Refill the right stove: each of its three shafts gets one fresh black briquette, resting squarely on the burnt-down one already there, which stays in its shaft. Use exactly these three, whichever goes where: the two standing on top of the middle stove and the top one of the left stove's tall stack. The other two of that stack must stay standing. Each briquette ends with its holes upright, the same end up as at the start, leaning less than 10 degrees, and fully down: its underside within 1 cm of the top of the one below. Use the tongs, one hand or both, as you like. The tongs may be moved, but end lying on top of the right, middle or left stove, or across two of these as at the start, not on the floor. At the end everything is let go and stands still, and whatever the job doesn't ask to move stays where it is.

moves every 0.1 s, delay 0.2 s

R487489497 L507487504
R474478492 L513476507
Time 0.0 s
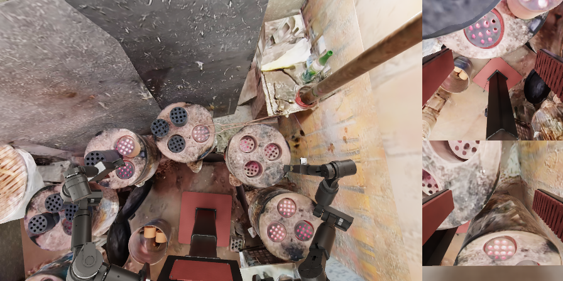C584 R610803247502600500600498490087e630770198 L382789245501600500580499560087e345761217

R467472492 L516470509e502468523
R480483495e499487512 L510482505e493475512
R493495499e513490502 L501493502e495490503
R488489495 L506487503
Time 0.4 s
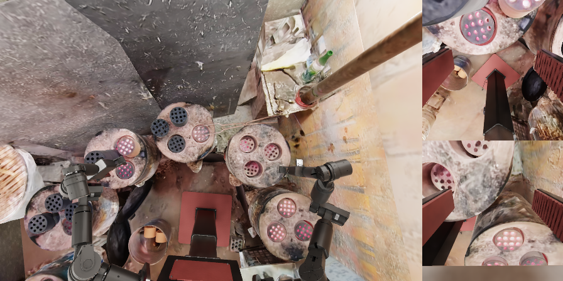C584 R600795245501600501599499489086e625767204 L387779248501600501580499560087e348753223

R488489495 L506488503
R494495499e499497503 L504495502
hold
hold
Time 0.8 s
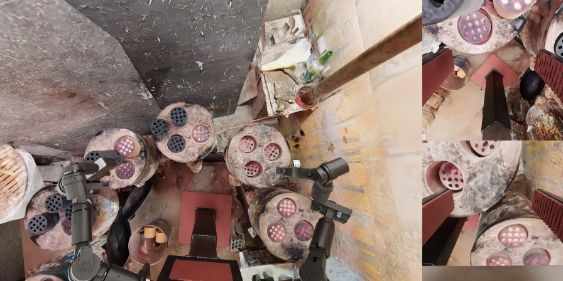C584 R597792244502600501599498490086e626763207 L389776249501600501580499560087e348750226

R500501498
R500501498
hold
Re504498499 Le500500500
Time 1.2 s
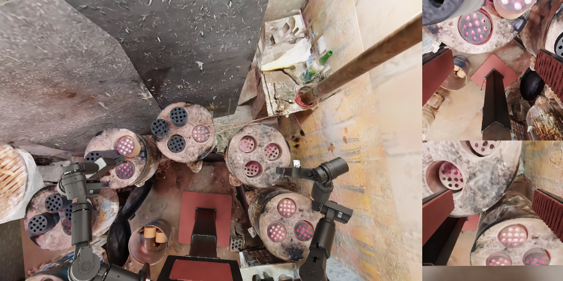C584 R597792244502600500599498490086e627763206 L389776249501600500580499560087e348750226

Re508495499 Le500500500
Re510494499 Le500500500
R487489497
R487489497e500488509 Le500500500
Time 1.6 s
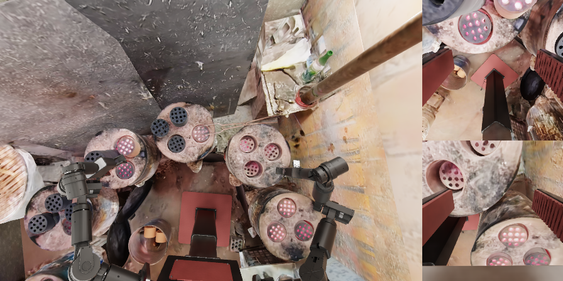C584 R597792244502600501600499490086e628762207 L389776249501600500580499560087e348750226

R493494499e509488503 Le500500500
R487488496
R487489496e500487508 Le500500500
R480484496e496483513
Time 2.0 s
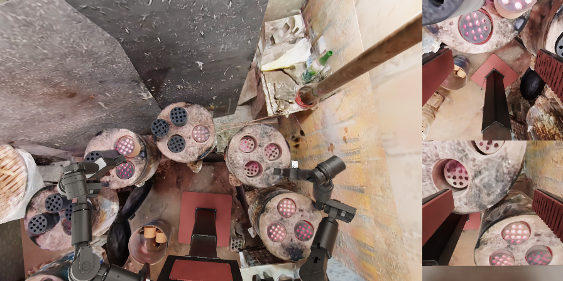C584 R592788242502600500599498489086e628758209 L389776249501600500580499560087e348750226

R487488496e501485509 Le500500500
R481483495
R487489496
R493495499e500493504
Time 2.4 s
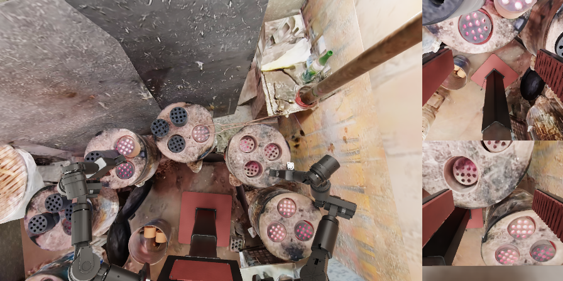C584 R586782241502600501599498489086e625753213 L389776249501600500580499560087e348750226

Re506495500
hold
hold
Le500499500
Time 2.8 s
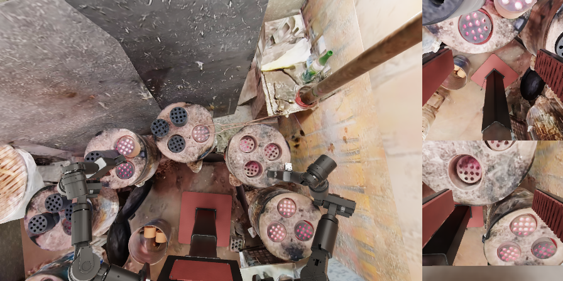C584 R584781241502600501600498491086e624752215 L389776249501600500580499560087e348750226

L502500500500502500500e500499500
L504500500500505500500e500497501
L506500500499507500500e499496501
L507500500499508500500e499495502
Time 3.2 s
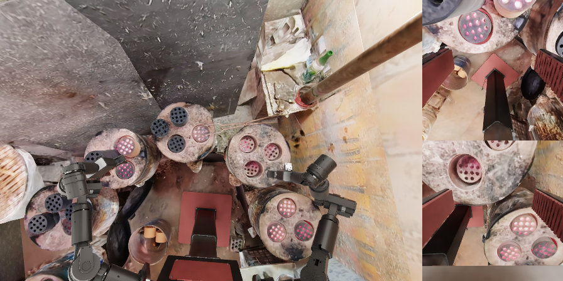C584 R584781241502600501600498490086e624751215 L389777248501600500582499557087e348749226

L509501500499510499500e498494502
L511501499499513499500e498493502
L512502498498514499500e498491503
L513502498498515499500e498490503
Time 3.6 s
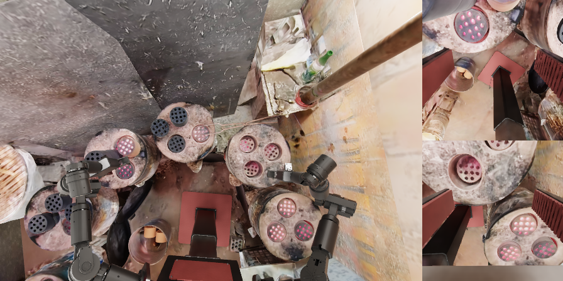C584 R584781241502600501600498490086e625751215 L393777248502600498590500543087e348747227

L514502498498516499500e498489503
L515503497497518498500e498488503
L516504496497519498500e497488503
L516504496497519498500e497487503
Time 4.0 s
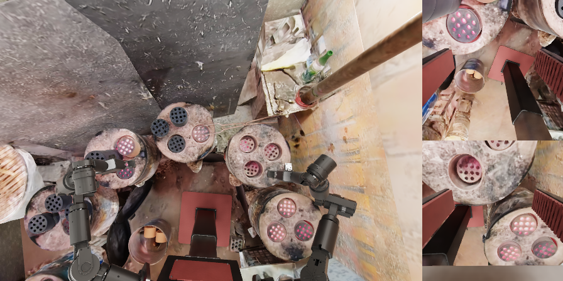C584 R584781241502600501600498490086e625751215 L398778247503600494597499523087e347744228

L517505496496519497500e497486503
L517506495496520496500e497486502
L516506494496520496500e496486502
L516506494496520495500e497485502
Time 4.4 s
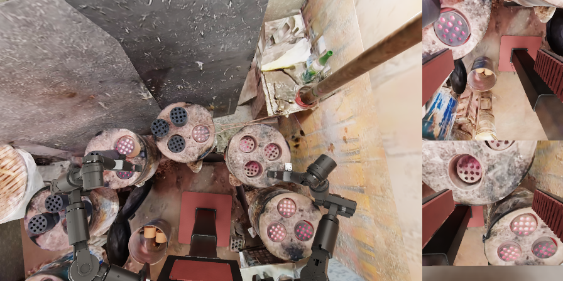C584 R584781241502600501600498490086e625751215 L405780245504599488600495493087e346738229

L516507495496520494500e496485502
L516508495496519494500e496485501
L516508495496518493500e497484501
L516508496496518492500e496484501
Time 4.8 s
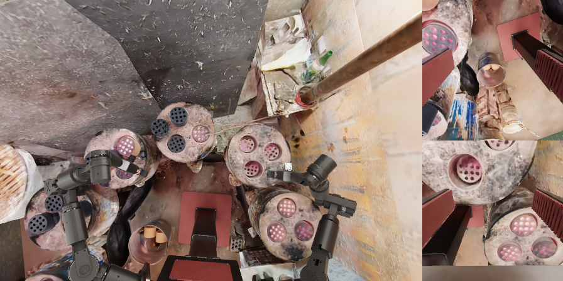C584 R584781241502600501600498490086e625751215 L413783242508598479590484459087e344732230

L515508498496517491500e496484501
L514508500497516491500e497484500
L514508501498515490500e497485500
L514508503499515489500e496485499
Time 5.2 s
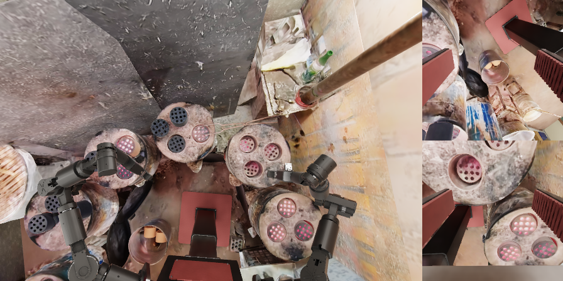C584 R584781241502600501600498490086e625751215 L420787241514595471572471437087e343726230

L513508506499514489500e497485499
L512508509500512489500e497485499
L512508512502510489500e496486498
L510508515503510488500e495487497
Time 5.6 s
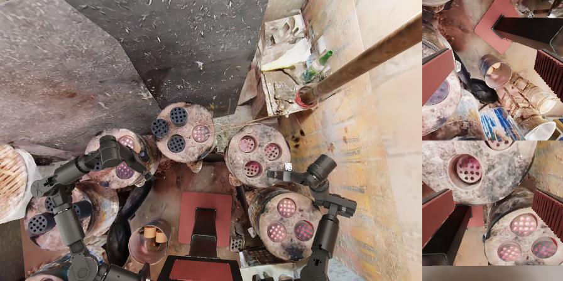C584 R584781241502600501600498490086e625751215 L426790242521592466553460425087e341721230

L509508518504509488500e495487497
L507508521505507489500e496488497
L505507523506507489500e496488497
L503507525507506489500e496489497
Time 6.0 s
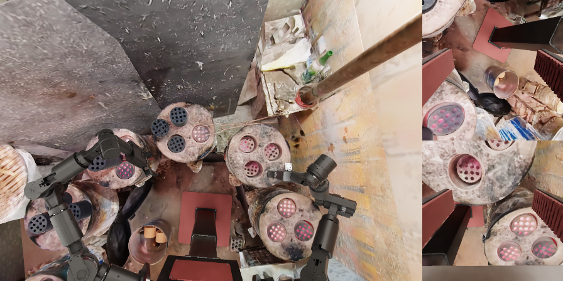C584 R584781241502600501600498490086e625751215 L431794249533588467530457415087e339715228

L502507528508505490500e496490497
L499507530508504491500e497490497
L497507532509504491500e497491497
L495506534510503492500e496491496
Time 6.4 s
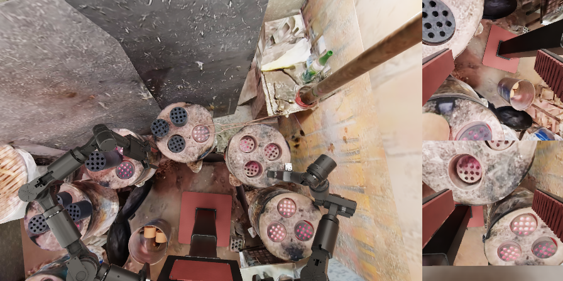C584 R584781241502600501600498490086e625751215 L432796259543586472515463408087e338711227

L493505534510502493500e496492496
L491505534511502494500e496493496
L488505533511501495500e495493496
L487504532511501496500e496494496
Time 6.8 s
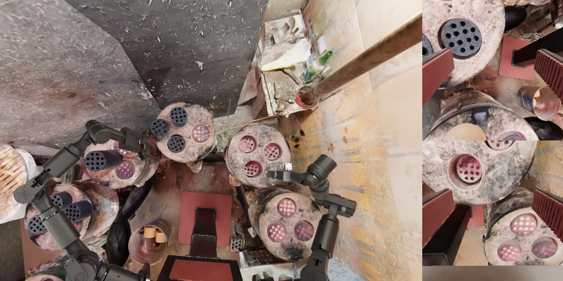C584 R584781241502600501600498490086e625751215 L430799274552584484504478403087e336707226

L486504532510501497500e497495497
L485503530510500498500e497495497
L485503528509500498500e497495497
L485502525509500499500e497496497
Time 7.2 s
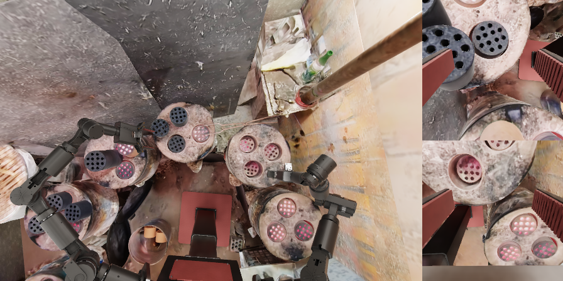C584 R584781241502600501600498490086e625751215 L424801287556583495502493400087e335705224

L486502523508500499500e497497498
L487501519507501499500e498498498
L489502516505500500500e499498499
L491501513504499500500e499498499
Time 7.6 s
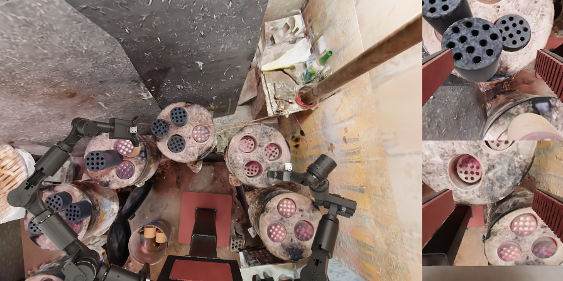C584 R584781241502600501600498490086e625751215 L419802296558581504499505400087e334704223

L493500509503499500500e499499499
L495500505e499499499
L499500502e500500500
hold
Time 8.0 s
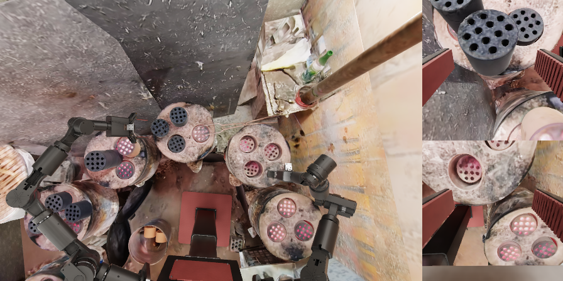C584 R584781241502600501600498490086e625751215 L416802300558581508500510400087e333703223

hold
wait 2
R498501501e499501500
R492503505501499502500e498502500
R483507511502499504500e496504499
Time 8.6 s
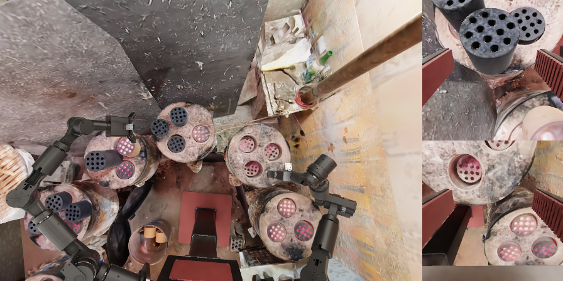C584 R584781240502600500600498490086e624752215 L416802300558581508501510400087e333703223

R475511517502499505500e493506499
R467514521503498507500e490508498
R461516526505497508500e489511497
R455518530506496509500e487512497
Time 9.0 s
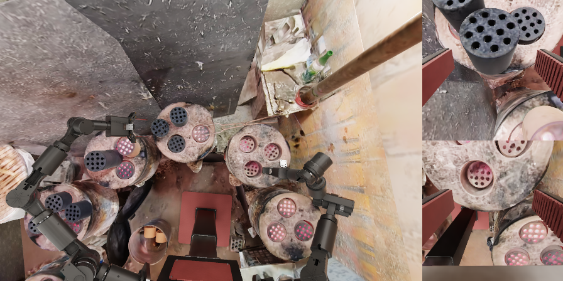C584 R574785247494600504600506493086e622754214 L416802300558581508501510400087e333703223

R451520533506496509500e485513497
R447521536507497509500e483514496
R445522539509497509500e482515495
R443522540510495509500e481516493
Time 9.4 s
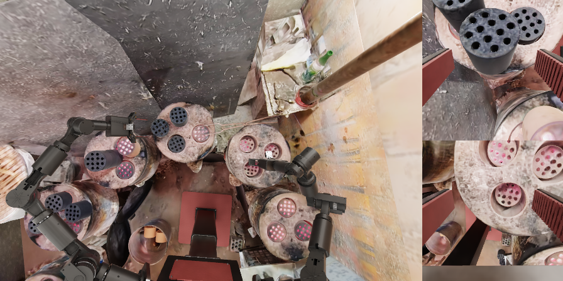C584 R554793262481597513598519499086e616759213 L416802300558581508501510400087e333703223

R441522541511495508500e479515493
R441522540513495508500e479515492
R441521538514494507500e479516491
R442519536514494506500e477514491
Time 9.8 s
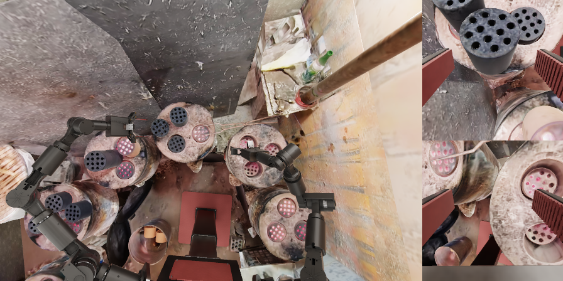C584 R533800277469592526595529509086e609764211 L416802300558581508501510400087e333703223

R441517533515494505500e476513491
R441514529516493504500e477513490
R442512524517492503500e477512489
R443508520517492503500e478511489
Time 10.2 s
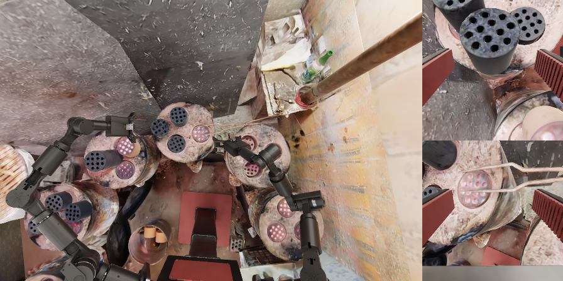C584 R509807293459581542591533525086e601769207 L416802300558581508501510400087e333703223

R444505514517492503500e479510489
R445502509517491502500e480509489
R447499503517491501500e480508489
R449497499516492502500e481507489
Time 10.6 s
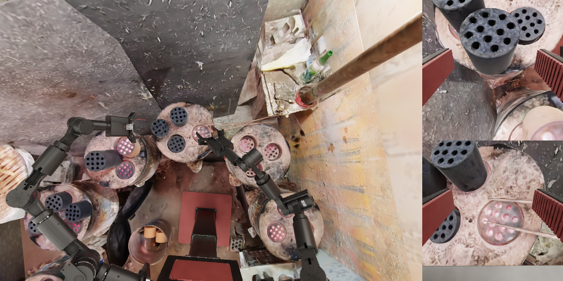C584 R484809302449565557585526546086e591774202 L416802300558581508501510400087e333703223

R452494495515492502500e483506490
R457494492513492501500e485505491
R461493490512493501500e486503492
R467493490510494501500e489503493
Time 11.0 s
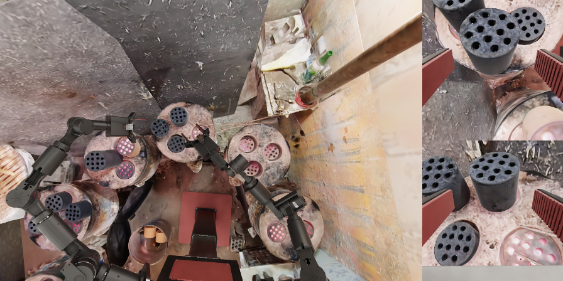C584 R467807301442551563579517559086e585776198 L416802300558581508501510400087e333703223

R474494490509495501500e491502495
R481495492506496501500e494502496
R488497494503498500500e496501498
R495499498e498500499
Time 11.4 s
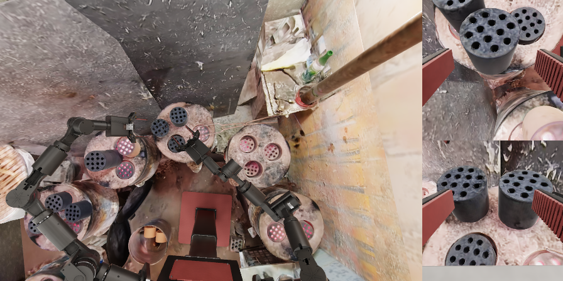C584 R454804297436541565573508568086e581778196 L416802300558581508501510400087e333703223

hold
hold
hold
hold
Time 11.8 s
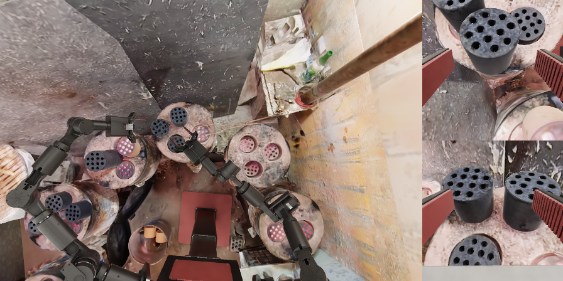C584 R453804296435541565573508568086e580778195 L416802300558581508501510400087e334703223

R498505500500499500460 L500505502
R496511501500500500460 L501510503
R494513501500500500460 L502512503498500500500
R494511500500500500460 L502509502
R495511501500500500461 L502509502
R494511501500500500473 L502510502
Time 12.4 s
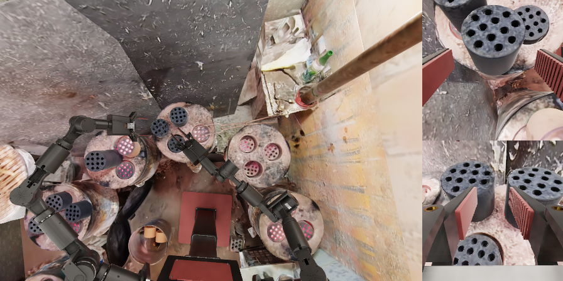C584 R451808297435541565573508568033e579778195 L417804302558581508501509400087e335705225

R494511501500500500492 L502511502
R494509500 L502510501499500501500
R495508501 L501508501
R496508501e499496504 L501507501
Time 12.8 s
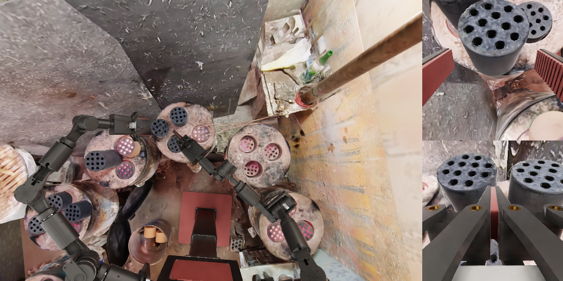C584 R449812297435540565573508568000e576777195 L417809303558581507501508400087e337707226

R497507500e499496505 L501507501
R496505500 L501506501
R497505501 L501505501499500500500
R498505501 L501505501e502508502
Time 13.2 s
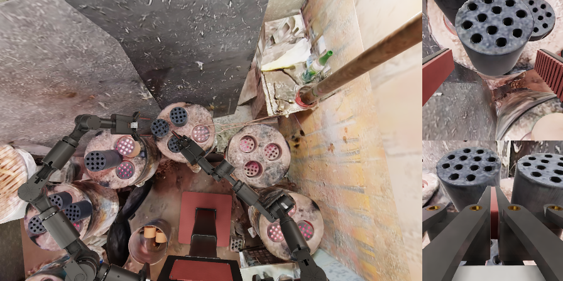C584 R447815297435540565573508568000e575776195 L418811303557582507500508400087e339708228

R497504501 L501505500e501508501
R497504501 L501505499
R498504501 L501504500
R498503500 L501503500
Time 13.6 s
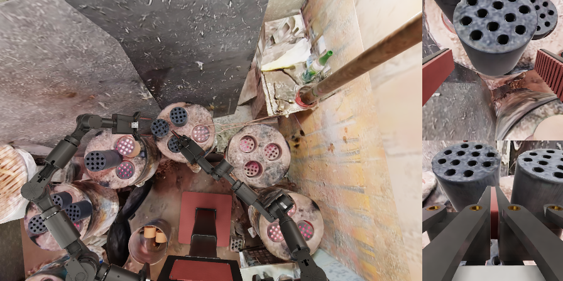C584 R446817298435540565573508568000e574776196 L418814303557582506501507400087e340710228

R498503500 L501503500
R498502500 L500502500
R498502500e501496505 L500502500
R498502500e501495505 L500502501
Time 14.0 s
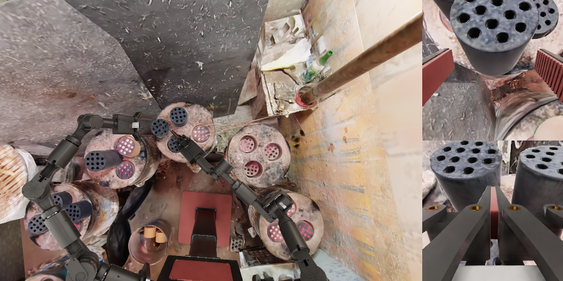C584 R445818298435540565573508568000e573775196 L418815303557582506501507400087e340710229

R499502501 L501503500
R499502501 L501502500
R499502501 L501502500
R499502501 L501502500
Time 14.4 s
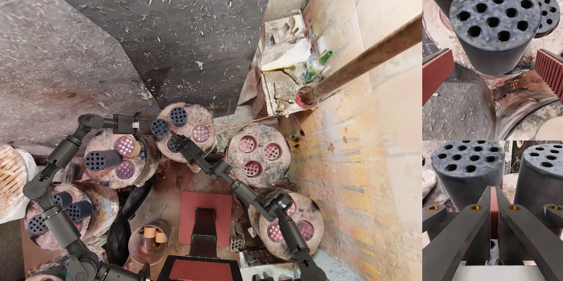C584 R444819298435540565573508568000e573774197 L418815303557582506501507400087e340711229

R499502500 L500503500
R498502500 L500502500
R498502500 L501502500
R498502500 L501502500e499506500
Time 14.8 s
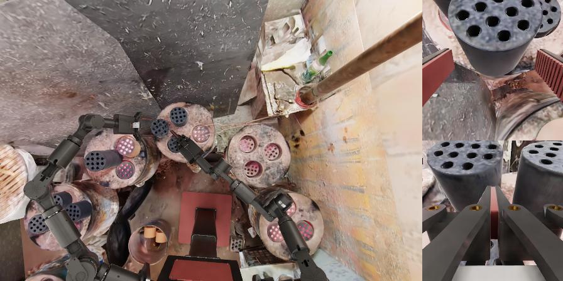C584 R444820299435540565573508568000e572774197 L418816303557582506500507400087e341712229

Le499506499
hold
Re502497504
Re502497504
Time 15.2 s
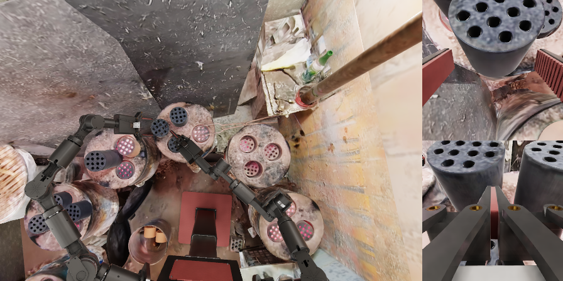C584 R444820299435540565573508568000e572773197 L419817304557582506501507400087e340713229

hold
hold
hold
R499500501498500502506 L500501499499500501500
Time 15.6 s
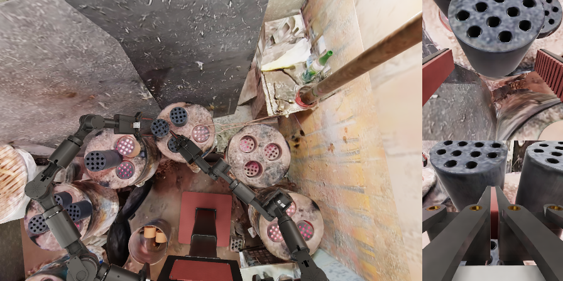C584 R443820298435540564573508568000e572773198 L419817304557582506501507400087e341713229

R497501501497500503500 L501501498498500503500
R498501502 L501501499
R498500501 L502500500500500501495
R498499501 L501500500500500500495
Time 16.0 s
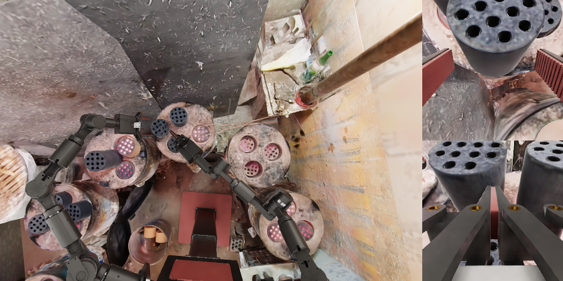C584 R443820299434540564572511568000e572772199 L419817303555583505501505400087e341713229

R498499500 L501500499500500500495
L501500499499500500492
R499499500 L501500499500500500494
L501499500500500500491
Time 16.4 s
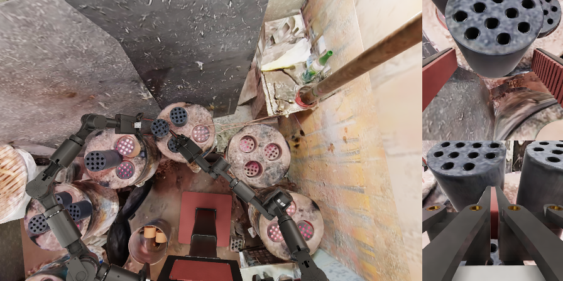C584 R443820299434540564573511568000e571771199 L419817303555583505501505400081e342712230

R499499500 L501499499
R499498501e502496505 L502499499500500500494
R499498501e502496505 L502499499500500500495
R500498500 L502499499
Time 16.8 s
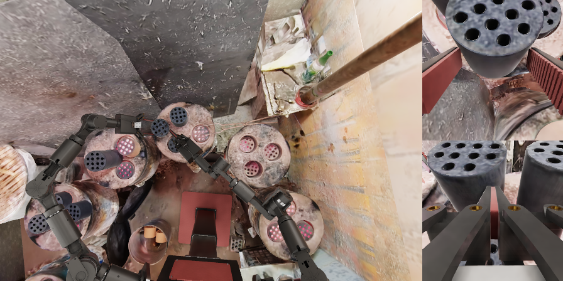C584 R442820299434541564573512567000e571771200 L419817303555583505501505400072e342712230

R499498500 L503499499
R499498500 L503499498500500500506
R500498500 L503499498
R499498500 L503499498
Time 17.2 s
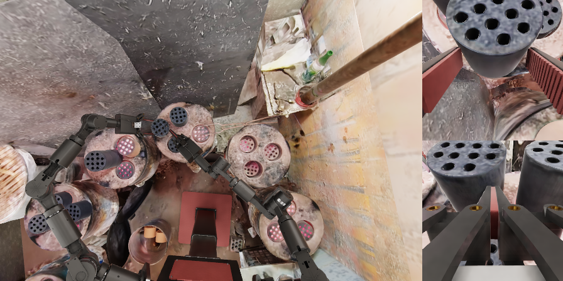C584 R443820300435541564573511568000e572770201 L420816303555583505502505400072e342712230

R499497500 L503499498
R499497501 L503499498
R499497500 L502499499
R498497500 L502500499
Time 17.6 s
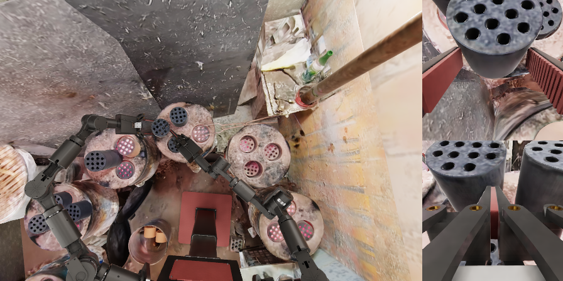C584 R443820300435541564573511568000e572770201 L420816303555584506502506400072e341712229

R498497500 L502500498
R498497500 L501500498
R499498500 L502500498
R499498500 L502500499
R498498500
R498497500 L502500498
R499497500 L502500498
R498498499 L502500499
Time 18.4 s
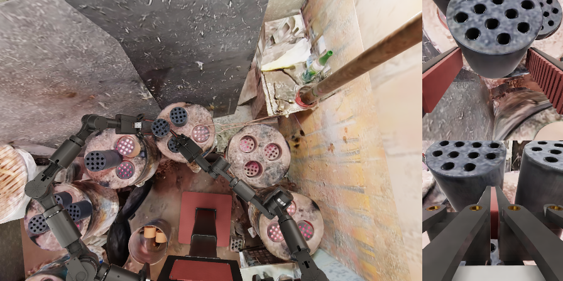C584 R443820300435542564573511568000e572770201 L420816303555584506502506400071e341712229

R498496500 L503499498
R498495501 L505498497
R497493500 L504496497
R496492500 L503495498
R496490501 L503493498
R495487501 L503492498
R496484500 L504489497
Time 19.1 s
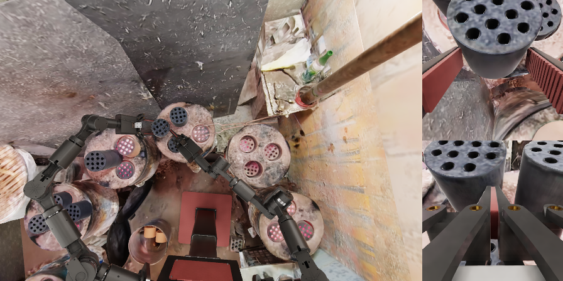C584 R443820300435542564573510567000e572770201 L420815303554584506502506400071e341711229

R497481499501500500500 L505487496499501498500
R498476498 L506483495498501496500
R499472496502500500500 L506480494498501495500
R500466495503500500500 L507474493498501494500
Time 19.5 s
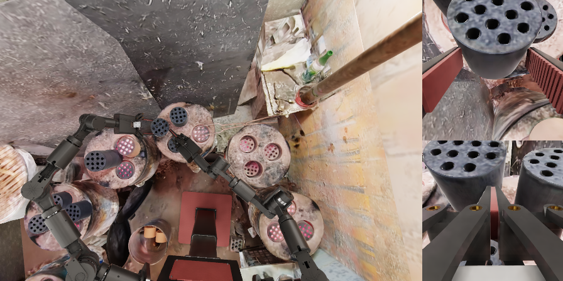C584 R443815299436543564574509567000e572769202 L420810303556583505503504400071e340709228

R500462495503499499500e507496507 L508471492497501494500
R500460494503499499500e507493509 L508469492497501493500
R500459494503500499500 L508468491497501493500
R500459494503500499500 L508469491497501493500
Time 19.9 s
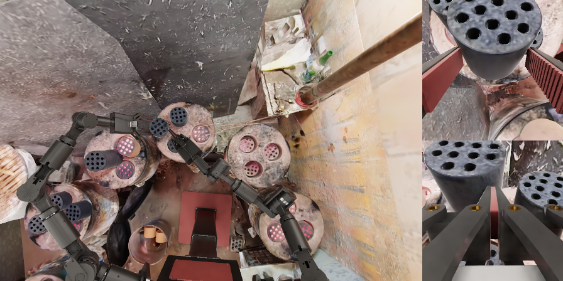C584 R445803297438544565574506567000e574769203 L421800301562578503503501400071e337708227

R500459494503499500500 L509468491498501493500
R498473496 L507480493499501495500
R496487498 L505492496
R496494499 L505498496
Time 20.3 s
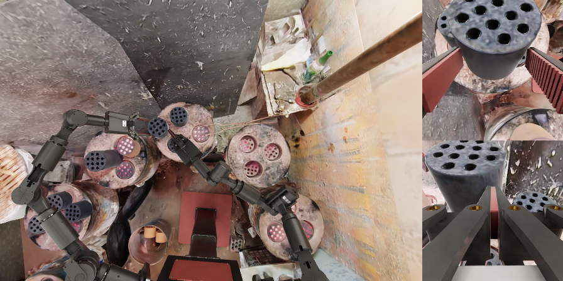C584 R446791296439543567574502567000e576767205 L423790299568573501504498400071e335706225

R496494499 L505498496
R496494499 L505498496
R496494499 L505498496
R496494499 L505498496
R496494499 L505498496
R502495498 L511499496
R508496498500498500500 L517500495500500499500
R511497498 L519500494
R511496498500498500500 L519500493500500499500
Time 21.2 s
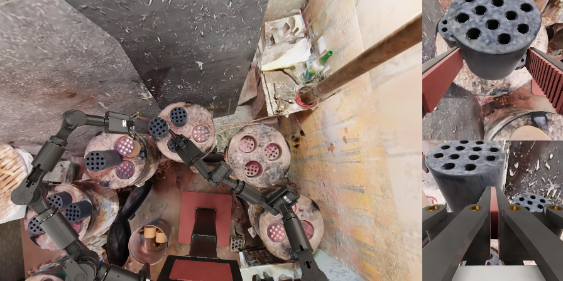C584 R448791296439543566574502567000e578767206 L424790299568573501504498400071e335706225

R510497498500497500500 L519500494
R511497498499497500500 L519500494500500499500
R511496498 L520500494
R506496498500498500500 L515500495e501506501
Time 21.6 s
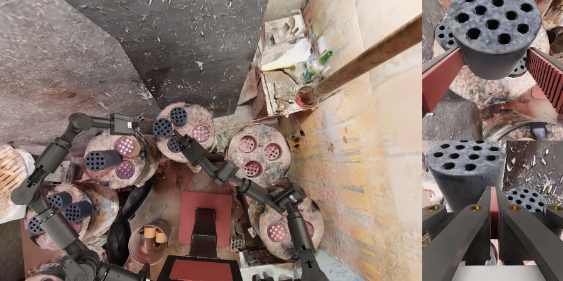C584 R454792295438546564572501569000e585766208 L431791298568573503507498400071e335706225

R506496498 L514500495500500499500e501506501
R509496498500498500500 L517500494
R511497497500497500500 L519501494
R511497498 L519501494500500499500
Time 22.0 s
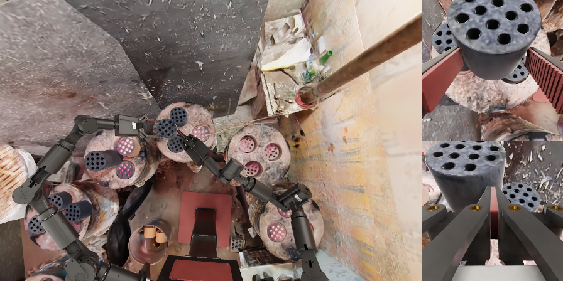C584 R459793295438547562571501570000e590765209 L435792297568573504508498400071e336707225

R511497498499498500500 L520500494
R511497498 L519500494500500500500
R511496498500497500500 L519500494500500500500
R506496498 L514499495
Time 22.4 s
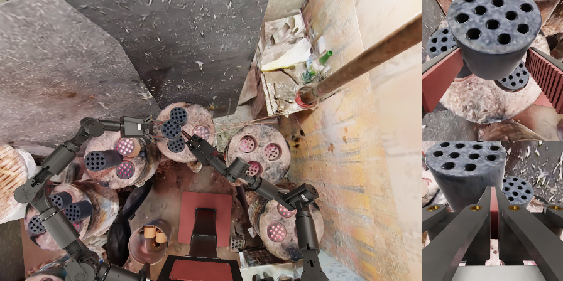C584 R464794294437549560570501572000e596764210 L441792296568573505509498400071e337708226

R506496499500498501500 L514500495500500499500
R508497498499498500500 L517500495
R511497498 L519500494
R511496498500498500500 L519500495500500499500
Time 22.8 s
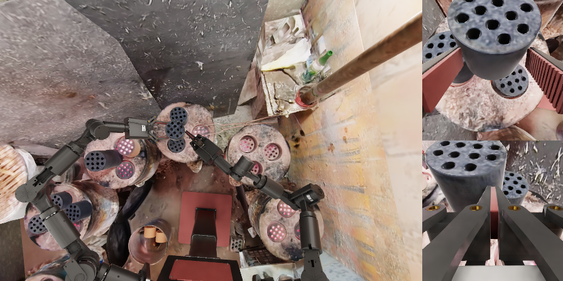C584 R470794294436551558567501574000e602762212 L446793295568573506511498401071e339707227

R511497498500497500500 L519501495
R510497498 L519501494500500499500
R510497498499498500500 L519500494
R506496498 L514499495500500499500
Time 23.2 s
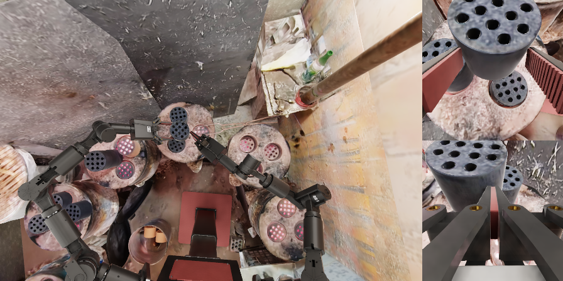C584 R476795294436552556566500575000e608760212 L452794295568573507513497401071e340708229

R506495499 L515499496
R508496498500498501500 L517500495500500500500
R511497498499497500500 L519500495500499500500
R511497498 L519500495
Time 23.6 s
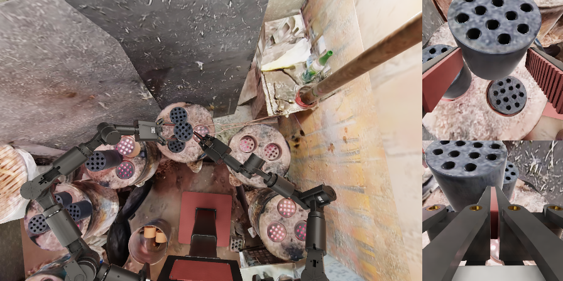C584 R480796293436554554564500576000e613758212 L457795294568573508514497401071e342707230

R510497498500498500500 L519500495500500499500
R510497498500497500500 L519500495
R510496498 L519500495501499499500
R506495499499499501500 L514499496
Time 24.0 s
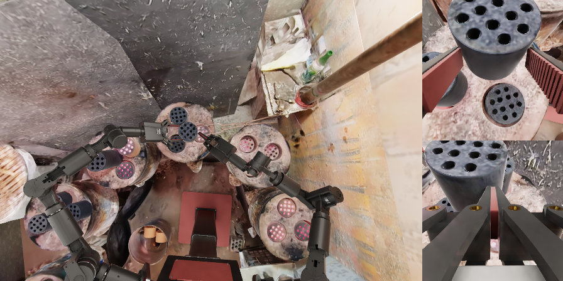C584 R486797293435556552562499578000e618756212 L462796293568573509516497401071e345707231

R505496498499498500500 L514499496
R508496498 L516499496
R510496498500498501500 L519500495500500499500
R510496498500498500500 L519500496500499499500
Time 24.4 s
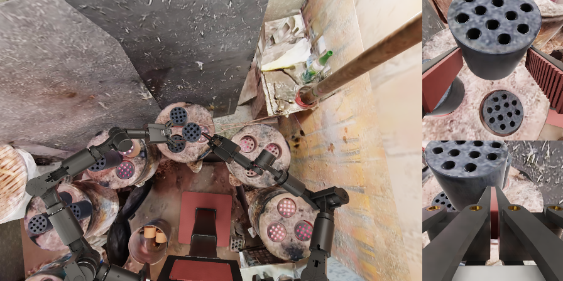C584 R490798292435558550561499579000e622753212 L467797292568572510517497402071e347707233

R510497499499498500500 L519500496
R510497498 L519499495500500499500
R510496498499498501500 L519499496500499499500
R505495499 L514499497
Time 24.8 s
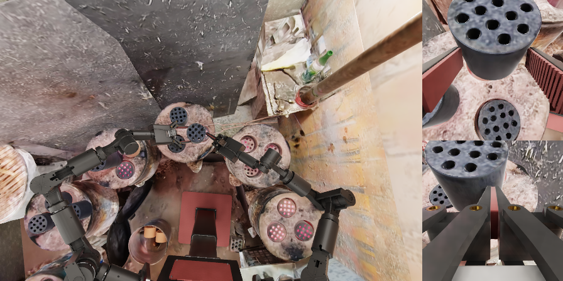C584 R497799292435559548559499581000e628751212 L473798291568572511520497402071e351706234

R506496499500499501500 L514499497
R508496498500498500500 L516499497501500500500
R510496498 L518499496
R509496498499498500500 L518499496501499499500
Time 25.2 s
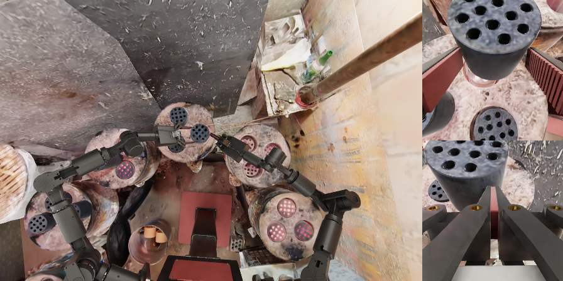C584 R502799292435561546557499582000e632749211 L478799290568572512521496402071e354706236

R510497498 L519500496
R510496499499498501500 L519500497
R510496499499498501500 L518499497500500499500
R505495499 L513498498
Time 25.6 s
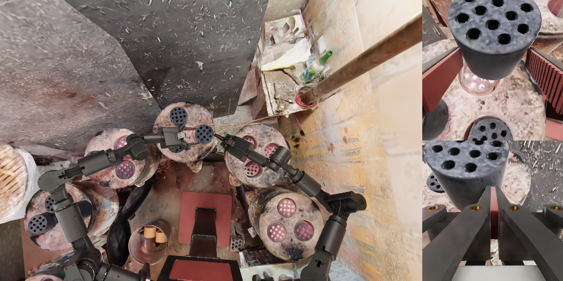C584 R508800291435563543555498584000e636746210 L484800289568572513523497403071e358705237

R505496499499499501500 L514498498501499500500
R507496499500498500500 L517499498
R509496499499498500500 L519499497501500499500
R510496498 L518499497
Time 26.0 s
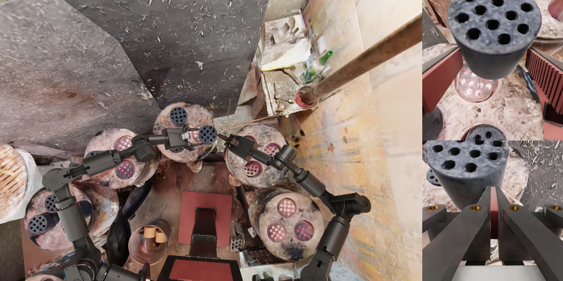C584 R512801291435564542553499585000e639745209 L488801289567572514524496403071e362704239

R510496498499499501500 L518498497501499499500
R510497498499498500500 L519498498
R509497498 L519499497501499499500
R504496499e504502497 L514498498
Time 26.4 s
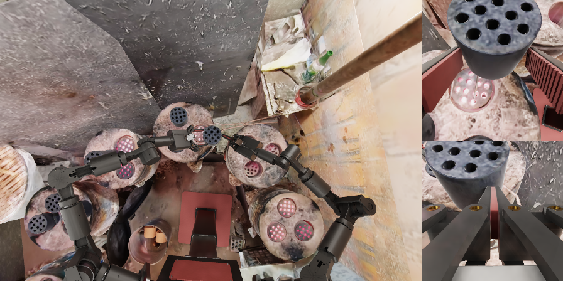C584 R518802290436566539551498586000e642743207 L494802288567572516526496404071e368702240

R505496499500499501500 L514498498
R507496498499498500500 L516498498
R509496498499498500500 L518498498500499499500
R510496498499498500500 L519498498
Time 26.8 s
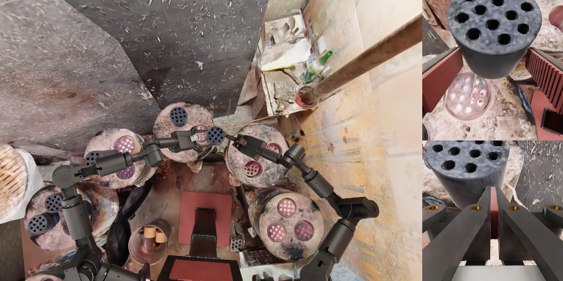C584 R523802290436567537549498587000e645742206 L499803287567572516528496404071e373700241

R510497498 L519498498501499499500
R509497498499498501500 L519498498
R509497498499498500500 L519498498
R505496499 L514497499501500499500
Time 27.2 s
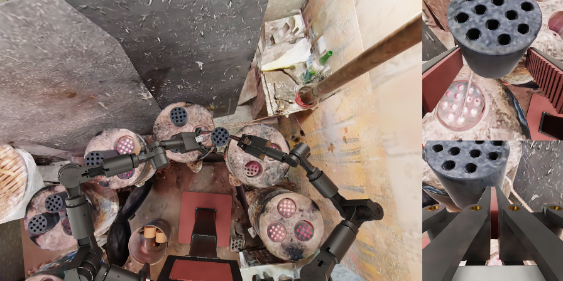C584 R529803289436569535547498588000e647740205 L505804286567572517530495405071e380698242

R505496499500499501500 L514497499e515491499
R507497498499498501500 L516497499501499499500
R509497498 L519498498
R509497499499499500500 L519498498501499499500
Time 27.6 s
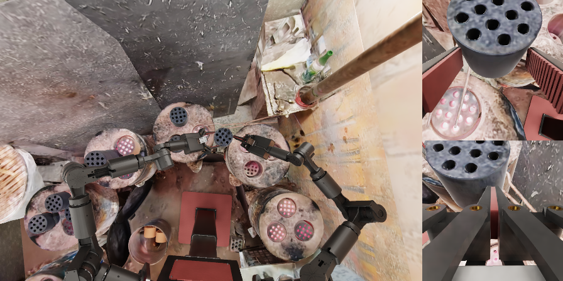C584 R533804289437570534545498589000e649739204 L509804285567572518531495405071e385696242

R510498498499498500500 L519498498
R509497498499498500500 L519497498501499499500
R509497498 L519497498
R505497499500499501500 L514497499
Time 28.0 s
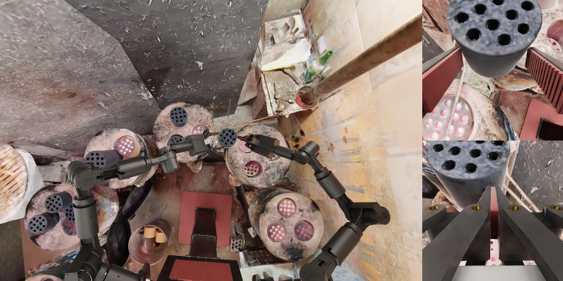C584 R539804289438572531543498590000e652738202 L515806284566572520534495406071e394693241

R505497498499499500500 L514497499
R507497498499498500500 L517497499501499499500
R509498498 L519497499
R510498498499499500500 L519497499501499499500
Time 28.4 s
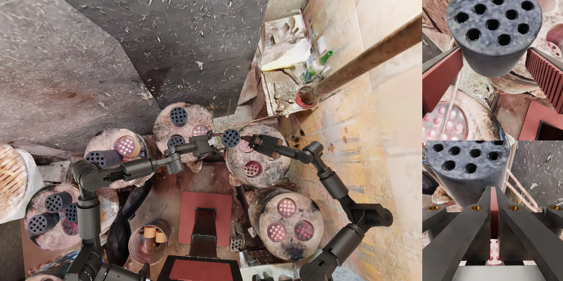C584 R544805289438573530541497591000e653736201 L520806284566572520535495406071e400692240

R510498498499498500500 L519497499
R509498498499498500500 L519497498
R509498498499499500500 L519497499501499499500
R505497498 L514497499e516496494
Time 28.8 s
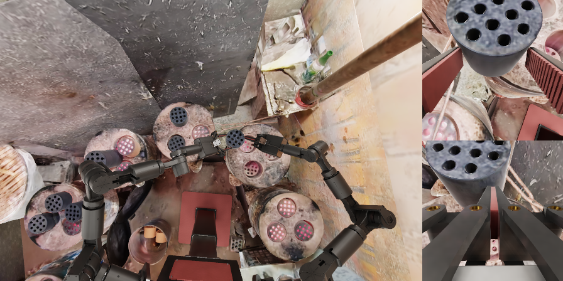C584 R550806288439574528539497592000e655735200 L526807283566572521536495407071e408691238

R505497498499499501500 L515497499
R507498497499498500500 L517497500501499498500
R509498497499498500500 L519498499
R509498497499498500500 L519497499
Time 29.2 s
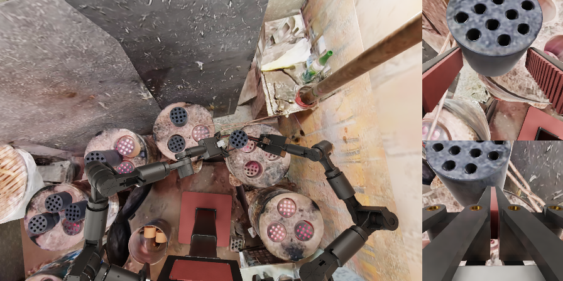C584 R554806288440576526537497593000e656734199 L531808282566572523538495408071e414691236

R509498498499498500500 L519497499501499499500
R509498498 L518497499e520498491
R508498497499499500500 L518497499501499499500
R505498497 L515496500500497498500
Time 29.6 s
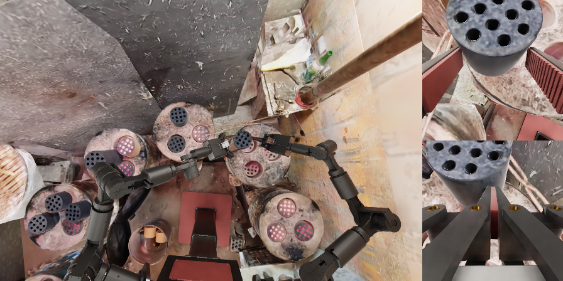C584 R560807288441577524535497594000e657733198 L536809282565572524539496408071e421692234

R504498498499498500500e500503500 L514496500
R504498498e499503500 L513496500e506504498
R503497498 L513496501e505504498
R503498497499499501500 L512496500502501499500
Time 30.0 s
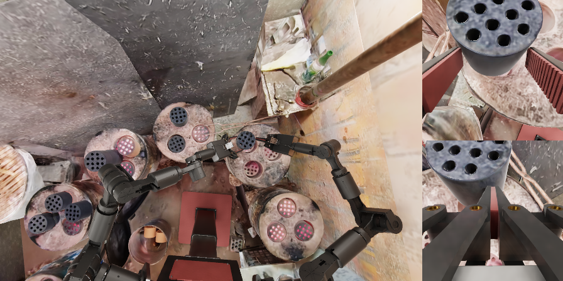C584 R564807288442578523533497594000e658732198 L540810281565572525541494409071e426692231

R502498498 L512496501
R501497498499499501500 L511496501
R501497498 L511495501500499499500
R500497497499499501500 L510495500
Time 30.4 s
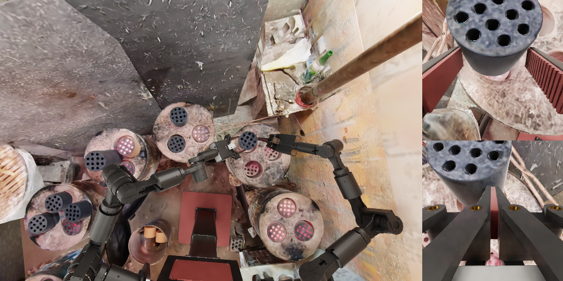C584 R567808287442579522532497595000e659732197 L543810281565572526541495409071e428694230

R500497497 L509495500
R499497498500499501500 L509495501
R499497498 L509495502
R498497498499499501500 L508495501
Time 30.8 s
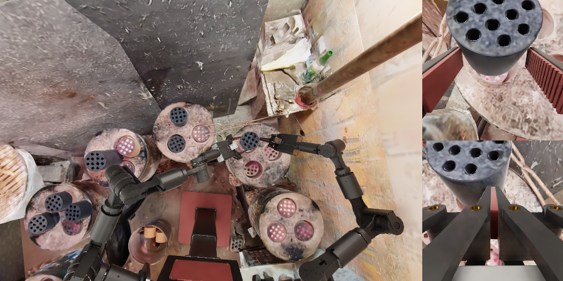C584 R569808287443579522532497595000e659732197 L545811280564572526542494410071e430694230

R498497498 L507495501
R497497498 L507495501
R497497498 L507495501501499498500
R497496498500499501500 L507495501
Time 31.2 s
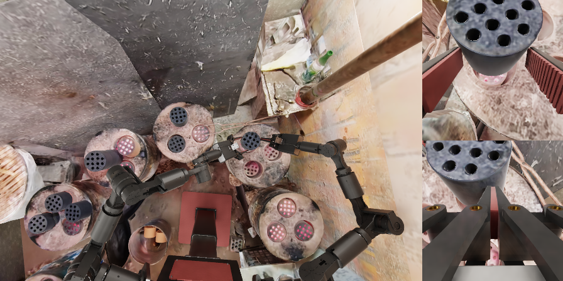C584 R570809287443579521531497595000e659731197 L547811280564572526542494410071e431695229

R497496497 L507494501
R498497497 L507494502
R497497498 L507495502
R497497498499499501500 L507495502
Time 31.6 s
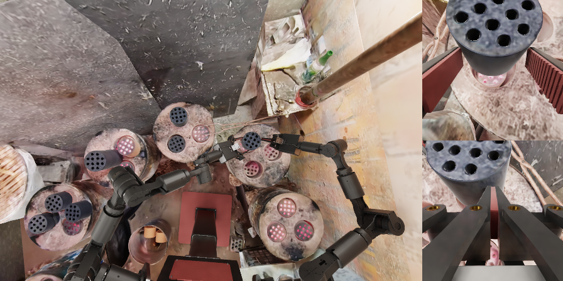C584 R571809287443579521531497595000e659731197 L548811280565572527543494410071e433695228

R497497497 L506495501
R497497498 L506495501
R497497498 L507495501
R497497498499499501500 L507494502
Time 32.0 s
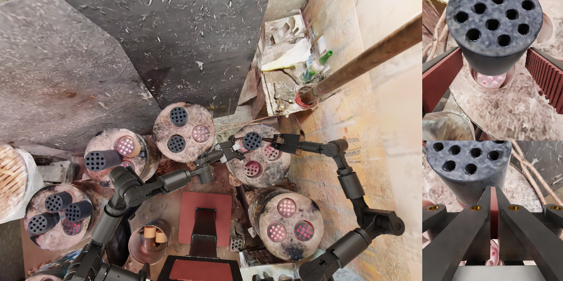C584 R572809287443580520530497595000e659731197 L549811280565571527543494410071e433696228

R496497497 L506494502
R495496498 L505494502
R494497498 L504495502
R495497498 L504494502
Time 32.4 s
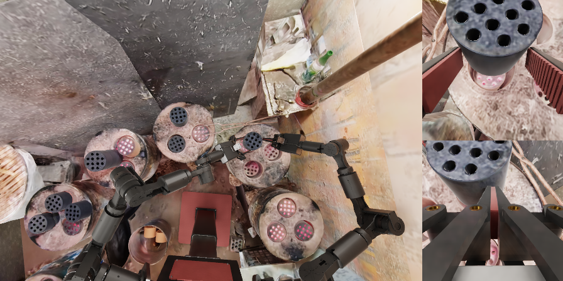C584 R573809287444580520530498595000e659731197 L549811280565572527543494410071e433696228

R495497497 L504494502
R495496497 L504494502
R494496498 L504494502
R494497498 L504494502
R494497498 L505494501
R495497498 L504495502
R493499496 L502497500
R490502495 L500500499
R489504494 L499501498
R490504494 L499501498
R490504494 L499501498
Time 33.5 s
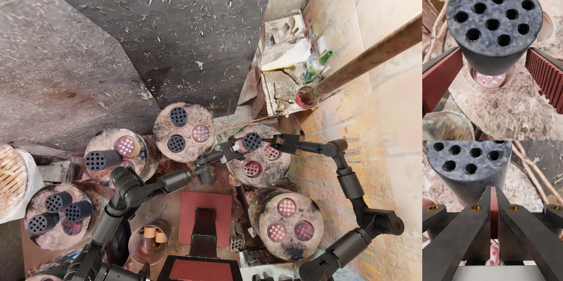C584 R571810286444580520530497595000e659732197 L548813279565571527543494410071e434696227

R490504494 L499502498
R492506495 L501503500
R494507497 L504504501
R494508497 L504505502
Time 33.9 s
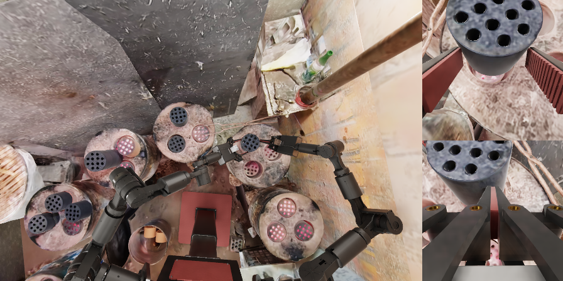C584 R570813285443580520530498595000e659733196 L546815278565571527543494410071e435696227

R494508498 L503505502
R494509497 L503506501
R494509497 L504507501
R494505498 L504503501
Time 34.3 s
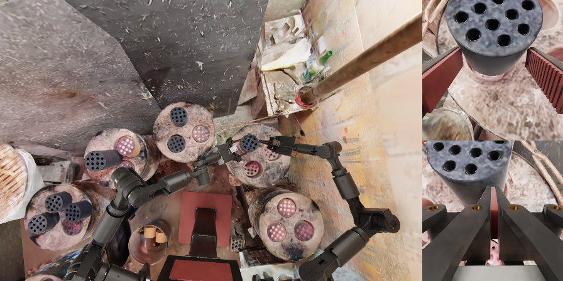C584 R569818285443580520530498595000e658736196 L546820277565571527543494410071e435699227

R494504498 L504502502
R495505498 L504502503
R495505498 L504502502
R495505498 L504502502
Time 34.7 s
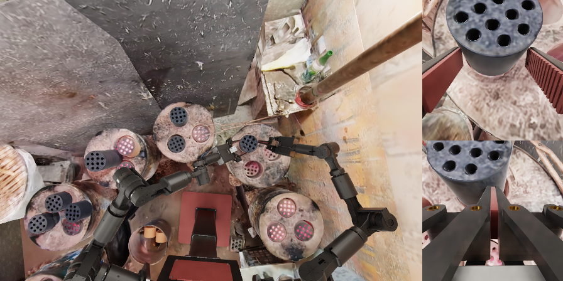C584 R569821285443580520530497595000e657738196 L546824277565571527543494410071e436702227

R495504498 L505502502
R495504498 L505501502
R495503498 L504500502
R495502498 L504500502
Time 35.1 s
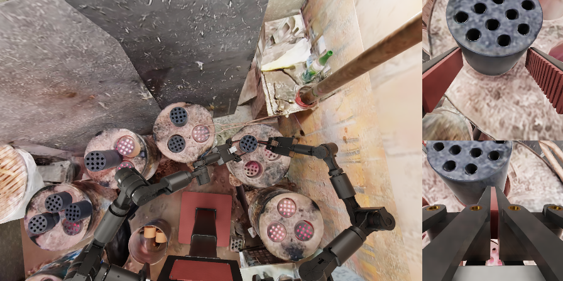C584 R569824285443580520530497595000e657739196 L546827277565572527543494410071e436704227

R495502498 L505499502
R495502498 L505499502
R495501497 L504499502
R495501498 L504498502
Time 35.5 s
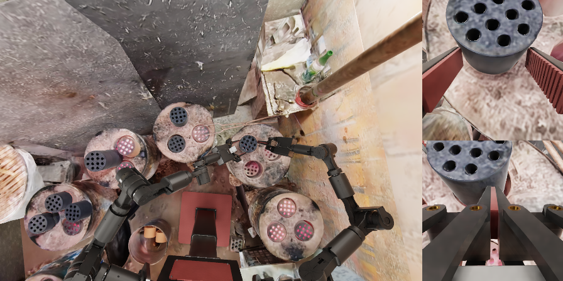C584 R569826285443580520530497595000e656740196 L546829278565571527543494410071e437706227

R495500498 L504497502
R495500498 L504497502
R495499498 L505497502
R495500498 L505497502
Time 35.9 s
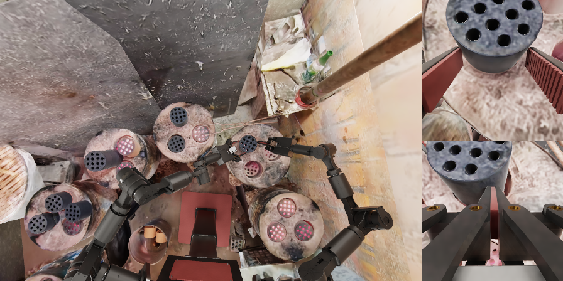C584 R569827285443580520530498595000e656741196 L546830277565572527543494410071e437707227

R495500498 L504497502
R495500498 L504497502
R495500498 L504497502
R495500498 L504497502
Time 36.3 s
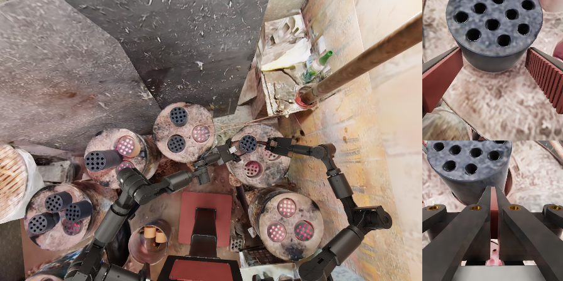C584 R569828285443580520530498595000e656742196 L546831277565572527543494410071e437708227

R495499498 L505497502
R496499498 L505497503
R496500498 L504497503
R495500498 L504497502
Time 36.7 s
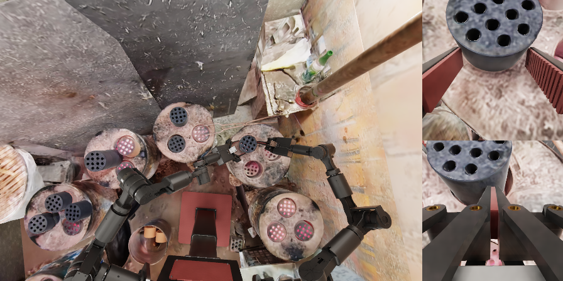C584 R569829285444580520530497595000e656742196 L546832277565571527543494410071e437709227

R495499498 L504496502
R495498498 L504495502
R495497498 L504494502
R495497498 L505494502
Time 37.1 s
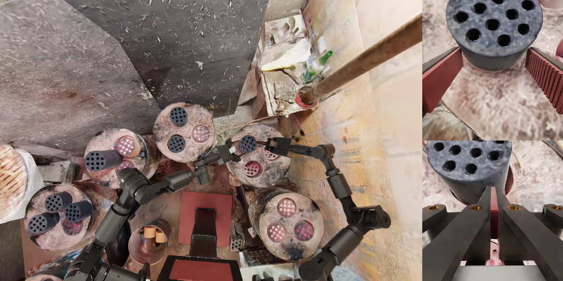C584 R569830285443580520530498595000e656742196 L546832277565571527543494410071e437709227

R495497498 L505495502
R495497498 L504495502
R495497498 L504494502
R495497498 L504494502
R497497498 L502495501501500499509
R499497498 L501495501
R499497498 L501495500501500499514
R500498499 L501496500
R500498499 L501496501
R501498500 L499498500500500500495
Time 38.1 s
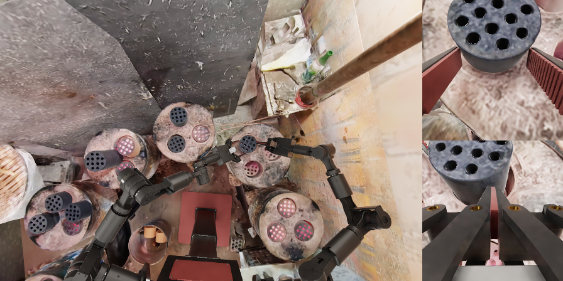C584 R569829284442579519529499596000e656742195 L547830278566570528543495410081e438708227

R503498500 L497499499500500500504
R504497501 L497498499
R504491501 L496492499500500500505
R504484500 L496486499
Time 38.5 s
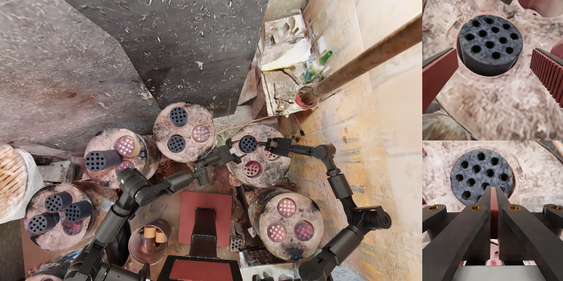C584 R569828284441579519529499596000e656742195 L547829277567569527543494410081e438706226

R505473500 L494474499
R506465501 L492466498
R506461501 L492461499
R504460500 L492460498
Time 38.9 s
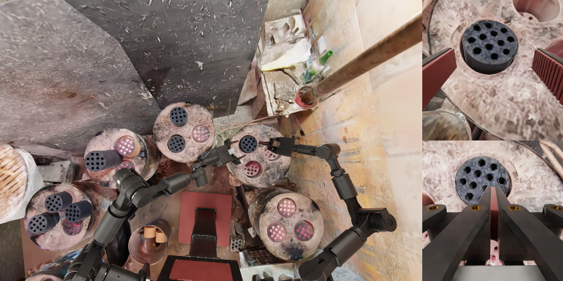C584 R571819283441579518529499596000e659736195 L544820275567569527543494410083e436697226

R487462498 L485458499
R470465495 L478457499
R462466494 L475455500
R462467494 L475455500
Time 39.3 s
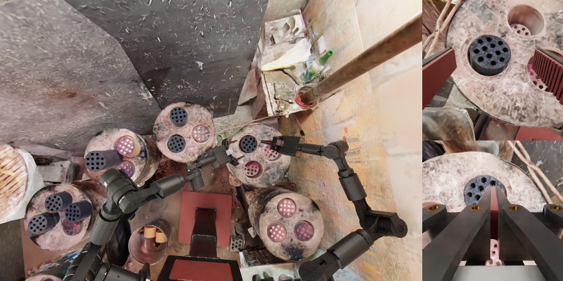C584 R568805283441579519530500595000e660729196 L540806274567569527542494410083e431683225

R462467494 L475455501
R461467494 L475456500
R461466494 L475456500
R461466493 L475455500
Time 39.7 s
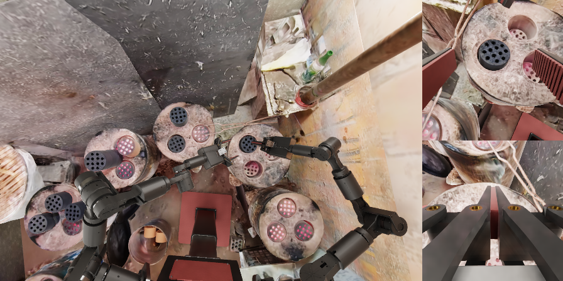C584 R551790280441579519530500595000e656726202 L528787273567569527543494410083e417667223

R461466493 L475455500
R460467493e475501520 L476455499
R475480496e483502513 L486473500
R491492499 L496490501
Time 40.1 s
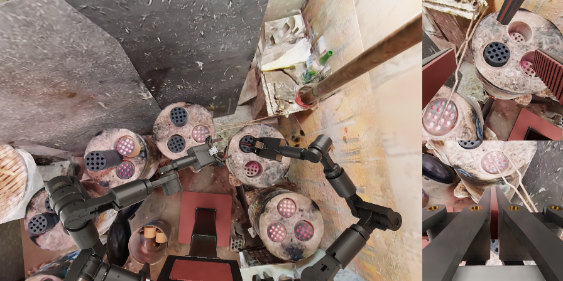C584 R536778277442579519530500595000e649725208 L518770273566570527543494410083e404657221

R499498500
hold
L489482500
L479466499
L476456499
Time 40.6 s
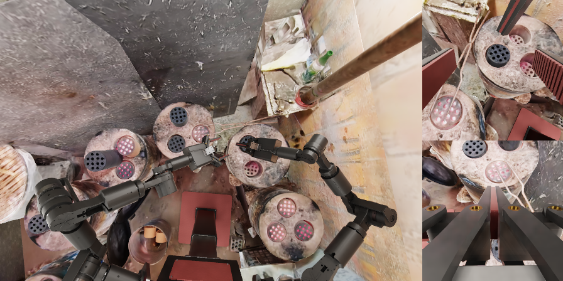C584 R533775277441578519528499596000e646725210 L514766272566570527543494410083e395654219

L476455499
L486472500
L496489500
hold
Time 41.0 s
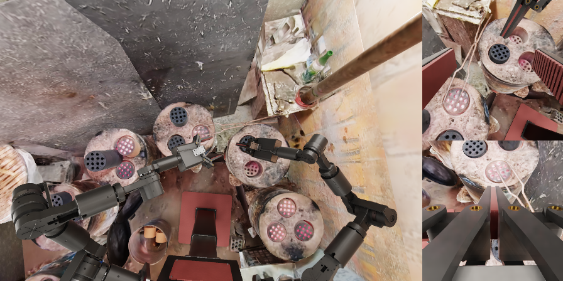C584 R533775277441578519528499596000e646725210 L506750273567569528543494410083e383650216

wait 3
L499501501e500501501
L498501502500501502500e497504504
L494502504501503503500e492509508
L491502508501505503500e487513512
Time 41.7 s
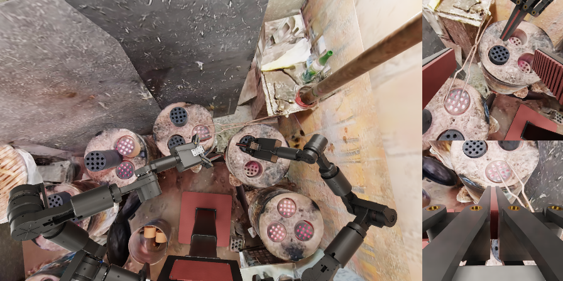C584 R533775277441578519528499596000e646725210 L506751272566570527542495410083e380651217

L485503511501506503500e482518514
L480503514501507504500e477522516
L473504517501508505500e473527516
L465504521500508505500e469530515
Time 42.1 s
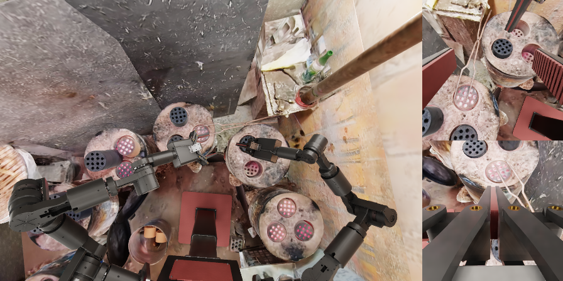C584 R533775277441578519528499596000e646725210 L500752276564573522533500406083e374657221

L455504524500508504500e465532513
L444505525500507504500e461534509
L433506525500507505500e459536505
L423506524500508505500e458536500
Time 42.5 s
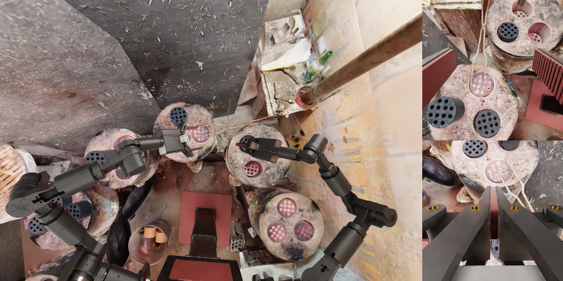C584 R533775277441578519528499596000e646725210 L485753283561577516521504402083e363668226

L413507521500508504500e456536495
L405508515499508503500e455534489
L397508508498507503500e456531484
L393507499498507502500e458527479
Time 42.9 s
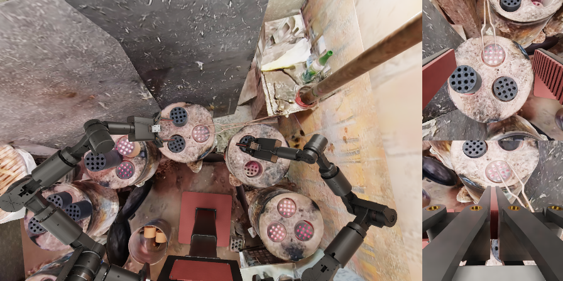C584 R533775277441578519528499596000e646725210 L453756291557582509505507400083e346682225

L392504490498507501500e460524474
L393502481498506501500e463520471
L397499473498506500500e466515469
L403495467498505500500e470510468
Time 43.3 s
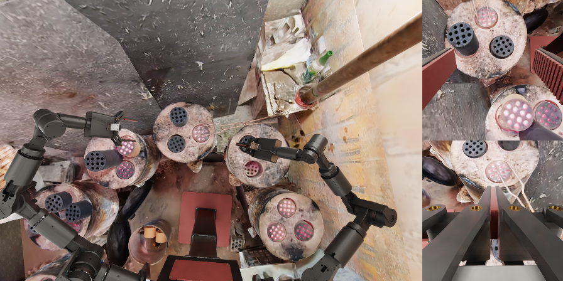C584 R533775277441578519528499596000e646725210 L410757289555583500491505401083e330692217

L412492463498505499500e474507468
L423490460499505499500e478504469
L435489461500504499500e481502471
L447488464500503498500e485500474
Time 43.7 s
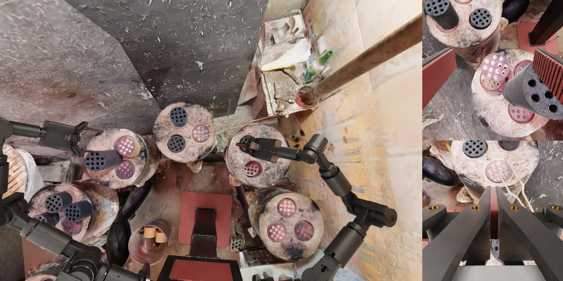C584 R533775277441578519528499596000e646725210 L373755275555583493481504402083e319696205

L458489469500502498500e489499480
L470491477500502499500e493499485
L483494487e496499492
L494498495e498499497
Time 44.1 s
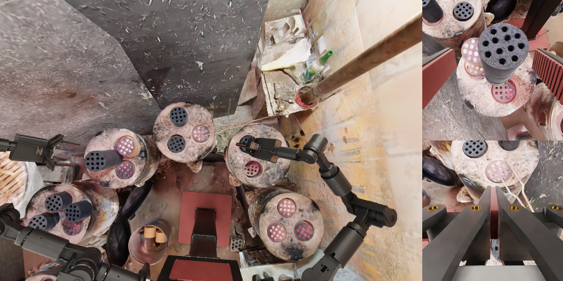C584 R533775277441578519528499596000e646725210 L353751261556582490476505403083e313697196

hold
hold
hold
hold
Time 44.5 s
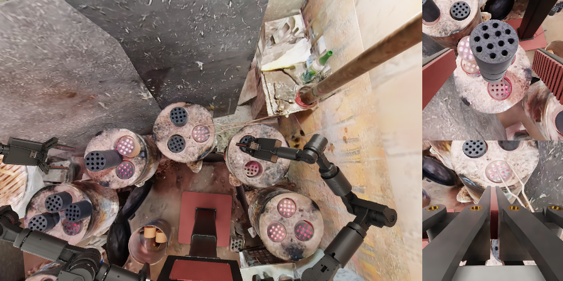C584 R533775277441578519528499596000e646726211 L350750258556582489475505403083e312696194

R496500503500501500500e497501502
R485502512501503502500e490507505
R469504523501506505500e481514510
R453507532501509508500e470520514
R438508536501510510500e459524517
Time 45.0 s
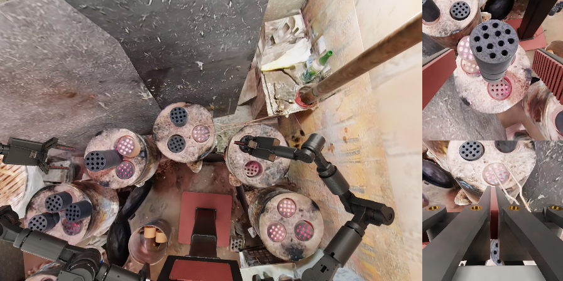C584 R529776280440577521532499595000e643727212 L350750258556582489475504403083e312696194

R424509536502510511500e449525518
R410509532503510511500e438524517
R398507522503509511500e429522515
R387503509504506511500e422519510
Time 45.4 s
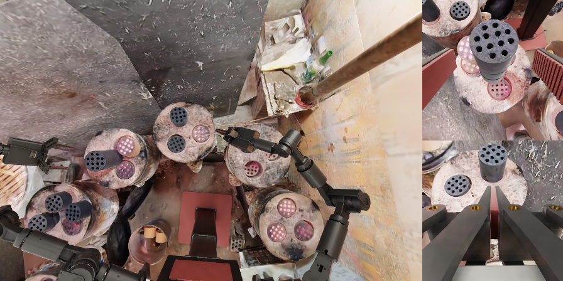C584 R503779296434568533547503588000e625736218 L350750258556582489475504403083e312696194

R379498494506503511500e418514504
R374492477507500511500e417509497
R374486459509497511500e418504490
R378481443509495511500e422500484
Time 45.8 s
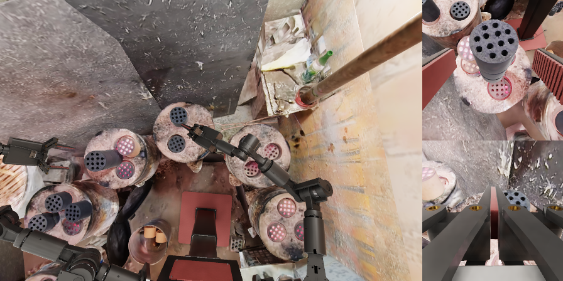C584 R452779298427552544554506584000e591743221 L350750258556582489475505403083e312696194

R386478431510492510500e428497479
R399475424510490509500e436495476
R414476423509490508500e446494476
R432480430508491506500e457493477
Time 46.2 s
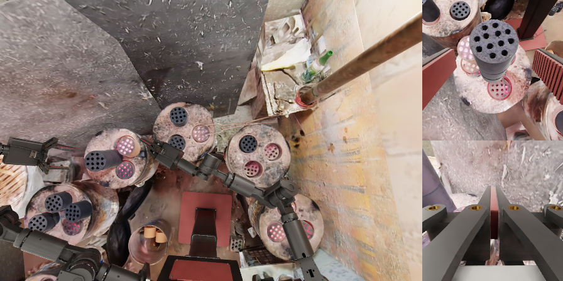C584 R412772278418536544548503588000e565743216 L350750258556582489475505403083e312696194

R451485443506492504500e469494482
R472490464503495503500e482497489
R489496486e493499495
R498499497
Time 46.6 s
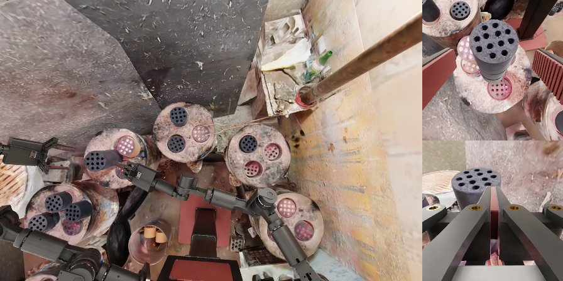C584 R387764252410525536537498593000e549741208 L350750258556582489475505403083e312696194

hold
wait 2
R499505500 L500506501
R498510500 L501512501
R497513500 L501515500
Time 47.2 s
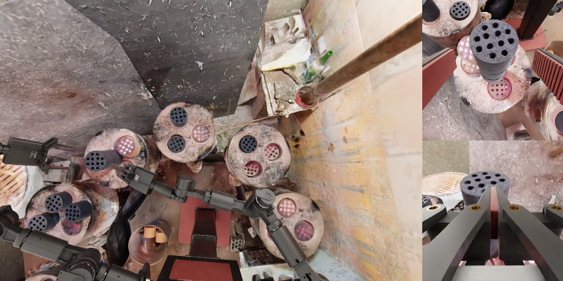C584 R385764251410524536536498593000e548741206 L350750259557582490475505403083e312696193

R497509498 L500511499
R497509499 L501511499
R496510500 L501513500
R496512500 L501515500500500501500
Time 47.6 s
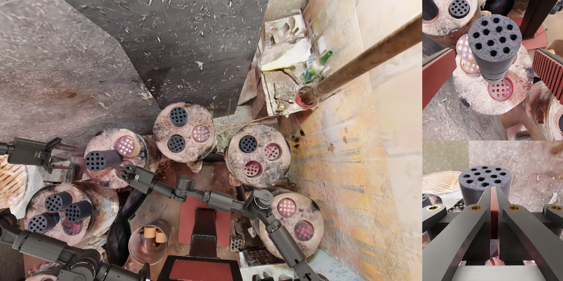C584 R384768251410524536537498593000e546742205 L350755259557582490475505403083e312696192

R495512500 L501515500
R495512500 L501515500
R497508500 L501510499
R497506500 L501509499
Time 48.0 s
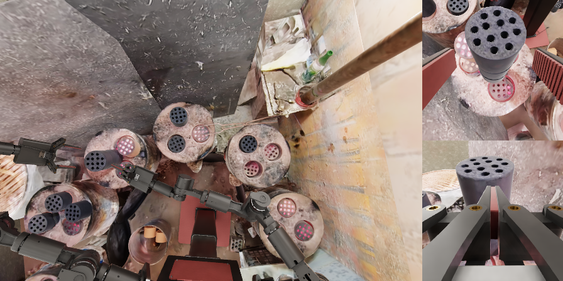C584 R383773251410524536537498593000e544741204 L351761259556582490475505403083e311695191

R497505500 L501511500499500501500
R497504500 L501511500
R497504500 L501510500
R498504500 L502509499
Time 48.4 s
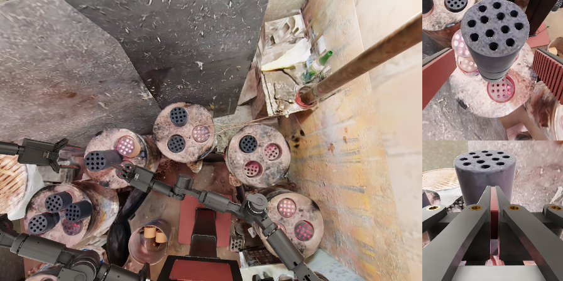C584 R381775251410524536537498593000e542740202 L351765259555583489475504403083e311695191

R498504500 L501508499
R498503500e494491498 L501508500
R498503500 L501507500
R498502500 L501506500
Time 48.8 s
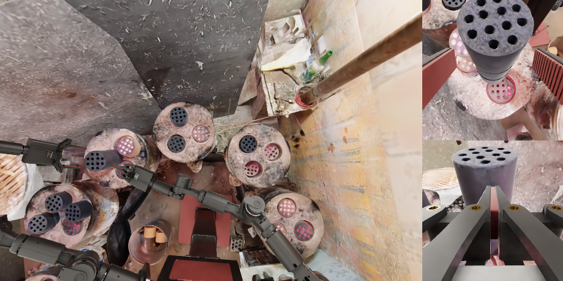C584 R381777252410524536537498593000e541738202 L352768259555583489475504403083e311695191

L501505500
L501505499
L501504499
L501504500
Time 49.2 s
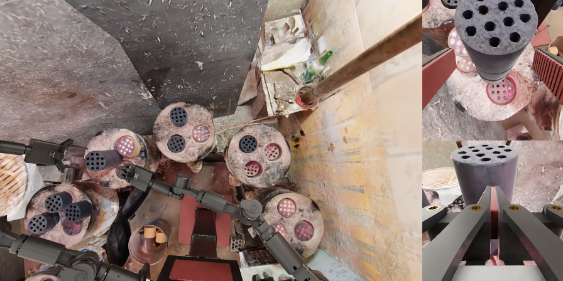C584 R380778252410524536537498593000e539735201 L353771259555583489475504403083e311695191

L500504500
L500503500
L501503500
L501503500
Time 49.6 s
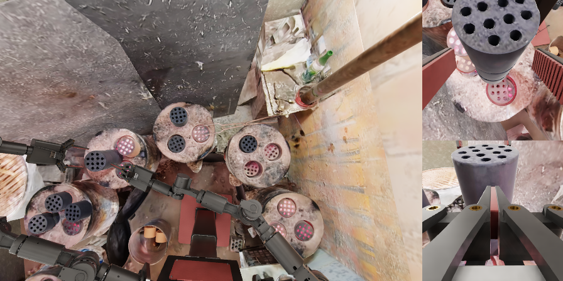C584 R380778252410524536537498593000e539735201 L353772259555583489475504403083e311695191

L501503499
L500502499
L500502500
L500502500
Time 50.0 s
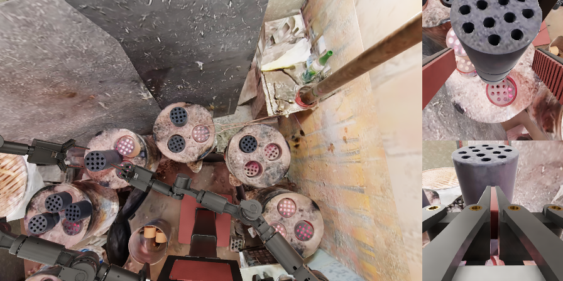C584 R380778252410524536537498593000e539735201 L353773259555583489475504403083e311695191

L501503500
L501503500
L501503500
L500502499
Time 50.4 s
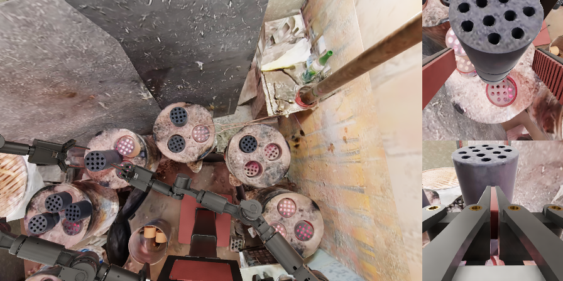C584 R380777252410524536537498593000e539735201 L353774259555583489475504403083e311695191

L500502499
hold
hold
hold
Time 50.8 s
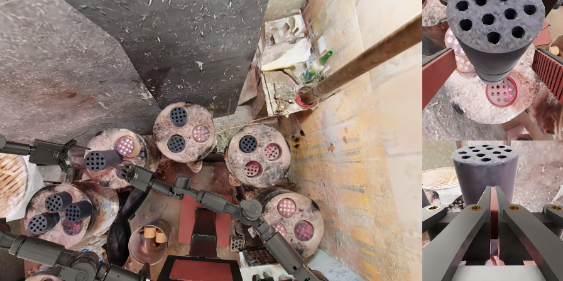C584 R380777252410524536537498593000e539735201 L354775259555583489475504403083e311695190

hold
R498500499501500499500 L502502500501500499500
R496499499502500499500 L504503499501500498500
R497498498 L503502498500500498496
R499500499 L502500499
L502499499500500500495
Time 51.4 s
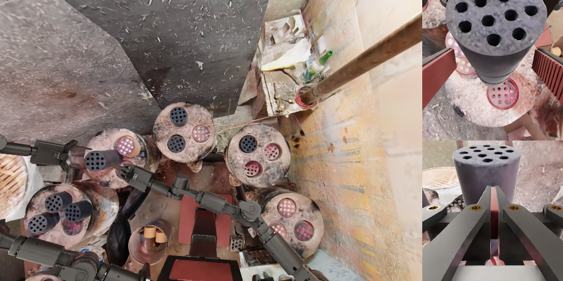C584 R379777251410524536537496593000e538734200 L355776258557582489474505403083e311694190

L502499499500500500494
L502498499500500500493
L503498499500500500494
L504498499500500500495
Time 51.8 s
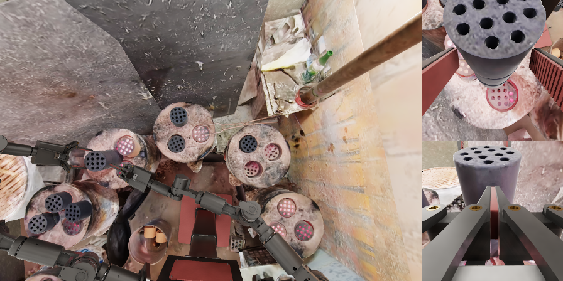C584 R379777251410524537537496593000e538734200 L355776258557582489475505403078e311694190

L504498499500500500495
L503498499500500500506
L502498499
L502498500
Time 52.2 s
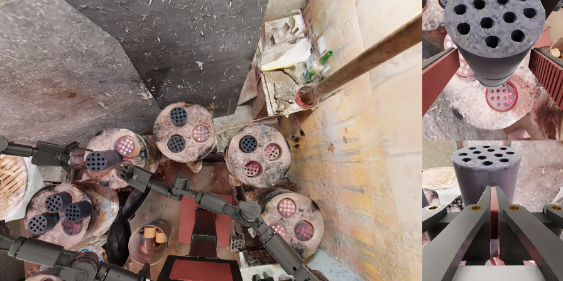C584 R379777251410524537537496593000e538734200 L356775257556582489474505403077e311694189

L503498500
L503498500
L502499499
L502499499
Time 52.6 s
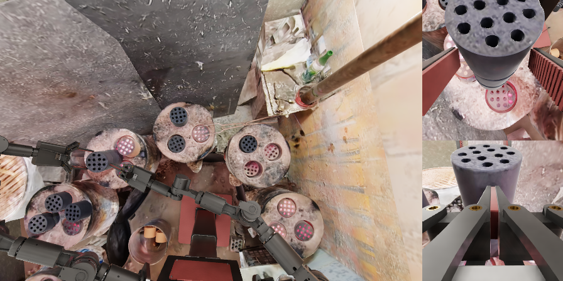C584 R379777251410524537537496593000e538734200 L357775257556582489474505403076e311694189

L502498499500499500506
R500499500 L502498500
L503498500
L503499499
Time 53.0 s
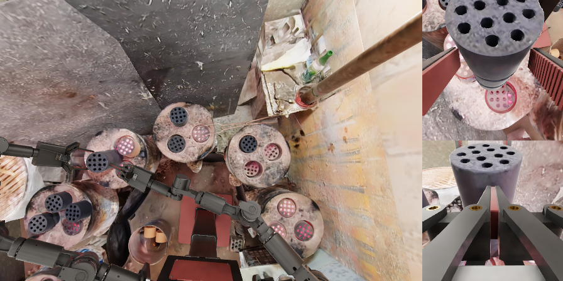C584 R379777251410524537537496593000e538734200 L357774257556582490475505403076e310694188

R500499500 L503499499
L503499499
R500499500e501505499 L504498499
R500498500e501506499 L505498500
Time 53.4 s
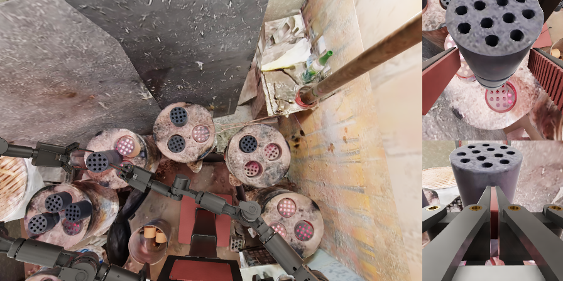C584 R379777251410524537537496593000e538735200 L357774257556582490476505403076e310694187

L505498500
L504498499
L504498499
L504499499
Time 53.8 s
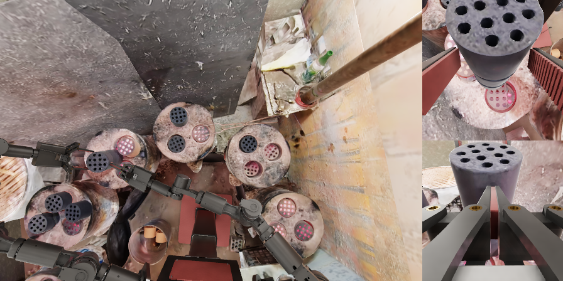C584 R379777252410524537537496593000e538736200 L357774257556583490476505403076e310694187

L503499500
L503499500
L504499499
L503499499
L503498500
L504498500
L504499499
L503499499
R499497500 L504497499
R499495501 L504495499
R500493501 L504492499
R500490500 L504491499
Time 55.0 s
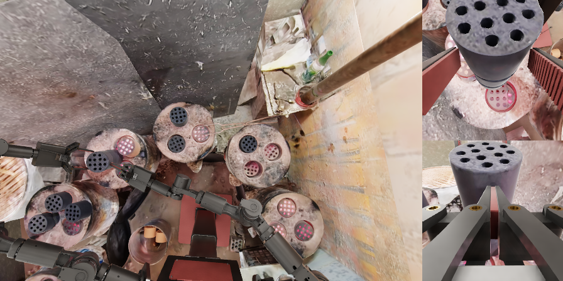C584 R380777252410525537537495593000e538736200 L357774257555583491477505403076e310694187

R501486499 L506490498498501498500
R503485498499500502500 L508490497497501496500
R504487498 L508492498498501496500
R503489498 L507495498498500497500
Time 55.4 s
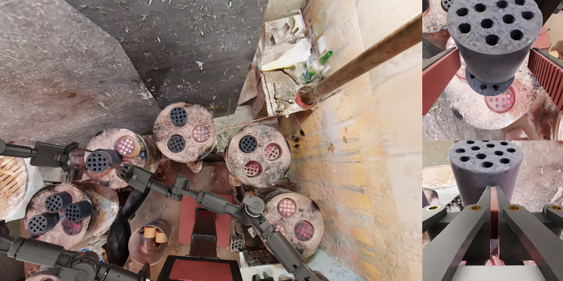C584 R381774251411526537537496593000e540738202 L359770257557581489477503403076e310694188

R502491499 L506496498498500498500
R501491499499500501500 L505496498498501498500
R501492499 L505496498
R501492499 L505497498499500498500
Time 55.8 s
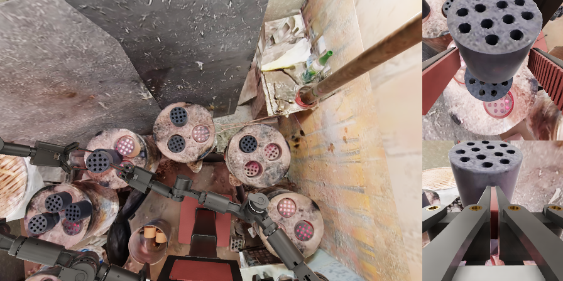C584 R382772251411526537537497593000e543740203 L360769256559580487477502403076e311694189

R501492499 L505497498
R501492499499499502500 L504497499499501498500
R500492499 L504497499
R500494499 L504498499
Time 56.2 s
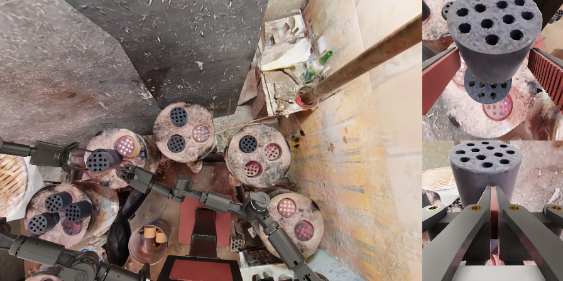C584 R383771251410526536537498593000e544741204 L361768256560579486477501403076e311695190

R500494499 L504498498499500498500
R500493499 L504498498
R500493499 L504498499
R500493499 L504497499
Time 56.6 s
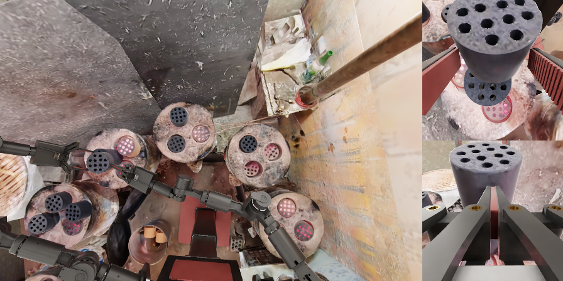C584 R383770251410526536537499593000e545740205 L361768256562577486477500403076e311695191

R500493499e501494503 L504497498499501499500
R499493499e501494503 L504498498
R499493499 L504498499499501498500
R500493499 L504497498
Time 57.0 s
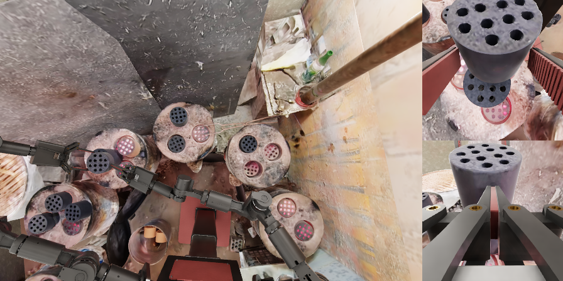C584 R384770250410526536537500593000e546740205 L362767256562577485477500403076e311695191

R500493499499500501500 L504497498
R500493499 L504497498499500498500
R499493499 L504498498
R499494499 L503499499
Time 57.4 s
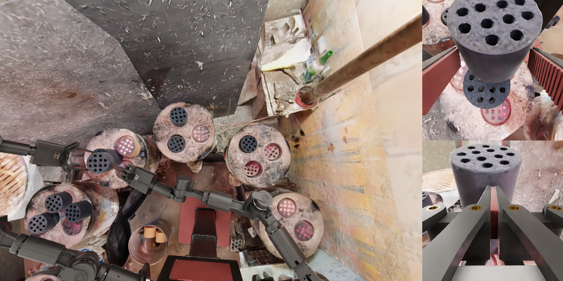C584 R384769250410526536537499593000e546739206 L362767255563576484477499403076e312695191

R499495499 L503498499
R499495499 L503498499
R499495499 L503499499
R498495500 L503499499
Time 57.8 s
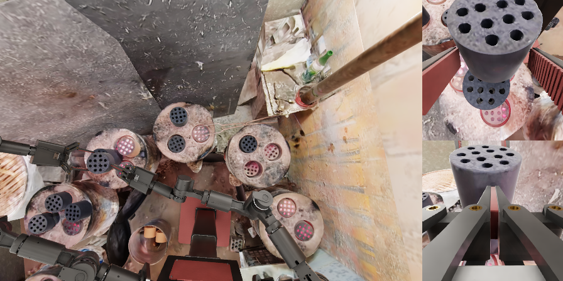C584 R384769250410526536537500593000e546739206 L362767255563576484477499403076e312695192

R498495500 L503498499
R499495499 L503498499
R499495499 L503499498
R499495499 L503499498
R499495499 L503498499
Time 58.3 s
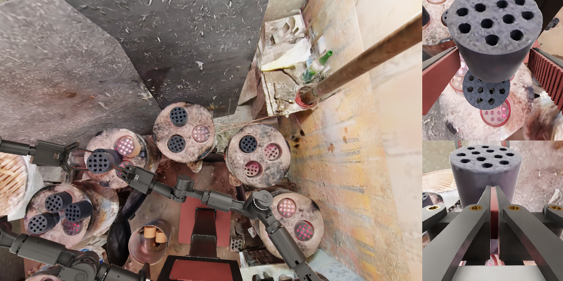C584 R384769250410526536537500593000e547740206 L362767255563576484477499403076e312695191

R504497500 L509500499
R510498500500499500500 L515501498500499500500
R513499500 L517502498
R514498501500499499500 L517501497500499499500
R514498500 L518501498
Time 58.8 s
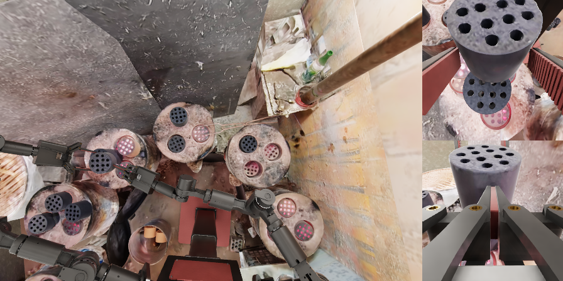C584 R387769250410527535536499593000e549740208 L365767255563576485478499402076e311695190

R513498501500499499500 L517501497500499499500
R513498501e513496510 L517501497
R513498501499499499500 L517501497501499499500
R513498500 L518501498501499499500
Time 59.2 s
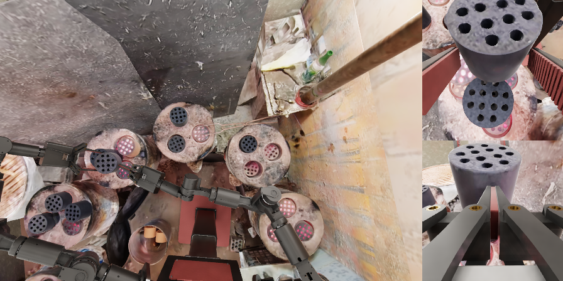C584 R394771251411529534536500593000e556741212 L371769255563576487481499402076e311694188

R513498500 L517501497500499499500
R513498500500499499500 L517502497500499499500
R513498500 L518502498500498499500
R513497501500499499500 L518501498
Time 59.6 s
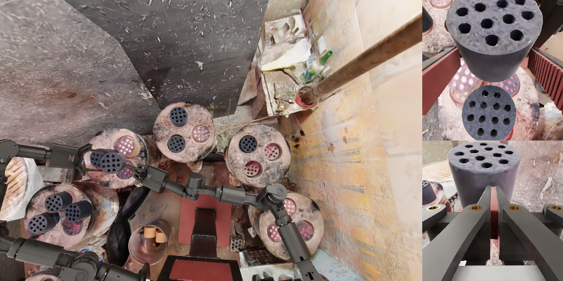C584 R399772251411531533535499594000e561740215 L376770255564576489483500401076e310694187

R513498500 L517501497500499499500
R513498500500499500500 L517501497
R513498500500499499500 L518501497500499499500
R513498501 L518501498
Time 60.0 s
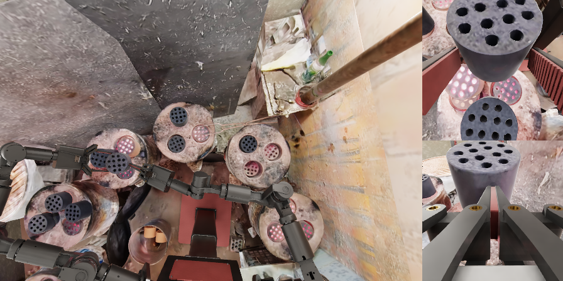C584 R405773251412534532534499594000e567739218 L382771255564576491486500401076e310693186

R513498500500499499500 L518501497500499499500
R513498500 L518502497500498499500
R513498500499499499500 L518502497
R513498500 L518501497500499499500
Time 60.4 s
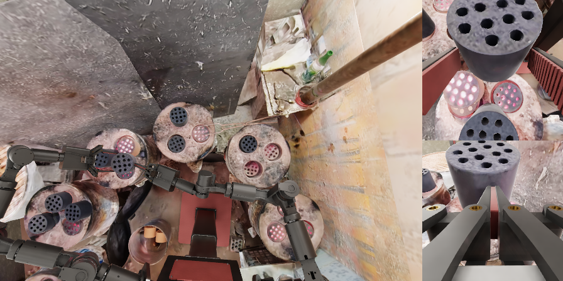C584 R412774251412537531533498594000e573737220 L389773254564576493489500401076e310693185

R513497500500499500500 L518501497
R513498500500499500500 L518501497501499499500
R513498500500499499500 L518501497
R512498500 L517502497500499499500
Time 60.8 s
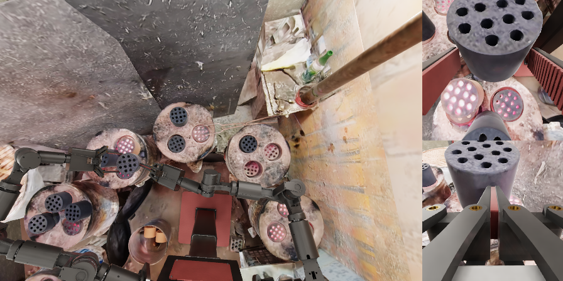C584 R418776252413539530532498595000e578736222 L395774254565576495491501400076e310693185

R512498500500499499500 L517502497500499499500
R513497500 L518501497500498499500
R513497500500499499500 L518501497
R507496500 L512500497
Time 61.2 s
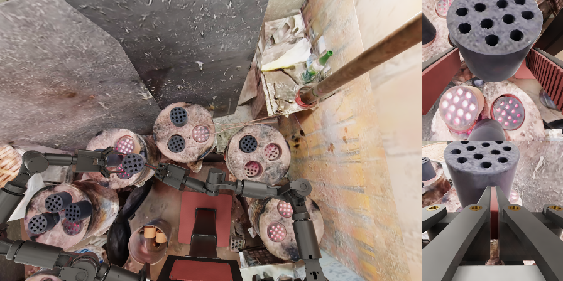C584 R423777252414541529531498595000e583734223 L400775253565576497494501400076e310693185

R506496500 L512500497500500499500
R509497499499499500500 L515501498500499499500
R512498500 L517502497
R513498500500500500500 L518502497500499499500
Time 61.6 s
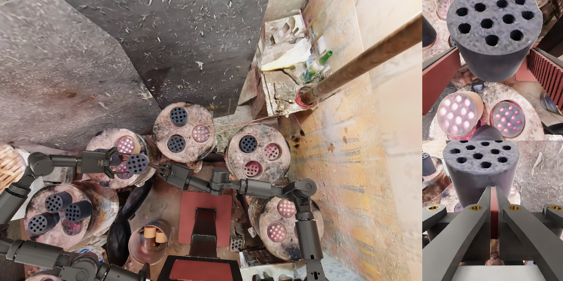C584 R428778252414543528530498595000e587732225 L405776253565576498495501400076e310693185

R512498500500499499500 L518501497500498499500
R512498500 L518501497
R512497500499499500500 L518501497500499499500
R507496499 L512500497
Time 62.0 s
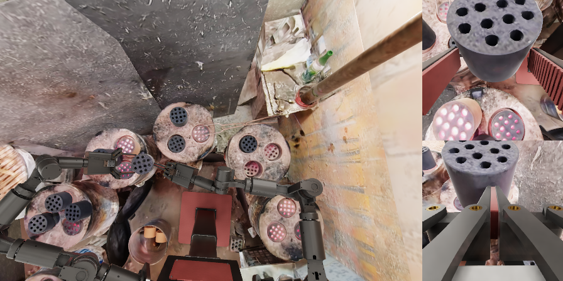C584 R434779252415545527529497596000e592730225 L410778253565576500498501400076e310693187

R507496500500500500500 L512500497
R509497500 L516501498501499499500
R512498500500499499500 L518502498
R512498499 L517502497500499499500
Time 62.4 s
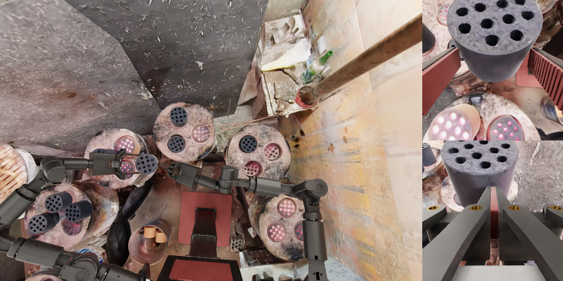C584 R438780252416547527529498596000e596728226 L415779252565576501500502400076e310694188

R512497499500499500500 L518501497500499499500
R512497500500499499500 L518501497500499499500
R511497500 L518501497500499499500
R506496500 L512500498
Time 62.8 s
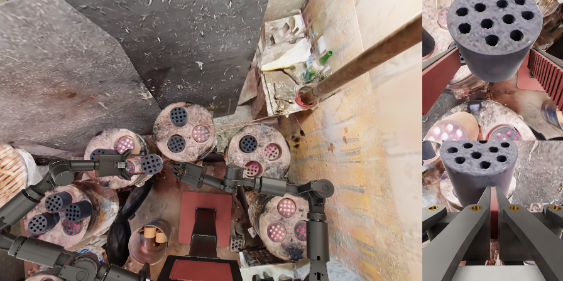C584 R444781252417549526528497596000e600726226 L421780252566575503502501400076e311694190

R506496499500499500500 L512500498501499499500
R509497499 L515501498
R511497499499499500500 L518502498500499500500
R511497499 L518502498
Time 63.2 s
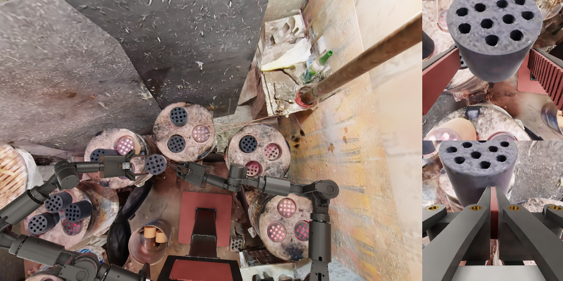C584 R449782252418551525527497596000e604724226 L425781252566575504505502400076e312695192

R511497500499499500500 L518501498501499499500
R511496499500499499500 L517501498
R511496499 L517501498501499499500
R506496499 L513500498
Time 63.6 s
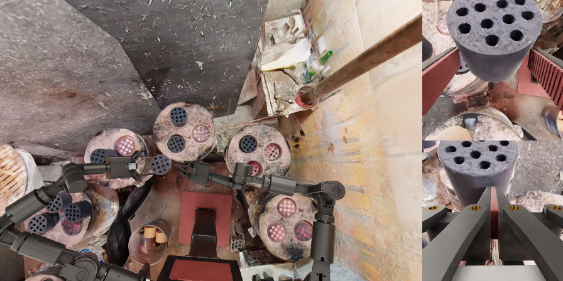C584 R455784253419554524526497597000e608722226 L431782251565575506507502400076e313696195

R506496499500499500500 L512500498500499499500
R509496499 L515501499
R511496500499500500500 L517501498501499499500
R511497499499499500500 L518501498501499499500
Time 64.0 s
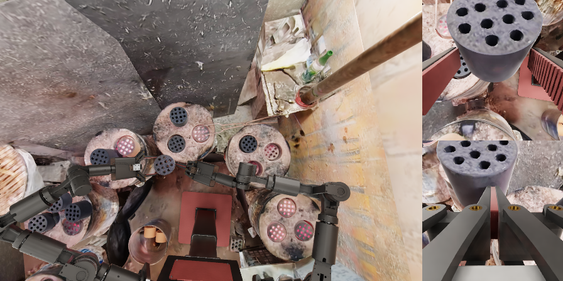C584 R459784253420555523525496597000e611720225 L435783251565575507508502400076e314696197

R510497499 L517501498501499500500
R510497500499500500500 L517502498500499500500
R511497499500500499500 L517502498500499499500
R506496499 L513501499
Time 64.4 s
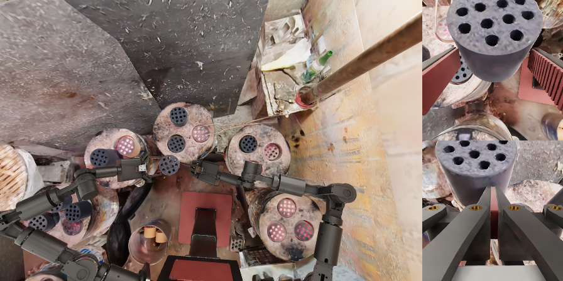C584 R465786253421557522525497597000e616718224 L442785250565576509511502401076e316699201

R506496499 L513501498
R508496499500499500500 L515501498501499499500
R510497499 L517501498501498499500
R510497499499499500500 L517502497
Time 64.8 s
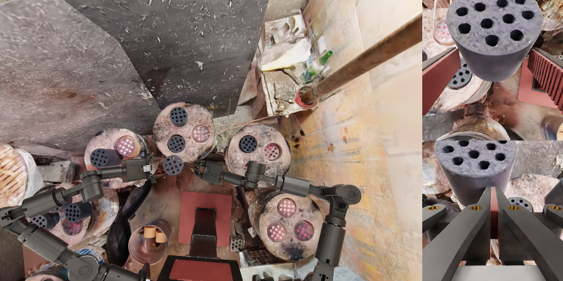C584 R470787253422559522524496597000e620717223 L446786250565576511513503401076e317704205

R510497498 L518502497500499499500
R510497499499499500500 L518501498
R511497499 L518501498500499498500
R506496499499500500500 L513500499
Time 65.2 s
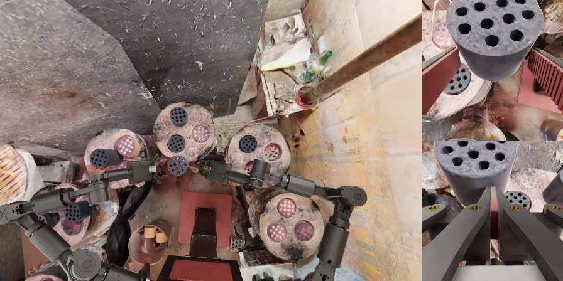C584 R475788253423560521523496597000e623716222 L451787250564576512515503401076e319712208

R506496499 L513500498500499499500e507524507
R508496498500499500500 L516500499e511531509
R510497499 L519500498500499499500
R510497499499499500500 L518500498500498498500
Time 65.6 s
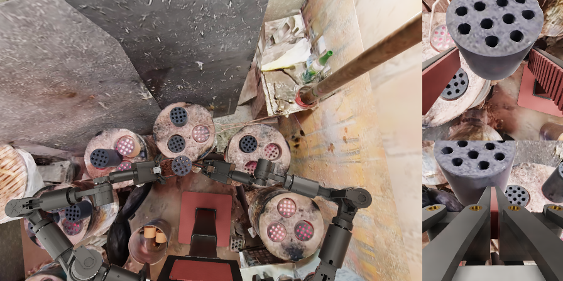C584 R480789253424562520522496597000e627715221 L457789249564576513517503402076e322723212

R510497499499499499500 L518500499e515532507
R510497499 L519500498500498498500
R511498499500500500500 L519499498
R506497499 L513498498
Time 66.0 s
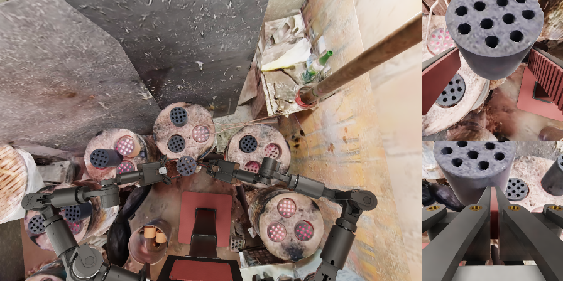C584 R486790253426564518521496598000e631714219 L463790249564576515520503402076e327733215

R505497499500499500500 L513499499500499499500
R508497499 L516500500e515515507
R510498499499500500500 L518499499501498499500e517517507
R510498499499500499500 L519499498
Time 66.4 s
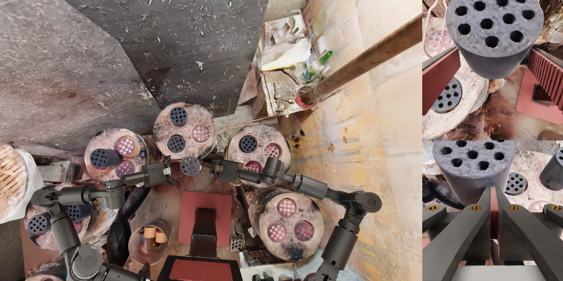C584 R491791253427566518520496598000e634713218 L467791248563576516522502402076e333739218

R510497499 L519500498500499498500e514508508
R510497498500499500500 L518500499500499498500e513505508
R510498498500499500500 L517499500501498499500
R506497499 L513498500
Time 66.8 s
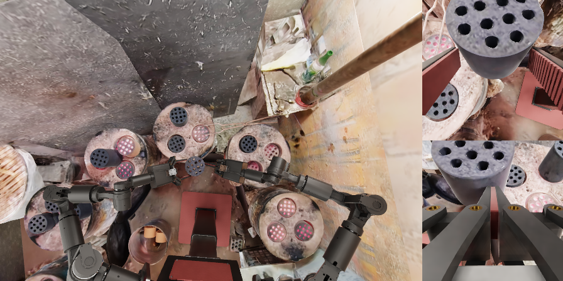C584 R497792253428568517520496598000e638712216 L473792248563575518524502403076e339744221

R506497499499500500500 L513498499
R508498498499499500500 L515499500500499498500
R510498499500499499500 L518500499500498498500e518515504
R510498499 L518500499e520516504
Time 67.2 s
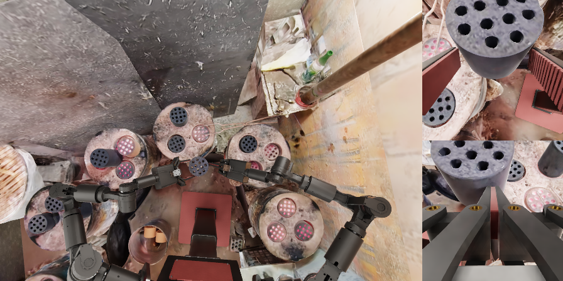C584 R501792253429569516518496598000e641712214 L478793247563575519526503404076e344747223

R510498498500499500500 L519499498500499499500
R510499498499499500500 L518499499500498499500
R510499499499500499500 L518499499
R506497499 L513498500
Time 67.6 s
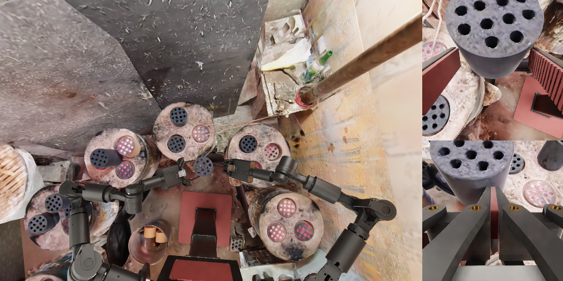C584 R506793253431570516517495598000e643711212 L483794247562575521528503404076e350751224

R505497498 L513498500500499498500e514511500
R508498498500499500500 L515499500500498499500e517514500
R510499499 L518500499
R510499498499499499500 L519499499501498498500
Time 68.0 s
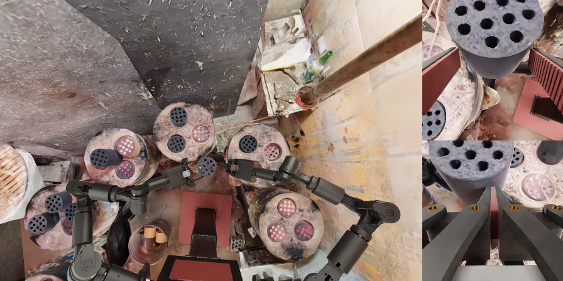C584 R511794253432572515517495598000e646710210 L488795247562575522530502405076e356754226

R510499498 L518500499
R510498498499499499500 L518500499500498499500
R510499498 L517499500
R505498498 L513498500e514509498
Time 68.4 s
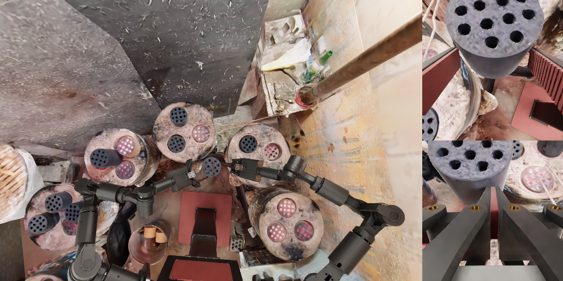C584 R517796253434574514516495599000e649709208 L494797246562575524533502406076e363758226

R505498498499500500500e503493497 L513498501501499498500e514511497
R508498498e504492496 L516499500500498498500
R510498498500499499500 L517499499
R510499498 L518499500500498499500
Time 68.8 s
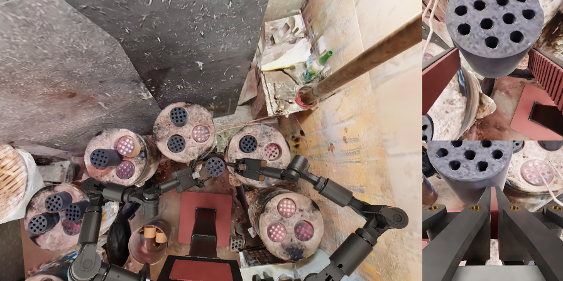C584 R521796254435575514515495599000e650707207 L498798246561575525534503406076e368760226

R510500498499499499500 L518499500
R510500498 L518499500500498499500
R510499498499500500500 L517499500e519509496
R505498497 L513498500e513510495
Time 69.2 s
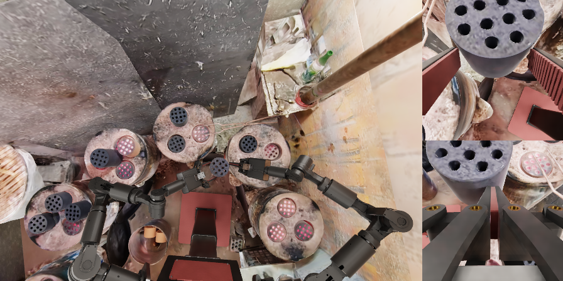C584 R528797254437577513514495599000e653706204 L505799246560575526537502407076e375762227

R505499497500499500500 L513499499500498498500
R508499497500499499500 L515499500501498498500
R510500497 L517499500500498499500
R510500497499499499500 L517499500
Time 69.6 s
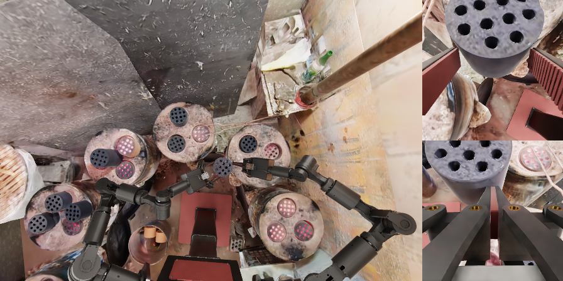C584 R532798254438578513514495599000e655705203 L509800245560575527539502408076e381764226

R510500497 L518499500500498499500
R510500498499499499500 L518499500501498498500
R510500497 L517500500501498498500
R505499497 L512499501
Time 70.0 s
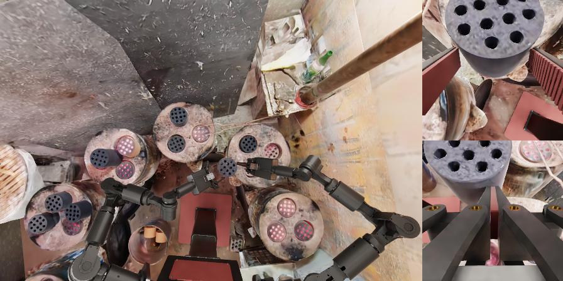C584 R538799254440579512513495599000e656703200 L515801245560575529541502409076e387764225

R505499497499500500500 L513498501500498499500
R508499497499499499500 L515499501
R510500497 L517499500500498499500
R510500497499499499500 L517499500e516504495
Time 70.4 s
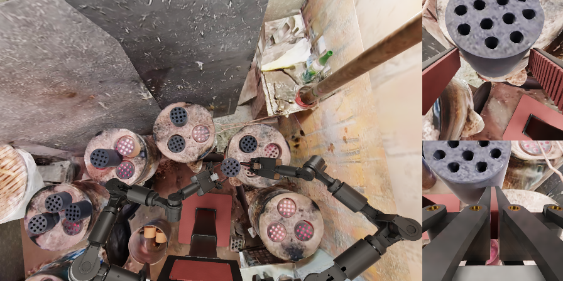C584 R542800254442580511512495599000e658703199 L520802245559575530543502410076e392765225

R510500497 L517499500500498498500e516504494
R510500497499499499500 L518499500
R510501496 L517499500500498499500
R505500497 L512498501
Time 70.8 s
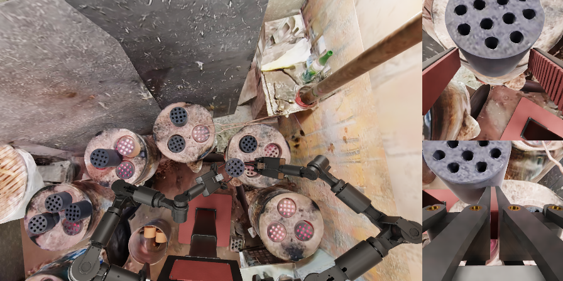C584 R548801254443582511511495599000e659701197 L526804244559575531545501411076e398766223

R505499497499500499500 L513498501501498499500
R508500496 L515499501
R510500496499499499500 L517499500500498498500
R510501496499499499500 L517499501
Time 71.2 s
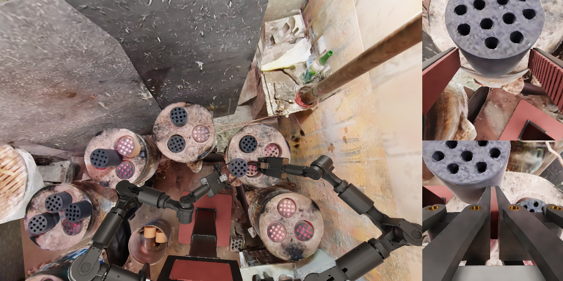C584 R552802255445583511511494599000e660701196 L530804244558575532547502412076e402766223

R510501496 L517499501500498499500
R510501496499499499500 L517499501
R510501496 L517499500501498499500
R505500496 L512498501
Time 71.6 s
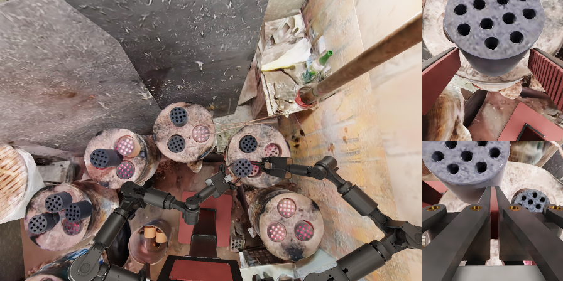C584 R557803255447584510510494599000e662699194 L536806244557575533549501413076e408765222

R506501495499499499500 L512498501500498499500e508491504
R508501496 L515498501e510488505
R510501496499499499500 L517499501501499499500
R510501496498499499500 L517499501501498498500
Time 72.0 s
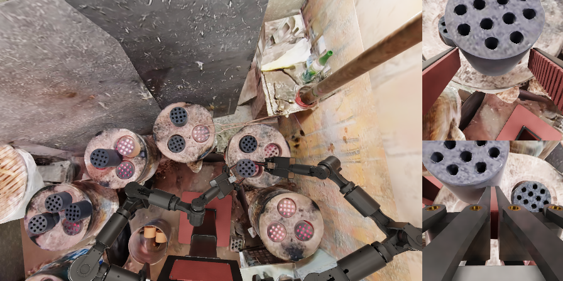C584 R562804255448585510509494599000e663698192 L540807243557575534551501414076e413763221

R510502495 L517499501
R509501496499499499500 L517499501500498499500e513487503
R509501496 L516499501e512485505
R505500496 L512497502
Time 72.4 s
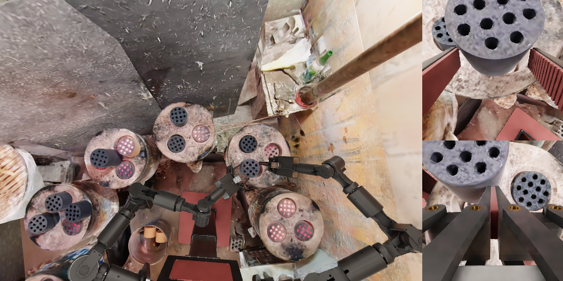C584 R568805255451586509508494600000e663698191 L547808242556575536554500416076e418761221

R505500496499500499500 L511497502501499499500
R505500495 L512498501
R505500495 L511498501e508488504
R504500495499499500500 L510498501501499499500e507485506
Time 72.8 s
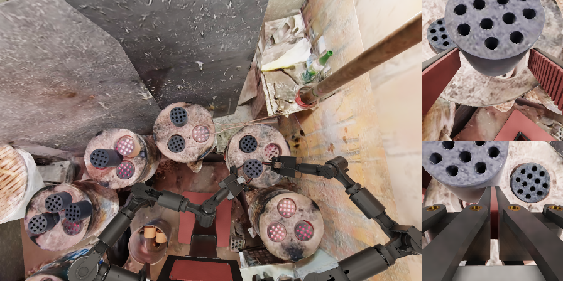C584 R572805255452587509508493599000e664697189 L551809242556575536555500416076e422757221

R503500496 L510497503
R502500496498499500500 L509497502501499499500
R502500495 L508497502
R501500495 L508497502e505489504
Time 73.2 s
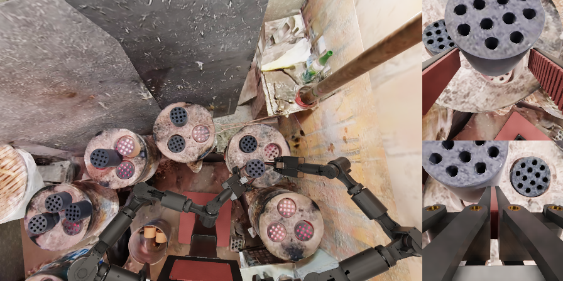C584 R575806255453588509507494600000e665696188 L554809242555574537556500417076e425753222

R501500496499499500500 L507497502e505486505
R500500496 L506497503501499499500
R500499496 L506497503
R499499495 L506497502
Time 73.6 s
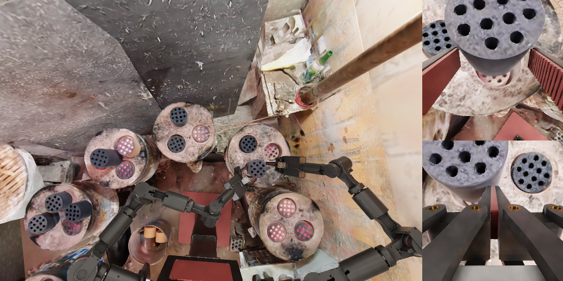C584 R577806255454588508506494600000e665696188 L556810242555574538556500417076e427751223

R499499495 L506497502e504489504
R499500495 L505497502e504487505
R499500495499499500500 L505496503
R498499495 L504497503
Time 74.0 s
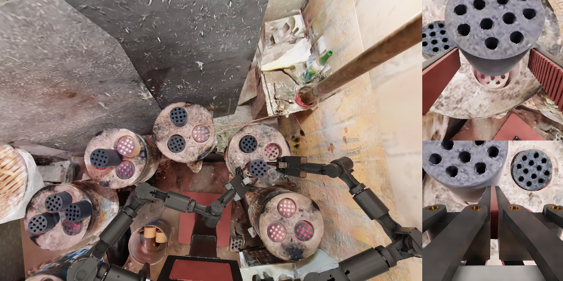C584 R578807255454588508506494600000e665696188 L557810242555574538557500418076e428749223

R498499495 L504497502
R498499496 L505497502500499499500e504490503
R499499495 L505497502e505488503
R499499495 L505496503
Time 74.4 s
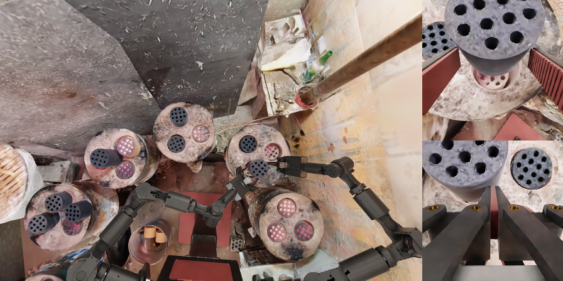C584 R579807255455589508506494600000e665696188 L558810242555574538557499418076e429747223

R498499496 L504497503
R498500496499500500500 L504497503
R498500495 L504497503e504491502
R498499495 L504497502e504489502
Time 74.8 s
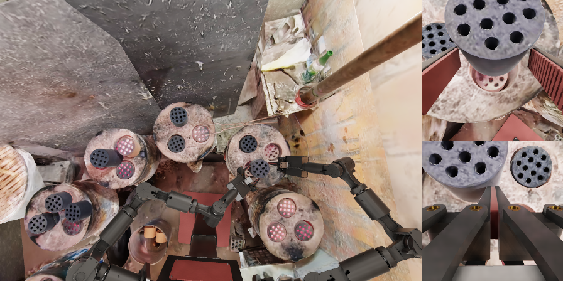C584 R580807255455589508506494600000e665695187 L559810242555574538557499418076e430744224

R497499496 L503496503
R496499495 L502496503
R496499495 L502496502
R496499495 L502497502
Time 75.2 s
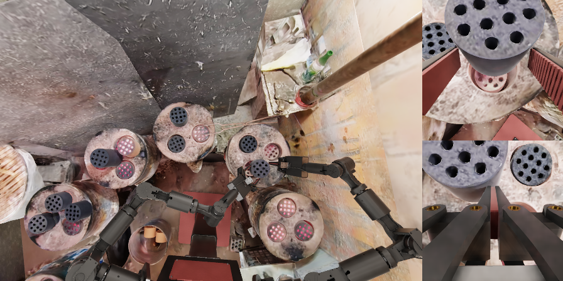C584 R581807255455589508506494600000e665695187 L560811242555574538558499418076e431742224

R496499495 L502497503
R496499495 L502496503
R496499495 L502496502
R496498496 L502497503
R494501494 L500500501
R491505492 L497502499
R489506491 L495504498
R489505490 L495504498
R490506490 L495504498e497497503
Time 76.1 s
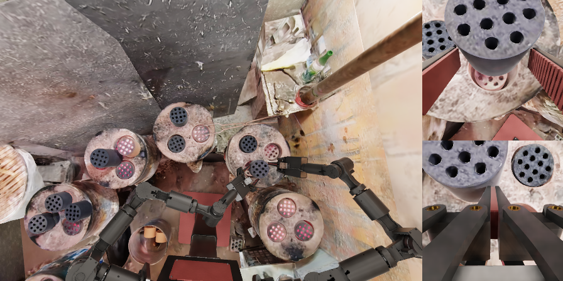C584 R579809254455589509506493600000e665696188 L558812241555574538558499418076e430743225

R489506491 L495504498e497496504
R492507493 L498504501
R495508495 L501506502
R495509495 L502507502
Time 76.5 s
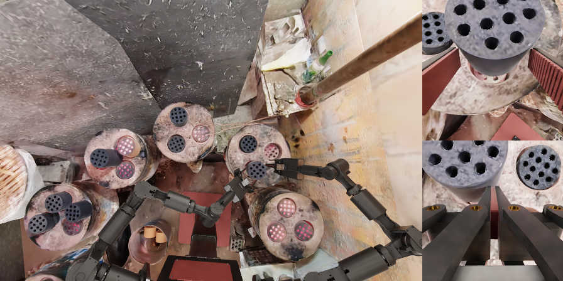C584 R577812252455589509506493600000e665697189 L556815239555574538558499418076e428743225

R495510495 L501508502
R495511495 L501509502
R495512494 L501510502e501499499
R495507494 L501505501e502496501
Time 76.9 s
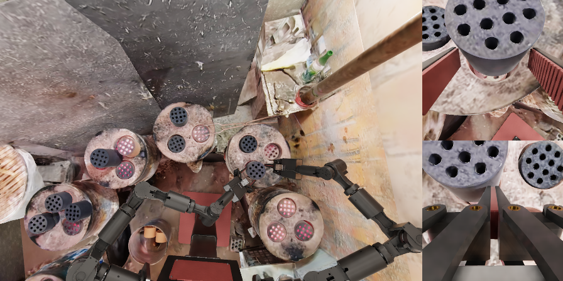C584 R576816252455589509506493600000e664699190 L556820239555574538558499418076e428745225

R495506495 L501504502
R496508496 L502505503
R496508496 L502506503
R496507496 L502505503
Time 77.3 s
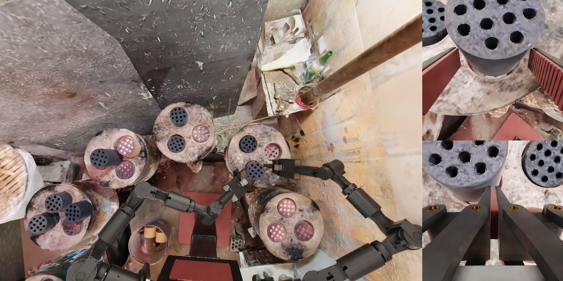C584 R576819252455589508506493600000e664700191 L556823239555574538558499418076e428745225

R496507495 L502504503
R496506495 L502504502
R496505496 L502504502
R496505496 L502503502e503495501
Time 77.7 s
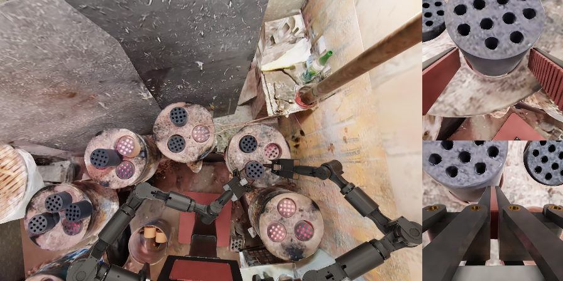C584 R576823252455589509506493600000e663702192 L556826239555574538558499418076e428746224

R496504495 L502502503e503494501
R496504495 L501501503
R496503496 L501501503
R496503496 L502501503
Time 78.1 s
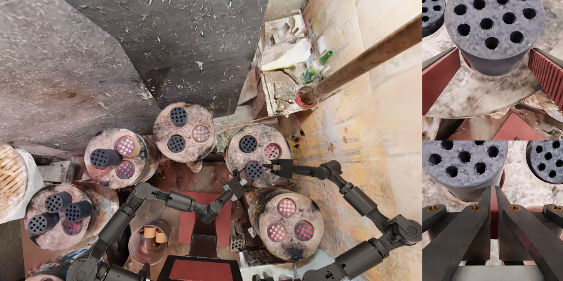C584 R576825252455589508506493600000e663703192 L556828239555574538558499418076e428746224

R496503496 L502501503
R496502496 L502500502
R496501496 L502500502
R496502495 L502499503e503494501
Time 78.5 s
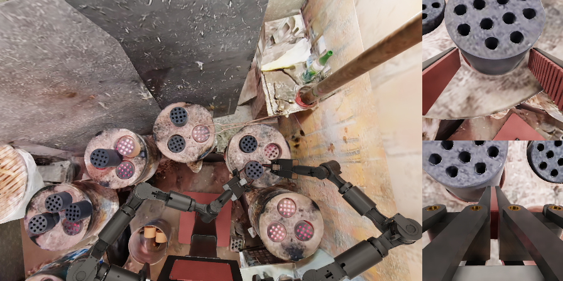C584 R576826252455589508506493600000e663704193 L556830239555574538558499418076e428746224

R496502496 L502499503e503493501
R496501496 L502499503
R496501496 L502499503
R496502495 L502499503
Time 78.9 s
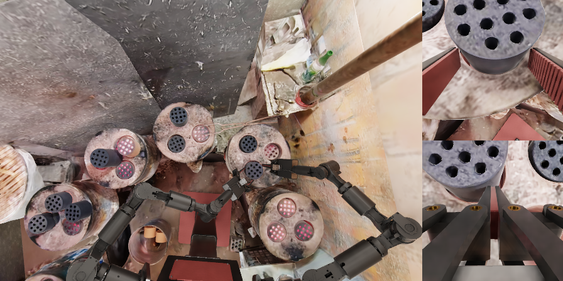C584 R576827252455589508506494600000e663704193 L556831239555574538558499418076e429745224

R496502495 L501500503
R496501496 L502499502
R496501496 L502499502
R496501496 L502500503
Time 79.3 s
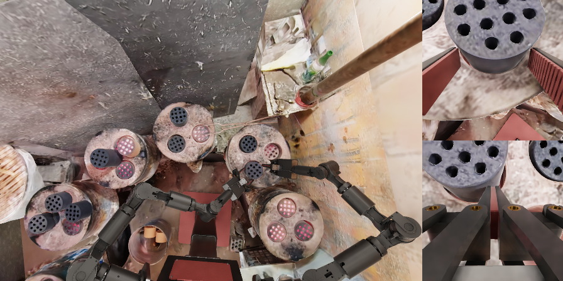C584 R576828252455589508506493600000e663705193 L556832239555574538558499418076e429746224

R496502496 L502500503e503495501
R496501495 L502499503e503494501
R496500496 L501497503
R496499496 L501496503
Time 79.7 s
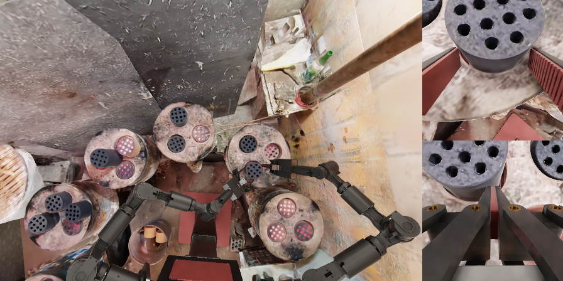C584 R576829252455589508506493600000e663705194 L556833239555574538558499418076e429745224

R496499495 L502497503
R497499496 L502497503
R496499496 L502497502
R496499496 L502497502
R496499496 L502497503
R496499495 L502497503
R498499496 L500497501501499499509
R500499498 L498497500
R500499498 L498497500500500500514
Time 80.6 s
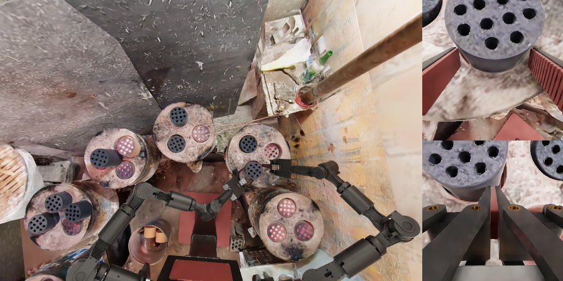C584 R576829252455589508506493600000e663705194 L555833239555574538558499418076e429745224

R500499499 L499497501
R501499499 L499498501
R502499501 L498499499500500499496
R503499502 L498499499500500499504
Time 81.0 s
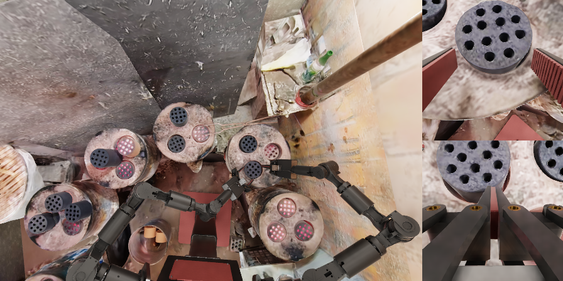C584 R575829251454588506505495600000e663705194 L555831239555574539558499419083e429745225

R503498502 L498498499
R504491503500500499540 L497491498e501491504
R505485503500500499540 L497485498e501488505
R506474505500499500540 L497474499
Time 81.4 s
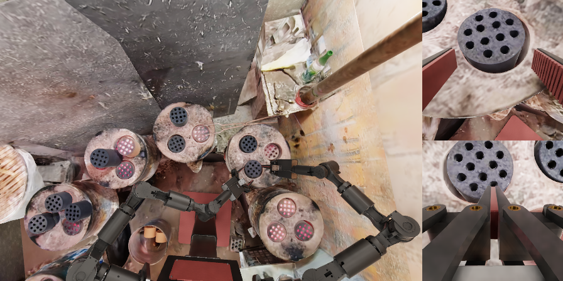C584 R577828250454589505505496600007e663704193 L554830238556573539558499419083e428743226

R508466506500500500540 L496466498
R507461507500500500540 L496461498
R506459505500500500533 L496460497
R491464510501500500517 L486463508
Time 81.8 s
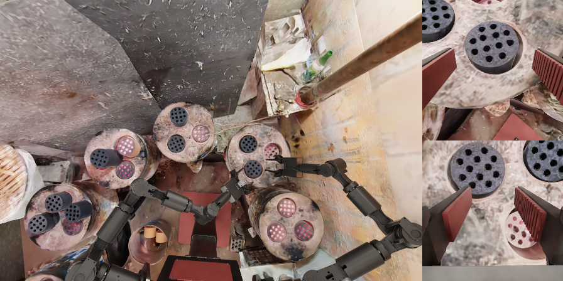C584 R579818252455589505504496600059e664701191 L553820238556573539558499419083e426738229

R477469515501500500506 L476466519
R469471516 L470468526
R469471515 L470467525
R469471516 L469467525e467489514
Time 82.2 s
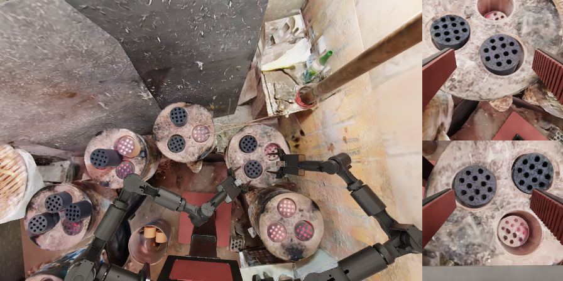C584 R574804256454589505505497600083e663698192 L546806242556573539558499418083e419730234

R469471516 L469467525e467490512
R469471516 L470468525
R469471516 L470468525
R480482510 L482480516
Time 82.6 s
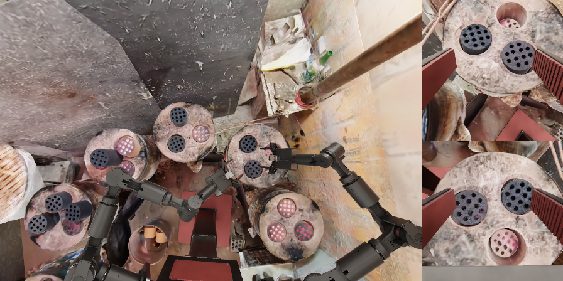C584 R561792263454589505505497600083e657699199 L532791252556573539558499418083e405724240

R492493503 L494493506
hold
hold
L488487509
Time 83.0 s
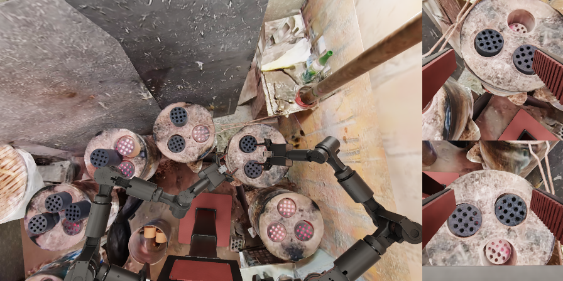C584 R555786266454588506504496600083e653700203 L527785257556573539558499419083e396720242

L475474519
L469467525
L469467526
L470467525
L470467525
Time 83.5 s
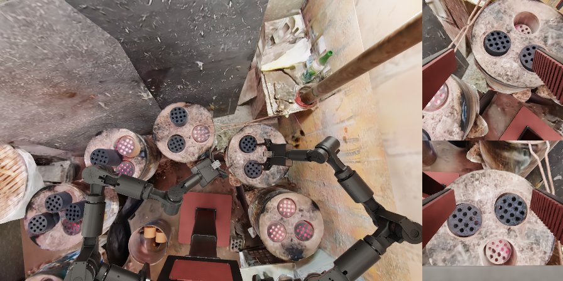C584 R555787266454588506504496600083e653700203 L518777263556573539558499418083e388716243

L482480515e484497499
L493493506e496503500
hold
hold
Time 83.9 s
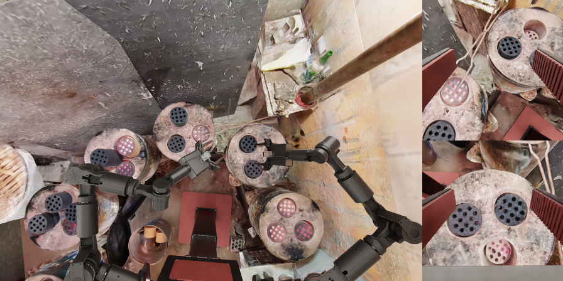C584 R555787266454588506504496600083e653700203 L509766270556573539558499419083e379712243

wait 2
L500500501e502500500
L498502505500500501500e501501500
L495504509500500502500e499502500
L491505514500500503500e497504500
L488506518499501503500e494505499
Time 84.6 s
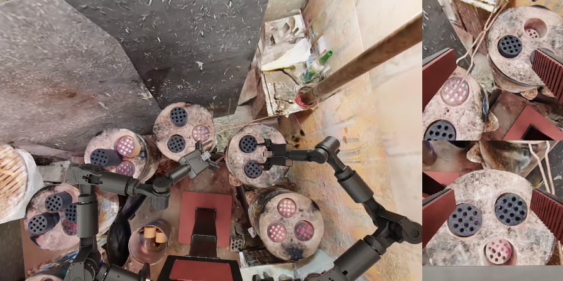C584 R555787266454588506504496600083e653700203 L508767271556573539558500418083e378713243

L486508521498501503500e492507499
L483511525498501503500e491508499
L480512526498502503500e490509498
L477513528497502503500e489510498
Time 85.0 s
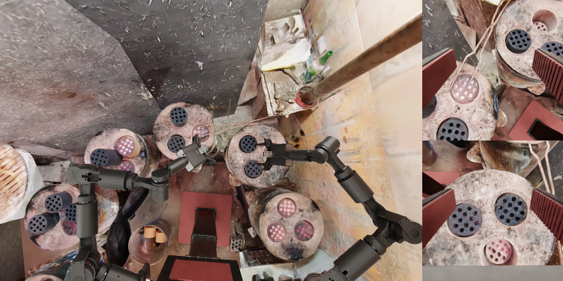C584 R555787266454588506504496600083e653700203 L503770280552577537555502417083e376716242

L474514529496503503500e488510498
L472515529496503502500e488511497
L470515529496503501500e487511497
L468516528496503501500e487511496
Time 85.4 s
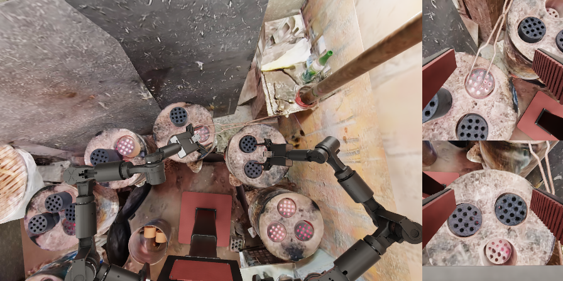C584 R555787266454588506504496600083e653700203 L493776291551581531550502413083e371720241

L467517528496503500500e487511496
L466517527497504499500e486511495
L464516526497504498500e485511495
L463515525497504497500e485511494
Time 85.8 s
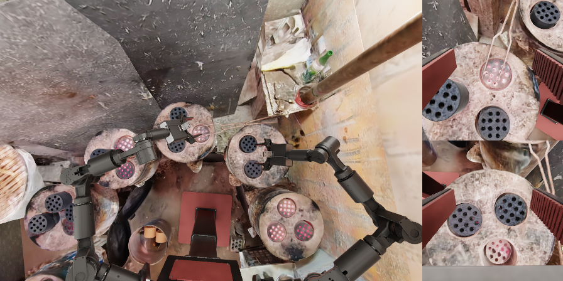C584 R555787266454588506504496600083e653700203 L479783302552582524542499409083e366724240

L463514524498503496500e486511494
L463514523498503495500e486510494
L463513522499503495500e486509494
L463511521500502495500e486508493
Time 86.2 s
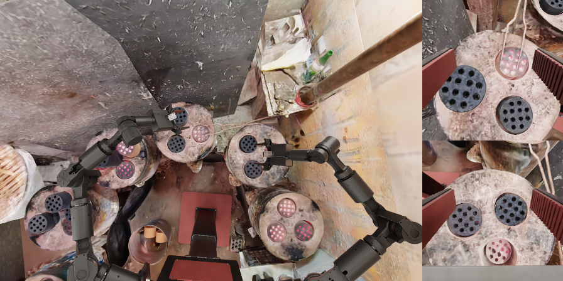C584 R555787266454588506504496600083e653700203 L467787311557580519536496407083e360728237

L464510519501502494500e486508493
L465509518502501494500e487508493
L466509517502500495500e488507493
L468507515503500495500e490506494
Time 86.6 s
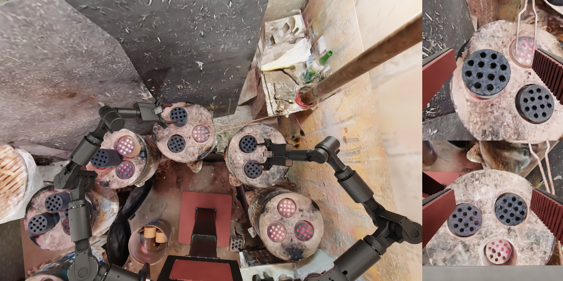C584 R555787266454588506504496600083e653700203 L452792319563575517530496405083e355731235

L471506514503500495500e491505494
L474505512502500496500e493504496
L477504510502499497500e494503496
L482503508502499497500e494502496
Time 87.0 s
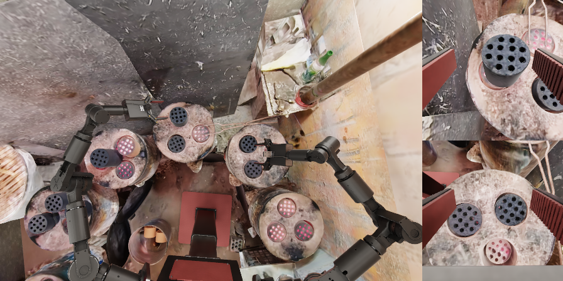C584 R555787266454588506504496600083e653700203 L439794325569570519528499404083e350734232

L486503506e496502497
L491501504501500499500e498501499
L497500501e498501499
hold
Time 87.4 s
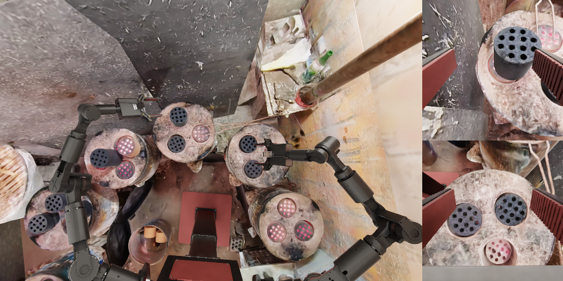C584 R555787266454588506504496600083e653700203 L433795328571567521528501404083e349735231

hold
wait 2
R496502505500501501500e498502502
R483507517500505503500e492506509
R466513532501510505500e482513518
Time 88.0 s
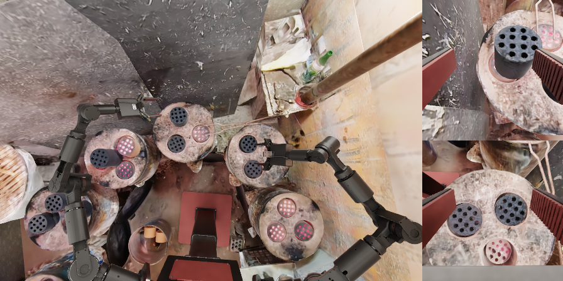C584 R555787266454588506505496600083e652701205 L433795328571567521528501404083e349735231

R450520544502514508500e472519525
R436525552502516510500e462523530
R427529556501518511500e451526532
R419530555502518511500e443529531
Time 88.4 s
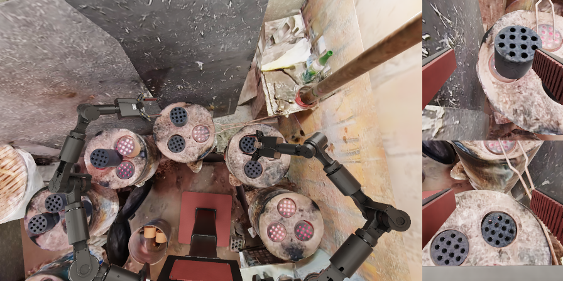C584 R537794284447583518526496597083e641707213 L433796328571567521528501404083e349735231

R414529550503517512500e438529527
R411525541504516513500e435528521
R413519532504514513500e435525515
R417512522505510513500e437523509
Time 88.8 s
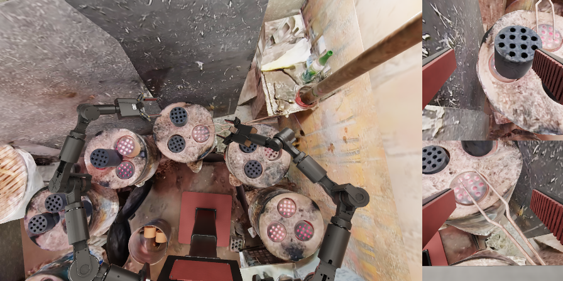C584 R504805307440571536552500585083e619718223 L433795328571567521528501404083e349735231

R425506513505508512500e443519504
R435502505504506511500e452515500
R450498501504503508500e463511498
R470498499503502505500e478507498
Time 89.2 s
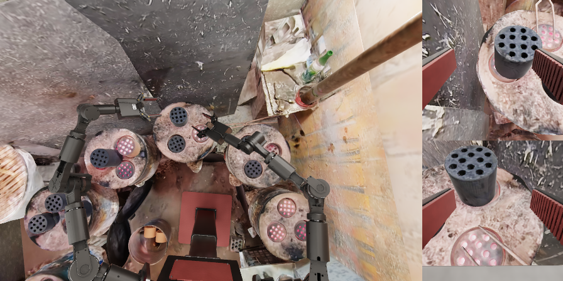C584 R474807314434557549563505578083e598726226 L433795328571567521528501404083e349735231

R488499499e491503499
R497500499
hold
hold
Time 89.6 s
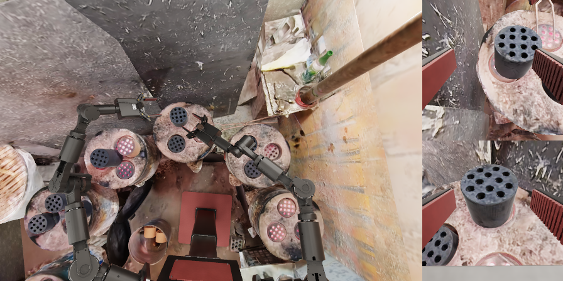C584 R466807313433553552564506577083e590728226 L433795328571567521528501404083e349735231

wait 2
R498505500 L501506500500500500495
R495511500 L502512500500500500495
R494513500 L503514499499500500495
R496509500 L502509499499500500491
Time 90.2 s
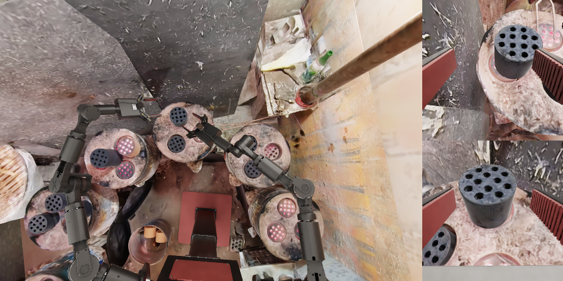C584 R466808314433553552563505577083e589729225 L433798328571567521528501404080e349735231

R496509500 L502510500500500500491
R495511501500500499500 L502512500500500500491
R494513501 L503515499499499500491
R494513501 L503515499499500500491
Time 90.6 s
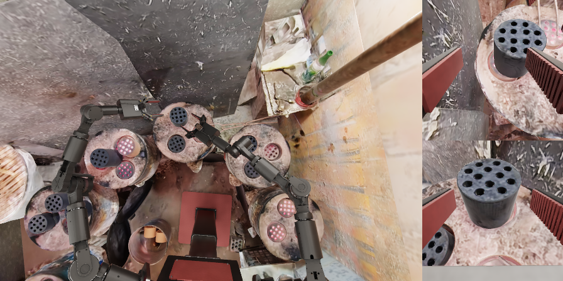C584 R464812314433553552563505577083e587734224 L434802328571567521528500404068e350737231

R494513500 L503514499500500500491
R497508500 L502508500500500499491
R498505500 L502508499500500500491
R498505501 L502509499499499500491
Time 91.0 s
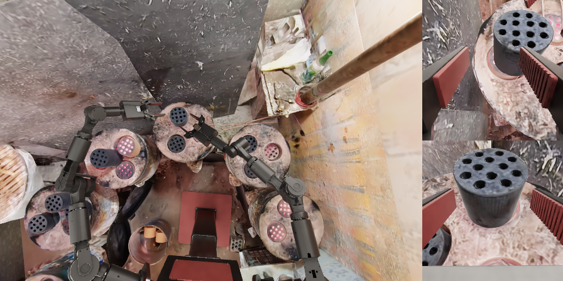C584 R462817315433553552564505577083e583739222 L435807328571567521528500404057e352740231

R497506500 L503510499499500500491
R497506500 L503509499500500500491
R498505501 L503508499500500500491
R498505501 L503507499500500500491
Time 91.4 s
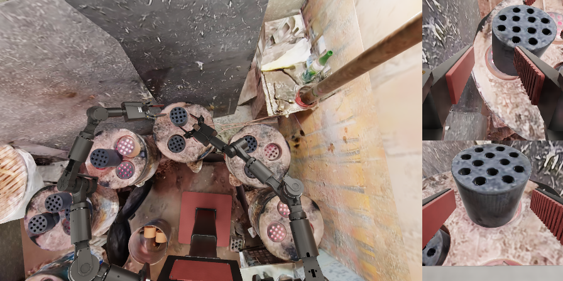C584 R461818315433553552564504577083e582741221 L436810327571567521529499404044e353741231

R499504500 L502507500500500500491
R499504500 L501506500500500500491
R499503501 L502505500500500500491
R499502500 L501503500500500500491
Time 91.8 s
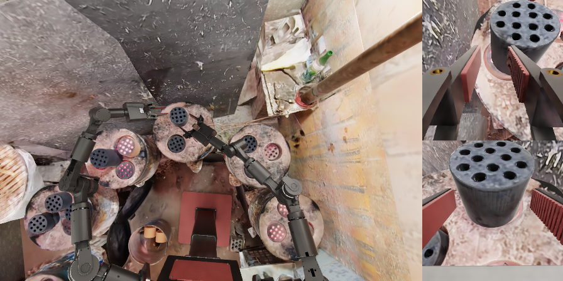C584 R461820316433553552563504577083e580744220 L437813327571567521529499404028e354742231

L501503499500500500491
L501504499500500500491
L501504499500500500492
L501503500500500500493
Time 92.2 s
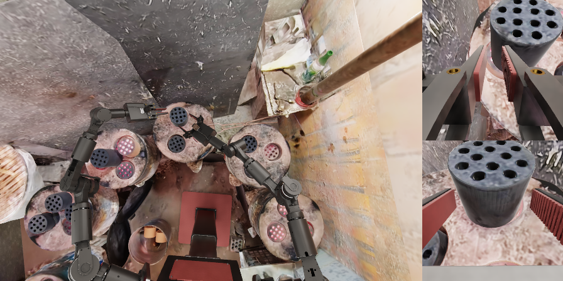C584 R460820316433553552564505577083e579744219 L437815327571567521529499404016e354743231

L501503500500500500495
L501503500500500500495
L501503500500500500495
L501502500
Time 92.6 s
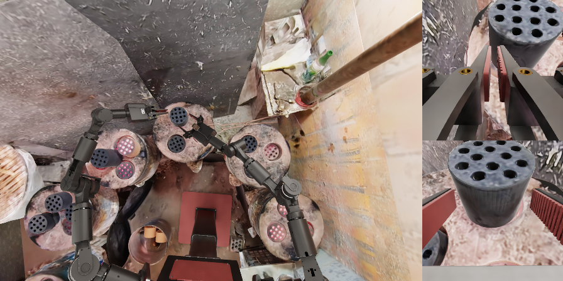C584 R460820316433553552564505577083e579744219 L438816327571567521528499404001e355743231

L501502500
L501502499
L501503499
L500503500
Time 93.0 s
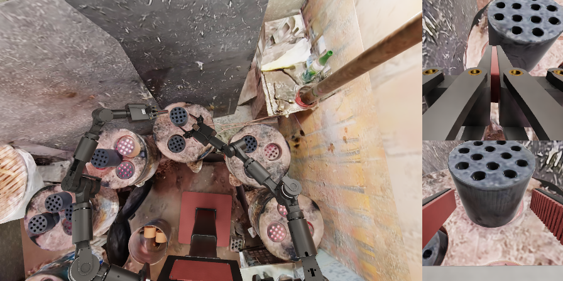C584 R460820316433553552564505577083e579744219 L438817327571567521529499404000e355744231

L501502500
L501502500
L501502500
L501502500
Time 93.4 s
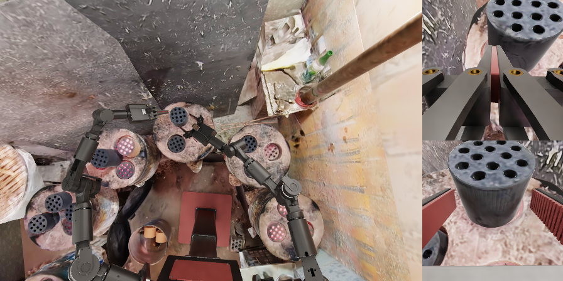C584 R460820316433553552564505577083e579744219 L438818326571567521528499404000e355744231

hold
hold
hold
hold
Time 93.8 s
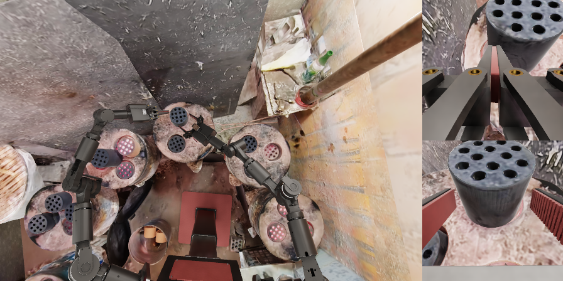C584 R460820316433553552564505577083e579744219 L439818326571567521529499404000e356745231

R499501500 L501502500
R498502499 L502503499
R498501499 L501503499
R499501500500500501495 L502501499
R499500501500500501495 L503501499
R500500501499500500495 L503500499
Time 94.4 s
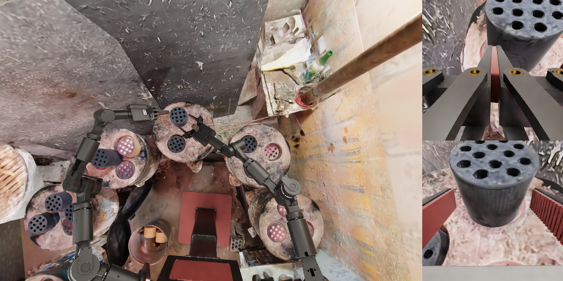C584 R460821315433553552563504577083e579745219 L439819326571567521529499404000e356745231

R499499501500500500495 L502499499
R499499501500500500493 L502499499
R500500500500500500495
R500499501500500500493 L502499499
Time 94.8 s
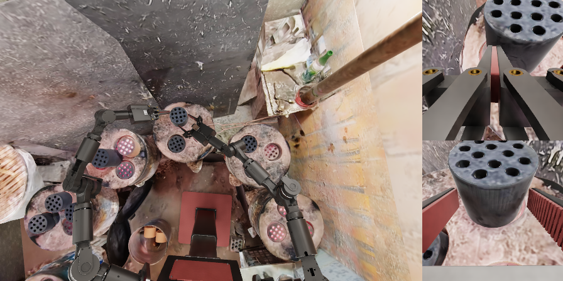C584 R460821316433553552564505577075e578745219 L440819326571567521529500404000e356745231

R499499500500500500494 L503499499
R500499500500500500495 L503498499
R499498500500500500506 L502499499
L502499499
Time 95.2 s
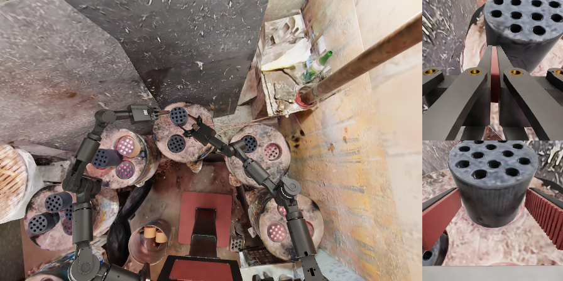C584 R460821316433553552564506577074e578745219 L440819326571567522529500404000e355745230

L503499498
R500498501 L504499498
L503499499
R499498500 L503498498
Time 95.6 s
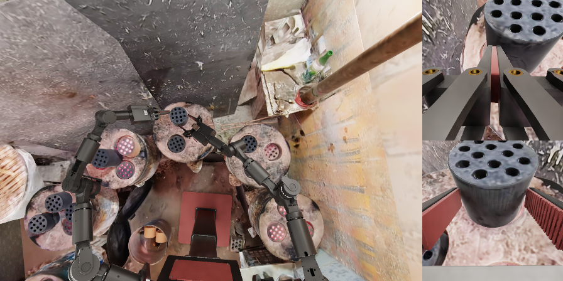C584 R460821316433554552564506577073e578745219 L440819326571567522530500405000e355745230

L504498498
R499498501 L505498498
R500498501 L504499498
R500498501 L503499498
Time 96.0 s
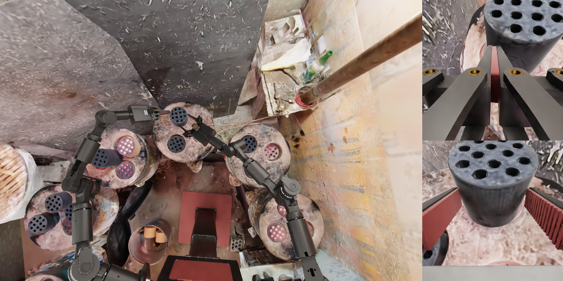C584 R460821316433554552564506577073e578745219 L440819326570568522530500405000e355745230

L503498498
L503498498
L503499498
L503499498
L503499498
L503499498
L503499498
R499497501 L505498497
R498496501 L507497497
R498495501 L507495497
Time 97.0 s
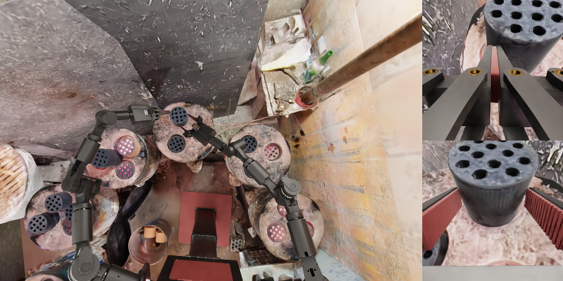C584 R460821316433554552564506577073e579744219 L440819326570568522530500405000e355745230

R499494501 L506494497
R499491501 L507492496
R499488501 L507491496
R499485501 L508488496
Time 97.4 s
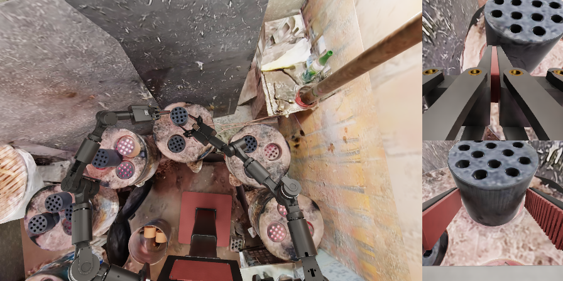C584 R461820316434555551564505577073e579742220 L441818326570568522530500405000e354744230

R500482500502499499500 L508485495
R502478499503499498500 L509480494
R503474498504499498500 L511477493
R504469498506499497500 L511474492
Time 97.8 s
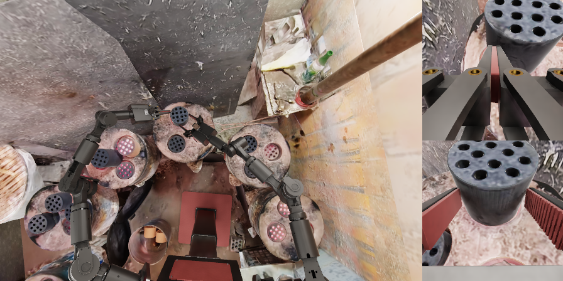C584 R462816315435556552565505576073e582735223 L442812326569568523531500405000e352742230

R505467498506499496500 L511472492501501499500
R501476500506498497500 L509482494
R498487501504498499500 L506493495
R496493501 L505498496
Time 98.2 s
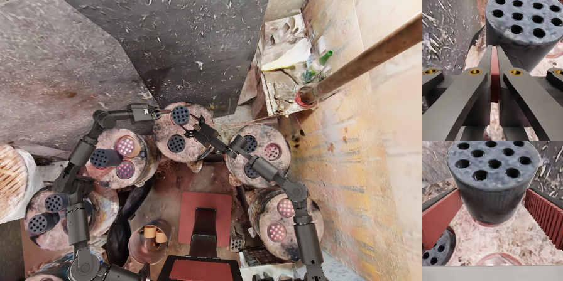C584 R465807314437556554565500576073e584722226 L444804324570568523531501405000e349739230

R496494501 L505499496
R496495501 L504499496
R496494501 L504499497
R496494501 L505499497
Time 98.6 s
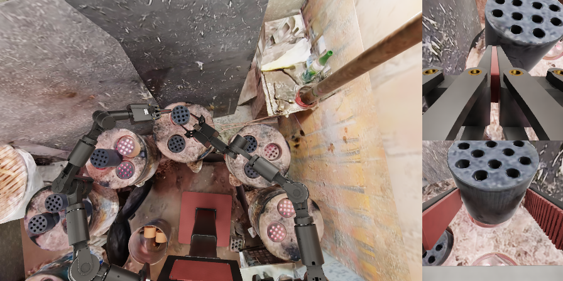C584 R465806314437556554564498576073e584719226 L445803324570568524531501405000e349739230

R495494501 L505498496
R496494501 L504499496
R496494501 L504499497
R495494501 L505498497
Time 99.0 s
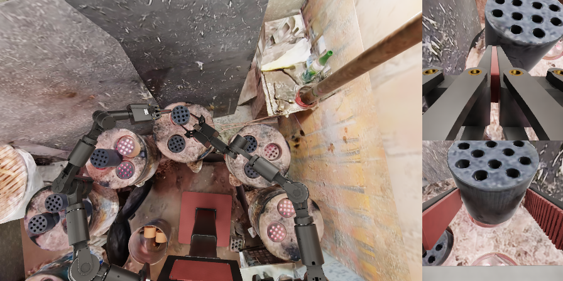C584 R465806314437556554564498576073e584719226 L445803324570568523531501405000e349739230

R496494501 L505499496
R501494499500499500500 L510498494
R507494497500498500500 L516498492
R510493496500497500500 L518498491
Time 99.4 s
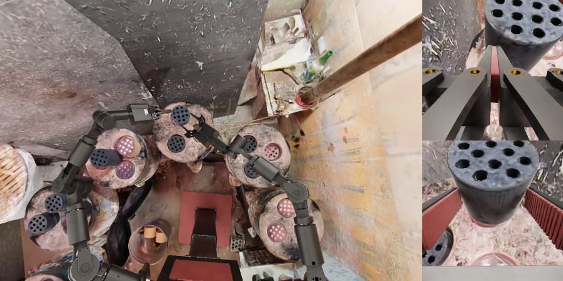C584 R466806314437556554564498577073e585719226 L445803324570568523531501405000e349739230

R511493497 L518498491
R511493497499498501500 L518498491500501498500
R510494496500497500500 L519498491
R510494497499499500500 L518498491
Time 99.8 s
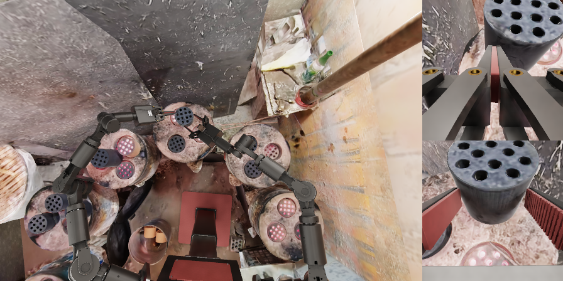C584 R472806312437558551561497579073e591718227 L451803321570567523530501405000e349739230

R505494498 L514498493
R506494498500498500500 L514498493500500498500
R508494497 L517498492
R510494497499498501500 L518498491
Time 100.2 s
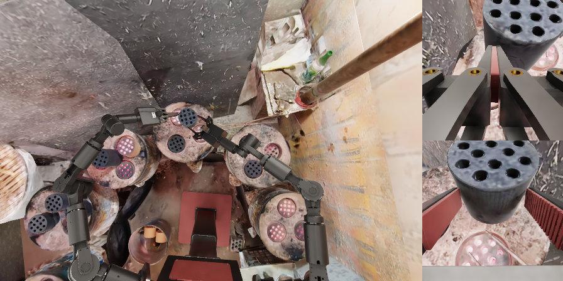C584 R476806310437560549559497581073e597718227 L455804319571567523531501405000e350740230

R510494496500497500500 L518497491
R511494497499499500500 L519497491
R510494497500498499500 L519497491500500498500
R510494497500497499500 L518497491
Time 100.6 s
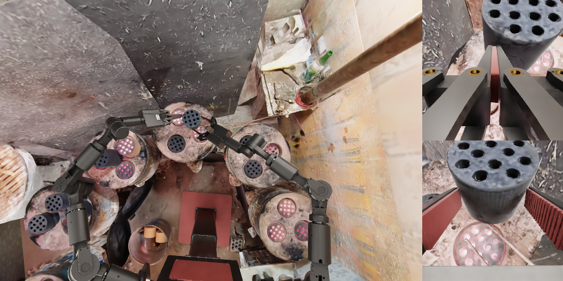C584 R482806308436561546557498582073e603719227 L461804317571567523532500405000e350740230

R506494498 L514498493
R506494498 L514497493
R508494497500498500500 L516497493
R510494497 L518497492501501498500
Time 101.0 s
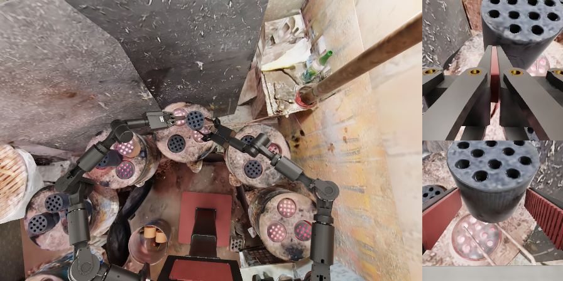C584 R487806307436563544555497583073e608718226 L465804315571566524532500405000e351741230

R510494497499498500500 L519497492
R510494496500497500500 L518497491
R510494496500498500500 L518497491500500498500
R510494496500498499500 L518497492
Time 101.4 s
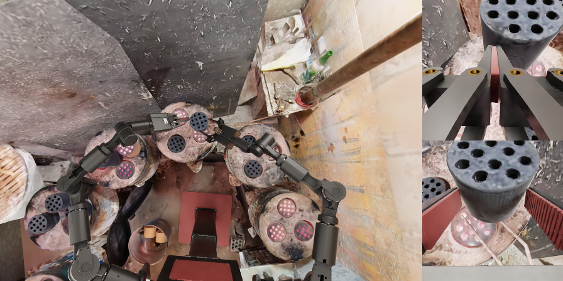C584 R493806305436565541552497585073e613717225 L471804313572565524532500405000e352741230

R505495498 L514497494
R505495498500498500500 L514497494
R508494497500497500500 L516496493
R510494496 L518496492500500498500
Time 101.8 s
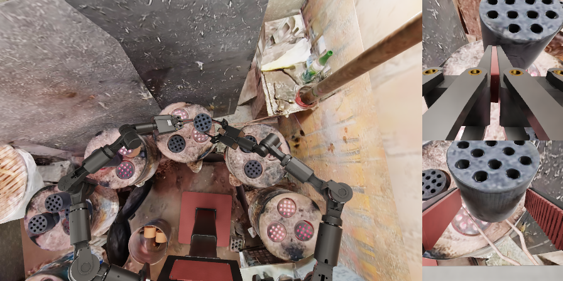C584 R497806304437566540551497586073e617717224 L475804311572565525532500405000e353742231

R510494496500498500500 L518496492
R510495496500497499500 L518497492
R510495496 L518496493
R510495496500498500500 L518496493501500498500
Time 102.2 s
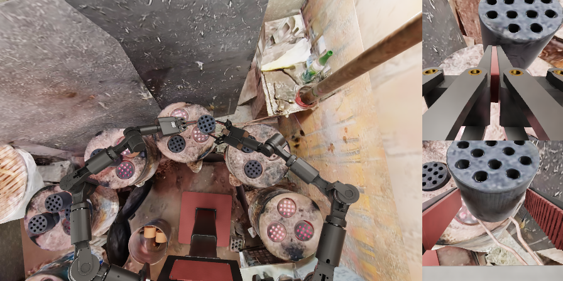C584 R502805302437568537548497588073e621717223 L480804309573564525533499406000e355742231

R505495497 L514496494
R505495497500498499500 L514496494
R507495496500497499500 L516496493
R509494496500497499500 L518496492500500498500
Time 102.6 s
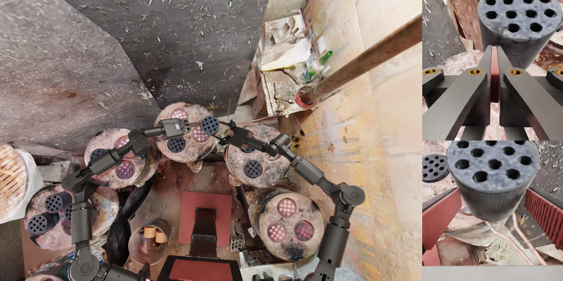C584 R508805301437569535546497589073e626716221 L485804307573563526534499406000e357742232

R510495495499497500500 L518496493
R510495495500497500500 L518495493
R510495496500498500500 L518495493
R509495495500497499500 L518495493501500498500
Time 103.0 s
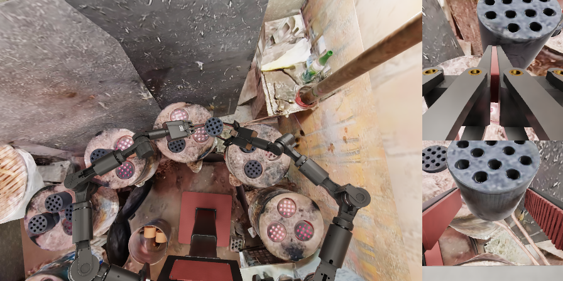C584 R513805299438571533543497590073e629715220 L490804305573563526534499406000e359742233

R505496496 L514496494
R505496497500498500500 L513496494
R507495495500497499500 L516495494
R509495495500497499500 L518495493500500498500
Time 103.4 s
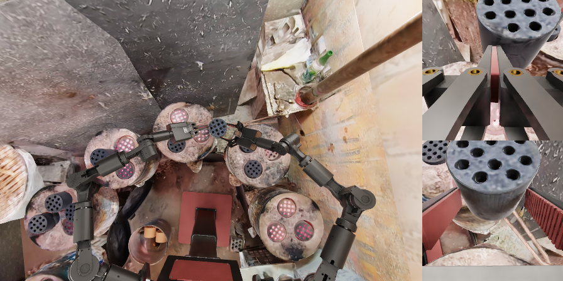C584 R518805298438572531541497591073e632714219 L495804303574562526535499406000e361743233

R510495495500497499500 L518495493
R509495495500497500500 L518496493
R509495495500497500500 L518495493501500498500
R509496495500497499500 L518495493
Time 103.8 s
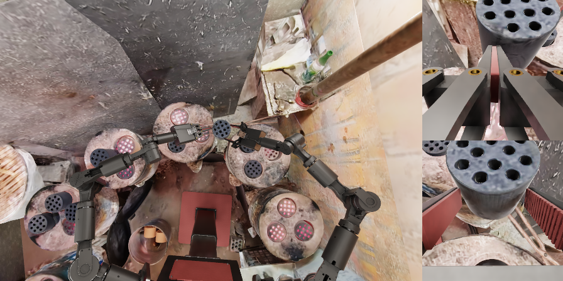C584 R524804296439574528538497592073e635713217 L501803300574562527535498406000e364743234

R505496496 L513495495
R505496495500497500500 L514495494
R507495495500496500500 L516495494500500497500
R509496495500497499506 L518495493
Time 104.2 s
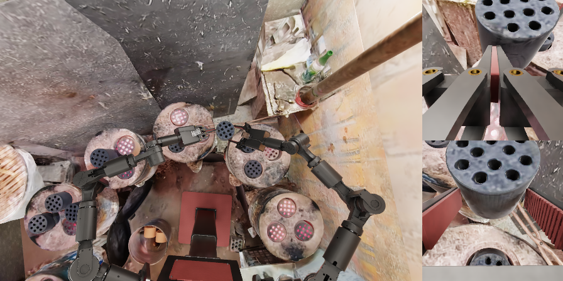C584 R529804294440576526536497593072e638712216 L505803299574561527536498407000e367744234

R509495495500497499500 L518495493
R509495494500496499500 L518495493
R509496494500497499500 L518495493501500498500
R509496494500497500500 L518495493
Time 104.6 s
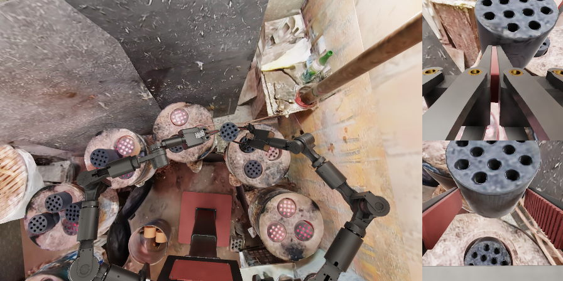C584 R534804293441577524533497594072e640711214 L510803296575560527536498407000e370745235

R504496495501497500500 L514495494
R504496496500497500500 L514494494
R507496495500497500500 L515494494500500498500
R509496494500497499500 L518495493
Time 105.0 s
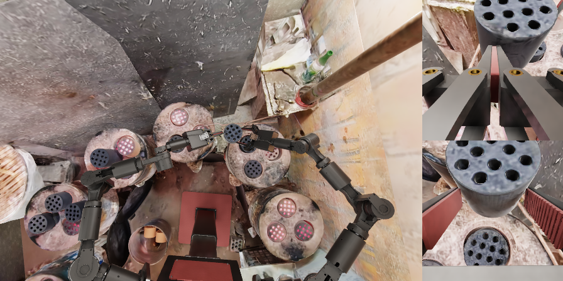C584 R539804291442578522531496595072e643710213 L515803294575560528536498407000e373746235

R509496494500497499500 L518494493501500498500
R509495494500496499500 L518494493
R508496494500496500500 L518495492501500498500
R508496494500496500500 L518495492
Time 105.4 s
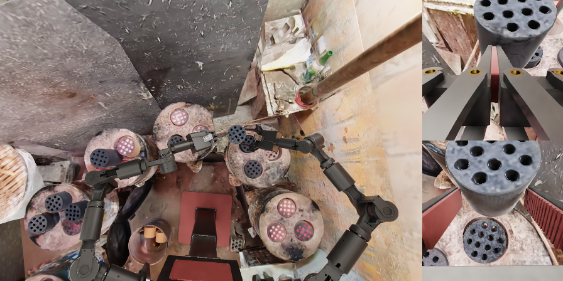C584 R544803290443580520529496596072e645709211 L520803293576559529537498407000e377748235

R504496495 L514495494
R504496495500497500500 L514494495500500498500
R506496495500497499500 L516494494
R508496494500496499500 L518495493
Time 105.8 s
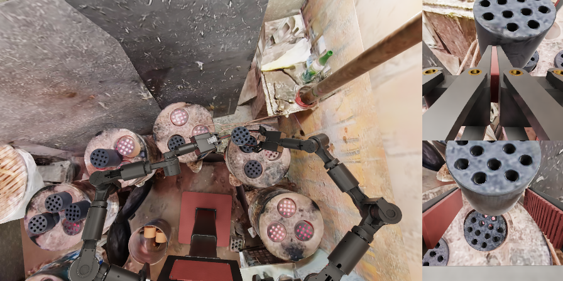C584 R549803288444581518526496597071e647708210 L525803290576558529538498407000e381749234

R508496494500496499500 L518495493501501497500
R508497494500497500500 L518495492501500497500
R508496493500496500500 L517496492
R508497493500496499500 L518495492
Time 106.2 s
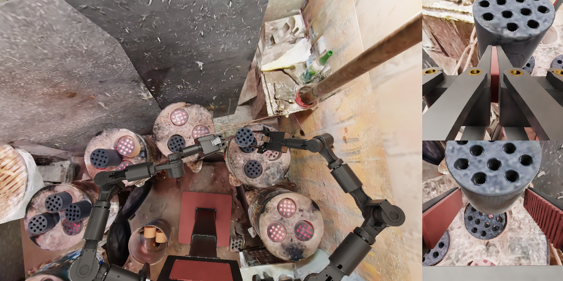C584 R555803287446583516523496597071e648707208 L531803288576557530538497408000e385751234

R503496495500497500500 L513495495
R503496495500497500500 L513495495
R506497494500496500500 L515495494500500498500
R507498493500496500500 L517496493
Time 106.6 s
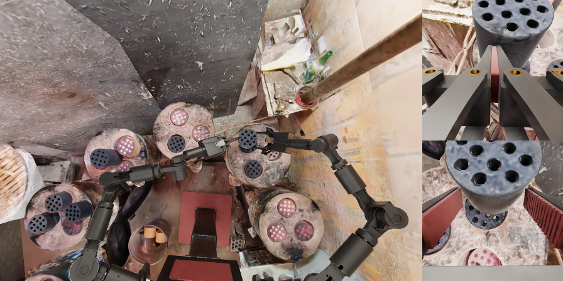C584 R560803285447584514521497598071e650706207 L536803286577557530538497408000e389753233

R507498493500496500500 L517496492500500497500
R508497493500496499500 L517496492
R508497493500496499500 L518496492
R508497494500496500500 L518496493
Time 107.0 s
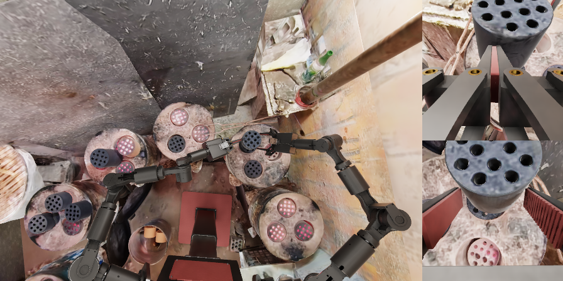C584 R566803283449585512518497598071e652705205 L541804284577556531539496408000e394755232

R503498495500497501500 L513495495
R503498494500497500500 L513495494501500498500
R505498493500496500500 L515496494
R507499493500496500500 L517497492
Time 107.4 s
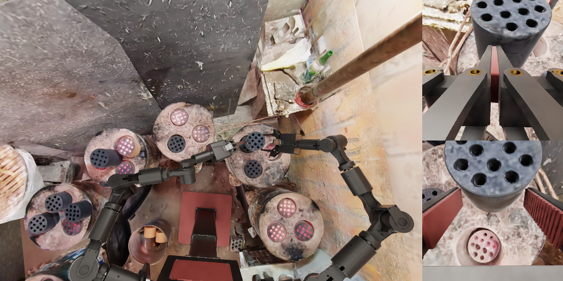C584 R570804282450586511515496599071e653704204 L546804282577555531539497408000e398756230

R507499493500496499500 L517497493500500498500
R507498493500496499500 L517497493
R507498493500495500500 L517496492
R507499492499495500500 L517496492500500498500
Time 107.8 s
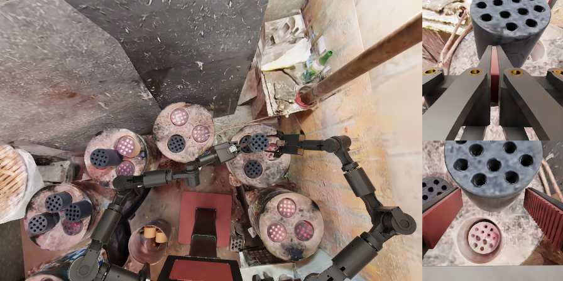C584 R575804281452587509513496599071e654704203 L551805280578554532540497408000e402757229

R503498494499497500500 L512496495
R502498494500497500500 L512496495
R505499494500496500500 L515497494501500498500
R507499493500496500500 L517497492
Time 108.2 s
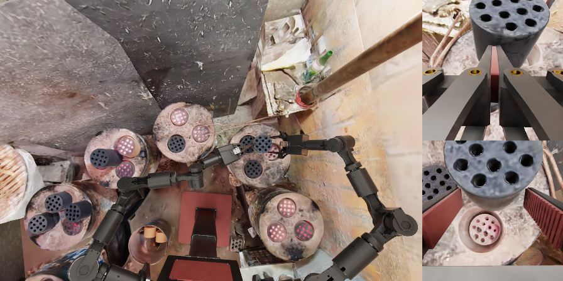C584 R580805279454588508510497599071e655703202 L556805278578554532540496409000e407759227

R507499492500496500500 L517497492500500498500
R507499492500496500500 L517497493
R506500493500496500500 L517497492500500498500
R505500493499496500500 L515497493
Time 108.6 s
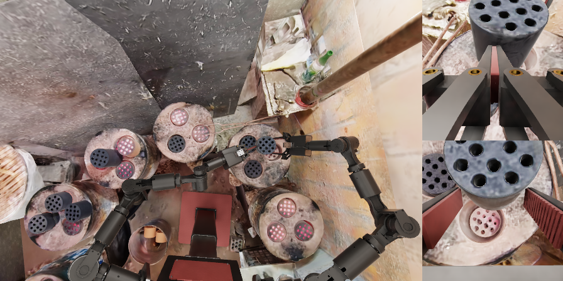C584 R586805277455589506507496600071e656702201 L561806275578553533541496409000e411760224

R502499493499496500500 L512496494
R501498494500497500500 L512496494501500498500
R502498494500497500500 L512496495
R502499494500496501500 L512496495e507495500
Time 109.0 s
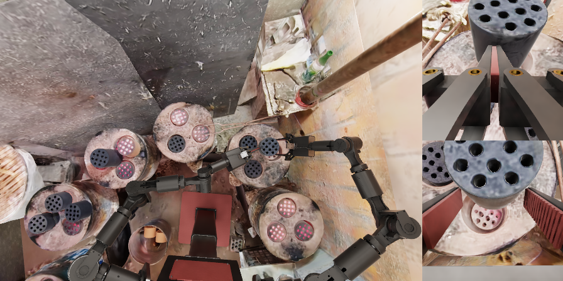C584 R590806276457590505505497600071e657702200 L565807274578552534542496409000e415760223

R501499494500496501500 L511496495e506493502
R500498495499497501500 L510496496
R499498495499497501500 L509496496
R498498495500497501500 L508496496500500498500
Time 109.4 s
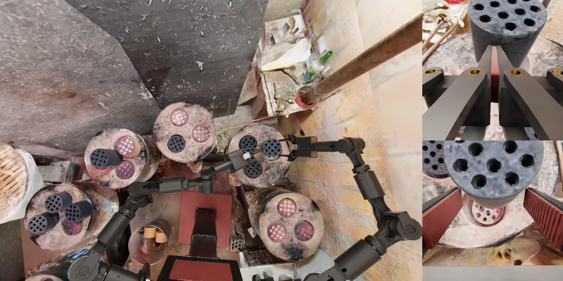C584 R593807275458591504503497600071e657702199 L569807272579552534542496409000e418759222

R498498495500497501500 L508496497
R498498495500497501500 L508496497e504494502
R497498495500497501500 L507496497e503493503
R496498495 L506495497
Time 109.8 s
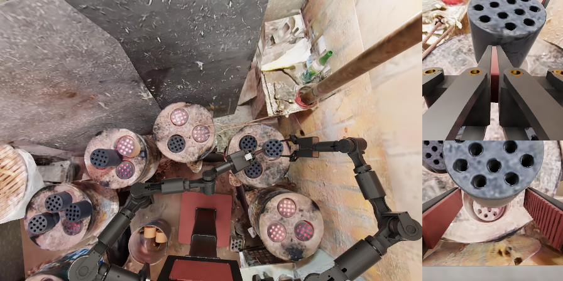C584 R595807274459591503502497600071e658701199 L571807271579551534542495410000e420759221

R496498495 L506496497
R496498496500497501500 L506496498
R495498496500497501500 L505496498
R495497496500497501500 L505496498
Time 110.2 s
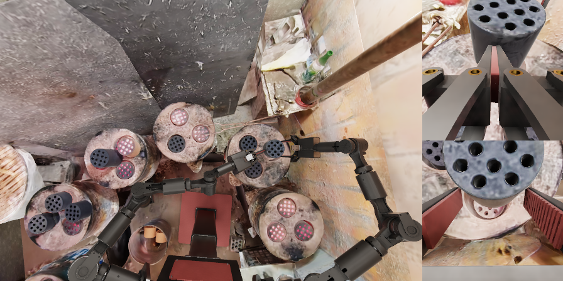C584 R597807274459591503501497600071e658701198 L572807271579551534542495409000e421758221

R495497496499497501500 L505496497e501493504
R495498495499497501500 L505495497e501493504
R494498496 L505495499
R495498496 L505496499
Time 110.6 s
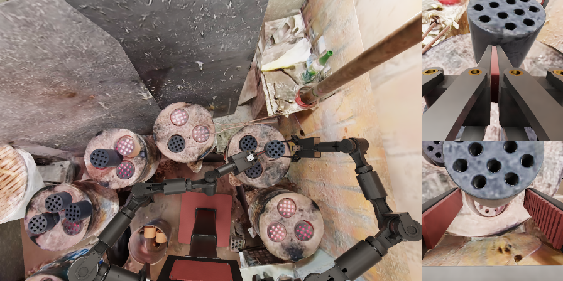C584 R598807274460592502500498600071e658701198 L573808270579551534542495409000e422757221

R495498496500497502500 L505496498
R495497496500497502500 L505496497
R495497495 L505496497
R495498495 L505496498e501494503
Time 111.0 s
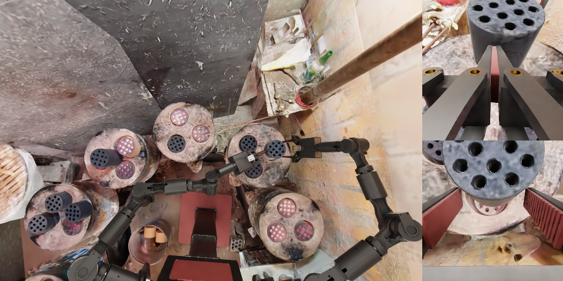C584 R599808273460592502500497600071e658701198 L574808270579551534542496409000e423756222

R494498496 L505496498500500498500e501493504
R493497497 L503496499
R493497497 L502496500
R492497496 L502496500
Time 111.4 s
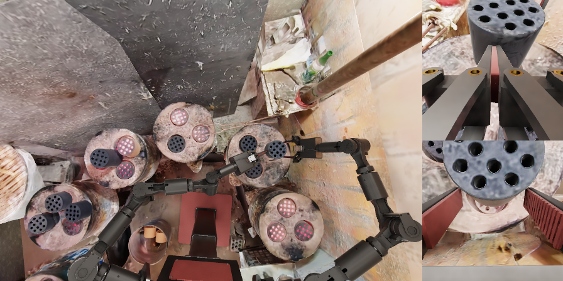C584 R599808273460592502500497600071e658701198 L575808269579550535543495410000e423755222

R492497496 L502496499
R492497496 L503496499
R492497497 L502496499
R492497497 L502496499
R492497496 L502496499
R494500495 L503499498
R496503495 L505502497
R497505494 L506504496
R498506494 L507504496
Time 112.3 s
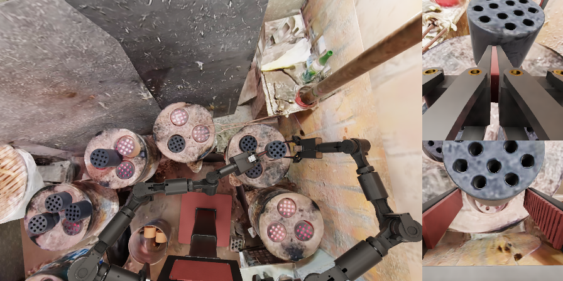C584 R600809273460592502500497600071e659701198 L575808269580550534542495409000e424755222

R498506493 L507504496
R497505493499498501500 L507504496
R495506495 L505505497e504497499
R494507496 L503507498e503496501
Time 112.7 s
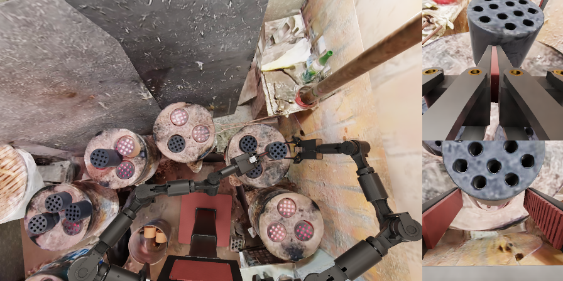C584 R602811272460592502500497600071e659702197 L577811268580550534542495409000e425756220

R493508497 L502507499
R492508497 L502507499
R492509497 L502509499
R493510497 L502509499
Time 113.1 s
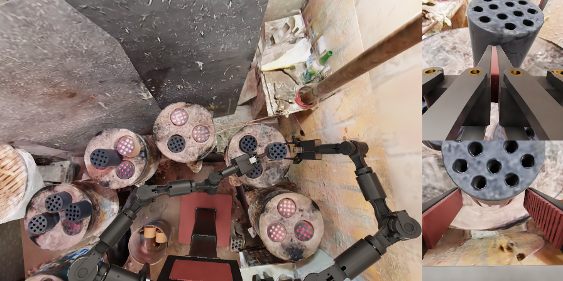C584 R602815271461592502499498600071e659703198 L578815268580549534542495409000e427756219

R492506496 L502506498
R492505496 L502505498
R493506497 L502505499
R493505497 L502505499e503498500
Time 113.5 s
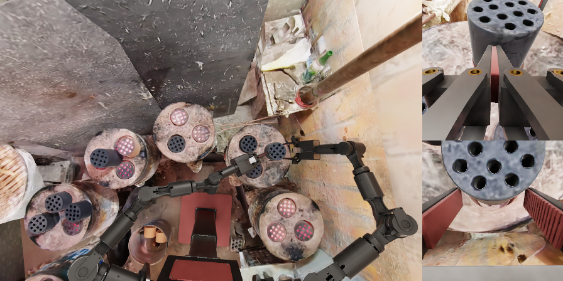C584 R602819271461592502499498600071e658705199 L578819268580549534542495409000e428758217

R492505497 L502504499e503497500
R493504497 L502504500
R493504497 L502504499
R493503497 L502503499
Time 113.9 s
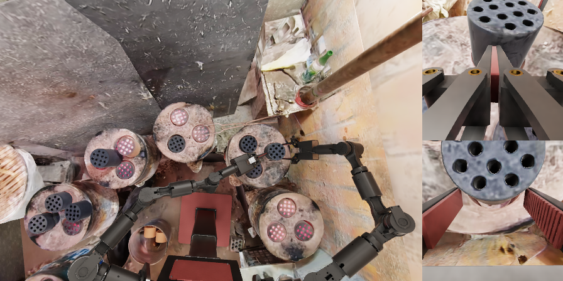C584 R602823271461592502499498600071e658706199 L578822268580549534542495409000e428758216

R492503497 L502502499
R493502497 L502502499
R493502497 L502502499
R492502497 L502501499
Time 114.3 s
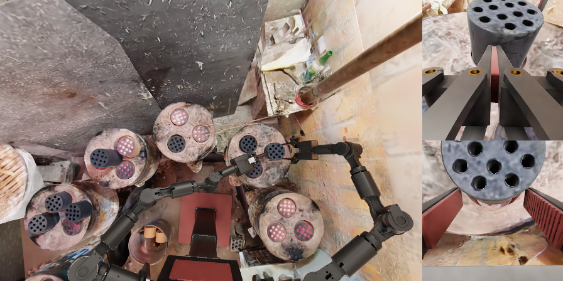C584 R603825271461592502499498600071e658707200 L578824267580549534542495409000e429759215

R492501497 L502501499
R492500497 L502501499
R493500496 L502500499e501495503
R493500497 L502500499e501495503
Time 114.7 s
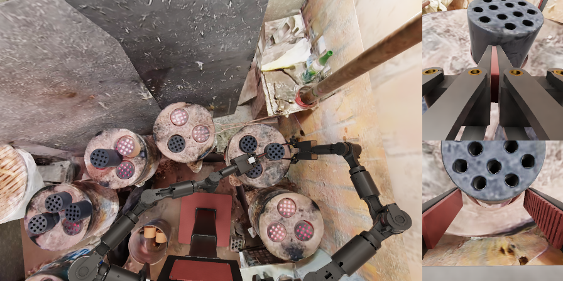C584 R603826271461592502499498600071e657708200 L578825268580549534542495409000e430760214

R492500497 L501500500
R492500497 L501500499
R492500497 L501500499
R492500497 L502500499
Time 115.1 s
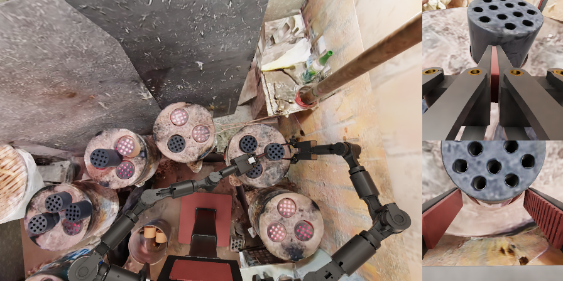C584 R603827271461592502499498600071e657709200 L578826267580549534542495409000e430759214

R493500497 L502500500
R493500497 L502500499
R492500497 L501501499
R492500497 L501500499
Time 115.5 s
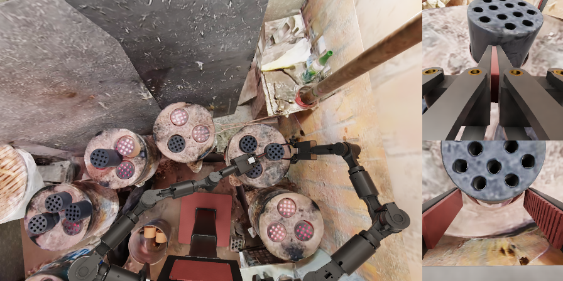C584 R603828271461592502499498600071e657709200 L578827267580549534542495409000e431760213

R493500497 L502500499
R493499497 L502499499
R493498497 L502499499
R492498497 L501498500
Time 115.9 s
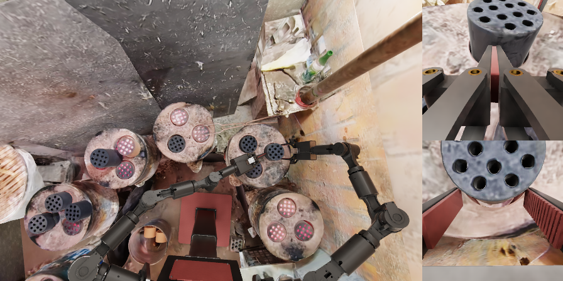C584 R603829271461592502499498600071e657710200 L578828267580549534542495409000e431760213

R492498497 L501498500e501496503
R492497497 L501498500
R492497497 L501498500
R493498497 L501498500
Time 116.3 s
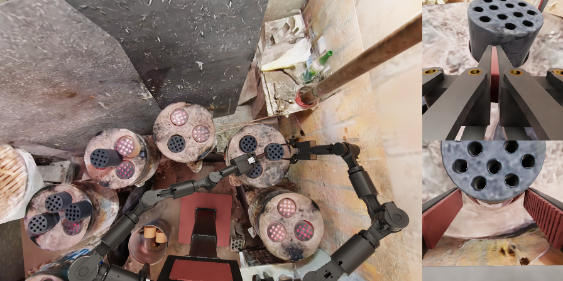C584 R603829271461592502499498600071e657710200 L578828267580549534542495409000e431760213

R493498497 L501498500
R495498497500498502509 L499498499
R497498497 L497498498
R498498497499498501514 L497498498
R499498498 L497498498
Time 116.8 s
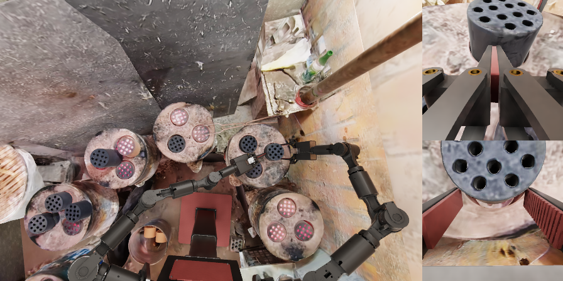C584 R602829271460592501499498600071e657710201 L578828267580549534542495409000e430759214

R499498500 L497499499
R501499501501500501495 L497500499
R502498501501500500504 L496499499
R503497500 L496498498
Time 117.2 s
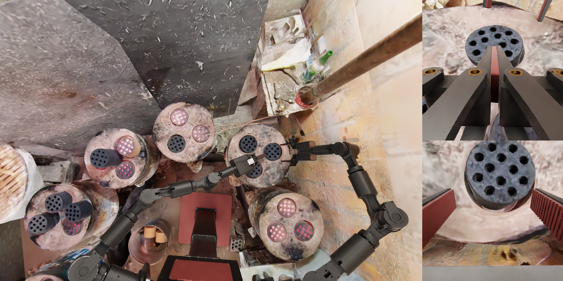C584 R601828270458591499496499600083e657710201 L578826266581548534541495409000e428760215

R502491500500499500505 L495491498500500500540e492491512
R503485500 L495485497499500500540e490487517
R504474501 L493474499501500501540
R506466501500500499500 L492466497500500500540
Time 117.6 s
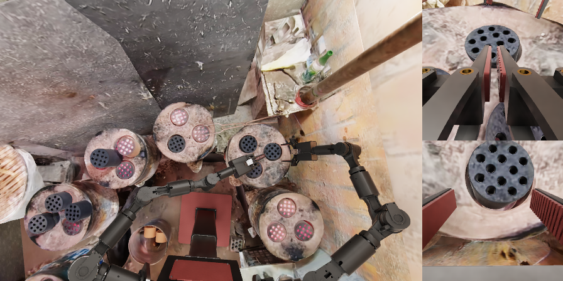C584 R602825269458591499496499600083e658708199 L576823265581548533541494409026e425757219

R506461501501500498500 L493461497500500500540
R505459502501500498500 L493461498500500500536
R503475501 L497475499501500500520
R501491502 L499492501500500500508
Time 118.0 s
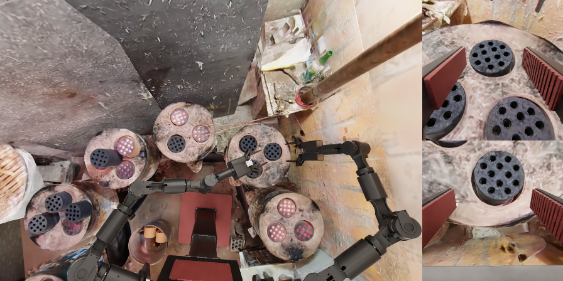C584 R604813269460592499497499600083e659703197 L573811263581549533541494409071e421750226

hold
Le499504499
Le499504498
hold
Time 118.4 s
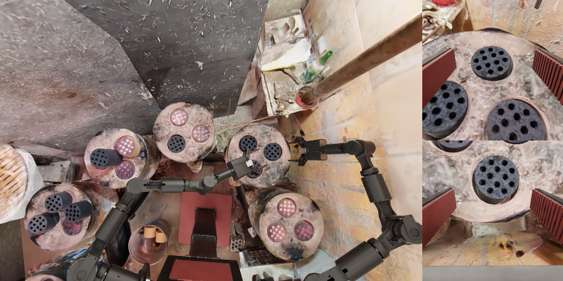C584 R605808270461592500497498600083e660700196 L572807263581549533541495409084e419747229

hold
hold
hold
hold
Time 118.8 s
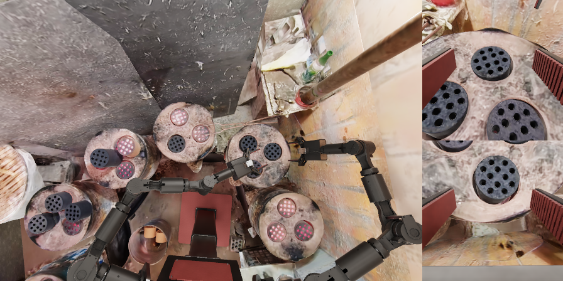C584 R605808270461592500497498600083e660700196 L573807263581549533541494409084e419747228

hold
hold
hold
hold
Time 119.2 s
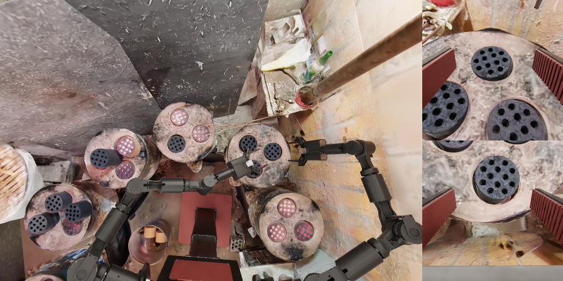C584 R605808270461592500497498600083e660700196 L573807263581549533541494409084e419747228

hold
hold
hold
hold
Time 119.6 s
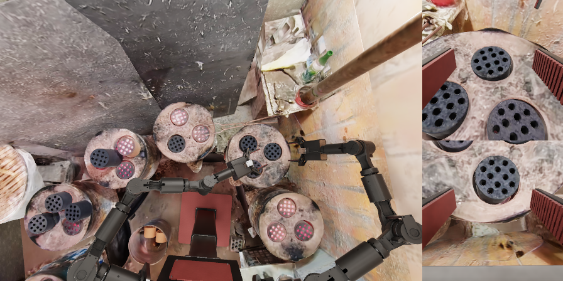C584 R605808270461592500496498600083e660700196 L573807263581549533541494409084e419747228

done
